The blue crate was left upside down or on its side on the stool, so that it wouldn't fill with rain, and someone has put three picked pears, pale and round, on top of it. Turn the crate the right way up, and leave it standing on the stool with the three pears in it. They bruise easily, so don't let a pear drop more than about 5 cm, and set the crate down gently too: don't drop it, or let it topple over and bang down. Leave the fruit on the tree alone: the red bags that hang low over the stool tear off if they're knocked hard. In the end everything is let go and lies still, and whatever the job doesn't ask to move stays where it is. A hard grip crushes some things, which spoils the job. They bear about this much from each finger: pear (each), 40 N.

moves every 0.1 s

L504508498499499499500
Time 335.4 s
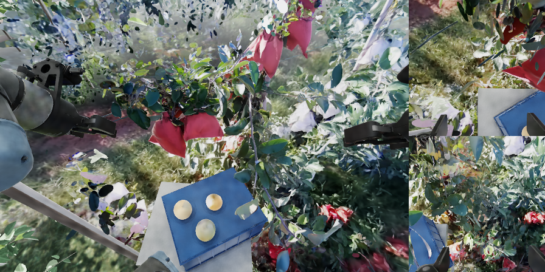C545 R580579317503587549599503488087 L426581336506588548600498490088

L515526493497496496500
L529551486494492492500
L541571479491488489500
L546581475490486488500
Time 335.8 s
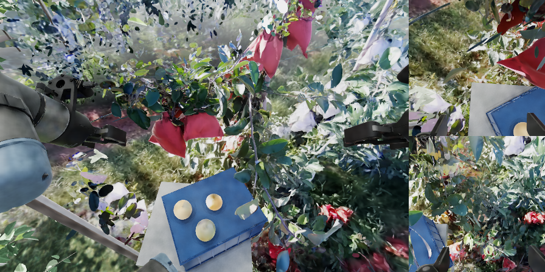C545 R580579317503587549599503488087 L432591334508589544600492496088

L541572476491488490500
L529552482493491493500
L518532488496494496500
L509517494498497498500
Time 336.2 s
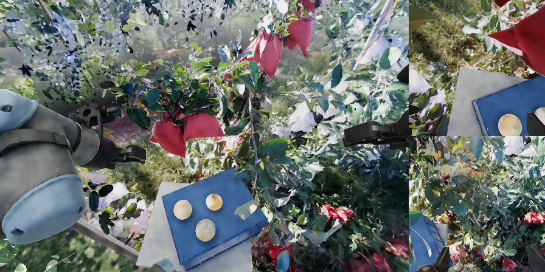C545 R580579317503587549599503488087 L440605329511591539599486505088

L504508497
L502503499
hold
hold
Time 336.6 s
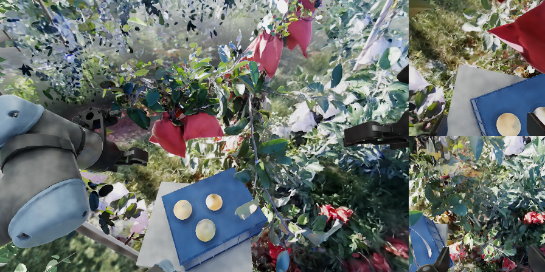C545 R580579317503587549599503488087 L441607328511591539599485506088

hold
L502503500499500500500
L507512500498498499500
L515526500496496497500
L525543499494493495500
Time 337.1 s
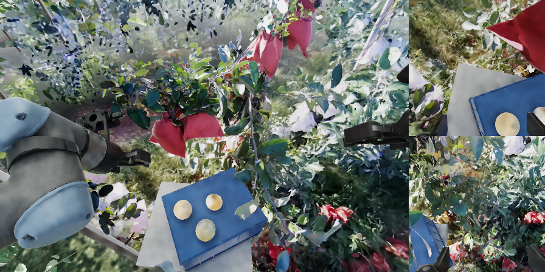C545 R580579317503587549599503488087 L442609328511592538598484508088

L536559496492490494500
L545571492490488493500
L551579485489486494500
L554582479489485494500
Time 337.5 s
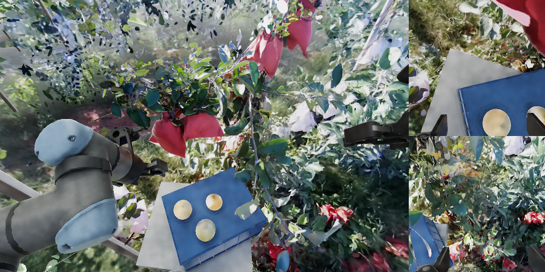C545 R580579317503587549599503488087 L452625327513594532596480518088

L553580473489485495500
L549574470490486497500
L541563471492488498500
L531547476494491499500
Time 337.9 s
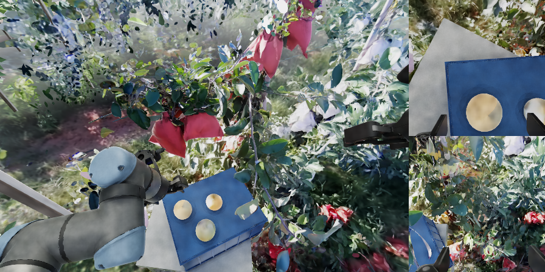C545 R580579317503587549599503488087 L464643320513596526593479531088

L520531483496494499500
L511518490498497499500
L505509494
L502505497
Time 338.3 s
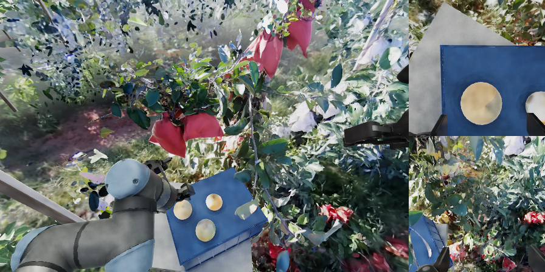C545 R580579317503587549599503488087 L468649317512596524591479535088

L501502499
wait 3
L500505502
L501519505
L503536508
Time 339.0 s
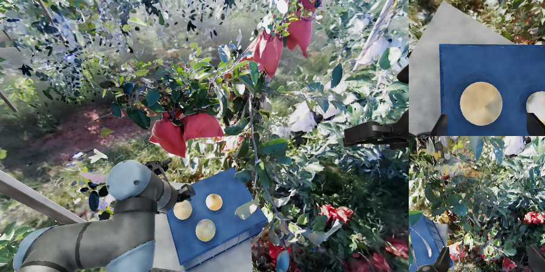C545 R580579317503587549599503488087 L468650317513596524591479535088

L505550508
L505556506
L505549503
L503535501
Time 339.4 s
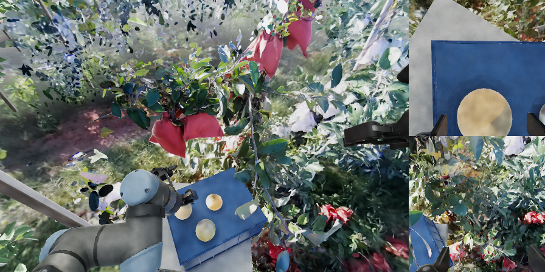C545 R580579317503587549599503488087 L469662319513596524591479535088

L502521500
L501511500
L500506500
L500503500
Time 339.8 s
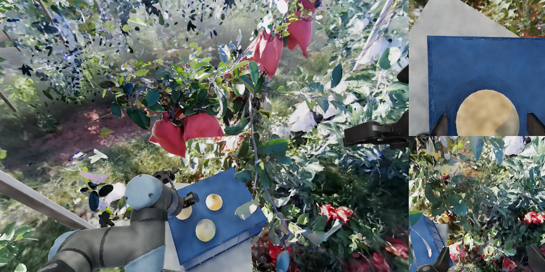C545 R580579317503587549599503488087 L470666319513596524591479535088

hold
hold
hold
hold
hold
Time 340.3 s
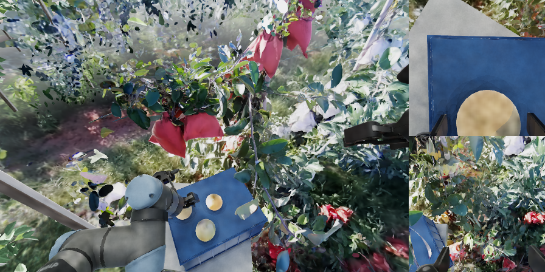C545 R580579317503587549599503488087 L470667319513596524591479535088

L500499500500500500460
L500499500500500500460
L500499500500500500460
hold
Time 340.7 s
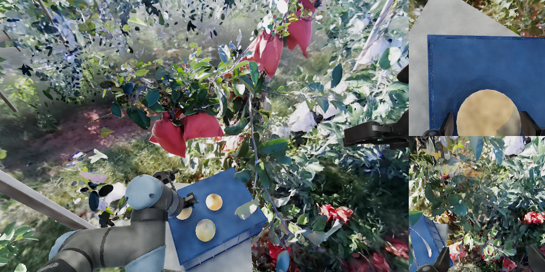C545 R580579317503587549599503488087 L470667319513596524591479535070

L500499500500500500460
L499500500500500500460
L499500500500500500460
L500500500500500500460
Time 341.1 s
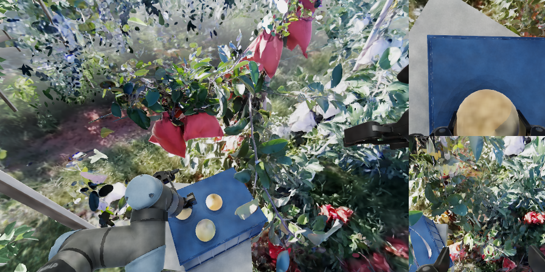C545 R580579317503587549599503488087 L470666319513596524591479535063

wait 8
L497500501500498500490
L490498502499491500490
L478496505498481501490
L465492507498470501490
L453488508498459501490
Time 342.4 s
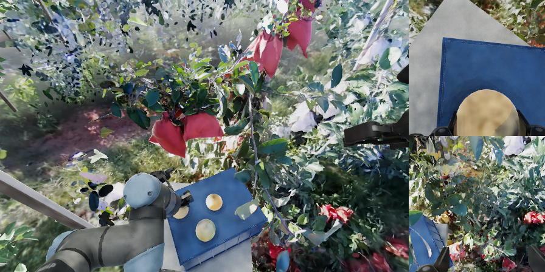C545 R580579317503587549599503488087 L465666320509597524586480547063

L443485507498451501490
L437483505499445500490
L434482502500442500490
L435481499501443500490
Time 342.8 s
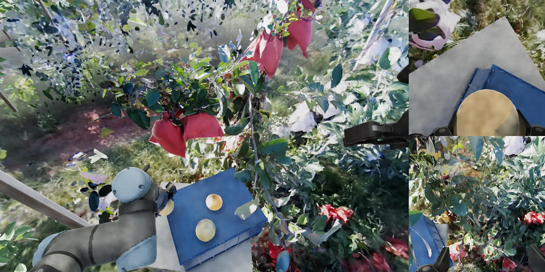C545 R580579317503587549599503488087 L451662321498597524558481579063

L440482496502447501490
L448484495502454501490
L461488495502465501490
L474492496501477501490
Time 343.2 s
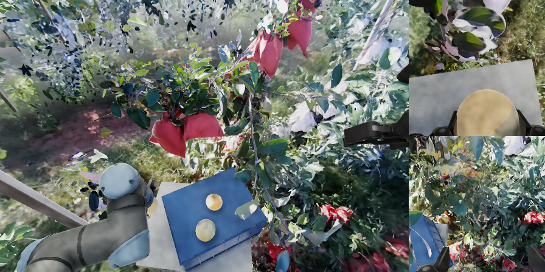C545 R580579317503587549599503488087 L439658321488597523523480595063

L485495498501487500490
L492497499500493500490
L496498499500497500490
L498499500
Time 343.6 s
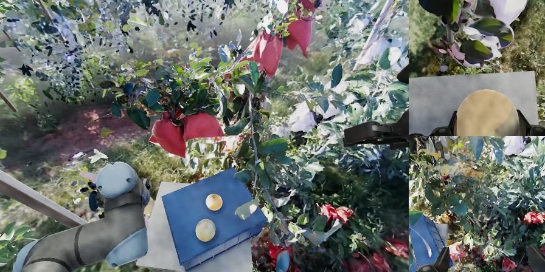C545 R580579317503587549599503488087 L436658320486596522516480597063

hold
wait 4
L499502501
L498507505
L496516510
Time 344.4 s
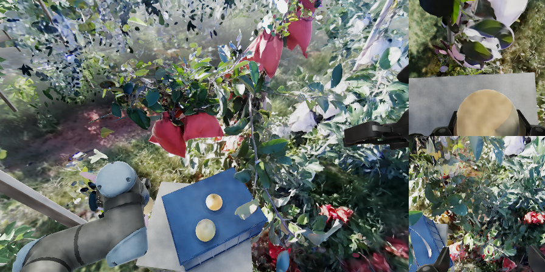C545 R580579317503587549599503488087 L435658321486596522515480597063

L494528515
L493540518
L492550520
L492559519
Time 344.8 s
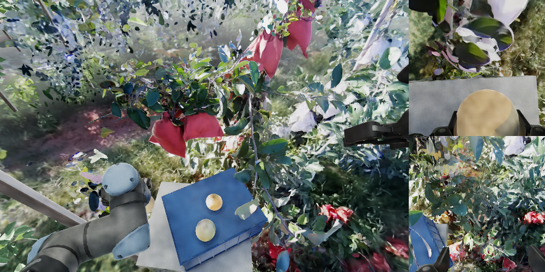C545 R580579317503587549599503488087 L434666325485596522515480597063

L493565516
L494568511
L496569506
L498567500
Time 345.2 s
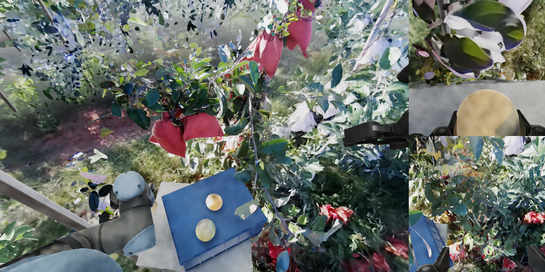C545 R580579317503587549599503488087 L432682329485596522515480597063

L500562495
L502555491
L503547489
L503537489
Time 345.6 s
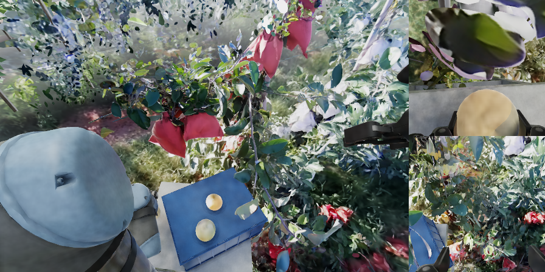C545 R580579317503587549599503488087 L432695327485596522515480597063

L503527490
L502517493
L502510495
L501505497
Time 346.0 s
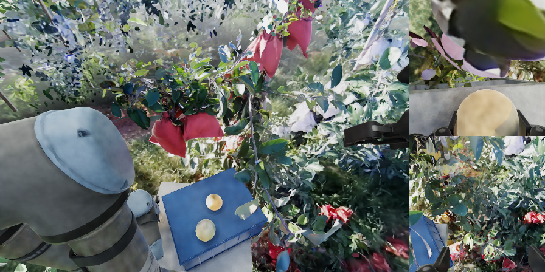C545 R580579317503587549599503488087 L432700326485596522515480597063

L501503498
hold
hold
L501500499500500500525
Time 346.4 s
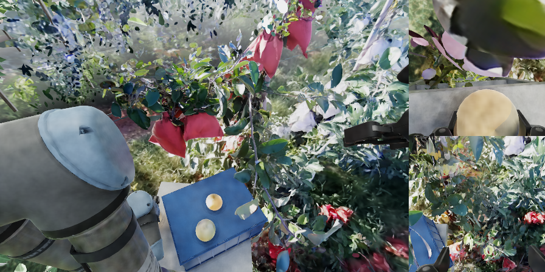C545 R580579317503587549599503488087 L432701325486596522515480597063

L501500499500500500525
L500500500500500500525
L500500500500500500525
L500500500500500500524
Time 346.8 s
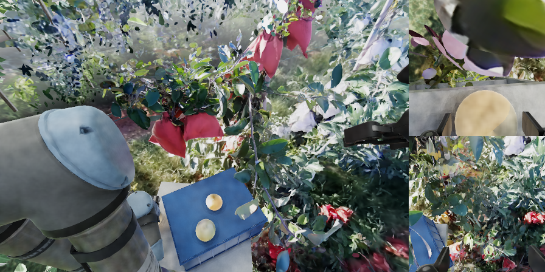C545 R580579317503587549599503488087 L432701325486596522515480597084

L500500500500500500508
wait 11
L500498501
L500494502
L499486505
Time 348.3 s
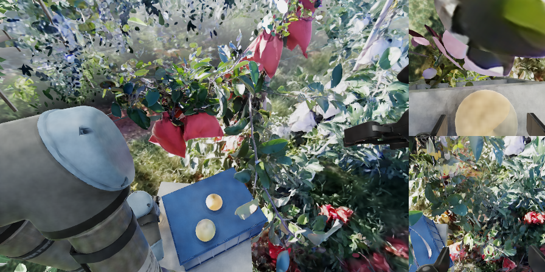C545 R580579317503587549599503488087 L432700325486596522515480597087

L499477507
L499467508
L499458508
L500450506
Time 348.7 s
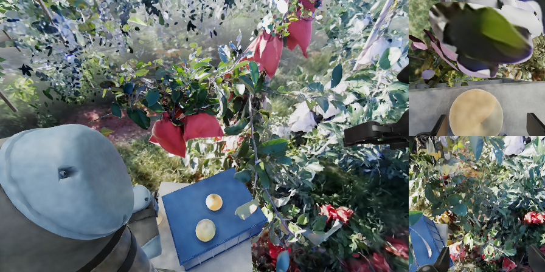C545 R580579317503587549599503488087 L432694327486596522515480597087

L502443502
L503439498
L505437493
L507437488
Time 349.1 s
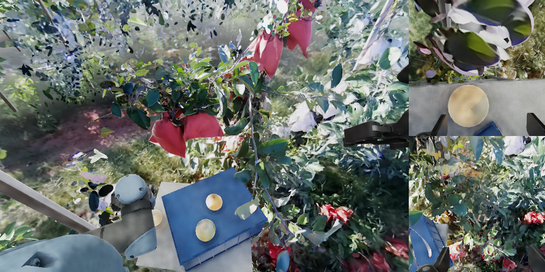C545 R580579317503587549599503488087 L433680327486596522515480597087

L508441484
L508447482
L507456482
L506467485
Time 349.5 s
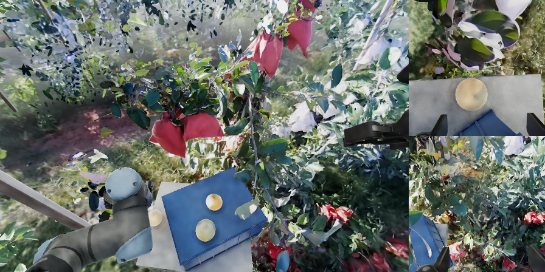C545 R580579317503587549599503488087 L435667323486596522515480597087

L504479490
L502488494
L501493497
L500496499
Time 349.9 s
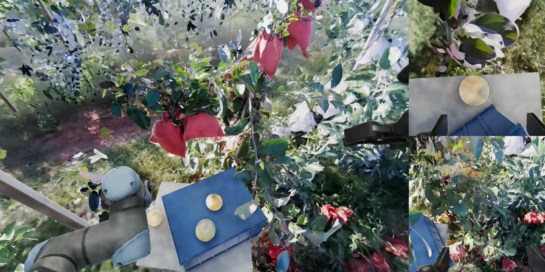C545 R580579317503587549599503488087 L435663321486596522515480597087

L500498499
hold
hold
L507498500499502499500
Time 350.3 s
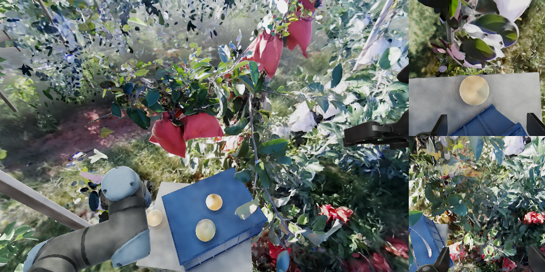C545 R580579317503587549599503488087 L436663321486596522515480597087

L528496500496507495500
L558491497492516491500
L590484489487525487500
L615477475482532484500
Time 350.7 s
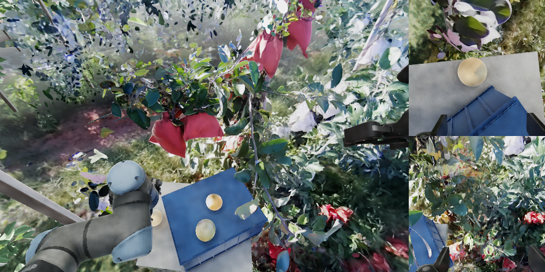C545 R580579317503587549599503488087 L447661320494598518525484596087

L629470459479536483500
L602475462482528486500
L597472452482527488500
L583472450483524490500
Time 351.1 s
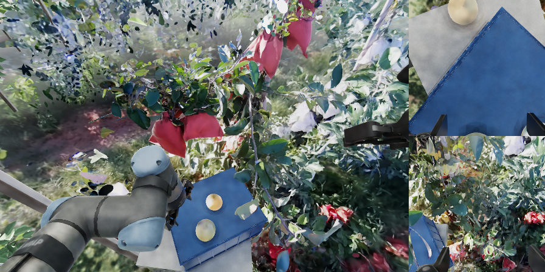C545 R580579317503587549599503488087 L474654311509600502547494588087

L567476454486520492500
L547482466490514495500
L528489478493509497500
L515494488496505498500
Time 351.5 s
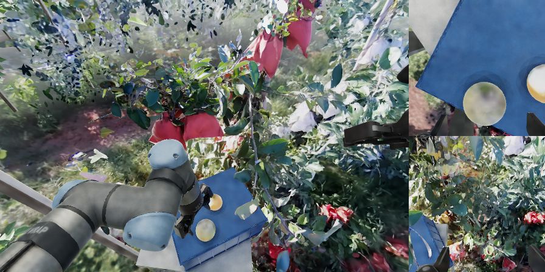C545 R580579317503587549599503488087 L487649302513599491559500581087

L507498494498502499500
L504500497
L502500499
hold
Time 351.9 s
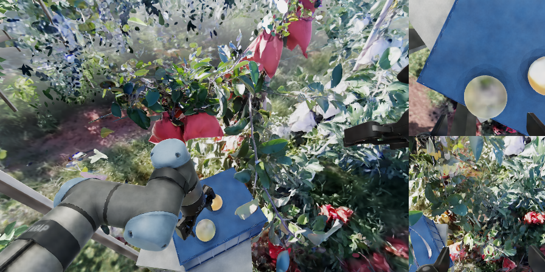C545 R580579317503587549599503488087 L488649301514598490560500580087

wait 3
L501512501
L504536501
L507560498
L507565496
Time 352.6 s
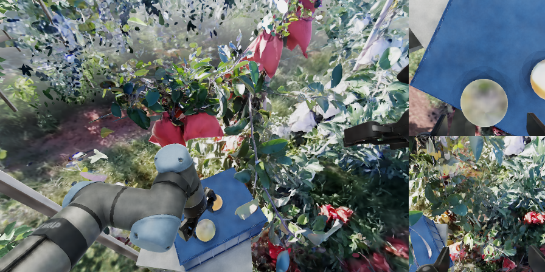C545 R580579317503587549599503488087 L489656301514598490560500580087

L506552495
L504535495
L502519496
L501510498
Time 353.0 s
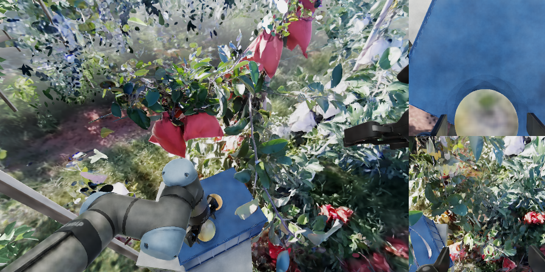C545 R580579317503587549599503488087 L490666300514598490560500580087

L500505499
L500502499
hold
hold
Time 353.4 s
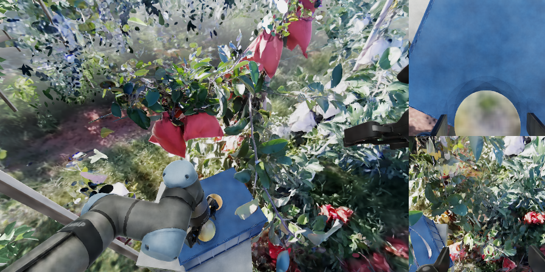C545 R580579317503587549599503488087 L490667300514598489560500580087

hold
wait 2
L500499500500500500460
L500499500500500500460
L500500500500500500460
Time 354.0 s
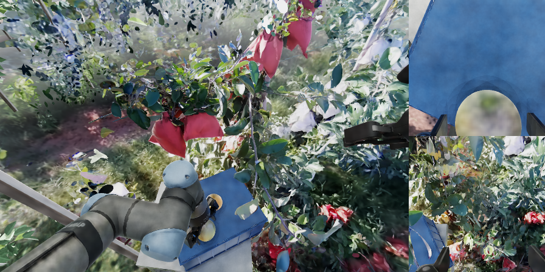C545 R580579317503587549599503488087 L490667300514598489560500580082

L500500501
L500500501500500500460
L500500500500500500460
L500500500500500500460
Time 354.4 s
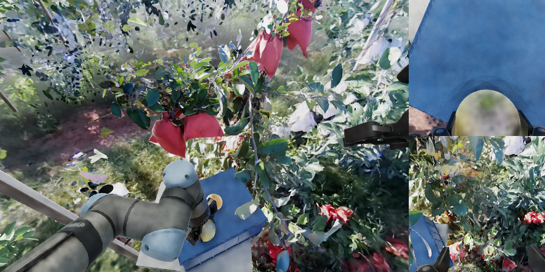C545 R580579317503587549599503488087 L490666300514598489560500580066

L500500500500500500460
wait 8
L495499503
L483496510
L463490518
L440484526501500501490
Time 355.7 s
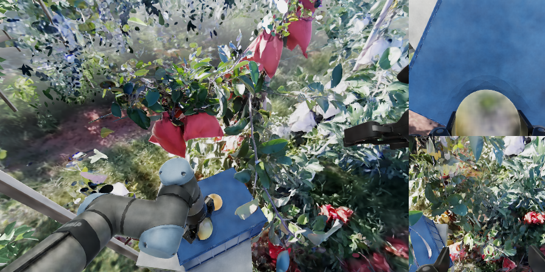C545 R580579317503587549599503488087 L487666302514598489560500580066

L419478529
L401473527
L388469519
L383467508
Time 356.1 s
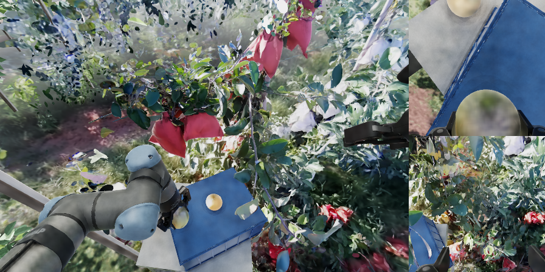C545 R580579317503587549599503488087 L465660309513599490560500580066

L384467496
L393468485
L407471477
L425475475499500499490
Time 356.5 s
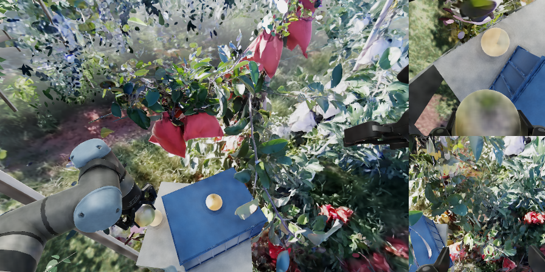C545 R580579317503587549599503488087 L439652307513599490560500580066

L446482478
L466488484
L481493490
L490496495
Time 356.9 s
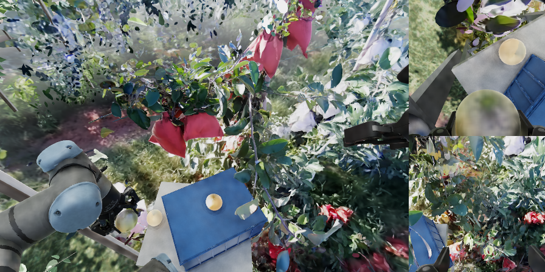C545 R580579317503587549599503488087 L428649303514598489560500580066

L495498498
L498499499
hold
hold
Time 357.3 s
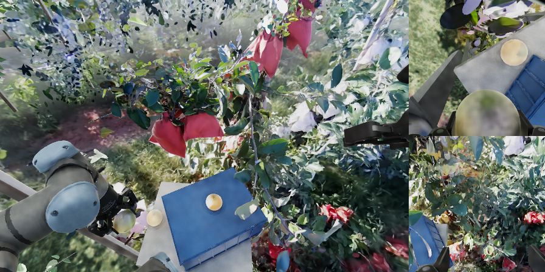C545 R580579317503587549599503488087 L427649303514598489560500580066

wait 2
L500503502
L498512505
L495525509
L492542512
L491558514
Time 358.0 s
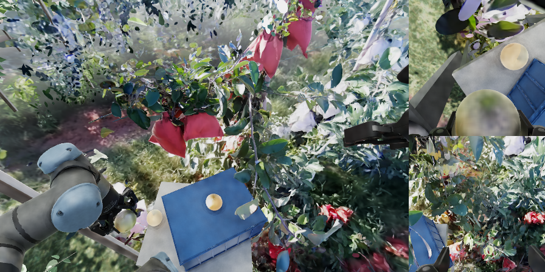C545 R580579317503587549599503488087 L426653305514598489560500580066

L492572513
L495582509
L500588504
L505589497
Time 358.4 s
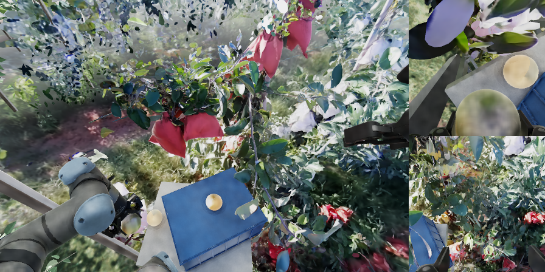C545 R580579317503587549599503488087 L424672308514598489560500580066

L511586490
L515579484
L519569480
L520557479
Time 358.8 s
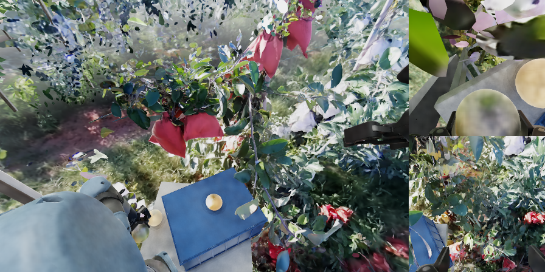C545 R580579317503587549599503488087 L427691305514598489560500580066

L518544480
L515531484
L510520489
L507511493
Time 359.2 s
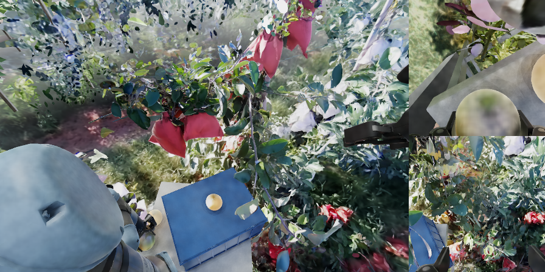C545 R580579317503587549599503488087 L430700301514598489560500580066

L504506496
L503503498
L502502498
L501501499
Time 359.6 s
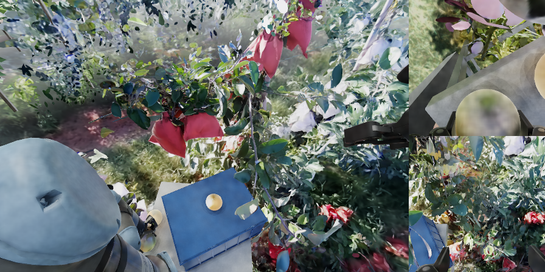C545 R580579317503587549599503488087 L431701300514598489560500580066

hold
hold
L500500500500500500522
L500500500500500500522
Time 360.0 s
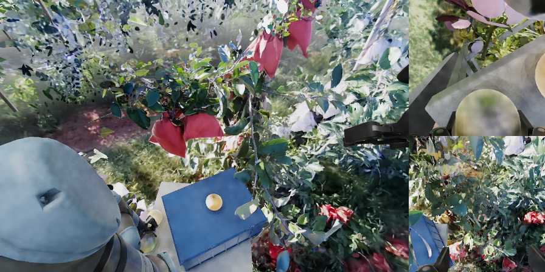C545 R580579317503587549599503488087 L431701300514598489560500580066

L500500500500500500522
L500500500500500500522
L500500500500500500520
L500500500500500500505
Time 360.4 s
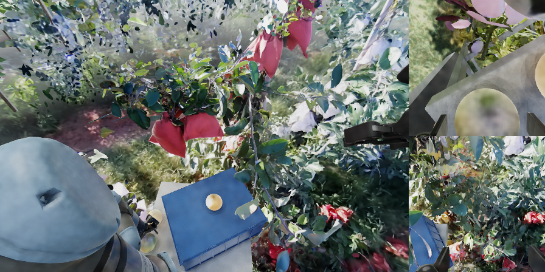C545 R580579317503587549599503488087 L431701300514598489560500580088

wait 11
L499498501
L497493504
L494484507
L491473511
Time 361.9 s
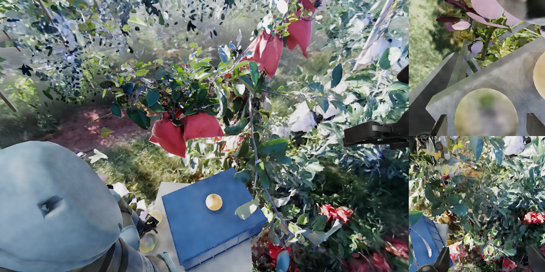C545 R580579317503587549599503488087 L431700301514598489560500580087

L489461513
L488450514
L489440512
L492432508
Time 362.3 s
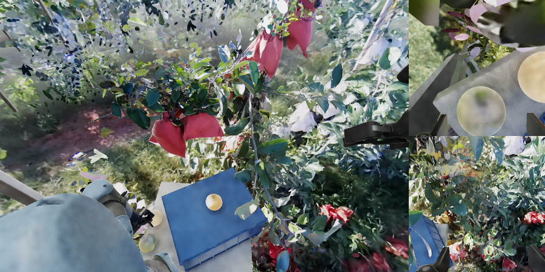C545 R580579317503587549599503488087 L428689304514598489560500580087

L495427503
L500427498
L503431494
L505441492
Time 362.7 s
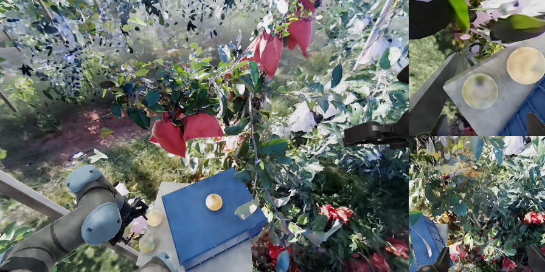C545 R580579317503587549599503488087 L428672304514598489560500580087

L505455492
L504470494
L502482496
L501490498
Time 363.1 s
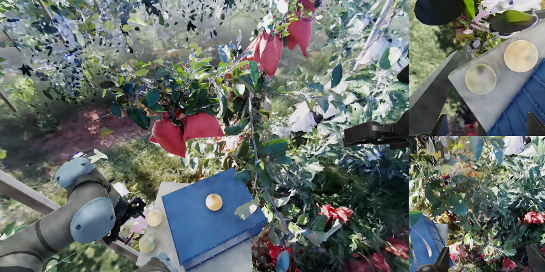C545 R580579317503587549599503488087 L429664303514598489560500580087

L500495499
L500497499
L499499500
L501499500500499500500
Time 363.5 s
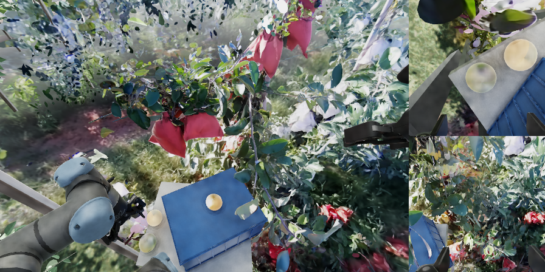C545 R580579317503587549599503488087 L429663302514598489560500580087

L504498501500498501500
L510497501499495502500
L517496502499493503500
L524494502498490504500
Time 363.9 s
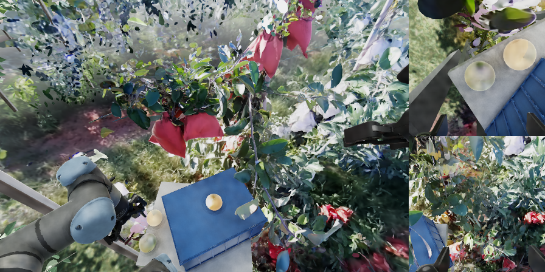C545 R580579317503587549599503488087 L431662303513599489557501582087

L531493502498488505500
L537491502499485506500
L542489500499483507500
L546488498500482507500
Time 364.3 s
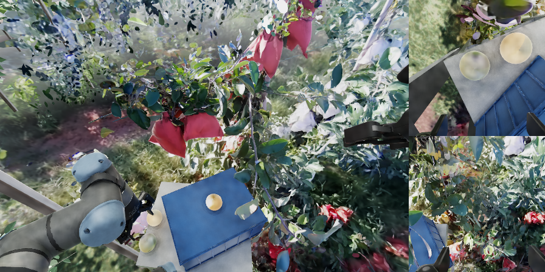C545 R580579317503587549599503488087 L439660303510599489547505588087

L549487496500481507500
L551487493501480507500
L551487490501480507500
L550487488502480506500
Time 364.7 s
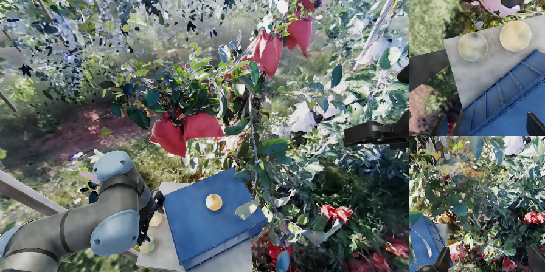C545 R580579317503587549599503488087 L451657301505599491532507595087

L548488486502481506500
L545488485502482505500
L540489485502483504500
L535491485502486503500
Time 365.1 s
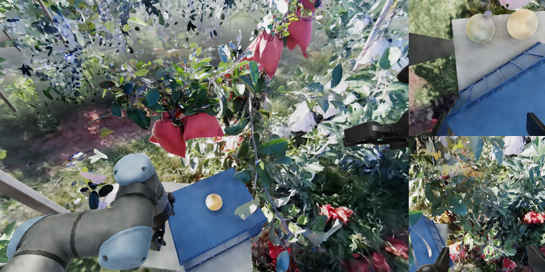C545 R580579317503587549599503488087 L461654298502600493516506598087

L528493487502488502500
L520495490502491502500
L513497494501494501500
L508498496501497501500
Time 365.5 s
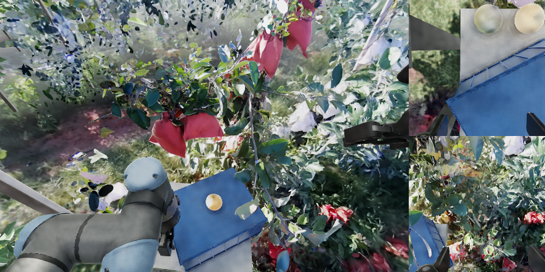C545 R580579317503587549599503488087 L467652295501600495508505600087

L504499498
L502500499
hold
L503498505500499500500
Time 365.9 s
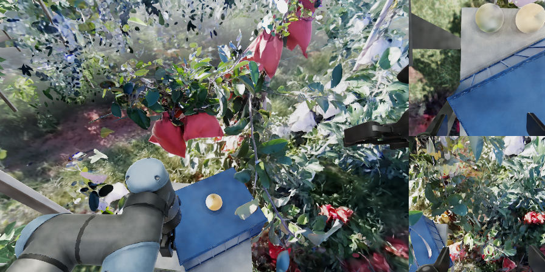C545 R580579317503587549599503488087 L468652295501600495507505600087

L510494516501497500500
L522490533501494501500
L536487550502490501500
L552488564502487501500
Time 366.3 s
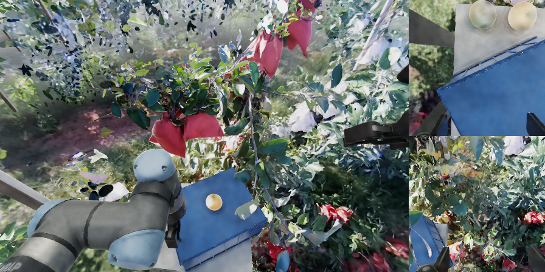C545 R580579317503587549599503488087 L472650302500600496503504600087

L566492572503485501500
L575499572503485501500
L575505565503486500500
L563508550502489500500
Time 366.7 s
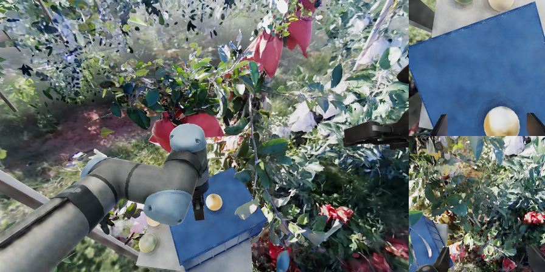C545 R580579317503587549599503488087 L488648318500600499491501600087

L544508533502493500500
L527506519501496500500
L514504510
L507502505
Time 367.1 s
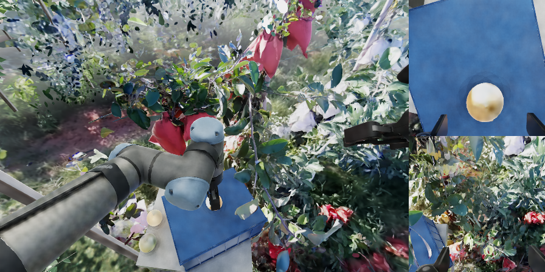C545 R580579317503587549599503488087 L497650324500600500486500599087

L503501502
hold
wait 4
L500511501
L502536502
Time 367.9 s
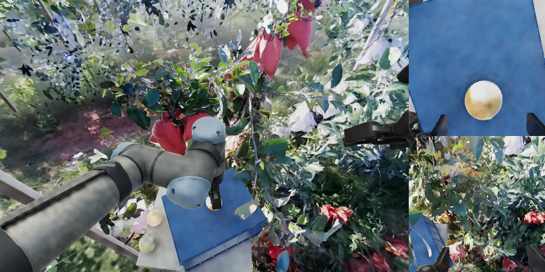C545 R580579317503587549599503488087 L497651325500600500486500599087

L502560501
L502565500
L501552498
L501535498
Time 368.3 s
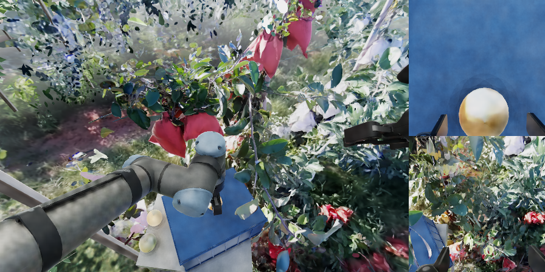C545 R580579317503587549599503488087 L498664325500600500486500599087

L500519498
L500510498
L500505499
L500503499
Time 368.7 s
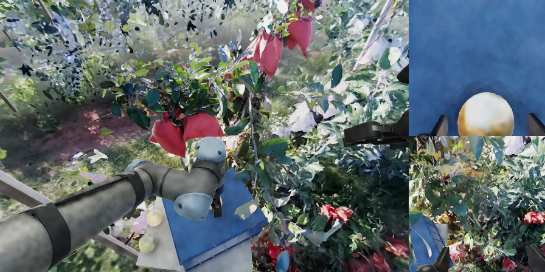C545 R580579317503587549599503488087 L498667325500600500486500599087

hold
hold
hold
hold
hold
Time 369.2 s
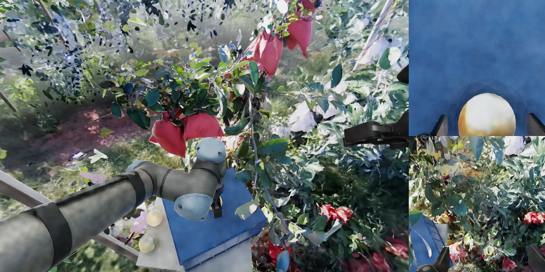C545 R580579317503587549599503488087 L498668325500600500486500599087

R500500500500500500460 L500499500500500500460
R500500500500500500460 L500499500500500500460
R500500500500500500460 L500499500500500500460
hold
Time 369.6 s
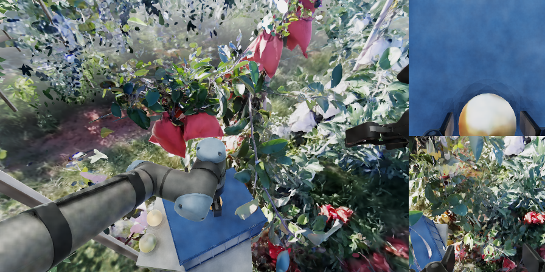C545 R580579317503587549599503488070 L498668325500600500486500599069

R500500500500500500460 L500499500500500500460
R500500500500500500460 L500499501500500500460
R500500500500500500473 L500499501500500500460
R500500500500500500473 L500499500500500500460
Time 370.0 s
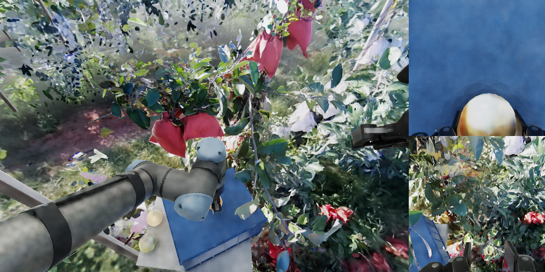C545 R580579317503587549599503488035 L498668325500600500486500599058

R500500500500500500479 L500500500500500500460
R500500500500500500492
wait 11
L488496499500497500490
L459489495500491500490
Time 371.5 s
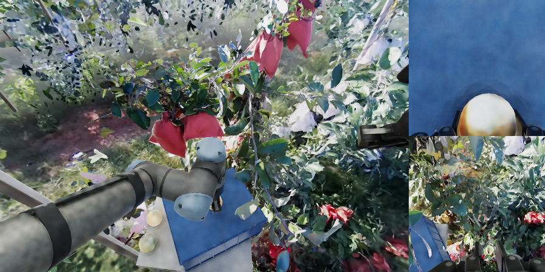C545 R580579317503587549599503488021 L497667325500600500485500599058

L424481485500483500490
L398478473500477500490
L391480463500474500490
L408486462500477500490
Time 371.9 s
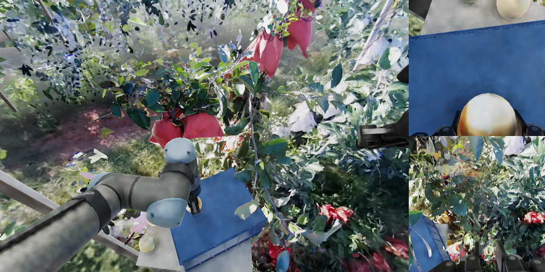C545 R580579317503587549599503488021 L476663320500600500469500595058

L436492470500483500490
L462497480500490500490
L481499489500495500490
L491500494
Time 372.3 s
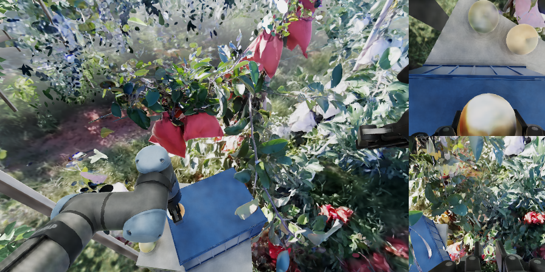C545 R580579317503587549599503488021 L464661314500600500459500591058

L496500497
L498499499
hold
hold
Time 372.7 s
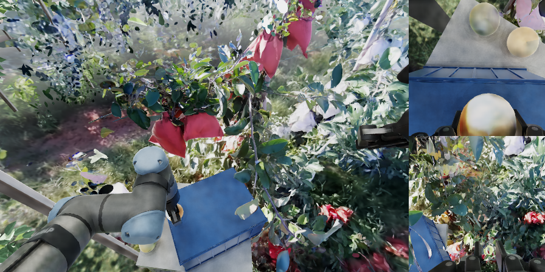C545 R580579317503587549599503488021 L463661314500600499458500591058

L497500502500499500490
L486502508500495500490
L469505517500490500490
L448509525500483500490
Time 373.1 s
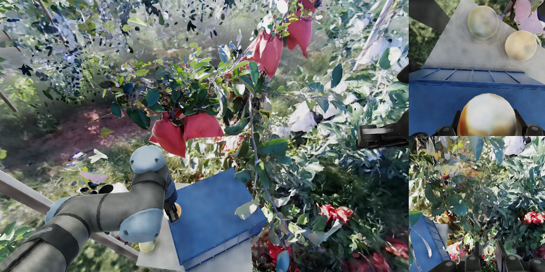C545 R580579317503587549599503488021 L460662315500600499455501589058

L425513531500477500490
L404516532500472500490
L385519528500467500490
L371521520501464500490
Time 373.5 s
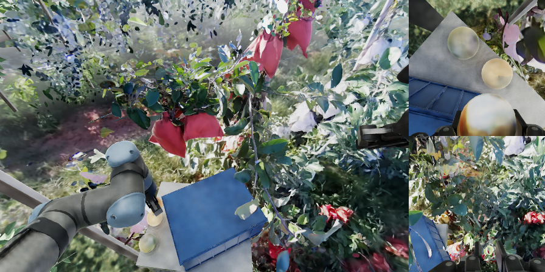C545 R580579317503587549599503488021 L439665323500600499437501577058

L397517512501471500490
L392517501501471500490
L390519490500470500490
L384520480500468500490
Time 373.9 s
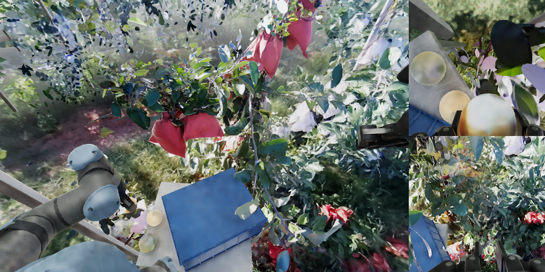C545 R580579317503587549599503488021 L412669325500600500419500558058

L384521471500468500490
L393519465500470500490
L411516465500475500490
L434512471500481500490
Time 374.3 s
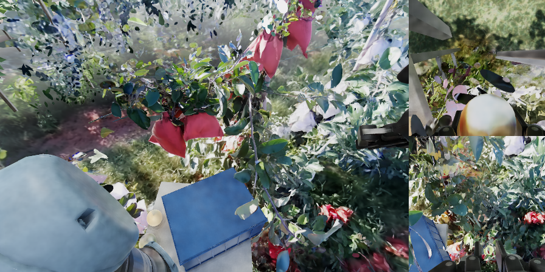C545 R580579317503587549599503488021 L386674318500600500407500536058

L457508480500488500490
L475505488500493500490
L487503494500496500490
L493502498
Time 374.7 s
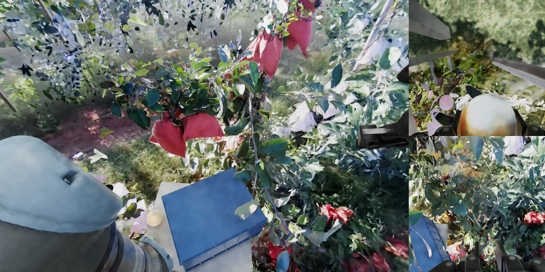C545 R580579317503587549599503488021 L378675314501600500404501529058

L497501500
hold
hold
hold
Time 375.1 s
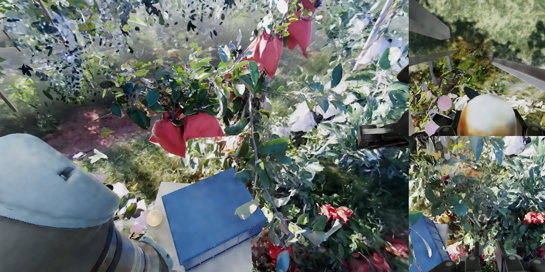C545 R580579317503587549599503488021 L378676314500600500404500528058

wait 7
R498501500
R494504501499500501500
R487509501499501502500
R479516502498502503500
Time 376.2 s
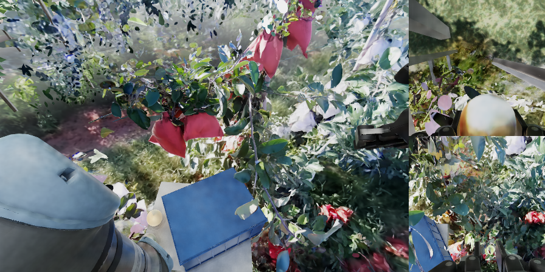C545 R579580317503587549599504488021 L378676314500600500404500528058

R469523502497503503500
R460529501496503504500
R451535500495504504500
R444540498494504505500
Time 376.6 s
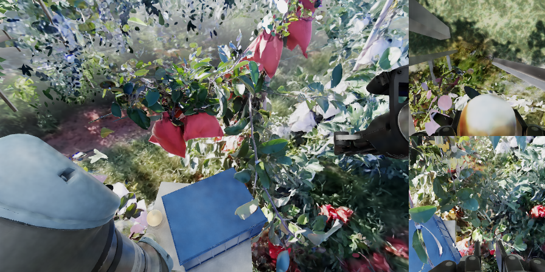C545 R570586317501589546599506485021 L378676314500600500404500528058

R438545495494505505500
R433549491494506505500
R429552487494506504500
R427555482495507503500
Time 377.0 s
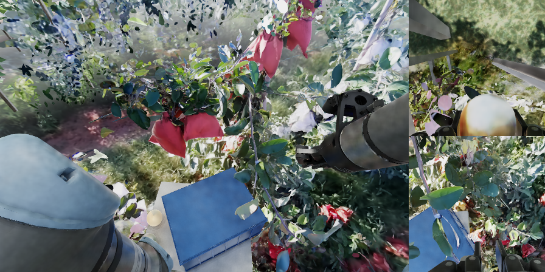C545 R554598316499591542598510480021 L378676314500600500404500528058

R426557478496507503500
R427558473497507502500
R428558469498507502500
R431558466499507502500
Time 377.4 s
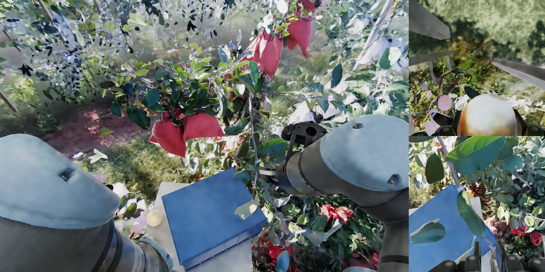C545 R536611310500592539596511474021 L378676314500600500404500528058

R434557463501507502500
R438556461502506502500
R442555460503506503500
R447553459504505503500
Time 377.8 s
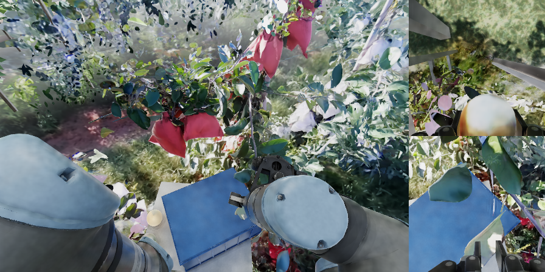C545 R521625301500592540594513469021 L378676314500600500404500528058

R451550459505505504500
R456547460506504504500
R460543462507504505500
R464540464507503506500
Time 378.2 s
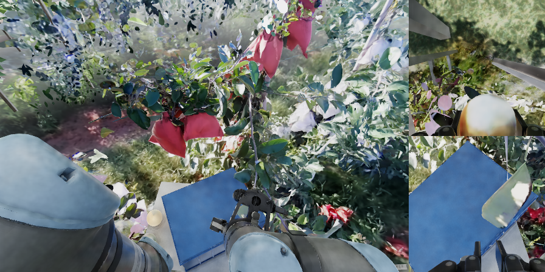C545 R509636292499590544592518466021 L378676314500600500404500528058

R468536467507502506500
R473532470506502506500
R477527474505501506500
R481523478504501506500
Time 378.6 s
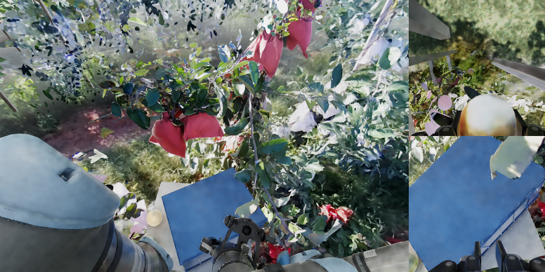C545 R502644285495587548591524466021 L378676314500600500404500528058

R485518483503501505500
R490513488503501504500
R494508492
R497504496
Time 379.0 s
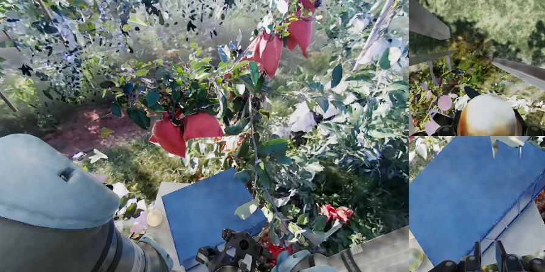C545 R499648281492586550590528466021 L378676314500600500404500528058

R498502498
hold
hold
hold
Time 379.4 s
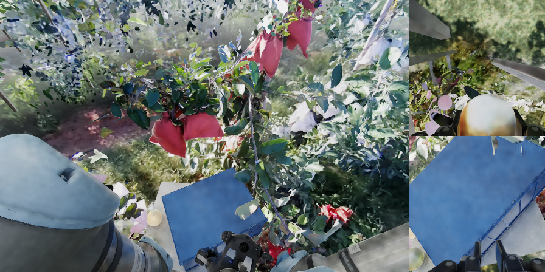C545 R499648281492586551589529466021 L378676314500600500404500528058

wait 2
R499502500
R495506499501501499500
R490513497503503499500
R483522495506506499500
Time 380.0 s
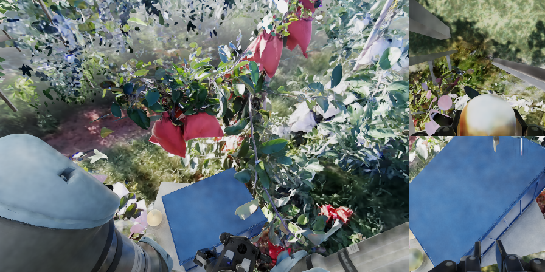C545 R498649281493585552589529465021 L378676314500600500404500528058

R477531493510508500500
R473539492513510501500
R471545490516511503500
R472550490519511504500
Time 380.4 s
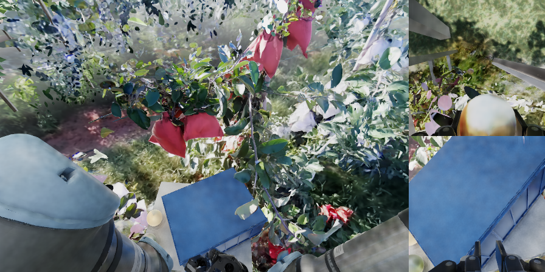C545 R492658279497579561586532461021 L378676314500600500404500528058

R474553489521510507500
R477553490523508509500
R480552492523506512500
R484548494523503514500
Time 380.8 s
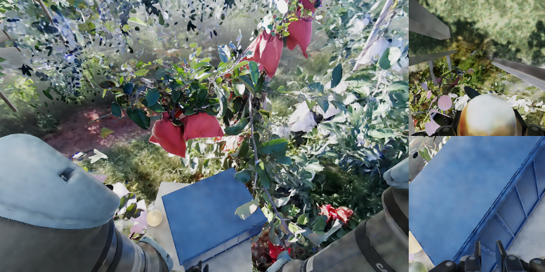C545 R486671277498567574581545462021 L378676314500600500404500528058

R487543496522501515500
R490537498520499516500
R492531499518498515500
R494524500515497514500
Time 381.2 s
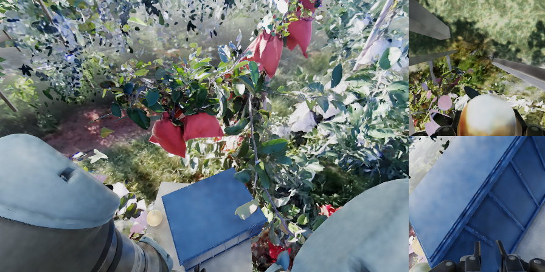C545 R483681276491552585574560471021 L378676314500600500404500528058

R495518501512497512500
R496512501509497509500
R497507500506498506500
R498504500503499504500
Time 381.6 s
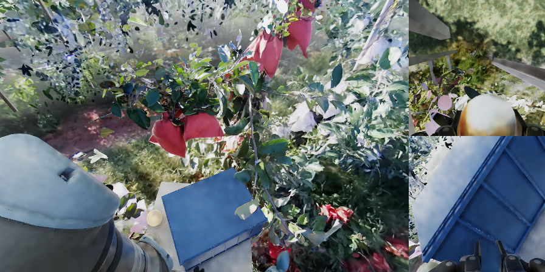C545 R482684276485543589570568479021 L378676314500600500404500528058

R499502500
hold
hold
hold
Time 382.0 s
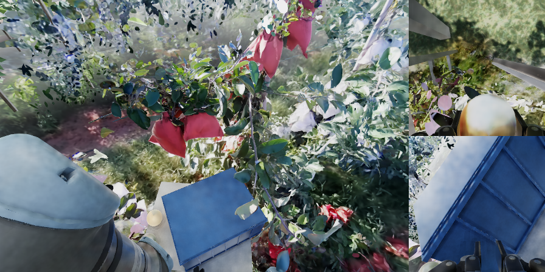C545 R482684276484542589569570479021 L378676314500600500404500528058

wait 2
R498500505
R495500511
R493500516
R489500518
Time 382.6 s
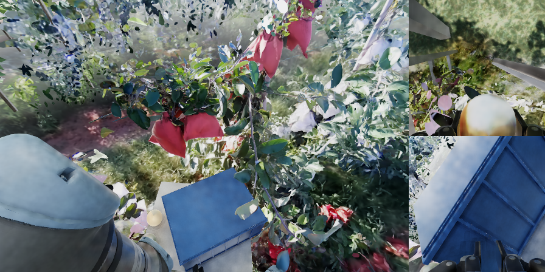C545 R481684278484542589569570479021 L378676314500600500404500528058

R486500517500499500500
R483500516
R481500515500498500500
R480500514
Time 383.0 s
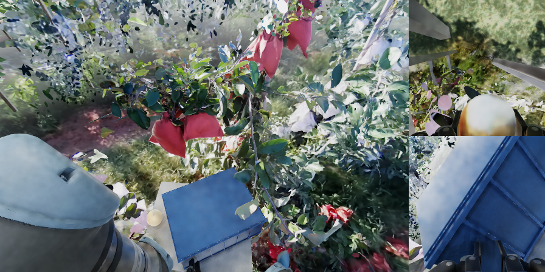C545 R477685282483543589569570480021 L378676314500600500404500528058

R479499514
R479499514500498500500
R479499514
R479500514
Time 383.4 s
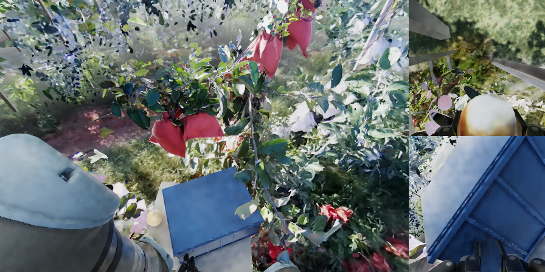C545 R473684285482543589569570481021 L378676314500600500404500528058

R479500514500498500500
R479500514
R480500514
R481500514
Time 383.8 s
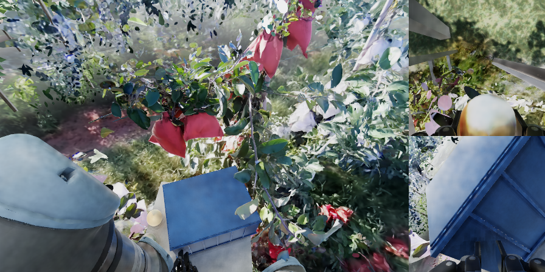C545 R468685289481543588569570482021 L378676314500600500404500528058

R482500513501499500500
R483499512
R485499510500498500500
R487500508
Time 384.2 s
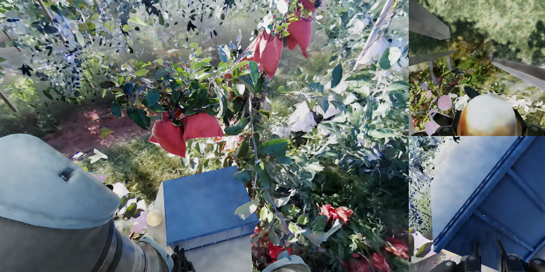C545 R464684292480542588570570483020 L378676314500600500404500528058

R493495503
R498491497
R503487492
R506484489
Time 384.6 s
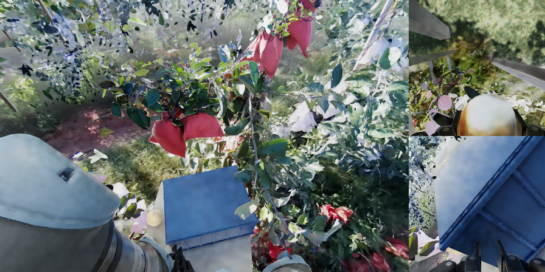C545 R463683291479542588570570483020 L378676314500600500404500528058

R508483487
R507487490
R505491493
R503495496
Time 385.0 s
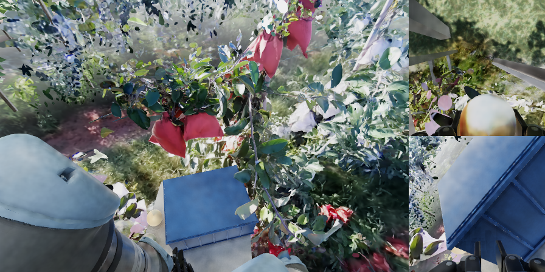C545 R464679289479542588570570483020 L378676314500600500404500528058

R501497498
R501499499
hold
hold
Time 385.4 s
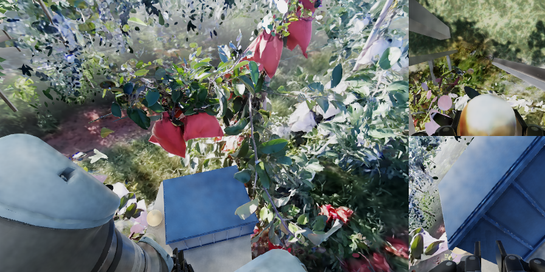C545 R464679288479543588570570483020 L378676314500600500404500528058

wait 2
R505499501499501500500
R511497502497503501500
R516495503496504502500
R520494504495505503500
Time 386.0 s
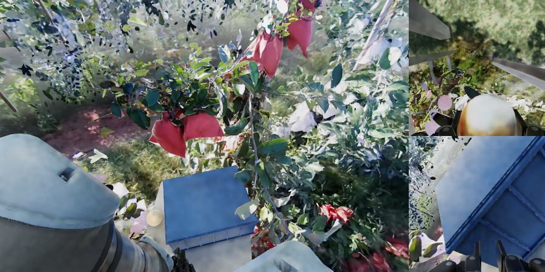C545 R466678289480544587569570481020 L378676314500600500404500528058

R522494504494505504500
R524494504493505504500
R524494504493505504500
R523491504493505504500
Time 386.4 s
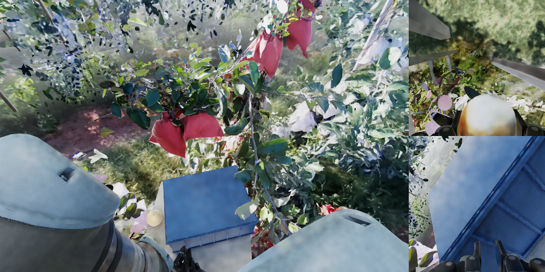C545 R472677290482548586566571474020 L378676314500600500404500528058

R521488503494505503500
R519486503494504503500
R518484503494504503500
R518483503494504503500
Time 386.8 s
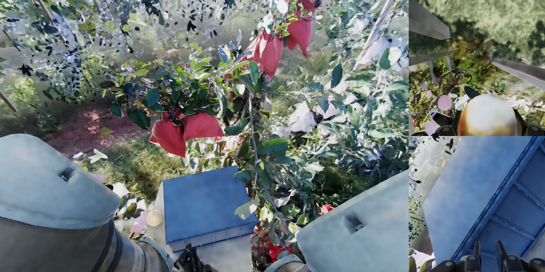C545 R477674290484552584563571468020 L378676314500600500404500528058

R518483503494505503500
R518483503494505503500
R517484503494504503500
R516484505494505504500
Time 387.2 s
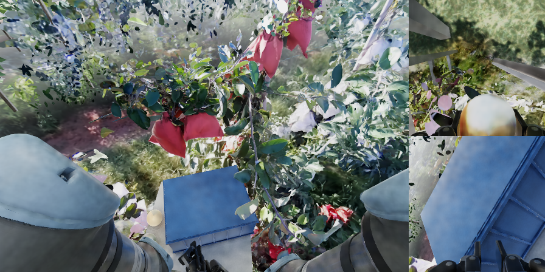C545 R481670291486556582560571462020 L378676314500600500404500528058

R516484506494505504500
R516484508493505504500
R516484508493505504500
R516483509493505504500
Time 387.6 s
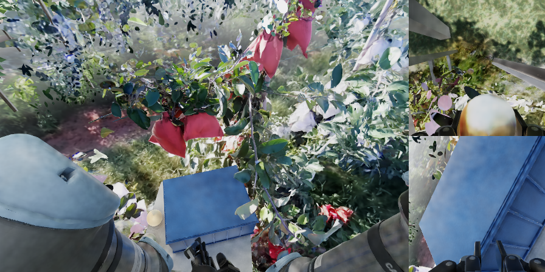C545 R485666292487560579556570456020 L378676314500600500404500528058

R515483509493505504500
R512485507494505503500
R510489508494504503500
R508492509495504503500
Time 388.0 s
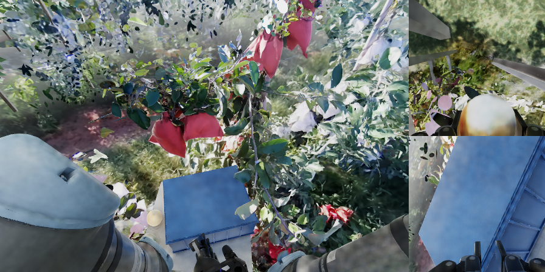C545 R488662294488564576552569450020 L378676314500600500404500528058

R506494510496503503500
R505495511496503503500
R504496510496503502500
R503496510497502502500
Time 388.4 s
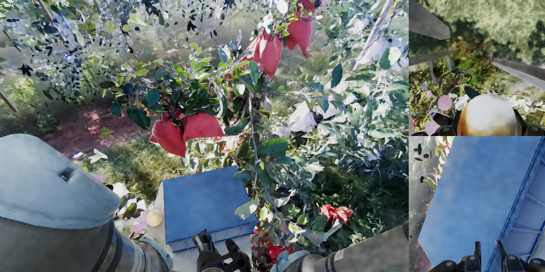C545 R490661297489566574549569446020 L378676314500600500404500528058

R503496509497502502500
R502497508497502502500
R502497507497502502500
R502498507498502501500
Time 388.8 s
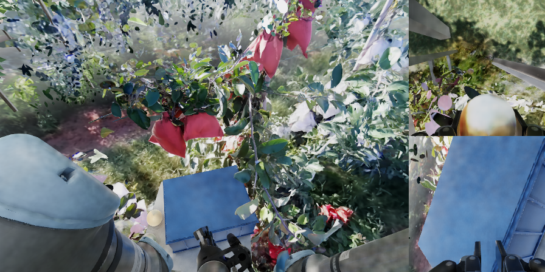C545 R490661299489568573547568444020 L378676314500600500404500528058

R501498506
R501498506498501501500
R501498505
R501498504
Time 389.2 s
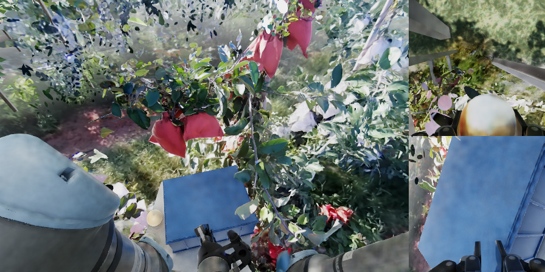C545 R491660300489569572546567442020 L378676314500600500404500528058

R501498504499501501500
R501498504
R501498504499502501500
R501498504
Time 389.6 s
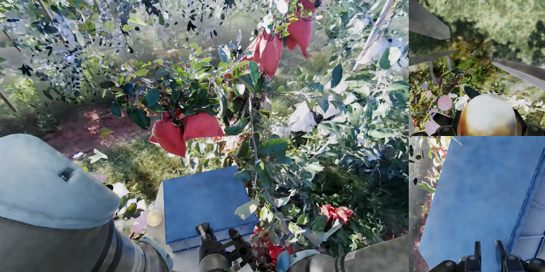C545 R491660301490569571545567441020 L378676314500600500404500528058

R500498504498501501500
R500498504
R500498504
R501499504499501501500
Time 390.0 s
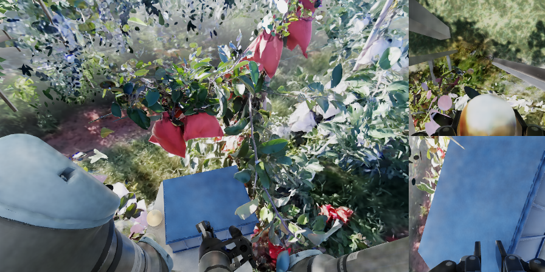C545 R492660302490570570544567440020 L378676314500600500404500528058

R501499503
R500499502
hold
hold
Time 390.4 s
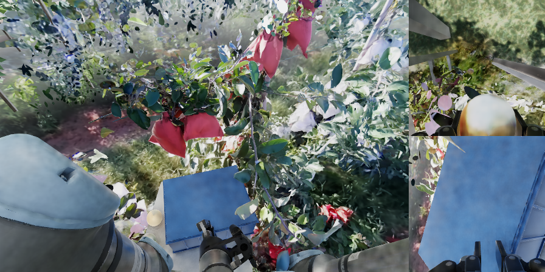C545 R492660302490570570544567440020 L378676314500600500404500528058

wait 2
R499498503499501500500
R498496510498504500500
R496494522496507500500
R495492539494511500500
R494491559492515500500
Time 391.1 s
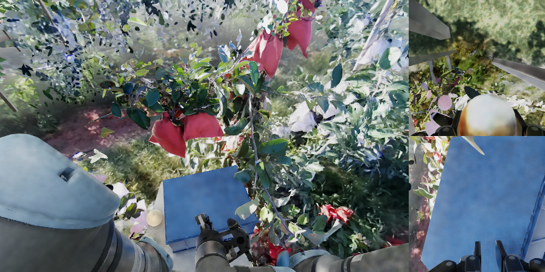C545 R491658307494573569540565435020 L378676314500600500404500528058

R496493580491518501500
R502498602491520502500
R512504620492520504500
R526511633494520505500
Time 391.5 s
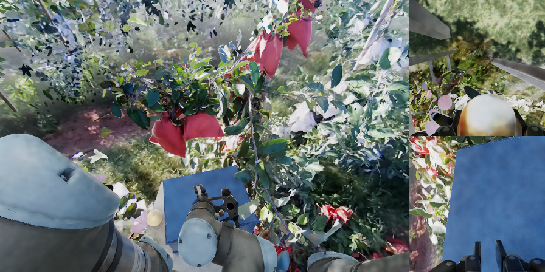C545 R491657329503577563528560425020 L378676314500600500404500528058

R525511606496515504500
R536515606497513504500
R543517600498512504500
R546518592499510503500
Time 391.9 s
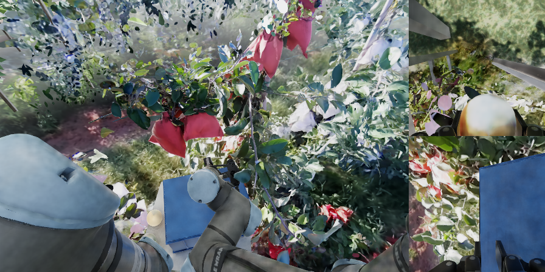C545 R499660355508580560516559421020 L378676314500600500404500528058

R542516575500508503500
R531512551500506502500
R520508530500503501500
R511504516
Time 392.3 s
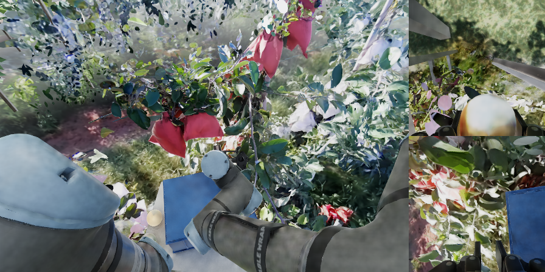C545 R507663370510580560511559420020 L378676314500600500404500528058

R505502507
R502501503
hold
hold
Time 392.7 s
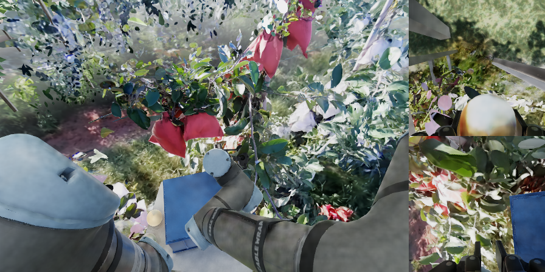C545 R508664371510580559510559420020 L378676314500600500404500528058

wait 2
R500505503
R501510506
R501515509
R502518511
R502519513
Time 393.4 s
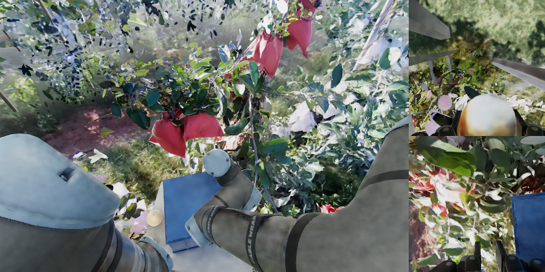C545 R508667373510580559511559420020 L378676314500600500404500528058

R502520513
R502519513
R503515504499501501500
R504510495498502501500
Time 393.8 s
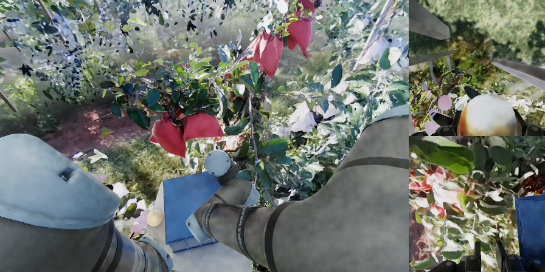C545 R509671376510580559510558419020 L378676314500600500404500528058

R505506486497503501500
R506504480497503502500
R506502477496503502500
R505501475496503502500
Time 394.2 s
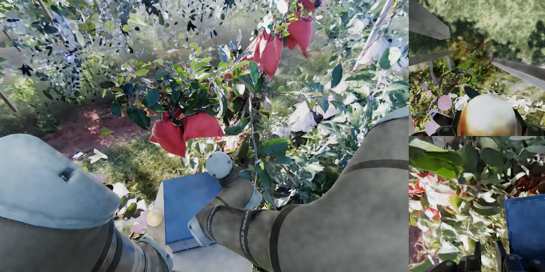C545 R510672372510581557507557418020 L378676314500600500404500528058

R506501474496503502500
R505502479496503501500
R500500500500500500500
hold
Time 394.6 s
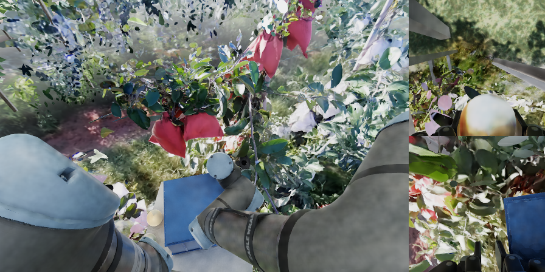C545 R510672370510582556506556417020 L378676314500600500404500528058

R499500503
R499500503
R500500503
hold
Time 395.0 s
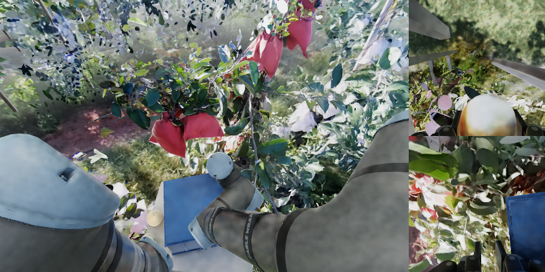C545 R510672371510582556507556417020 L378676314500600500404500528058

hold
hold
hold
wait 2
R500500499500500500480
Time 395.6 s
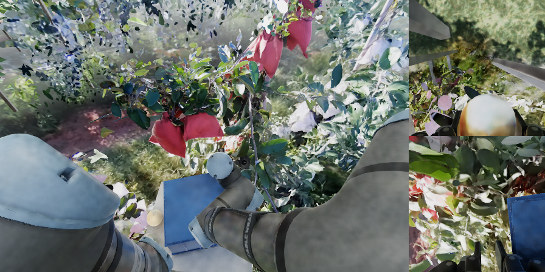C545 R510672371510582557507556418020 L378676314500600500404500528058

R499500499500500500480
R499500499500500500480
hold
R500500499500500500490
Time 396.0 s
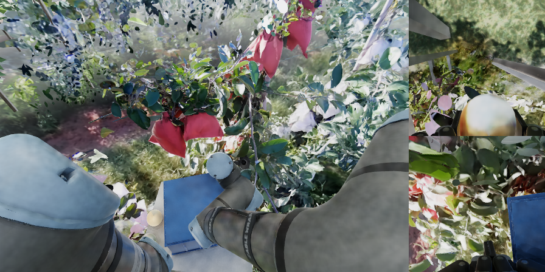C545 R510672371510582557507556418000 L378676314500600500404500528058

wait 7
R500502500499500499500
R500504500498500498500
R500505500497500498500
R499506501496500498500
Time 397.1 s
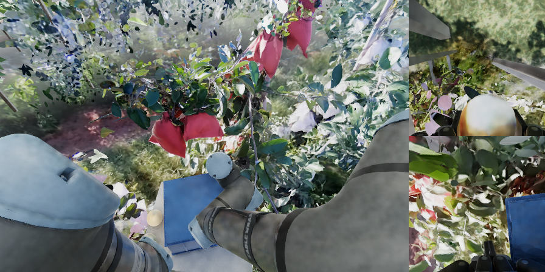C545 R510672371511582556507555417000 L378676314500600500404500528058

R499507500496500498500
R500507500496500498500
R500506500497500498500
R500506500497500498500
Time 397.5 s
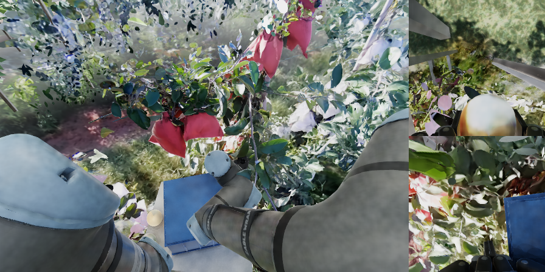C545 R510674371512584553508553415000 L378676314500600500404500528058

R500506500497500498500
R500506500497500498500
R499505500497500498500
R499505500497500498500
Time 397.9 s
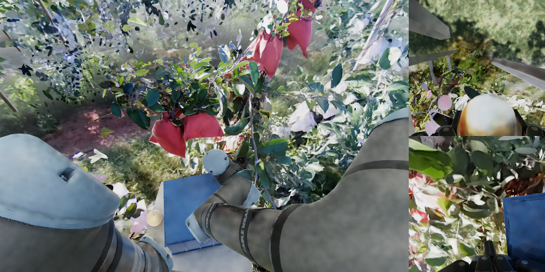C545 R510675371513585551509551414000 L378676314500600500404500528058

R499505500497500498500
R500505500497500498500
R500506500497500498500
R500506500
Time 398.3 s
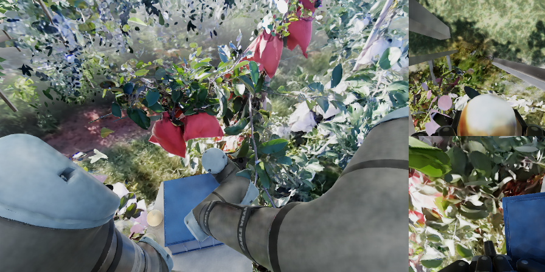C545 R510676371515586549510549413000 L378676314500600500404500528058

R500505500
R499504500
R500504499
R500503499
R500503499
R500503499
R500503499
R500503499
R500503499
R500503499
R500503499
R500503499
R500503499
R500503499
R501503493498501499500
R502502487496502499500
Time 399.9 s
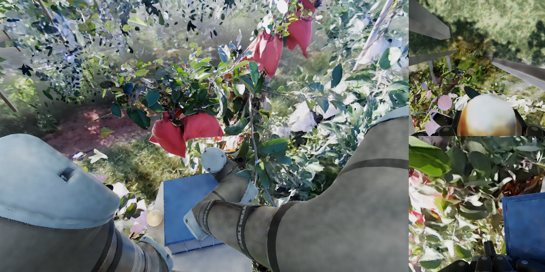C545 R510676371516586549510548413000 L378676314500600500404500528058

R504502481495503499500
R504501479495503499500
R505500477494503500500
R505500476493504500500
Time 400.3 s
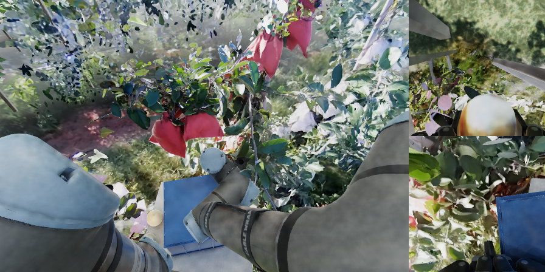C545 R511676366517588545508544411000 L378676314500600500404500528058

R505500475493504500500
R505500474492505500500
R504500479494504499500
R503500479494504500500
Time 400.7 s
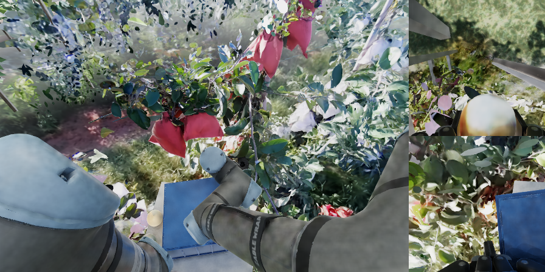C545 R513676361519590539504539408000 L378676314500600500404500528058

R503501480494504500500
R503501480494504500500
R502501480494504500500
R502501481494503500500
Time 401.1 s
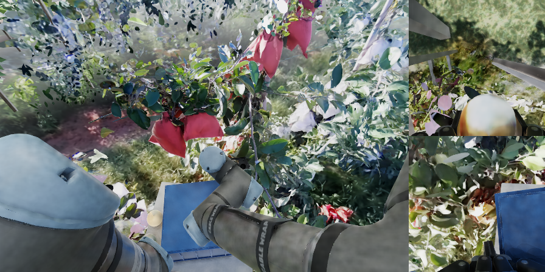C545 R513675356520592535501535406000 L378676314500600500404500528058

R502501482495503500500
R502501485496502500500
R501501486497502500500
R501501487498502501500
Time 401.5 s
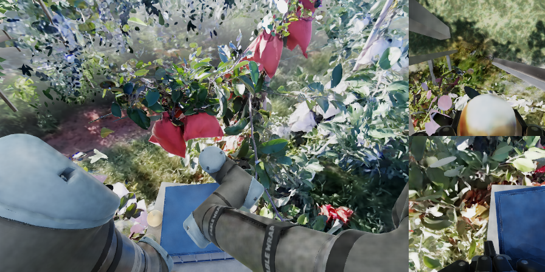C545 R514675353521593531499532405000 L378676314500600500404500528058

R500501488498502501500
R500500489
R500501490
R500500491499502501500
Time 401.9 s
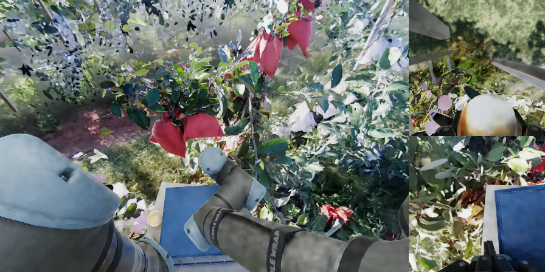C545 R514675350520593530498531405000 L378676314500600500404500528058

R500501491
R500501492
R500501492
R500501493
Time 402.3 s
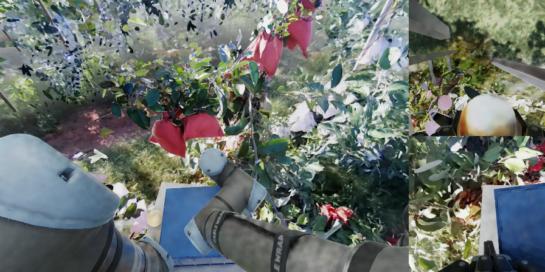C545 R514675349520593530496531405000 L378676314500600500404500528058

R500501494499501501500
R500501494
R500501494
R500501494
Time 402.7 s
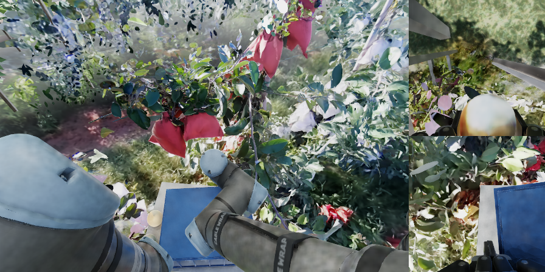C545 R514675348520593530496531405000 L378676314500600500404500528058

R499501494
R499501494
R499501494499501501500
R500501495
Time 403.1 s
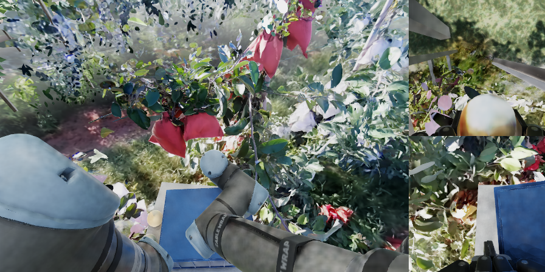C545 R514675346520594529495531405000 L378676314500600500404500528058

R500501495
R500501495
R500501496
R500501497
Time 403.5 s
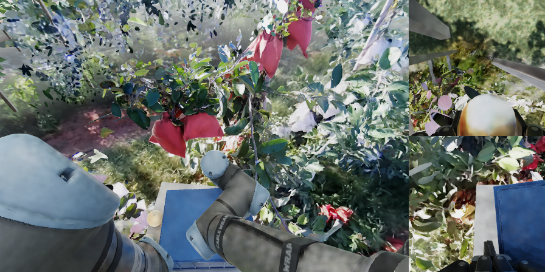C545 R514675346519594529494530405000 L378676314500600500404500528058

R500501498
R500501498
R500501498
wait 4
R498500493497501499500
R497499487494502498500
R496498483492503498500
R494497481491503498500
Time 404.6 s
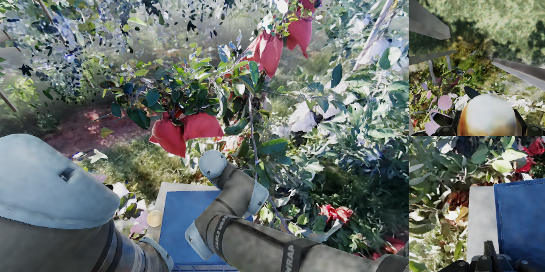C545 R514675343521595525493526404000 L378676314500600500404500528058

R493497479491503499500
R493497478491502499500
R493498477491502500500
R493498476491502500500
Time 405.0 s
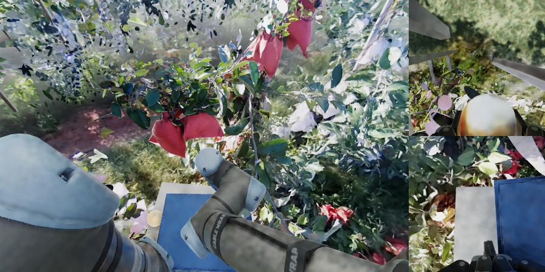C545 R512675337522596517492519402000 L378676314500600500404500528058

R492498476492502500500
R492498476492502501500
R492498476493502501500
R493498479494502501500
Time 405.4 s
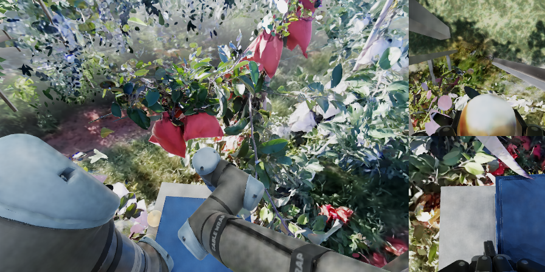C545 R511674331522597510490512401000 L378676314500600500404500528058

R494492485496501501500
R494487490499501502500
R494482495501500503500
R494478498503500503500
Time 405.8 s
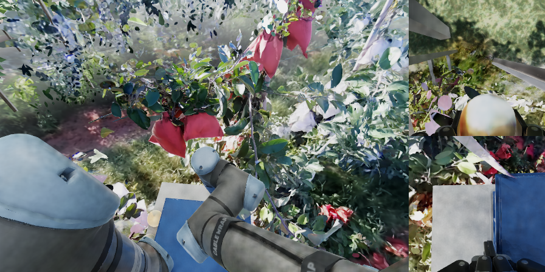C545 R510672328521597508489510401000 L378676314500600500404500528058

R494476499504500504500
R495475500504500504500
R496479500504500503500
R497481496505499503540
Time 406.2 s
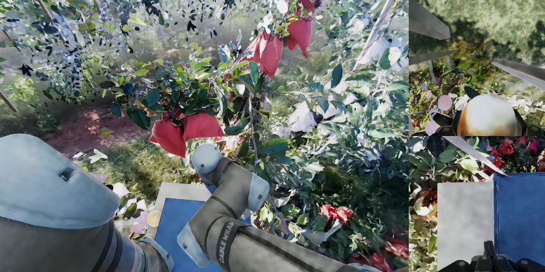C545 R508666328518598511489513402000 L378676314500600500404500528058

R497483491506499504540
R498484487508499504540
R497485486508499505540
R498489489507499504540
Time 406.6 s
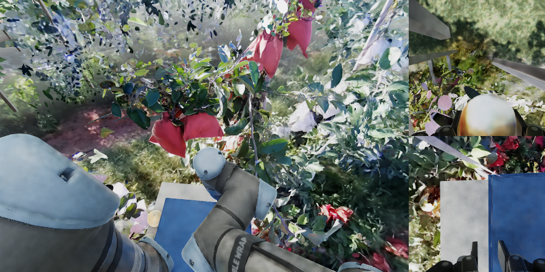C545 R508663325515598516489518402033 L378676314500600500404500528058

R499493493505500503540
R499496496503500502540
R499498499502500501540
R499498500501500500540
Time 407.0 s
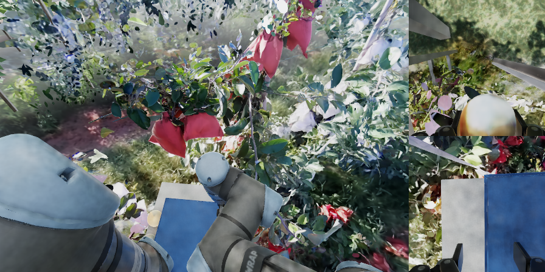C545 R507661324513597519489521403067 L378676314500600500404500528058

R500499501501500500528
R500499501500500500514
R500500501500500500508
hold
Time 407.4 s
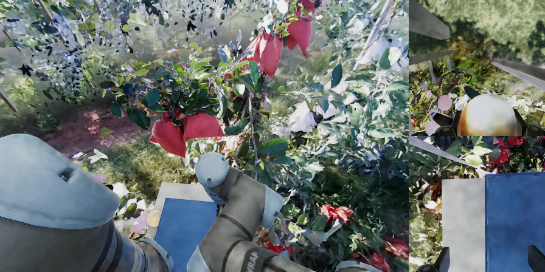C545 R507661324513597520489521403087 L378676314500600500404500528058

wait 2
R498499497
R492498489501500500500
R484496475503500499500
R475494460505499499500
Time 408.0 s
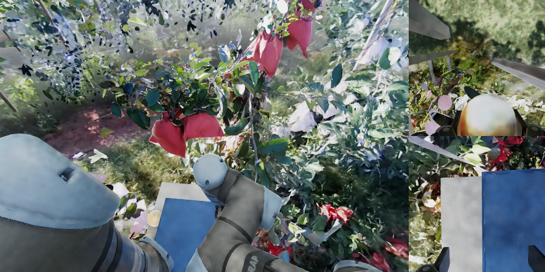C545 R505661322513597521489522403087 L378676314500600500404500528058

R470493445507499498500
R466492432509499499500
R466492423511498500500
R468492418513498502500
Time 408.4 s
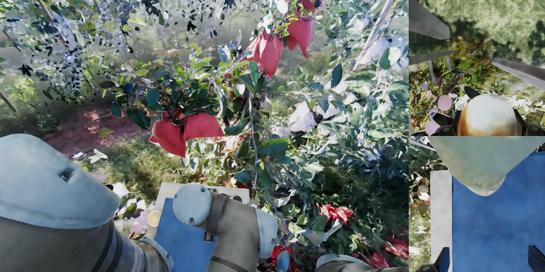C545 R497659307514595527490529405087 L378676314500600500404500528058

R472494416515497504500
R476495419516496507500
R480498424516496509500
R484500431515495511500
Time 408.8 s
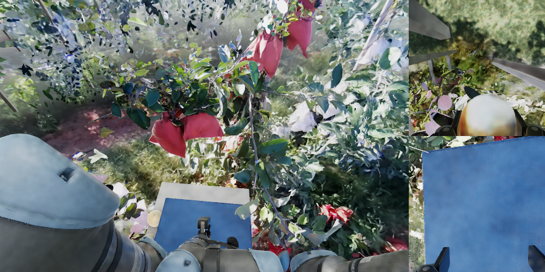C545 R490657287509591540491540409087 L378676314500600500404500528058

R487501440513495512500
R489502449511495512500
R492503460508496510500
R494503471506497508500
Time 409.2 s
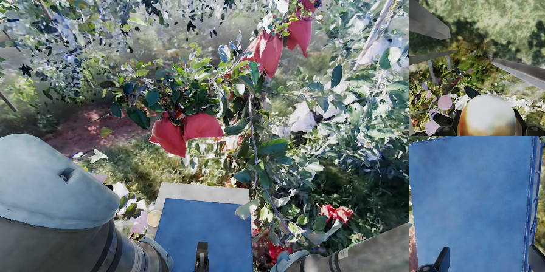C545 R487657274498588548490548413087 L378676314500600500404500528058

R497503482504498505500
R499502490502499503500
R500501495
hold
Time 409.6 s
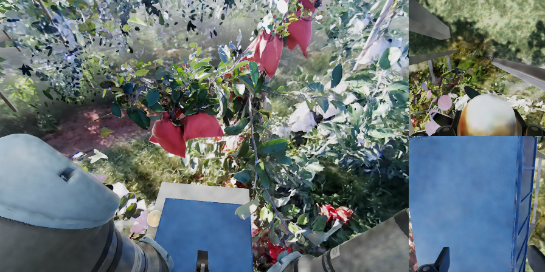C545 R486658271495586550490550414087 L378676314500600500404500528058

hold
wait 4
R500501500
R499503499502501498500
R498507498504502496500
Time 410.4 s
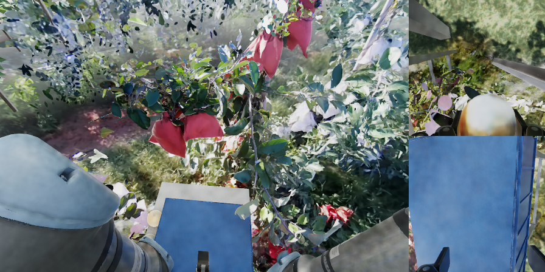C545 R487658270495586551490550414087 L378676314500600500404500528058

R497511496506504493500
R496515493509506491500
R495519491513507489500
R494523490516508487500
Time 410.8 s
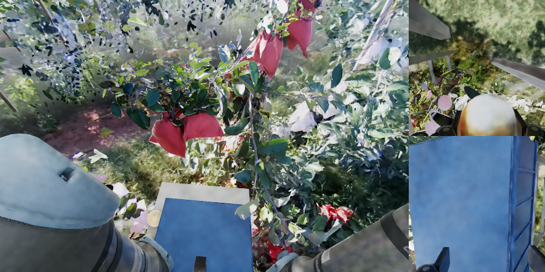C545 R486662269504582557490557418087 L378676314500600500404500528058

R494527488520508486500
R494530487524508486500
R495533487528508486500
R495534487531506487500
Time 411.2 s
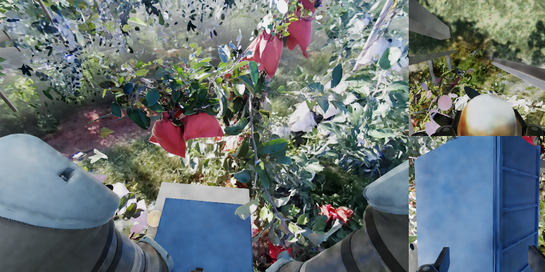C545 R485669266518569570493572431087 L378676314500600500404500528058

R496536487534505488500
R496537487536502490500
R497537488538499491500
R498537490539496493500
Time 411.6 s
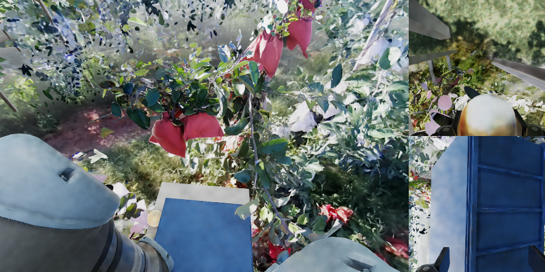C545 R484678263525544586499589455087 L378676314500600500404500528058

R500537491540494495500
R501536493539491497500
R502535495538489498500
R502533497536487499500
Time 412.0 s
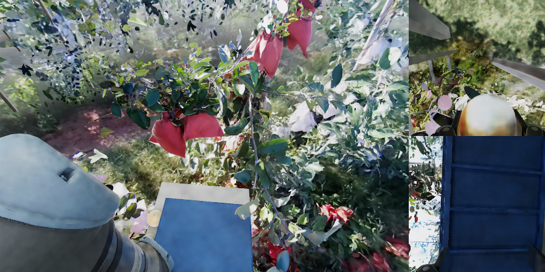C545 R484686262521512597505599487087 L378676314500600500404500528058

R503531499533486500500
R503528501529485500500
R503524502525486500500
R503520503521487500500
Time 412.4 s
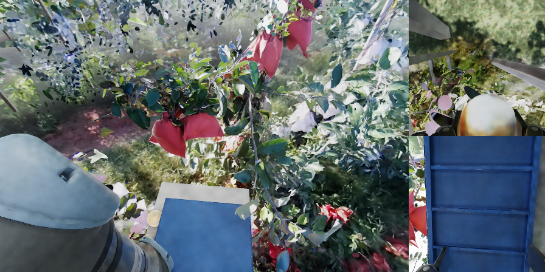C545 R485693262509487599505599513087 L378676314500600500404500528058

R503516503517489500500
R502512502512492500500
R501508501508494500500
R501505501504497500500
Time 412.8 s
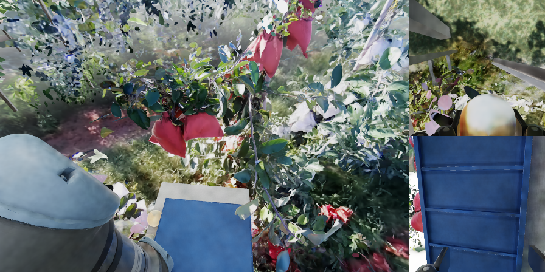C545 R486696262502476597504597524087 L378676314500600500404500528058

R500503500
hold
hold
hold
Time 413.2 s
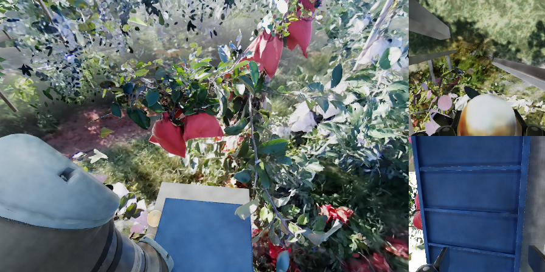C545 R486696262501475597503597525087 L378676314500600500404500528058

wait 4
R501500506
R502500512
R503500518
R504499522
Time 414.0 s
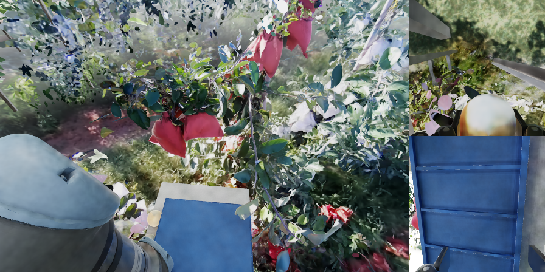C545 R486696264501475597503597525087 L378676314500600500404500528057

R504499524
R504499524
R503494519
R502489514
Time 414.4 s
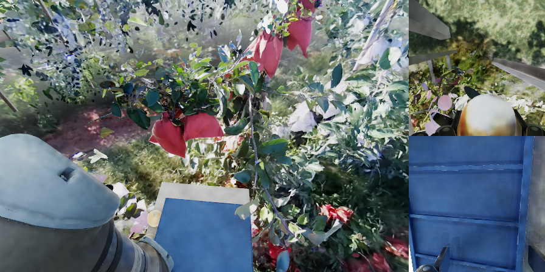C545 R487696270501475597504597525087 L378676314500600500404500528057

R501484509
R501480505501500500500
R500477503
R501475502
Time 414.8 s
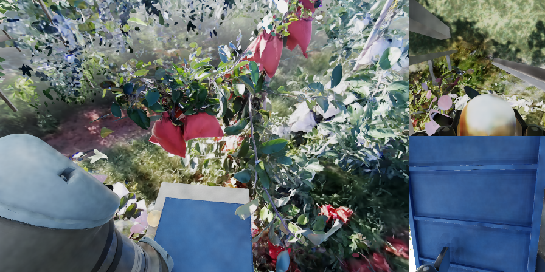C545 R487692271501474597504597526088 L378676314500600500404500528057

R501474502502500500500
R501476502
R501477503
R501477503502500500500
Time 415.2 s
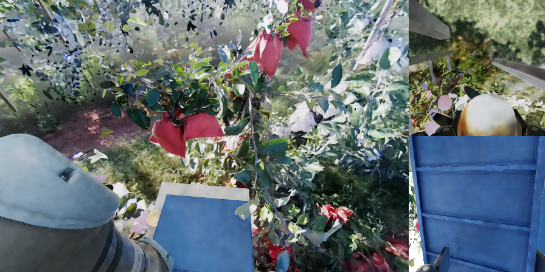C545 R487686272501473596504596527088 L378676314500600500404500528057

R501476504503500500500
R501475505503500500500
R501474505503500500500
R501476505
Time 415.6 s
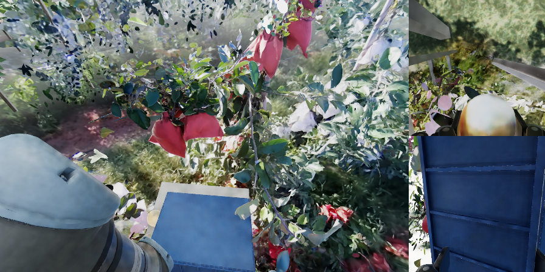C545 R487681272501471596504596529088 L378676314500600500404500528057

R501477506503500500489
R501477507503500500489
R501477509504500499489
R501477510504500499490
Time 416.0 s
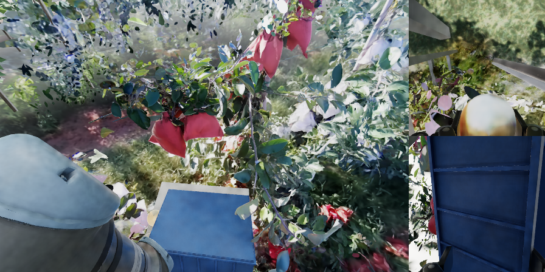C545 R487675274501468595504595532079 L378676314500600500404500528057

R501477510503500499495
R502478511503500500488
R502479513504500500488
R502479514504500500488
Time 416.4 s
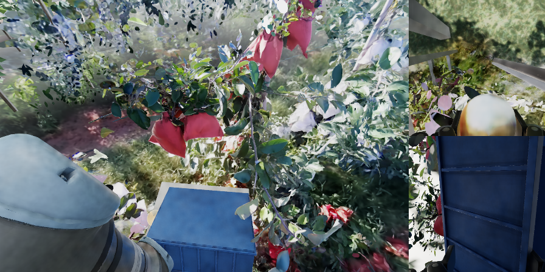C545 R487670276500466594504594534073 L378676314500600500404500528057

R502480514504500500490
R502481515504500500483
R502482516503500500488
R502482517503500500488
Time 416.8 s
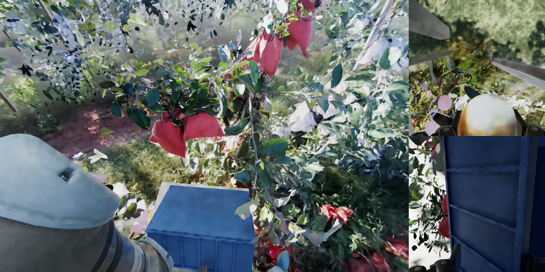C545 R488666280500463593504593537061 L378676314500600500404500528057

R502482518502500499488
R502486514502500499495
R502486515501500499488
R502487516502500500488
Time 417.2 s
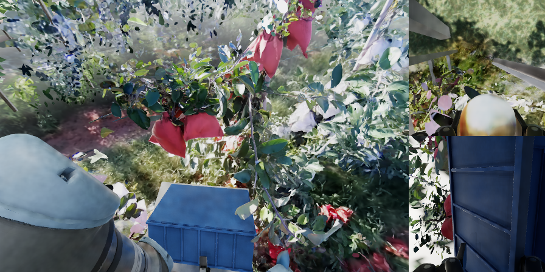C545 R488662284500461592505592539053 L378676314500600500404500528057

R502486518502500500488
R502488515
R502486514501500500482
R502485513499500500487
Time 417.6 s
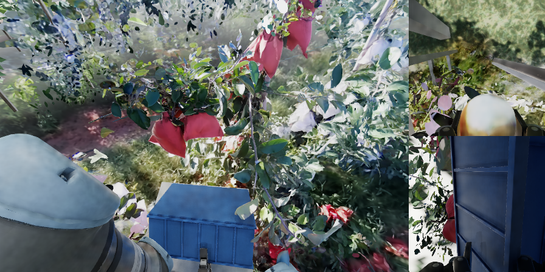C545 R489659287500460592505591540040 L378676314500600500404500528057

R502484513499500500487
R502482513498500500460
R502481514498500501468
R502482513498500501473
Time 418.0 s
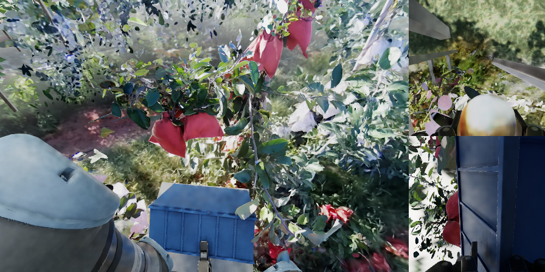C545 R489655290500461592505592539023 L378676314500600500404500528057

R502481513498500501473
R502481514498500500482
R502480514498500500483
R502480514497500500485
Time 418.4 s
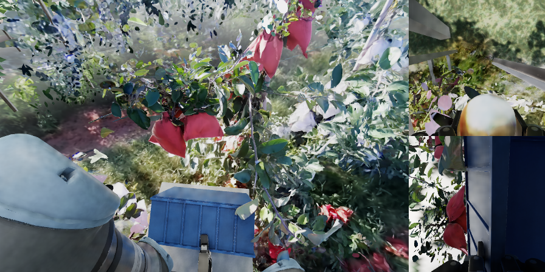C545 R489651294500463593505593537013 L378676314500600500404500528057

R502484511498500500486
R502484511498500501488
R502484511498500501490
R502482513498500501492
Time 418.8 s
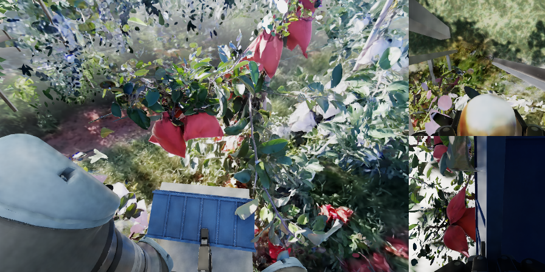C545 R490647296501464593505593536006 L378676314500600500404500528057

R502481514497500501493
R502484511498500500495
R502489508499500500495
R502493505499500500495
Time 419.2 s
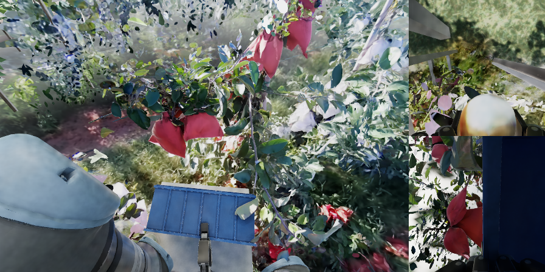C545 R490643299501466594504594534006 L378676314500600500404500528057

R501496502
R501497501
R501498501
hold
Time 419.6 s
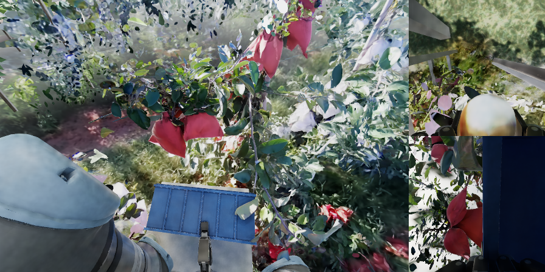C545 R490642299501466594504594534006 L378676314500600500404500528057

hold
hold
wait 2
R500498501495500501495
R500495503489499501495
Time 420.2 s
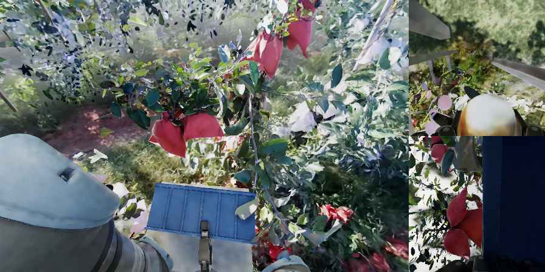C545 R490642300501467595504594533006 L378676314500600500404500528057

R500495504483499502495
R500495505479499502495
R500498505477499503495
R499500504476499503495
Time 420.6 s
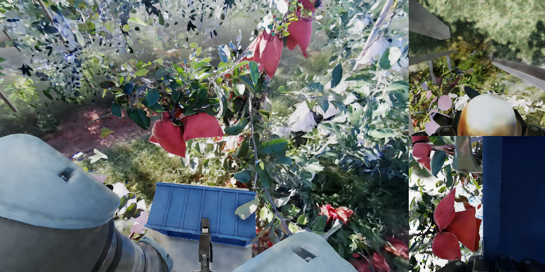C545 R491641301501483598502598517006 L378676314500600500404500528057

R499498504475499503495
R499496504475499503495
R499492503475499503495
R499489503475499503495
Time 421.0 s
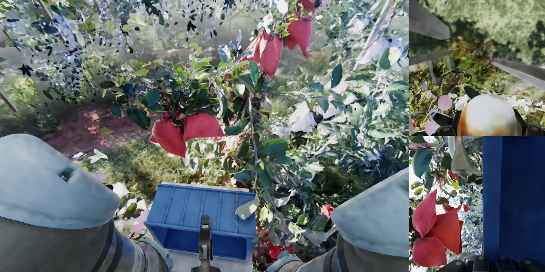C545 R491640302501504600500600496006 L378676314500600500404500528057

R499488507475499503495
R500487511474499503495
R500490511479499503495
R500492515482499502495
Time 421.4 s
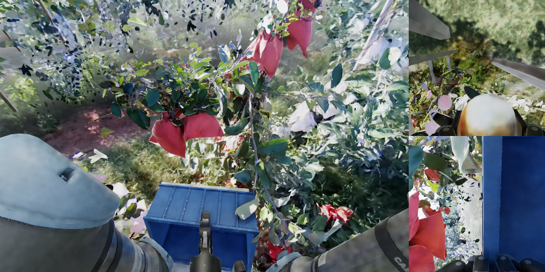C545 R491637304501524597497597476005 L378676314500600500404500528057

R500494518485499502495
R501496520486500502495
R501496522486500502495
R501496518489500502495
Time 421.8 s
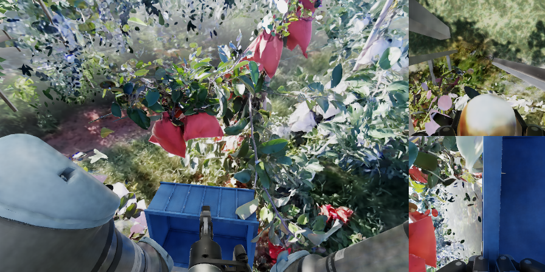C545 R492637309500536593496593464005 L378676314500600500404500528057

R501498518488500502495
R501500519486500502495
R501501521484500502495
R501501518486499502495
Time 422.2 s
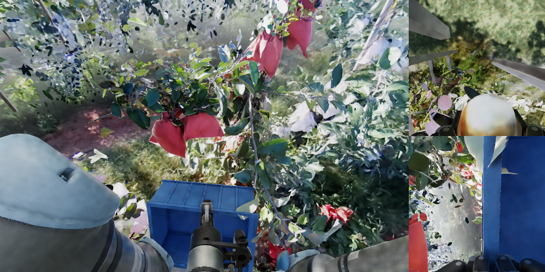C545 R492637313500546589495588454005 L378676314500600500404500528057

R501503518485499502495
R500505519484499503495
R500507520483499503495
R499505518485500503495
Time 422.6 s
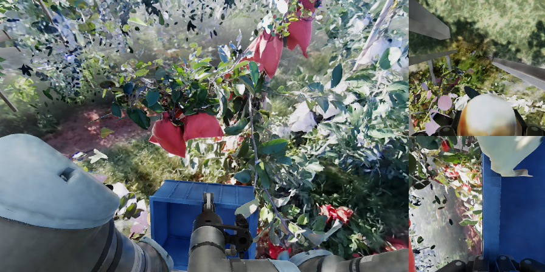C545 R493638317499558581494581442005 L378676314500600500404500528057

R499507518485500503495
R499508518485500503495
R499510518484500503495
R499510517485499503495
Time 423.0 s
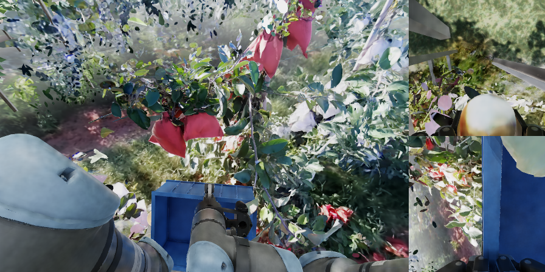C545 R494641322498568573492573432005 L378676314500600500404500528057

R499512517485499503495
R499513517485499503495
R499514517485500503495
R499515518484500502495
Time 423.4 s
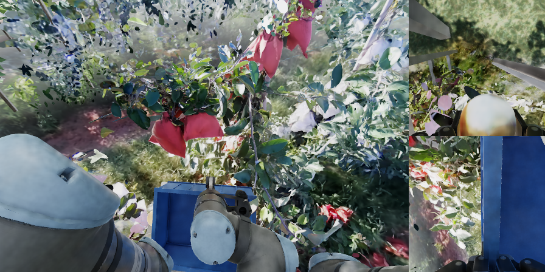C545 R494644325497577564491563423005 L378676314500600500404500528057

R499511514488500502495
R499513512487500502495
R499515511487500502495
R498517510486500502495
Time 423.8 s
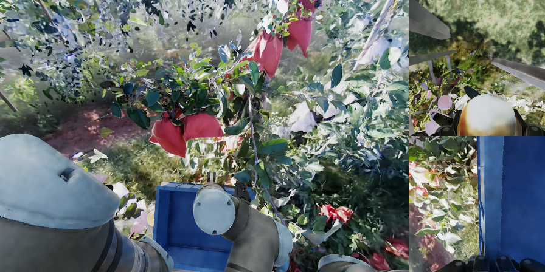C545 R494648328496584554490554416005 L378676314500600500404500528057

R498519510485500503495
R498520509485500503495
R498521509485500503495
R498522509486500503495
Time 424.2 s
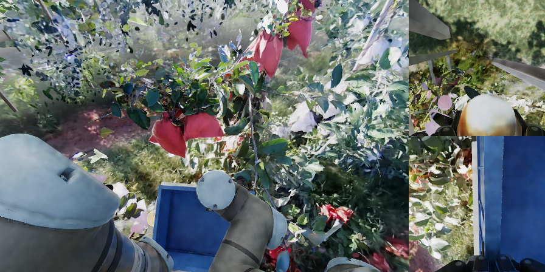C545 R494653330494590543489543410005 L378676314500600500404500528057

R498522509486500502495
R499519508488500502495
R499520508488500502495
R499520507488500502495
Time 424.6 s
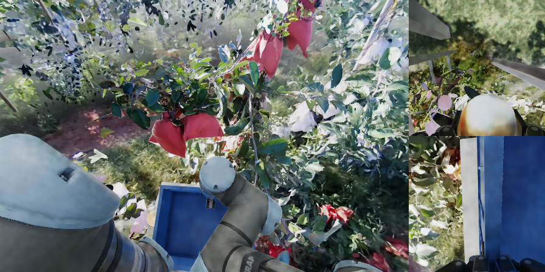C545 R495659332493594533488532406005 L378676314500600500404500528057

R499521507488500502495
R499522507487499502495
R499523507487499502495
R499518506490499502495
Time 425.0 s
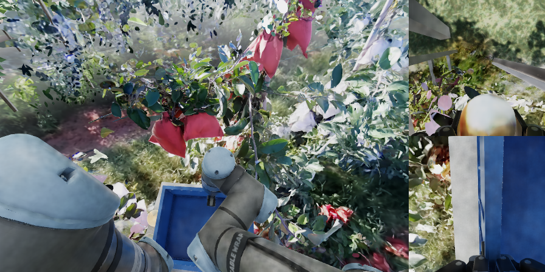C545 R495664333492597523488522403005 L378676314500600500404500528057

R498517506490500501495
R498517506491500501495
R498517506491500501495
R499517505491500501495
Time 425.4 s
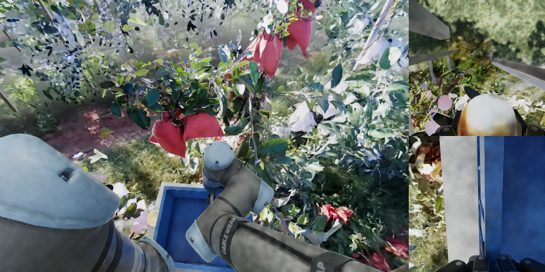C545 R495668334491598515488514402005 L378676314500600500404500528057

R499517505492500502495
R499515505492500501495
R499514505493500501495
R498513504494500501495
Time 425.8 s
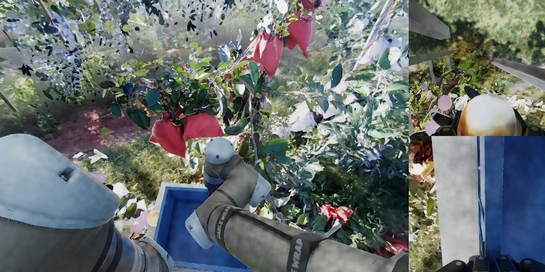C545 R495672335490599508488507401005 L378676314500600500404500528057

R498510504495500501495
R498509503496500501495
R498508503
R498508502
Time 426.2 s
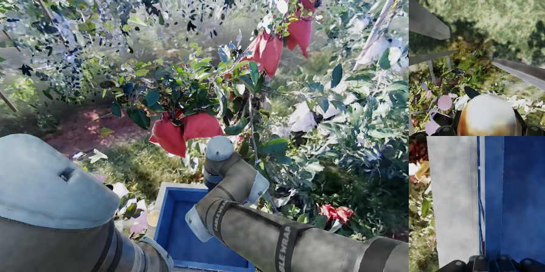C545 R495675336490599505488503401005 L378676314500600500404500528057

R498508502
R498507502
R498506502499500501495
R499506502
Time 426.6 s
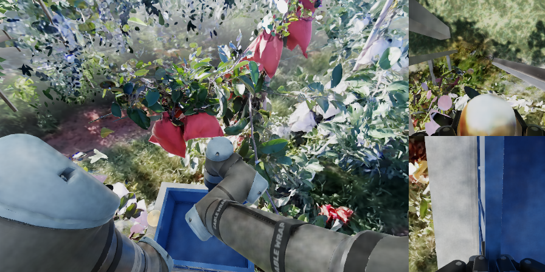C545 R495676336489599504488502401005 L378676314500600500404500528057

R499505502
R499505502
R498504502
R498504502
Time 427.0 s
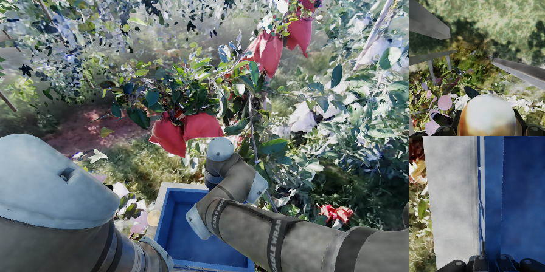C545 R495678336489599503488502401005 L378676314500600500404500528057

R498504502499500500495
R498504502
R498504502
R498504502
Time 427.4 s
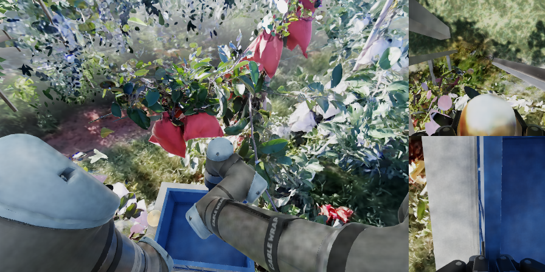C545 R495679336489599502487501401005 L378676314500600500404500528057

R499504502
R499504502
R498504502499499501495
R498503502
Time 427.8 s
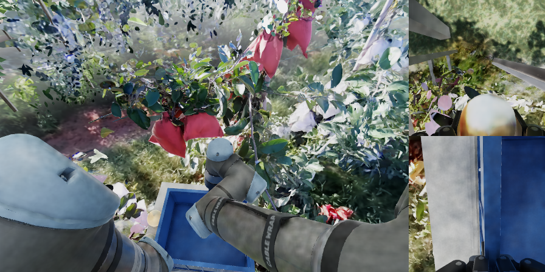C545 R495680336489599502488500401005 L378676314500600500404500528057

R498502501
R498501501
R498500501
R498500501
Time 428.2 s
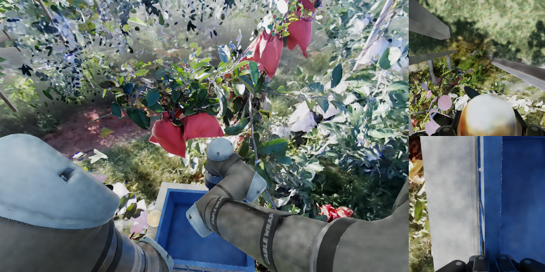C545 R495680336489599501488499401005 L378676314500600500404500528057

R498499501
R499499501
hold
R500500500500500500527
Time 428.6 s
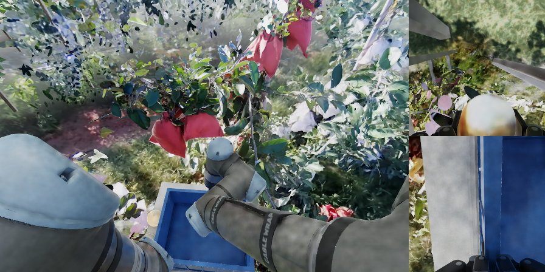C545 R495680337488599501488500401005 L378676314500600500404500528057

R500500500500500500527
R501500500500500500527
R501500500500500500527
R501500500500500500519
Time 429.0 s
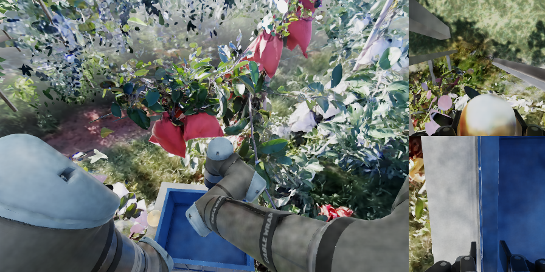C545 R494680337488599501488500401031 L378676314500600500404500528057

hold
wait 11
R501485500
R504455500
R507440499
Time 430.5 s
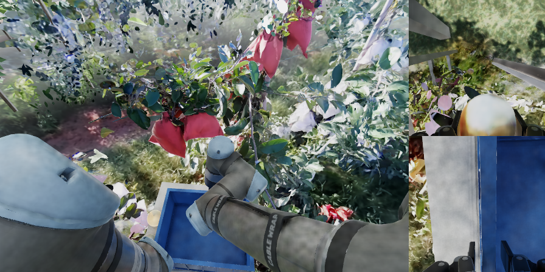C545 R495676337488599501488500401032 L378676314500600500404500528057

R506446500
R505461499
R503477499
R501488500
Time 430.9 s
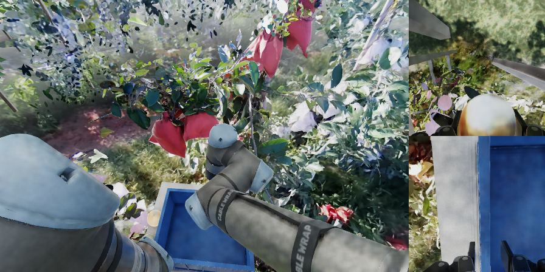C545 R496666337488599501488500401032 L378676314500600500404500528057

R501494500
R500497501
hold
hold
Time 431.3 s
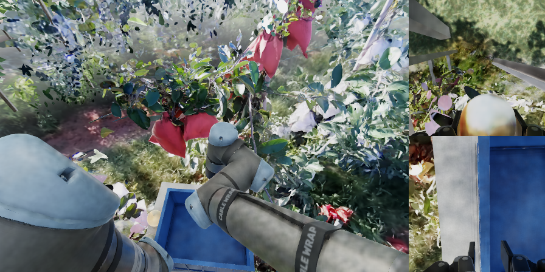C545 R496665337488599501488500401032 L378676314500600500404500528057

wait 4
R498492492
R496470473500500498500
R496444447500500497500
R501424424500500496500
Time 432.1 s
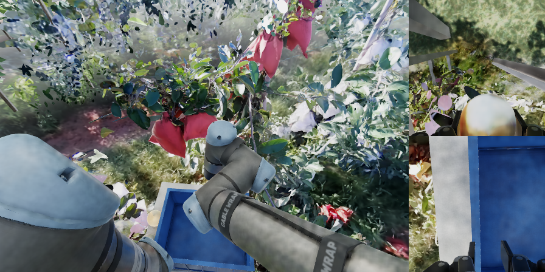C545 R495658331489599501488500401032 L378676314500600500404500528057

R507418414500500495500
R511430422500500496500
R511451444
R509471465
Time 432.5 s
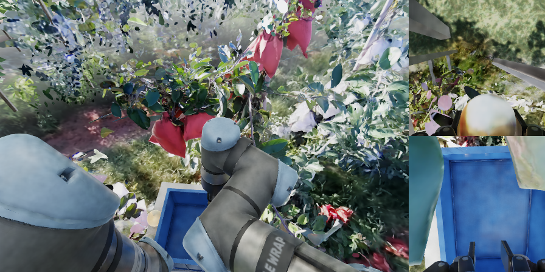C545 R496641313492600501488500401032 L378676314500600500404500528057

R506486481
R504494490
R503498495
R502499498
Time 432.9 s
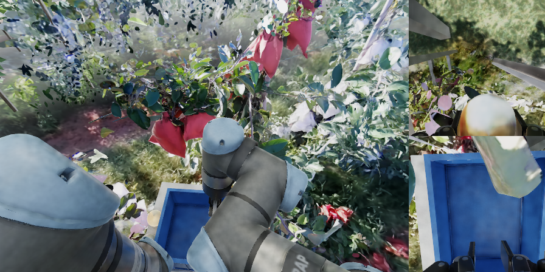C545 R497638310493600501488500401032 L378676314500600500404500528057

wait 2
R499501501
R499501502
R499501501
hold
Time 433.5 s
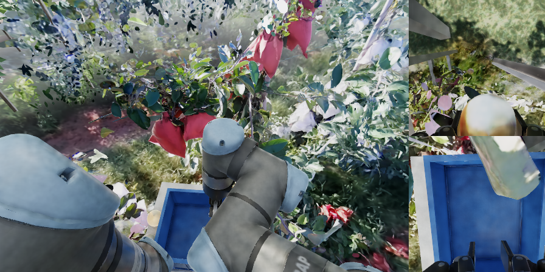C545 R498638310493600501488500401032 L378676314500600500404500528057

hold
R508494505501500501500
R530477516505500502500
R565453529510500502500
R606427536517500502500
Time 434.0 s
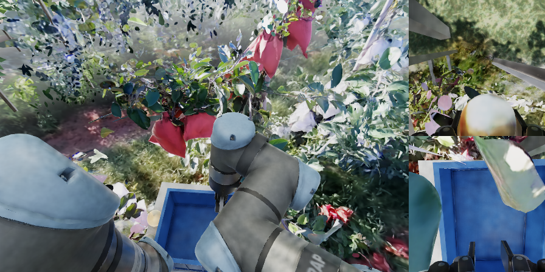C545 R504634313492600504488504401032 L378676314500600500404500528057

R594435530515500501500
R623421522519500499500
R595440512515500499500
R621428500518501496500
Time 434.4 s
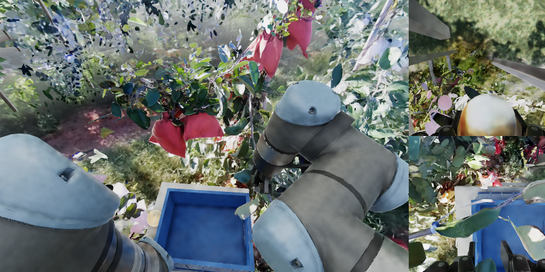C545 R530617320492598519488518402032 L378676314500600500404500528057

R594445496514501497500
R616435482517502493500
R588451482513502494500
R601444468514502492500
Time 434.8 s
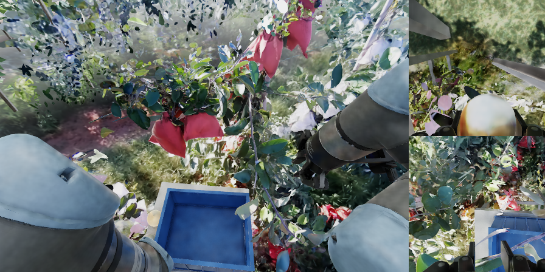C545 R555603317496595531488531405032 L378676314500600500404500528057

R599446460514503491500
R587453460512502491500
R563466468509502493500
R539479478505501495500
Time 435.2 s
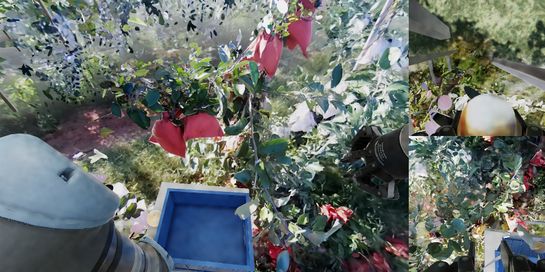C545 R576592309503591540489541409032 L378676314500600500404500528057

R520488487503501497500
R510494493
R504497496
R502498497
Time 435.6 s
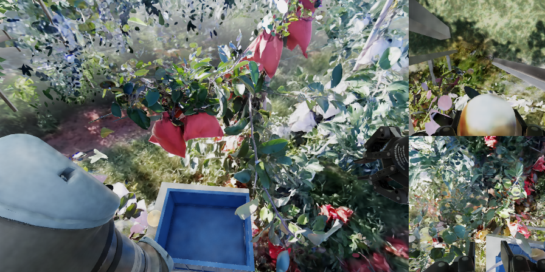C545 R579590307505591542489542410032 L378676314500600500404500528057

R501499498
hold
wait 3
L504498503500503500490
L518494512500509500490
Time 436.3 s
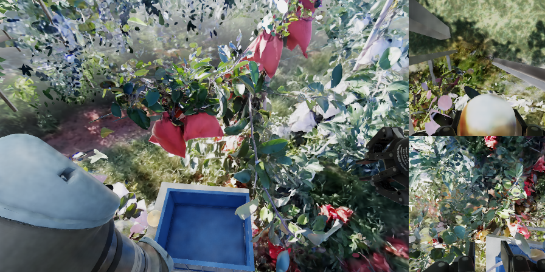C545 R579589306505590542489543410032 L378676314501600500404501529057

L538488523500519500490
L563480535500529500490
L589473541500539500490
L612467542500548500490
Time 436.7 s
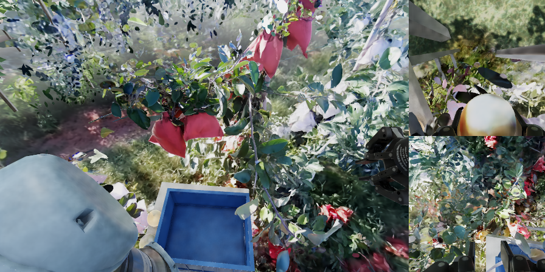C545 R579589306505591542489542410032 L391672321501600500412501548057

L592473531500539500490
L603470524500542500490
L609469515500544500490
L618467506500547500490
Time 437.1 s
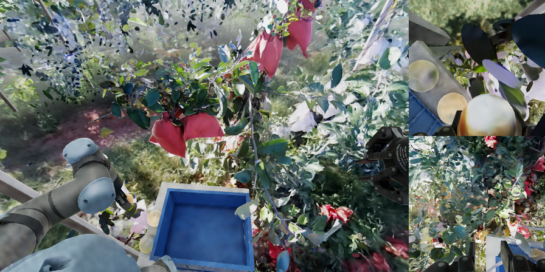C545 R579589307505591542489542410032 L417665328501600499435501576057

L617467497500547500490
L604470490501542500490
L580477488501533500490
L553484490501522500490
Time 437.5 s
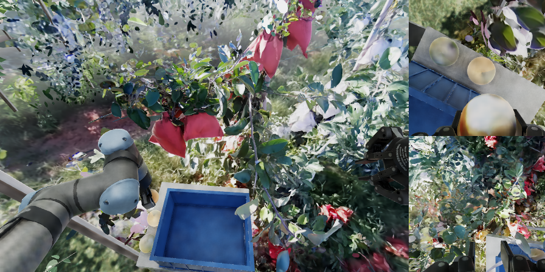C545 R579589307505591542489542410032 L442658326500600500465500594057

L531491493500513500490
L516495496500507500490
L507497498500503500490
L503498499
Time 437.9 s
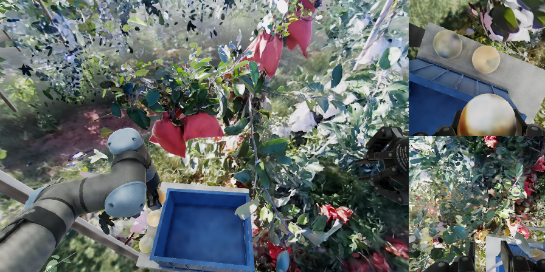C545 R579589307505591542489542410032 L447656325500600500473500596057

hold
hold
L505499501500502500490
L519500501500508500490
L539500500500516500490
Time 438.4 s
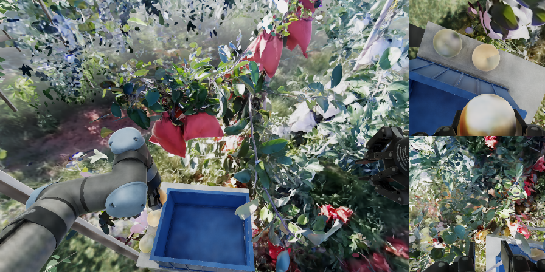C545 R579589307505591542489543410032 L449655325500600500476500597057

L563501496500526500490
L586501490500535500490
L604501481500542500490
L617501470500547500490
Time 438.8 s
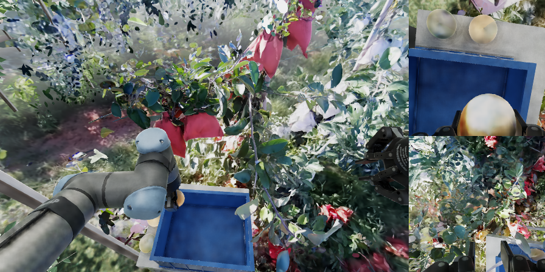C545 R579589306505591542489543410032 L468655323500600500502500600057

L622502459500550500490
L594502464500538500490
L589502458500537500490
L580502454500534500490
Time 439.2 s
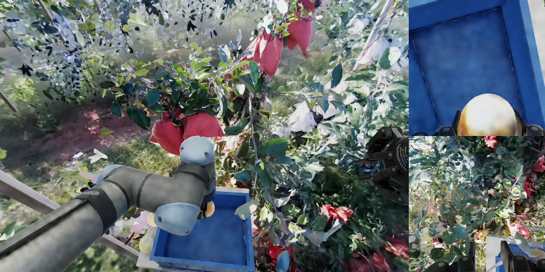C545 R579589306505591542489542410032 L493656314500600500537500593057

L572502454500532500490
L558502460500526500490
L539502472500517500490
L523502483500510500490
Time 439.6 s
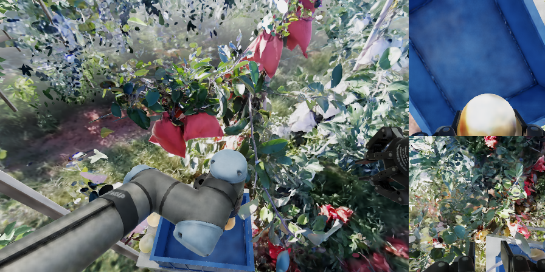C545 R579589306505591542489542410032 L508656304500600500557500582057

L512502491500505500490
L505502496
L502501499
hold
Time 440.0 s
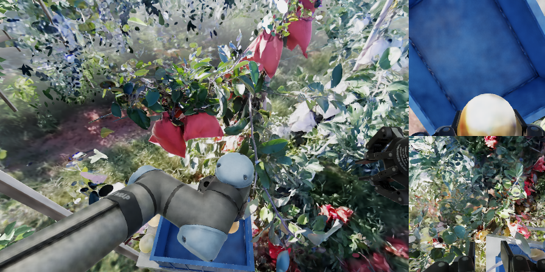C545 R579589306505591542489542410032 L510656302500600500560500580057

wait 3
L501506502
L503520505
L505540508
L505563509
L505582508
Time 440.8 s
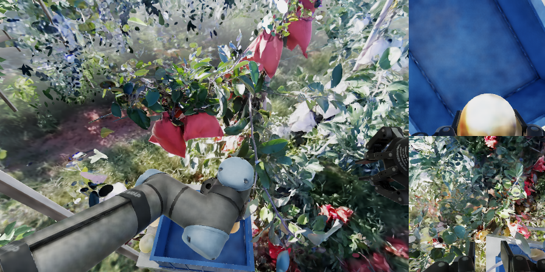C545 R579589306505591542489542410032 L511664304500600500560500580057

L502595504
L499599498
L495595493
L493582489
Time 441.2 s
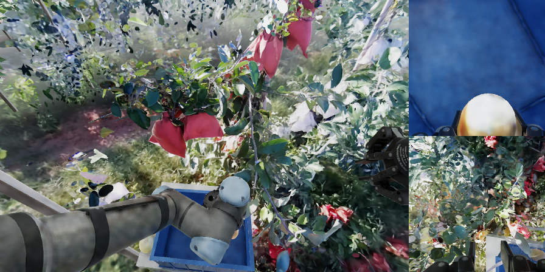C545 R579589306505591542489542410032 L511687305500600500560500580057

L493562489
L494541491
L496524494
L497512496
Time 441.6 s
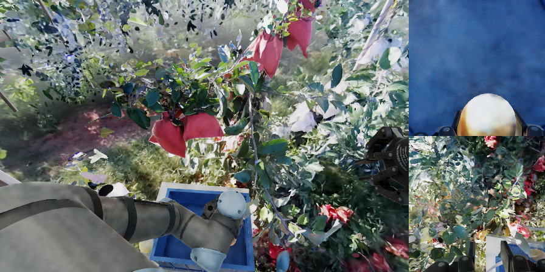C545 R579589306505591542489542410032 L510699303500600500560500580057

L498506497
L499503498
hold
hold
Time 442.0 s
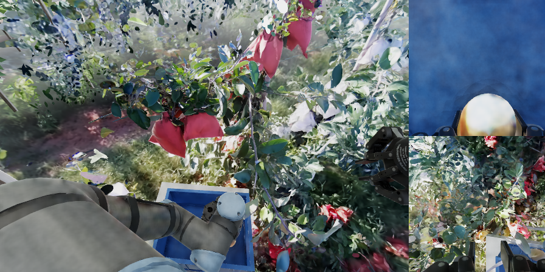C545 R579589306505591542489542410032 L510700302500600500560500580057

hold
L500499500500500500530
L500499500500500500530
L500499500500500500530
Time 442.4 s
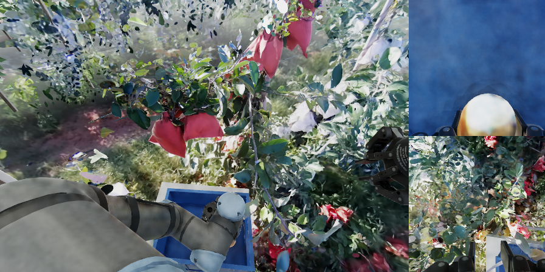C545 R579589306505591542489542410032 L510700302500600500560500580059

L500499500500500500530
L500499501500500500528
L500499501500500500512
hold
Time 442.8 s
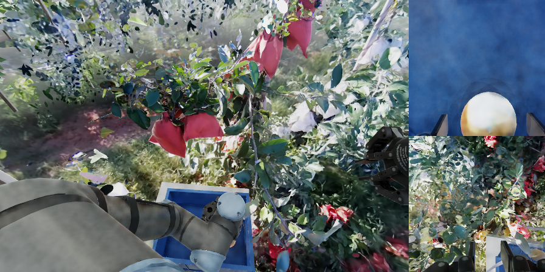C545 R579589306505591542489542410032 L510700302500600499560500580087

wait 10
L501495501
L503483504
L504463507
L505441508
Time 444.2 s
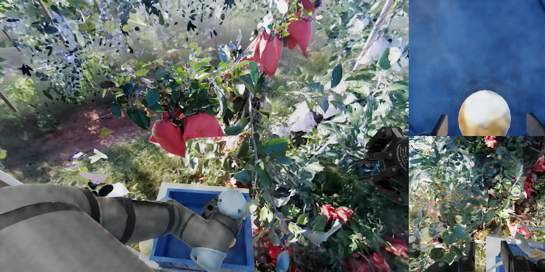C545 R579589306505591542489543410032 L510697303500600499560500580087

L504422507
L502409503
L499405498
L496411494
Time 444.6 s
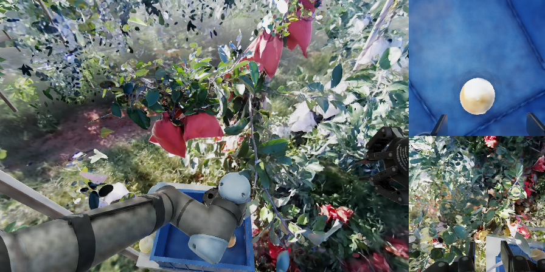C545 R579589306505591542489543410032 L511677305500600499560500580087

L495428492
L496451493
L497471495
L498485497
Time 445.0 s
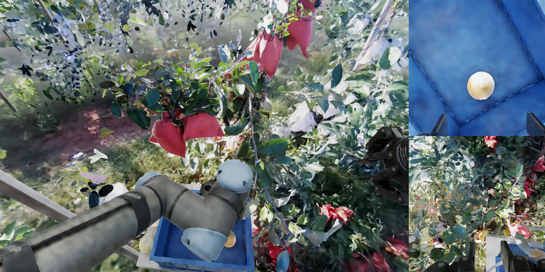C545 R579589306505591542489543410032 L510663303500600499560500580087

L499492498
L500496499
L500498500
hold
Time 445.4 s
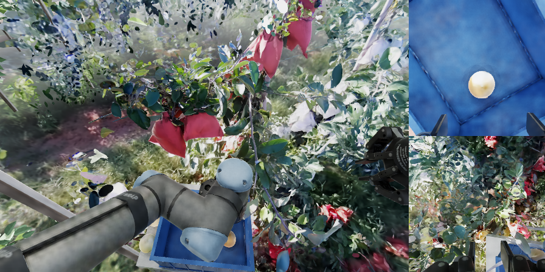C545 R579589306505591542489543410032 L510662303500600499560500580087

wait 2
L497500502500499500500
L489501508499496500500
L477501517499493499500
L462502526498489498500
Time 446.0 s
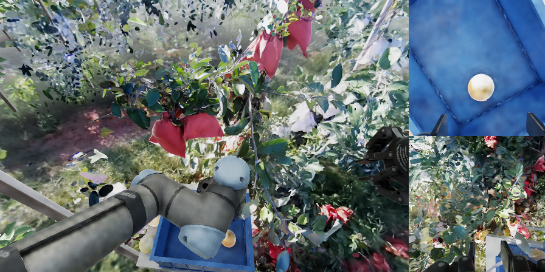C545 R579589306505591542489543410032 L508661305500600499558500582087

L446503534497485498500
L431504540497481497500
L417505543497477496500
L406505542497474495500
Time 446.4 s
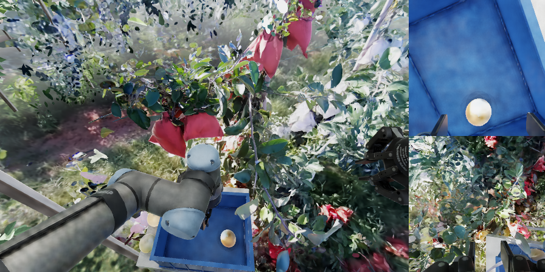C545 R579589306505591542489543410032 L493662314503600497545501589087

L397505538497472494500
L392506531498471494500
L390506524498470494500
L391506516499470494500
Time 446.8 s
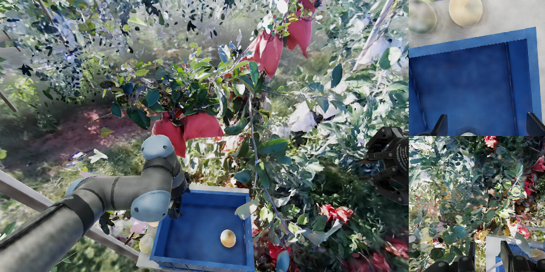C545 R579589306505591542489543410032 L467663323509600497522501597087

L396506508500471494500
L403506501500473494500
L413506496501475494500
L426505493501478495500
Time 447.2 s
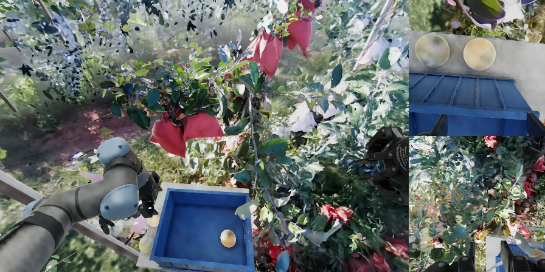C545 R579589306505591542489543410032 L444664325514599499499501600087

L441505491501482496500
L458504492501487497500
L473503494501492498500
L485502496500495499500
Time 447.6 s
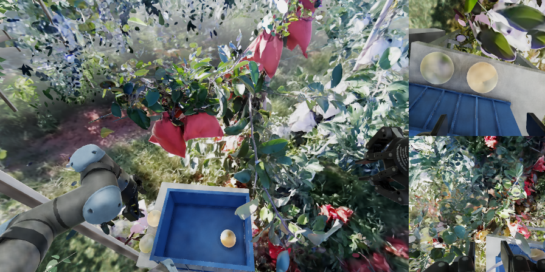C545 R579589306505591542489543410032 L432665324517599502487500599087

L492501498
L497501499
hold
hold
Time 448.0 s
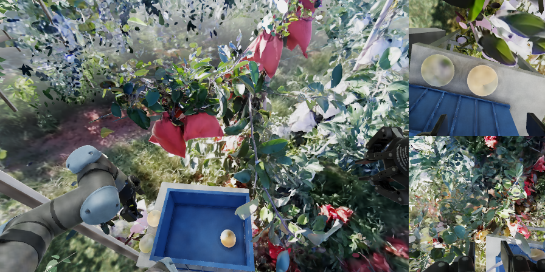C545 R579589306505591542489543410032 L431665323517599502485500599087

hold
L499505501
L498517504
L497534508
L498553510
L500569509
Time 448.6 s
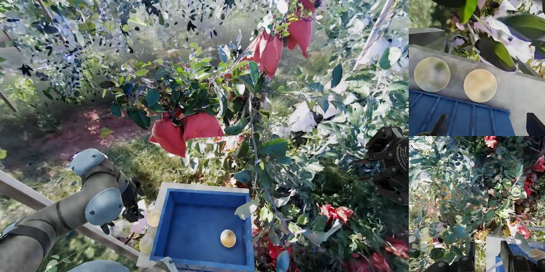C545 R579589306505591542489543410032 L430672325517599502485501599087

L504579506
L508582500
L511578495
L513567492
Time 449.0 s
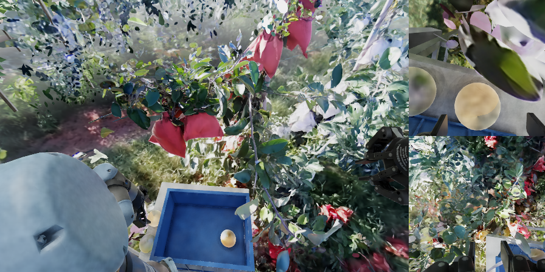C545 R579589306505591542489543410032 L431691326517599502485501599087

L512551491
L509533493
L506519495
L504510497
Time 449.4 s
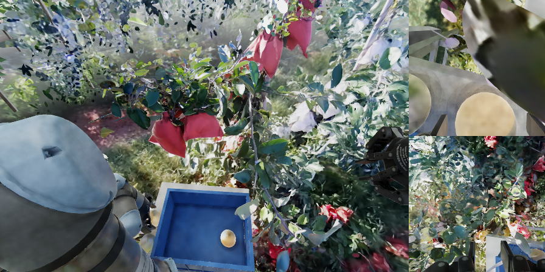C545 R579589306505591542489543410032 L433701324517599502485501599087

L502504499
L502502500
hold
hold
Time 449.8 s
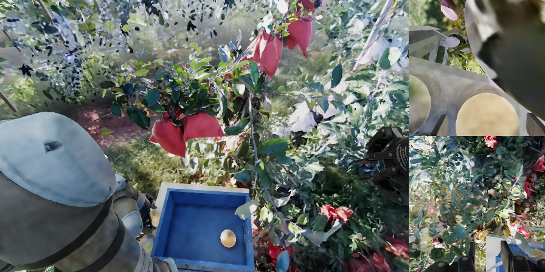C545 R579589306505591542489543410032 L433702324517599502485500599087

hold
hold
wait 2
L499499500500500500460
L499499500500500500460
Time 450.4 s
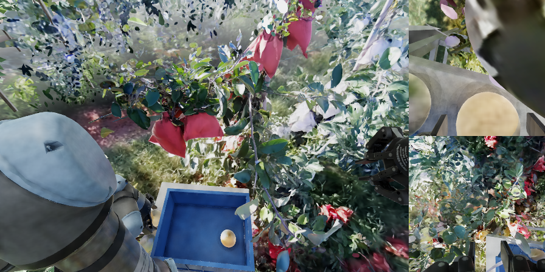C545 R579589306505591542489543410032 L434702324517599502485501599087

L499499500500500500460
hold
L499500500501500500460
L499501500500500500460
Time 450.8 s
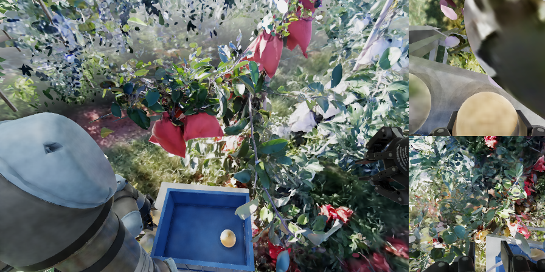C545 R579589306505591542489543410032 L433701324517599502485500599065

L500501500500500500460
L500501500500500500460
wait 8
L500497500
L498490502
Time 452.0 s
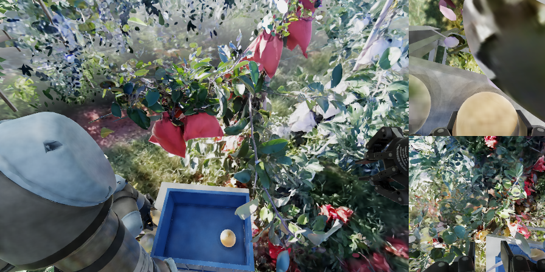C545 R579589306505591542489543410032 L433702324517599502485500599065

L495479505
L492465508
L489452510
L489440509
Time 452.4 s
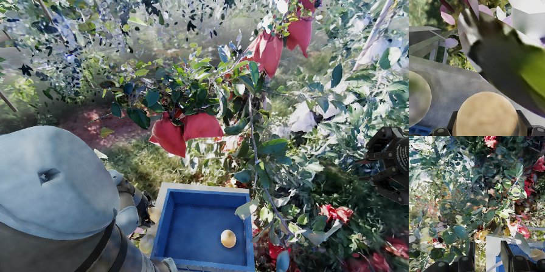C545 R579589306505591542489543410032 L432695325517598502485501599065

L490430506
L493424501
L496423496
L499427492
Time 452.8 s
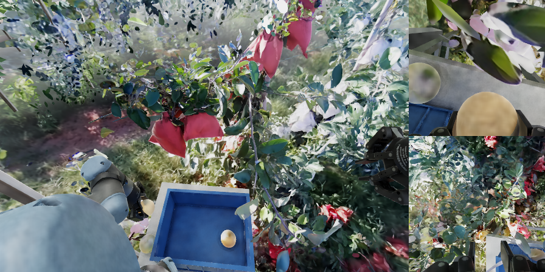C545 R579589306505591542489543410032 L430678326517598502485500599065

L502437490
L503451491
L502467493
L502480496
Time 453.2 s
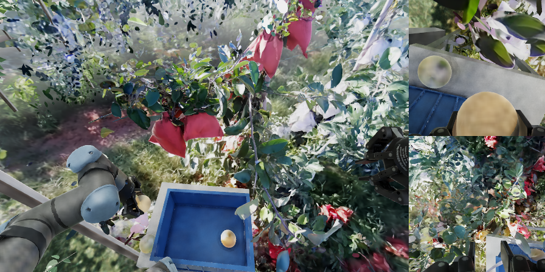C545 R579589306505591542489543410032 L430666324517598502485500599065

L501489498
L500494499
L500497500
L500498500
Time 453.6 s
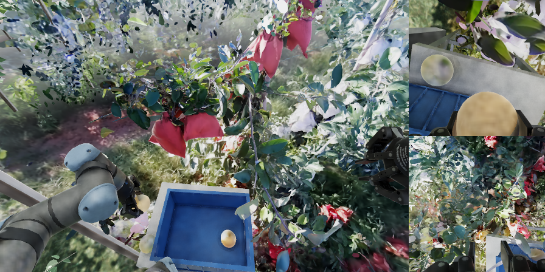C545 R579589306505591542489543410032 L430664324517598502485500599065

L504498501
L517498502500504500490
L536498504500509500490
L558498504500515500490
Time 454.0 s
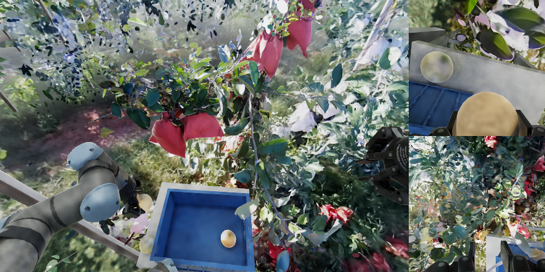C545 R579589306505591542489543410032 L434663324517599502488500599065

L579498501500520500490
L596497496500525500490
L607497488500528500490
L613497479500529500490
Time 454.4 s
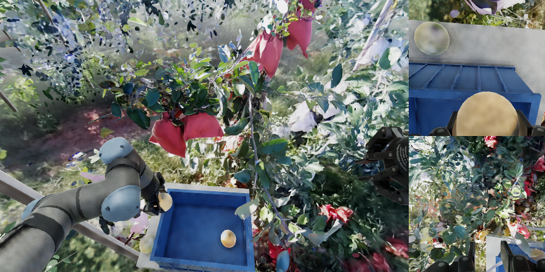C545 R579589306505591542489542410032 L455662324517599498508500600065

L611497471500529500490
L602497466500527500490
L586498466500523499490
L565499471500517499490
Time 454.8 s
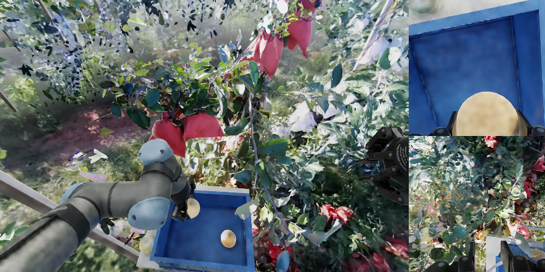C545 R579589306505591542489542410032 L479661316516599495530500595065

L542499479500511499490
L525500487500507500490
L513500493500503500490
L506501497
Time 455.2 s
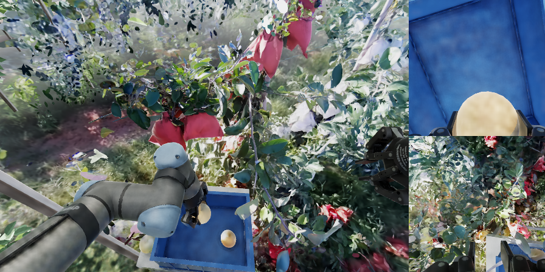C545 R579589306505591542489542410032 L487661312516598493537500593065

L503501499
hold
hold
hold
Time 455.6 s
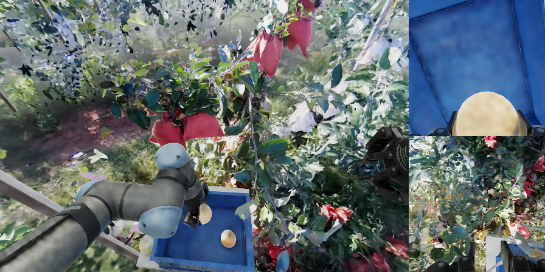C545 R579589306505591542489542410032 L488661312516598493537500593065

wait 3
L500505501
L502517504
L503535507
L505555508
L507571507
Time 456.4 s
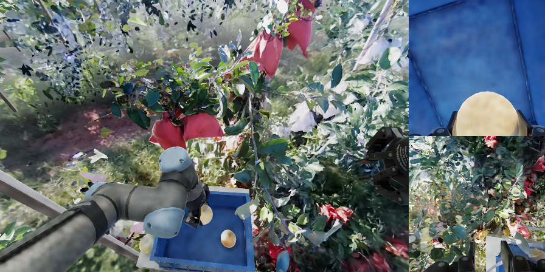C545 R579589306505591542489542410032 L488668314516598494537500593065

L508582502
L507586496
L506582490
L505571486
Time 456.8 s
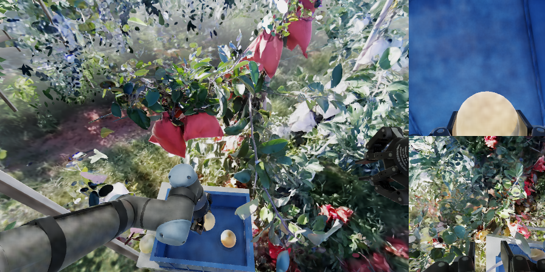C545 R579589306505591542489542410032 L490688314516598494537500593065

L503553486
L502535489
L501520493
L501510496
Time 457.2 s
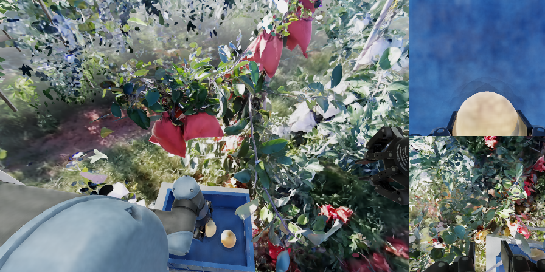C545 R579589306505591542489542410032 L490698311516599494537500593065

L500505498
L500502498
hold
hold
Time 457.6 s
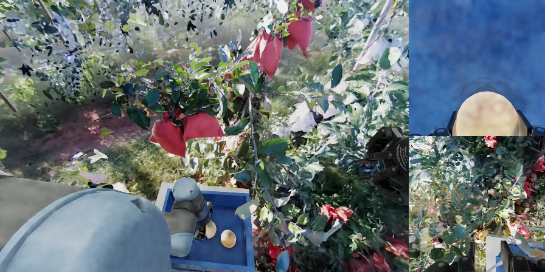C545 R579589306505591542489542410032 L490699311516598493537500593065

L500500500500501500523
L500500500500501500523
L500500500500501500523
L500500500500500500523
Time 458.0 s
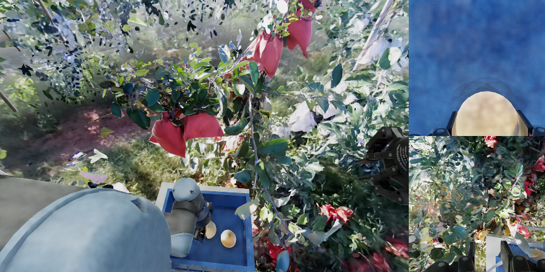C545 R579589306505591542489542410032 L490699311516598493537500593074

L500500500500500500522
L500500500500500500505
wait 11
L500496502
L500486505
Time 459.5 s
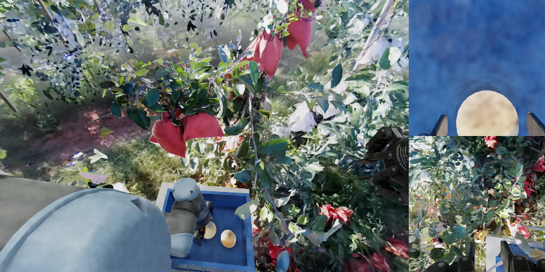C545 R579589306505591542489542410032 L490699311516598493537500593087

L499470509
L498451513
L496434513
L494421510
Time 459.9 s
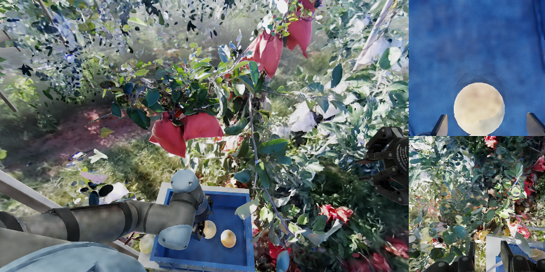C545 R579589306505591542489542410032 L490689313516598493537500593087

L493413504
L492413498
L492421493
L493438491
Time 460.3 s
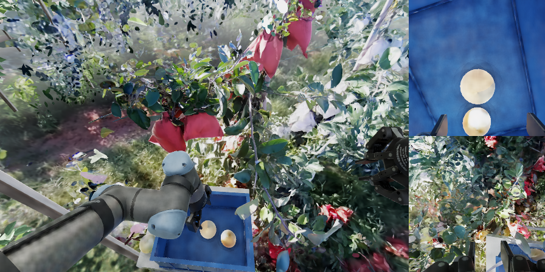C545 R579589306505591542489542410032 L489670314516598493537500593087

L495458492
L497475495
L498487497
L498493499
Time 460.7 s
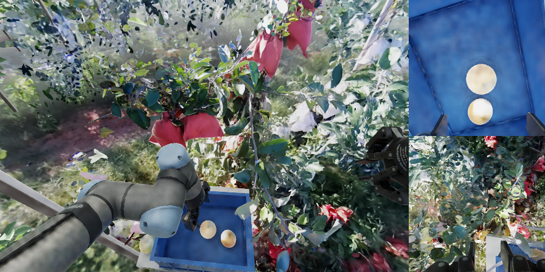C545 R579589306505591542489542410032 L488662312516598493537500593087

L499497500
L499498500
hold
L491500501500499501500
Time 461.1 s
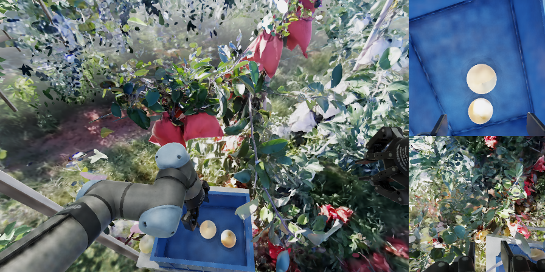C545 R579589306505591542489542410032 L488661312516598493537500593087

L469503503500499504500
L438506503499499508500
L405510499497500513500
L380512490494501516500
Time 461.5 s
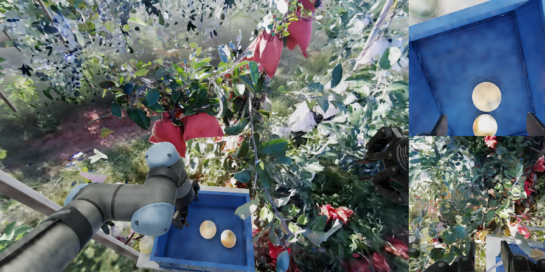C545 R579589306505591542489542410032 L475662313510599493537503593087

L367512478491501517500
L395509478492501513500
L402508469491501512500
L417506466490501509500
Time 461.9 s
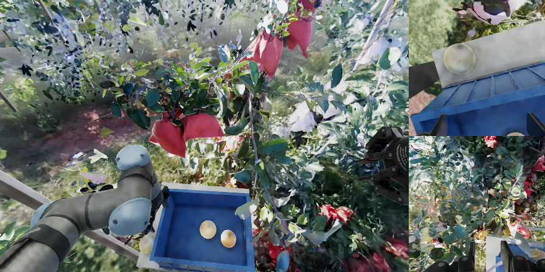C545 R579589306505591542489542410032 L447664309498599487536513592087

L433505468491501507500
L454503476493501505500
L473502484496501503500
L486502491
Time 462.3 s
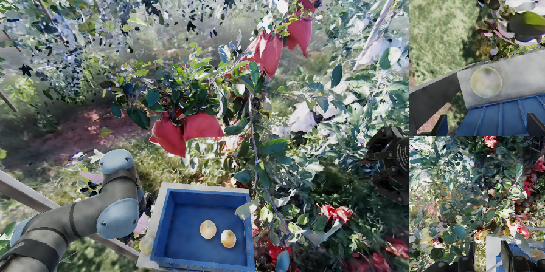C545 R579589306505591542489542410032 L434665303493598481536520591087

L494502495
L498502497
L499501498
hold
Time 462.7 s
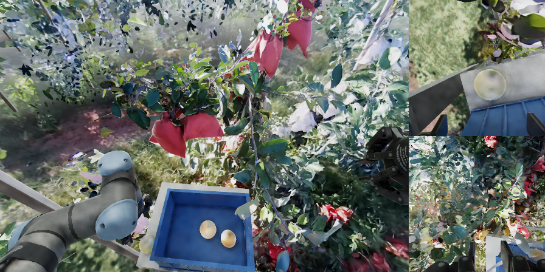C545 R579589306505591542489542410032 L433665302492598481537521591087

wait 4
L500504502
L498513504
L496526506
L494541508
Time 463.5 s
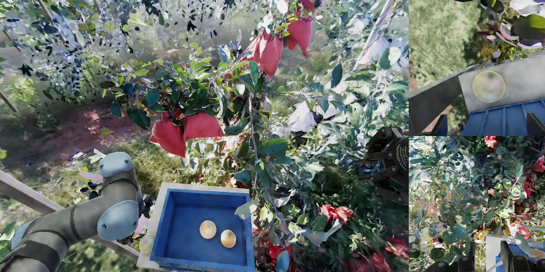C545 R579589306505591542489542410032 L432668303492598481537521591087

L493555507
L493565504
L494571499
L496572493
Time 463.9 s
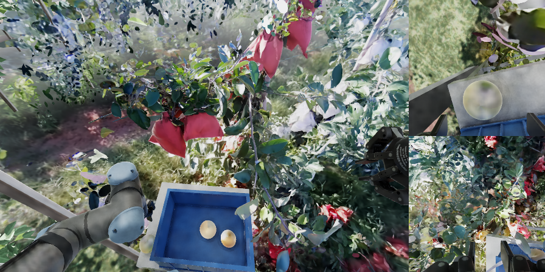C545 R579589306505591542489542410032 L430682304492598481537521591087

L498567488
L500559484
L501548484
L502535486
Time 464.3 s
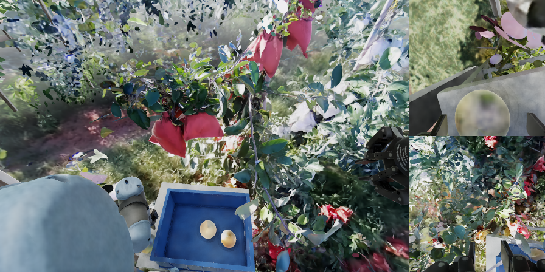C545 R579589306505591542489542410032 L430697301492598481537521591087

L501523490
L501513494
L500507496
L500503498
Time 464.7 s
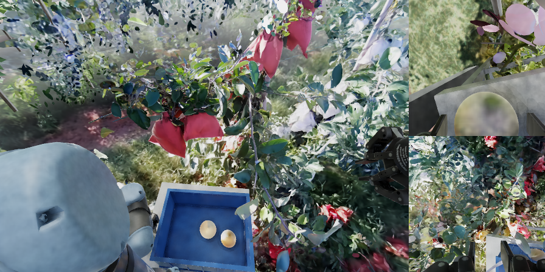C545 R579589306505591542489542410032 L430701300492598481537521591087

hold
hold
hold
L500500500500500500460
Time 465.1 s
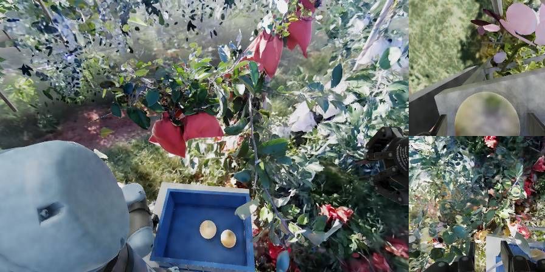C545 R579589306505591542489542410032 L430701299492598481537521591087

L500500500500500500460
L500500500500500500460
hold
L500500500500500500460
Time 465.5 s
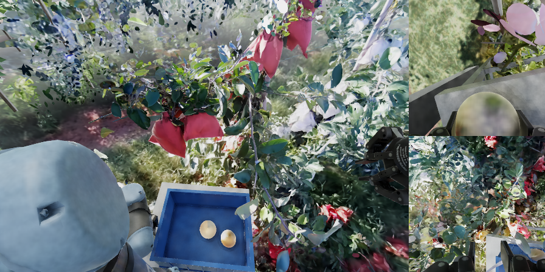C545 R579589306505591542489542410032 L430701299492598481537521591066

L500500500500500500460
L500500500500500500460
L500500500500500500460
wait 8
L500498501
L499492505
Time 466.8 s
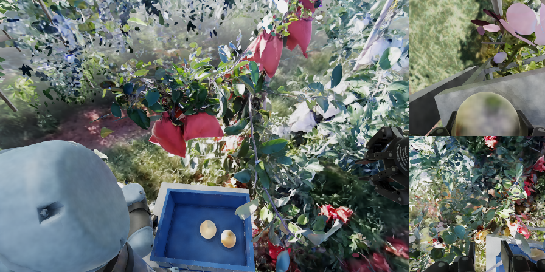C545 R579589306505591542489542410032 L430701299492598481537521591066

L498481509
L497468515
L497455518
L499442518
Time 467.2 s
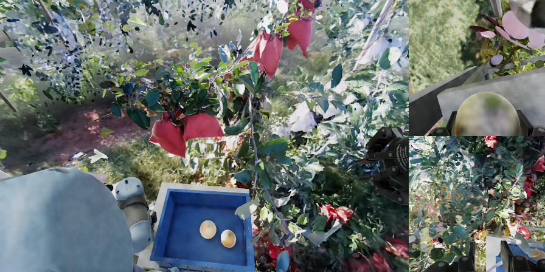C545 R579589306505591542489542410032 L430695302492598480537521591066

L501432515
L503424510
L506422503
L508425498
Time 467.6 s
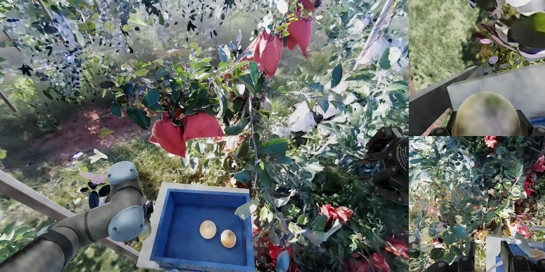C545 R579589306505591542489542410032 L430678305492598480537521591066

L508434494
L507449493
L505466494
L504480496
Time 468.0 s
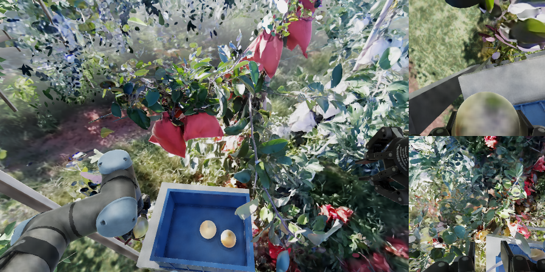C545 R579589306505591542489542410032 L431665303492598480537521591066

L502489498
L502494500
L501497500
L501498501
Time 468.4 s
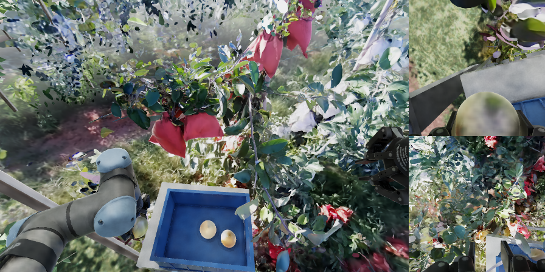C545 R579589306505591542489543410032 L432664303492598481537521591066

hold
L507498504
L527497512
L555495521
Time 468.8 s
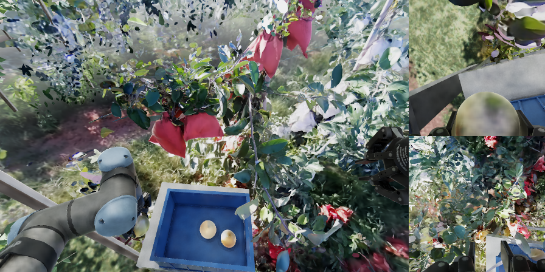C545 R579589306505591542489543410032 L434663304492598481537521591066

L585494525
L607494523
L614496516
L599498508
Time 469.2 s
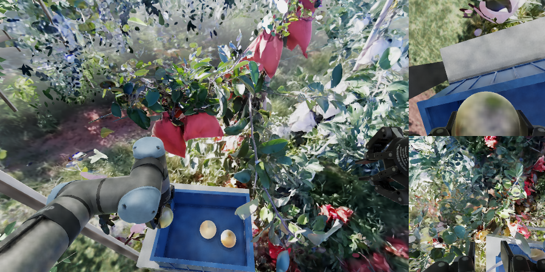C545 R579589306505591542489543410032 L457661310492598481537520591066

L571499502
L544500499
L523501498
L511501499
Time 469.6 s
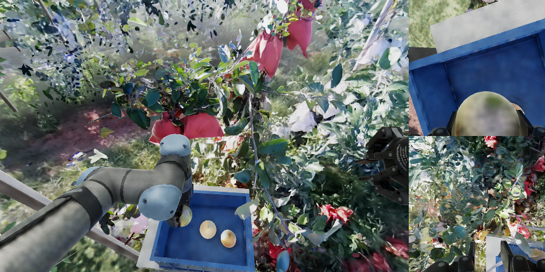C545 R579589306505591542489543410032 L470661310492598481537521591066

L504502499
hold
hold
hold
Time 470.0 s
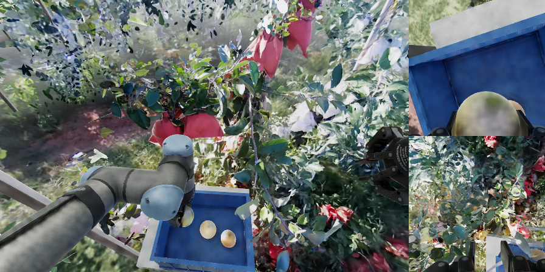C545 R579589306505591542489543410032 L471661310492598481537521591066

hold
hold
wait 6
L501505501
L501521504
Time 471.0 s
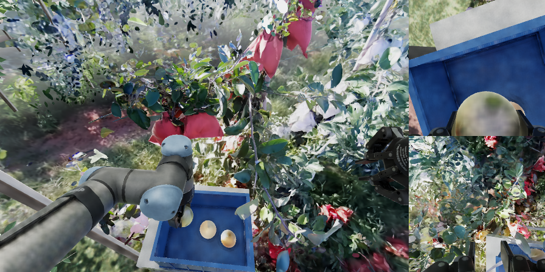C545 R579589306505591542489543410032 L471662310492598481537521591066

L500543505
L500566504
L498584500
L497593493
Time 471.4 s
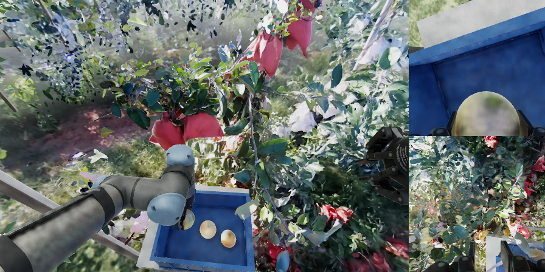C545 R579589306505591542489543410032 L471675311492598481537521591066

L496591486
L496581482
L496562482
L497541486
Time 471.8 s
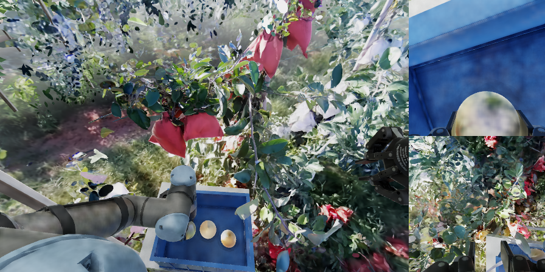C545 R579589306505591542489543410032 L470695308492598481537521591066

L498524491
L499512495
L500506497
L500503499
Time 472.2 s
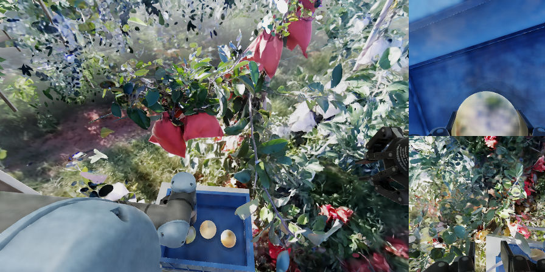C545 R579589306505591542489543410032 L469699306492598481537521591066

hold
hold
L500498501
L500498501
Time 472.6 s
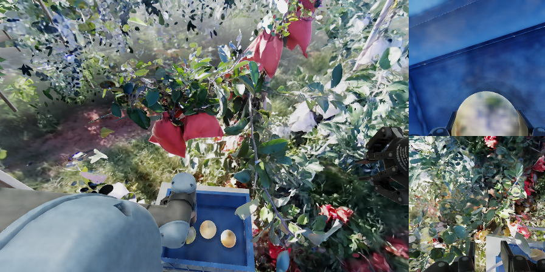C545 R579589306505591542489543410032 L469700306492598481537521591066

L500498501
L500498501
hold
hold
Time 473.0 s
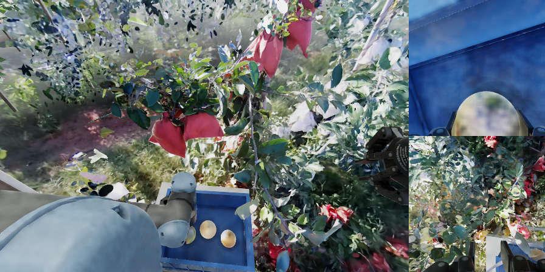C545 R579589306505591542489543410032 L469699306492598481537521591066

L500500500500500500522
L500500500500500500522
L500500500500500500522
L500500500500500500522
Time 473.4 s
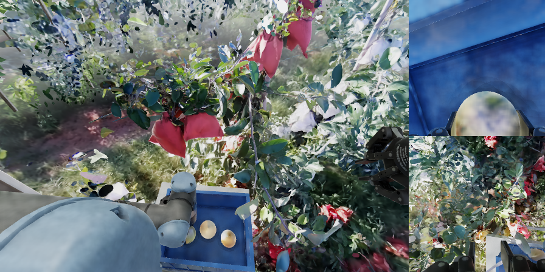C545 R579589306505591542489543410032 L469699306492598481537521591075

L500500500500500500520
L500500500500500500505
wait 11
L500496501
L501485505
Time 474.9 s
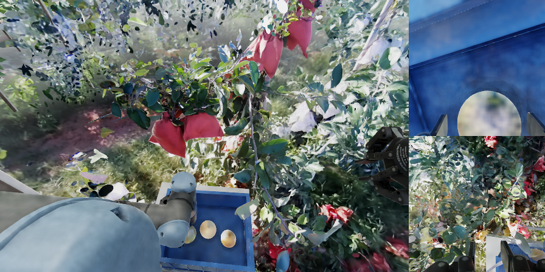C545 R579589306505591542489542410032 L469699306492598481537521591087

L501467510
L502445513
L502425513
L501408508
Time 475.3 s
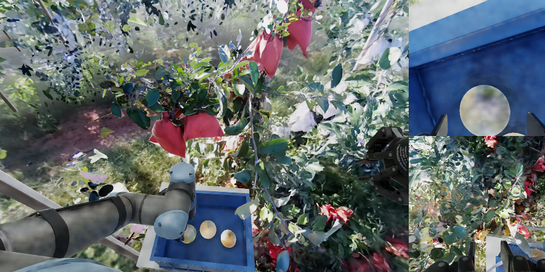C545 R579589306505591542489542410032 L470688309492598481537521591087

L500398500
L499398492
L499407486
L499427485
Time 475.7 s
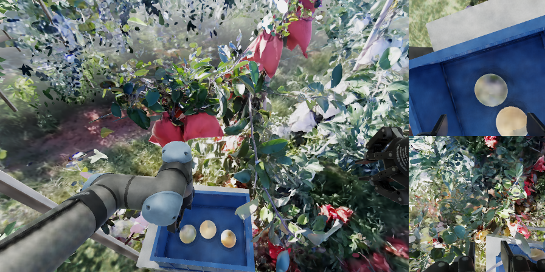C545 R579589306505591542489542410032 L470664309492598481537521591087

L499451488
L499471492
L500485495
L500493498
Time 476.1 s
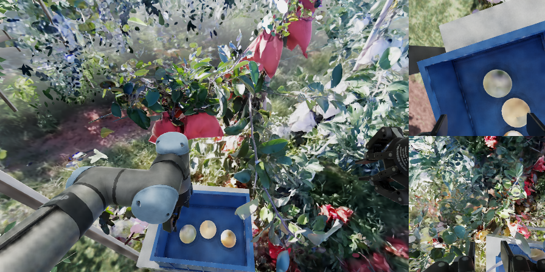C545 R579589306505591542489542410032 L469655306492598481537521591087

L500497499
hold
hold
hold
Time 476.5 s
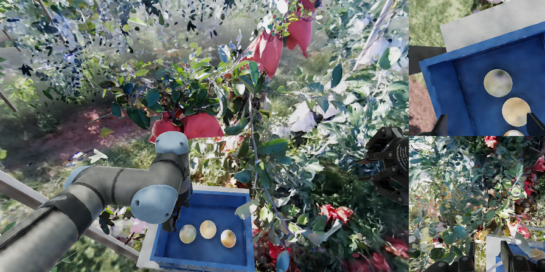C545 R579589306505591542489542410032 L469654306492598481537521591087

hold
hold
hold
hold
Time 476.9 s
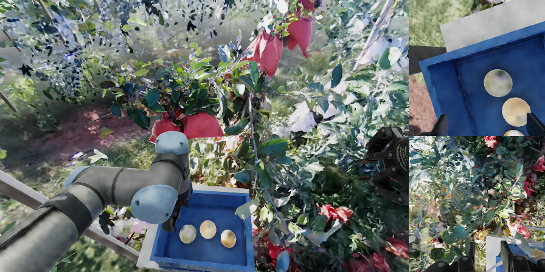C545 R579589306505591542489542410032 L469654306492598481537521591087

hold
hold
hold
hold
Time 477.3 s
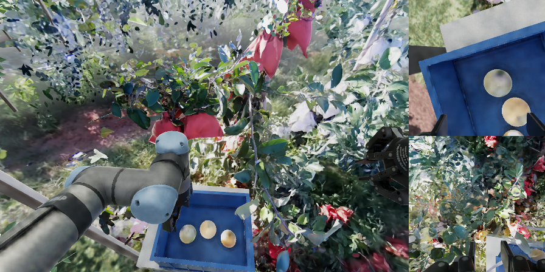C545 R579589306505591542489542410032 L469654306492598481537521591087

hold
hold
hold
hold
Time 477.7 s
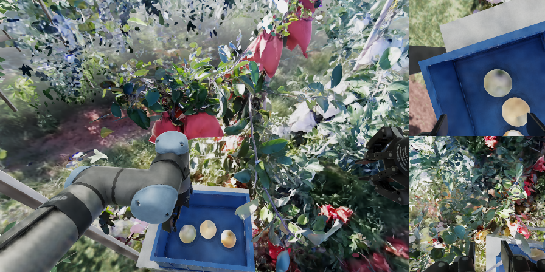C545 R579589306505591542489542410032 L469654306492598481537521591087

done
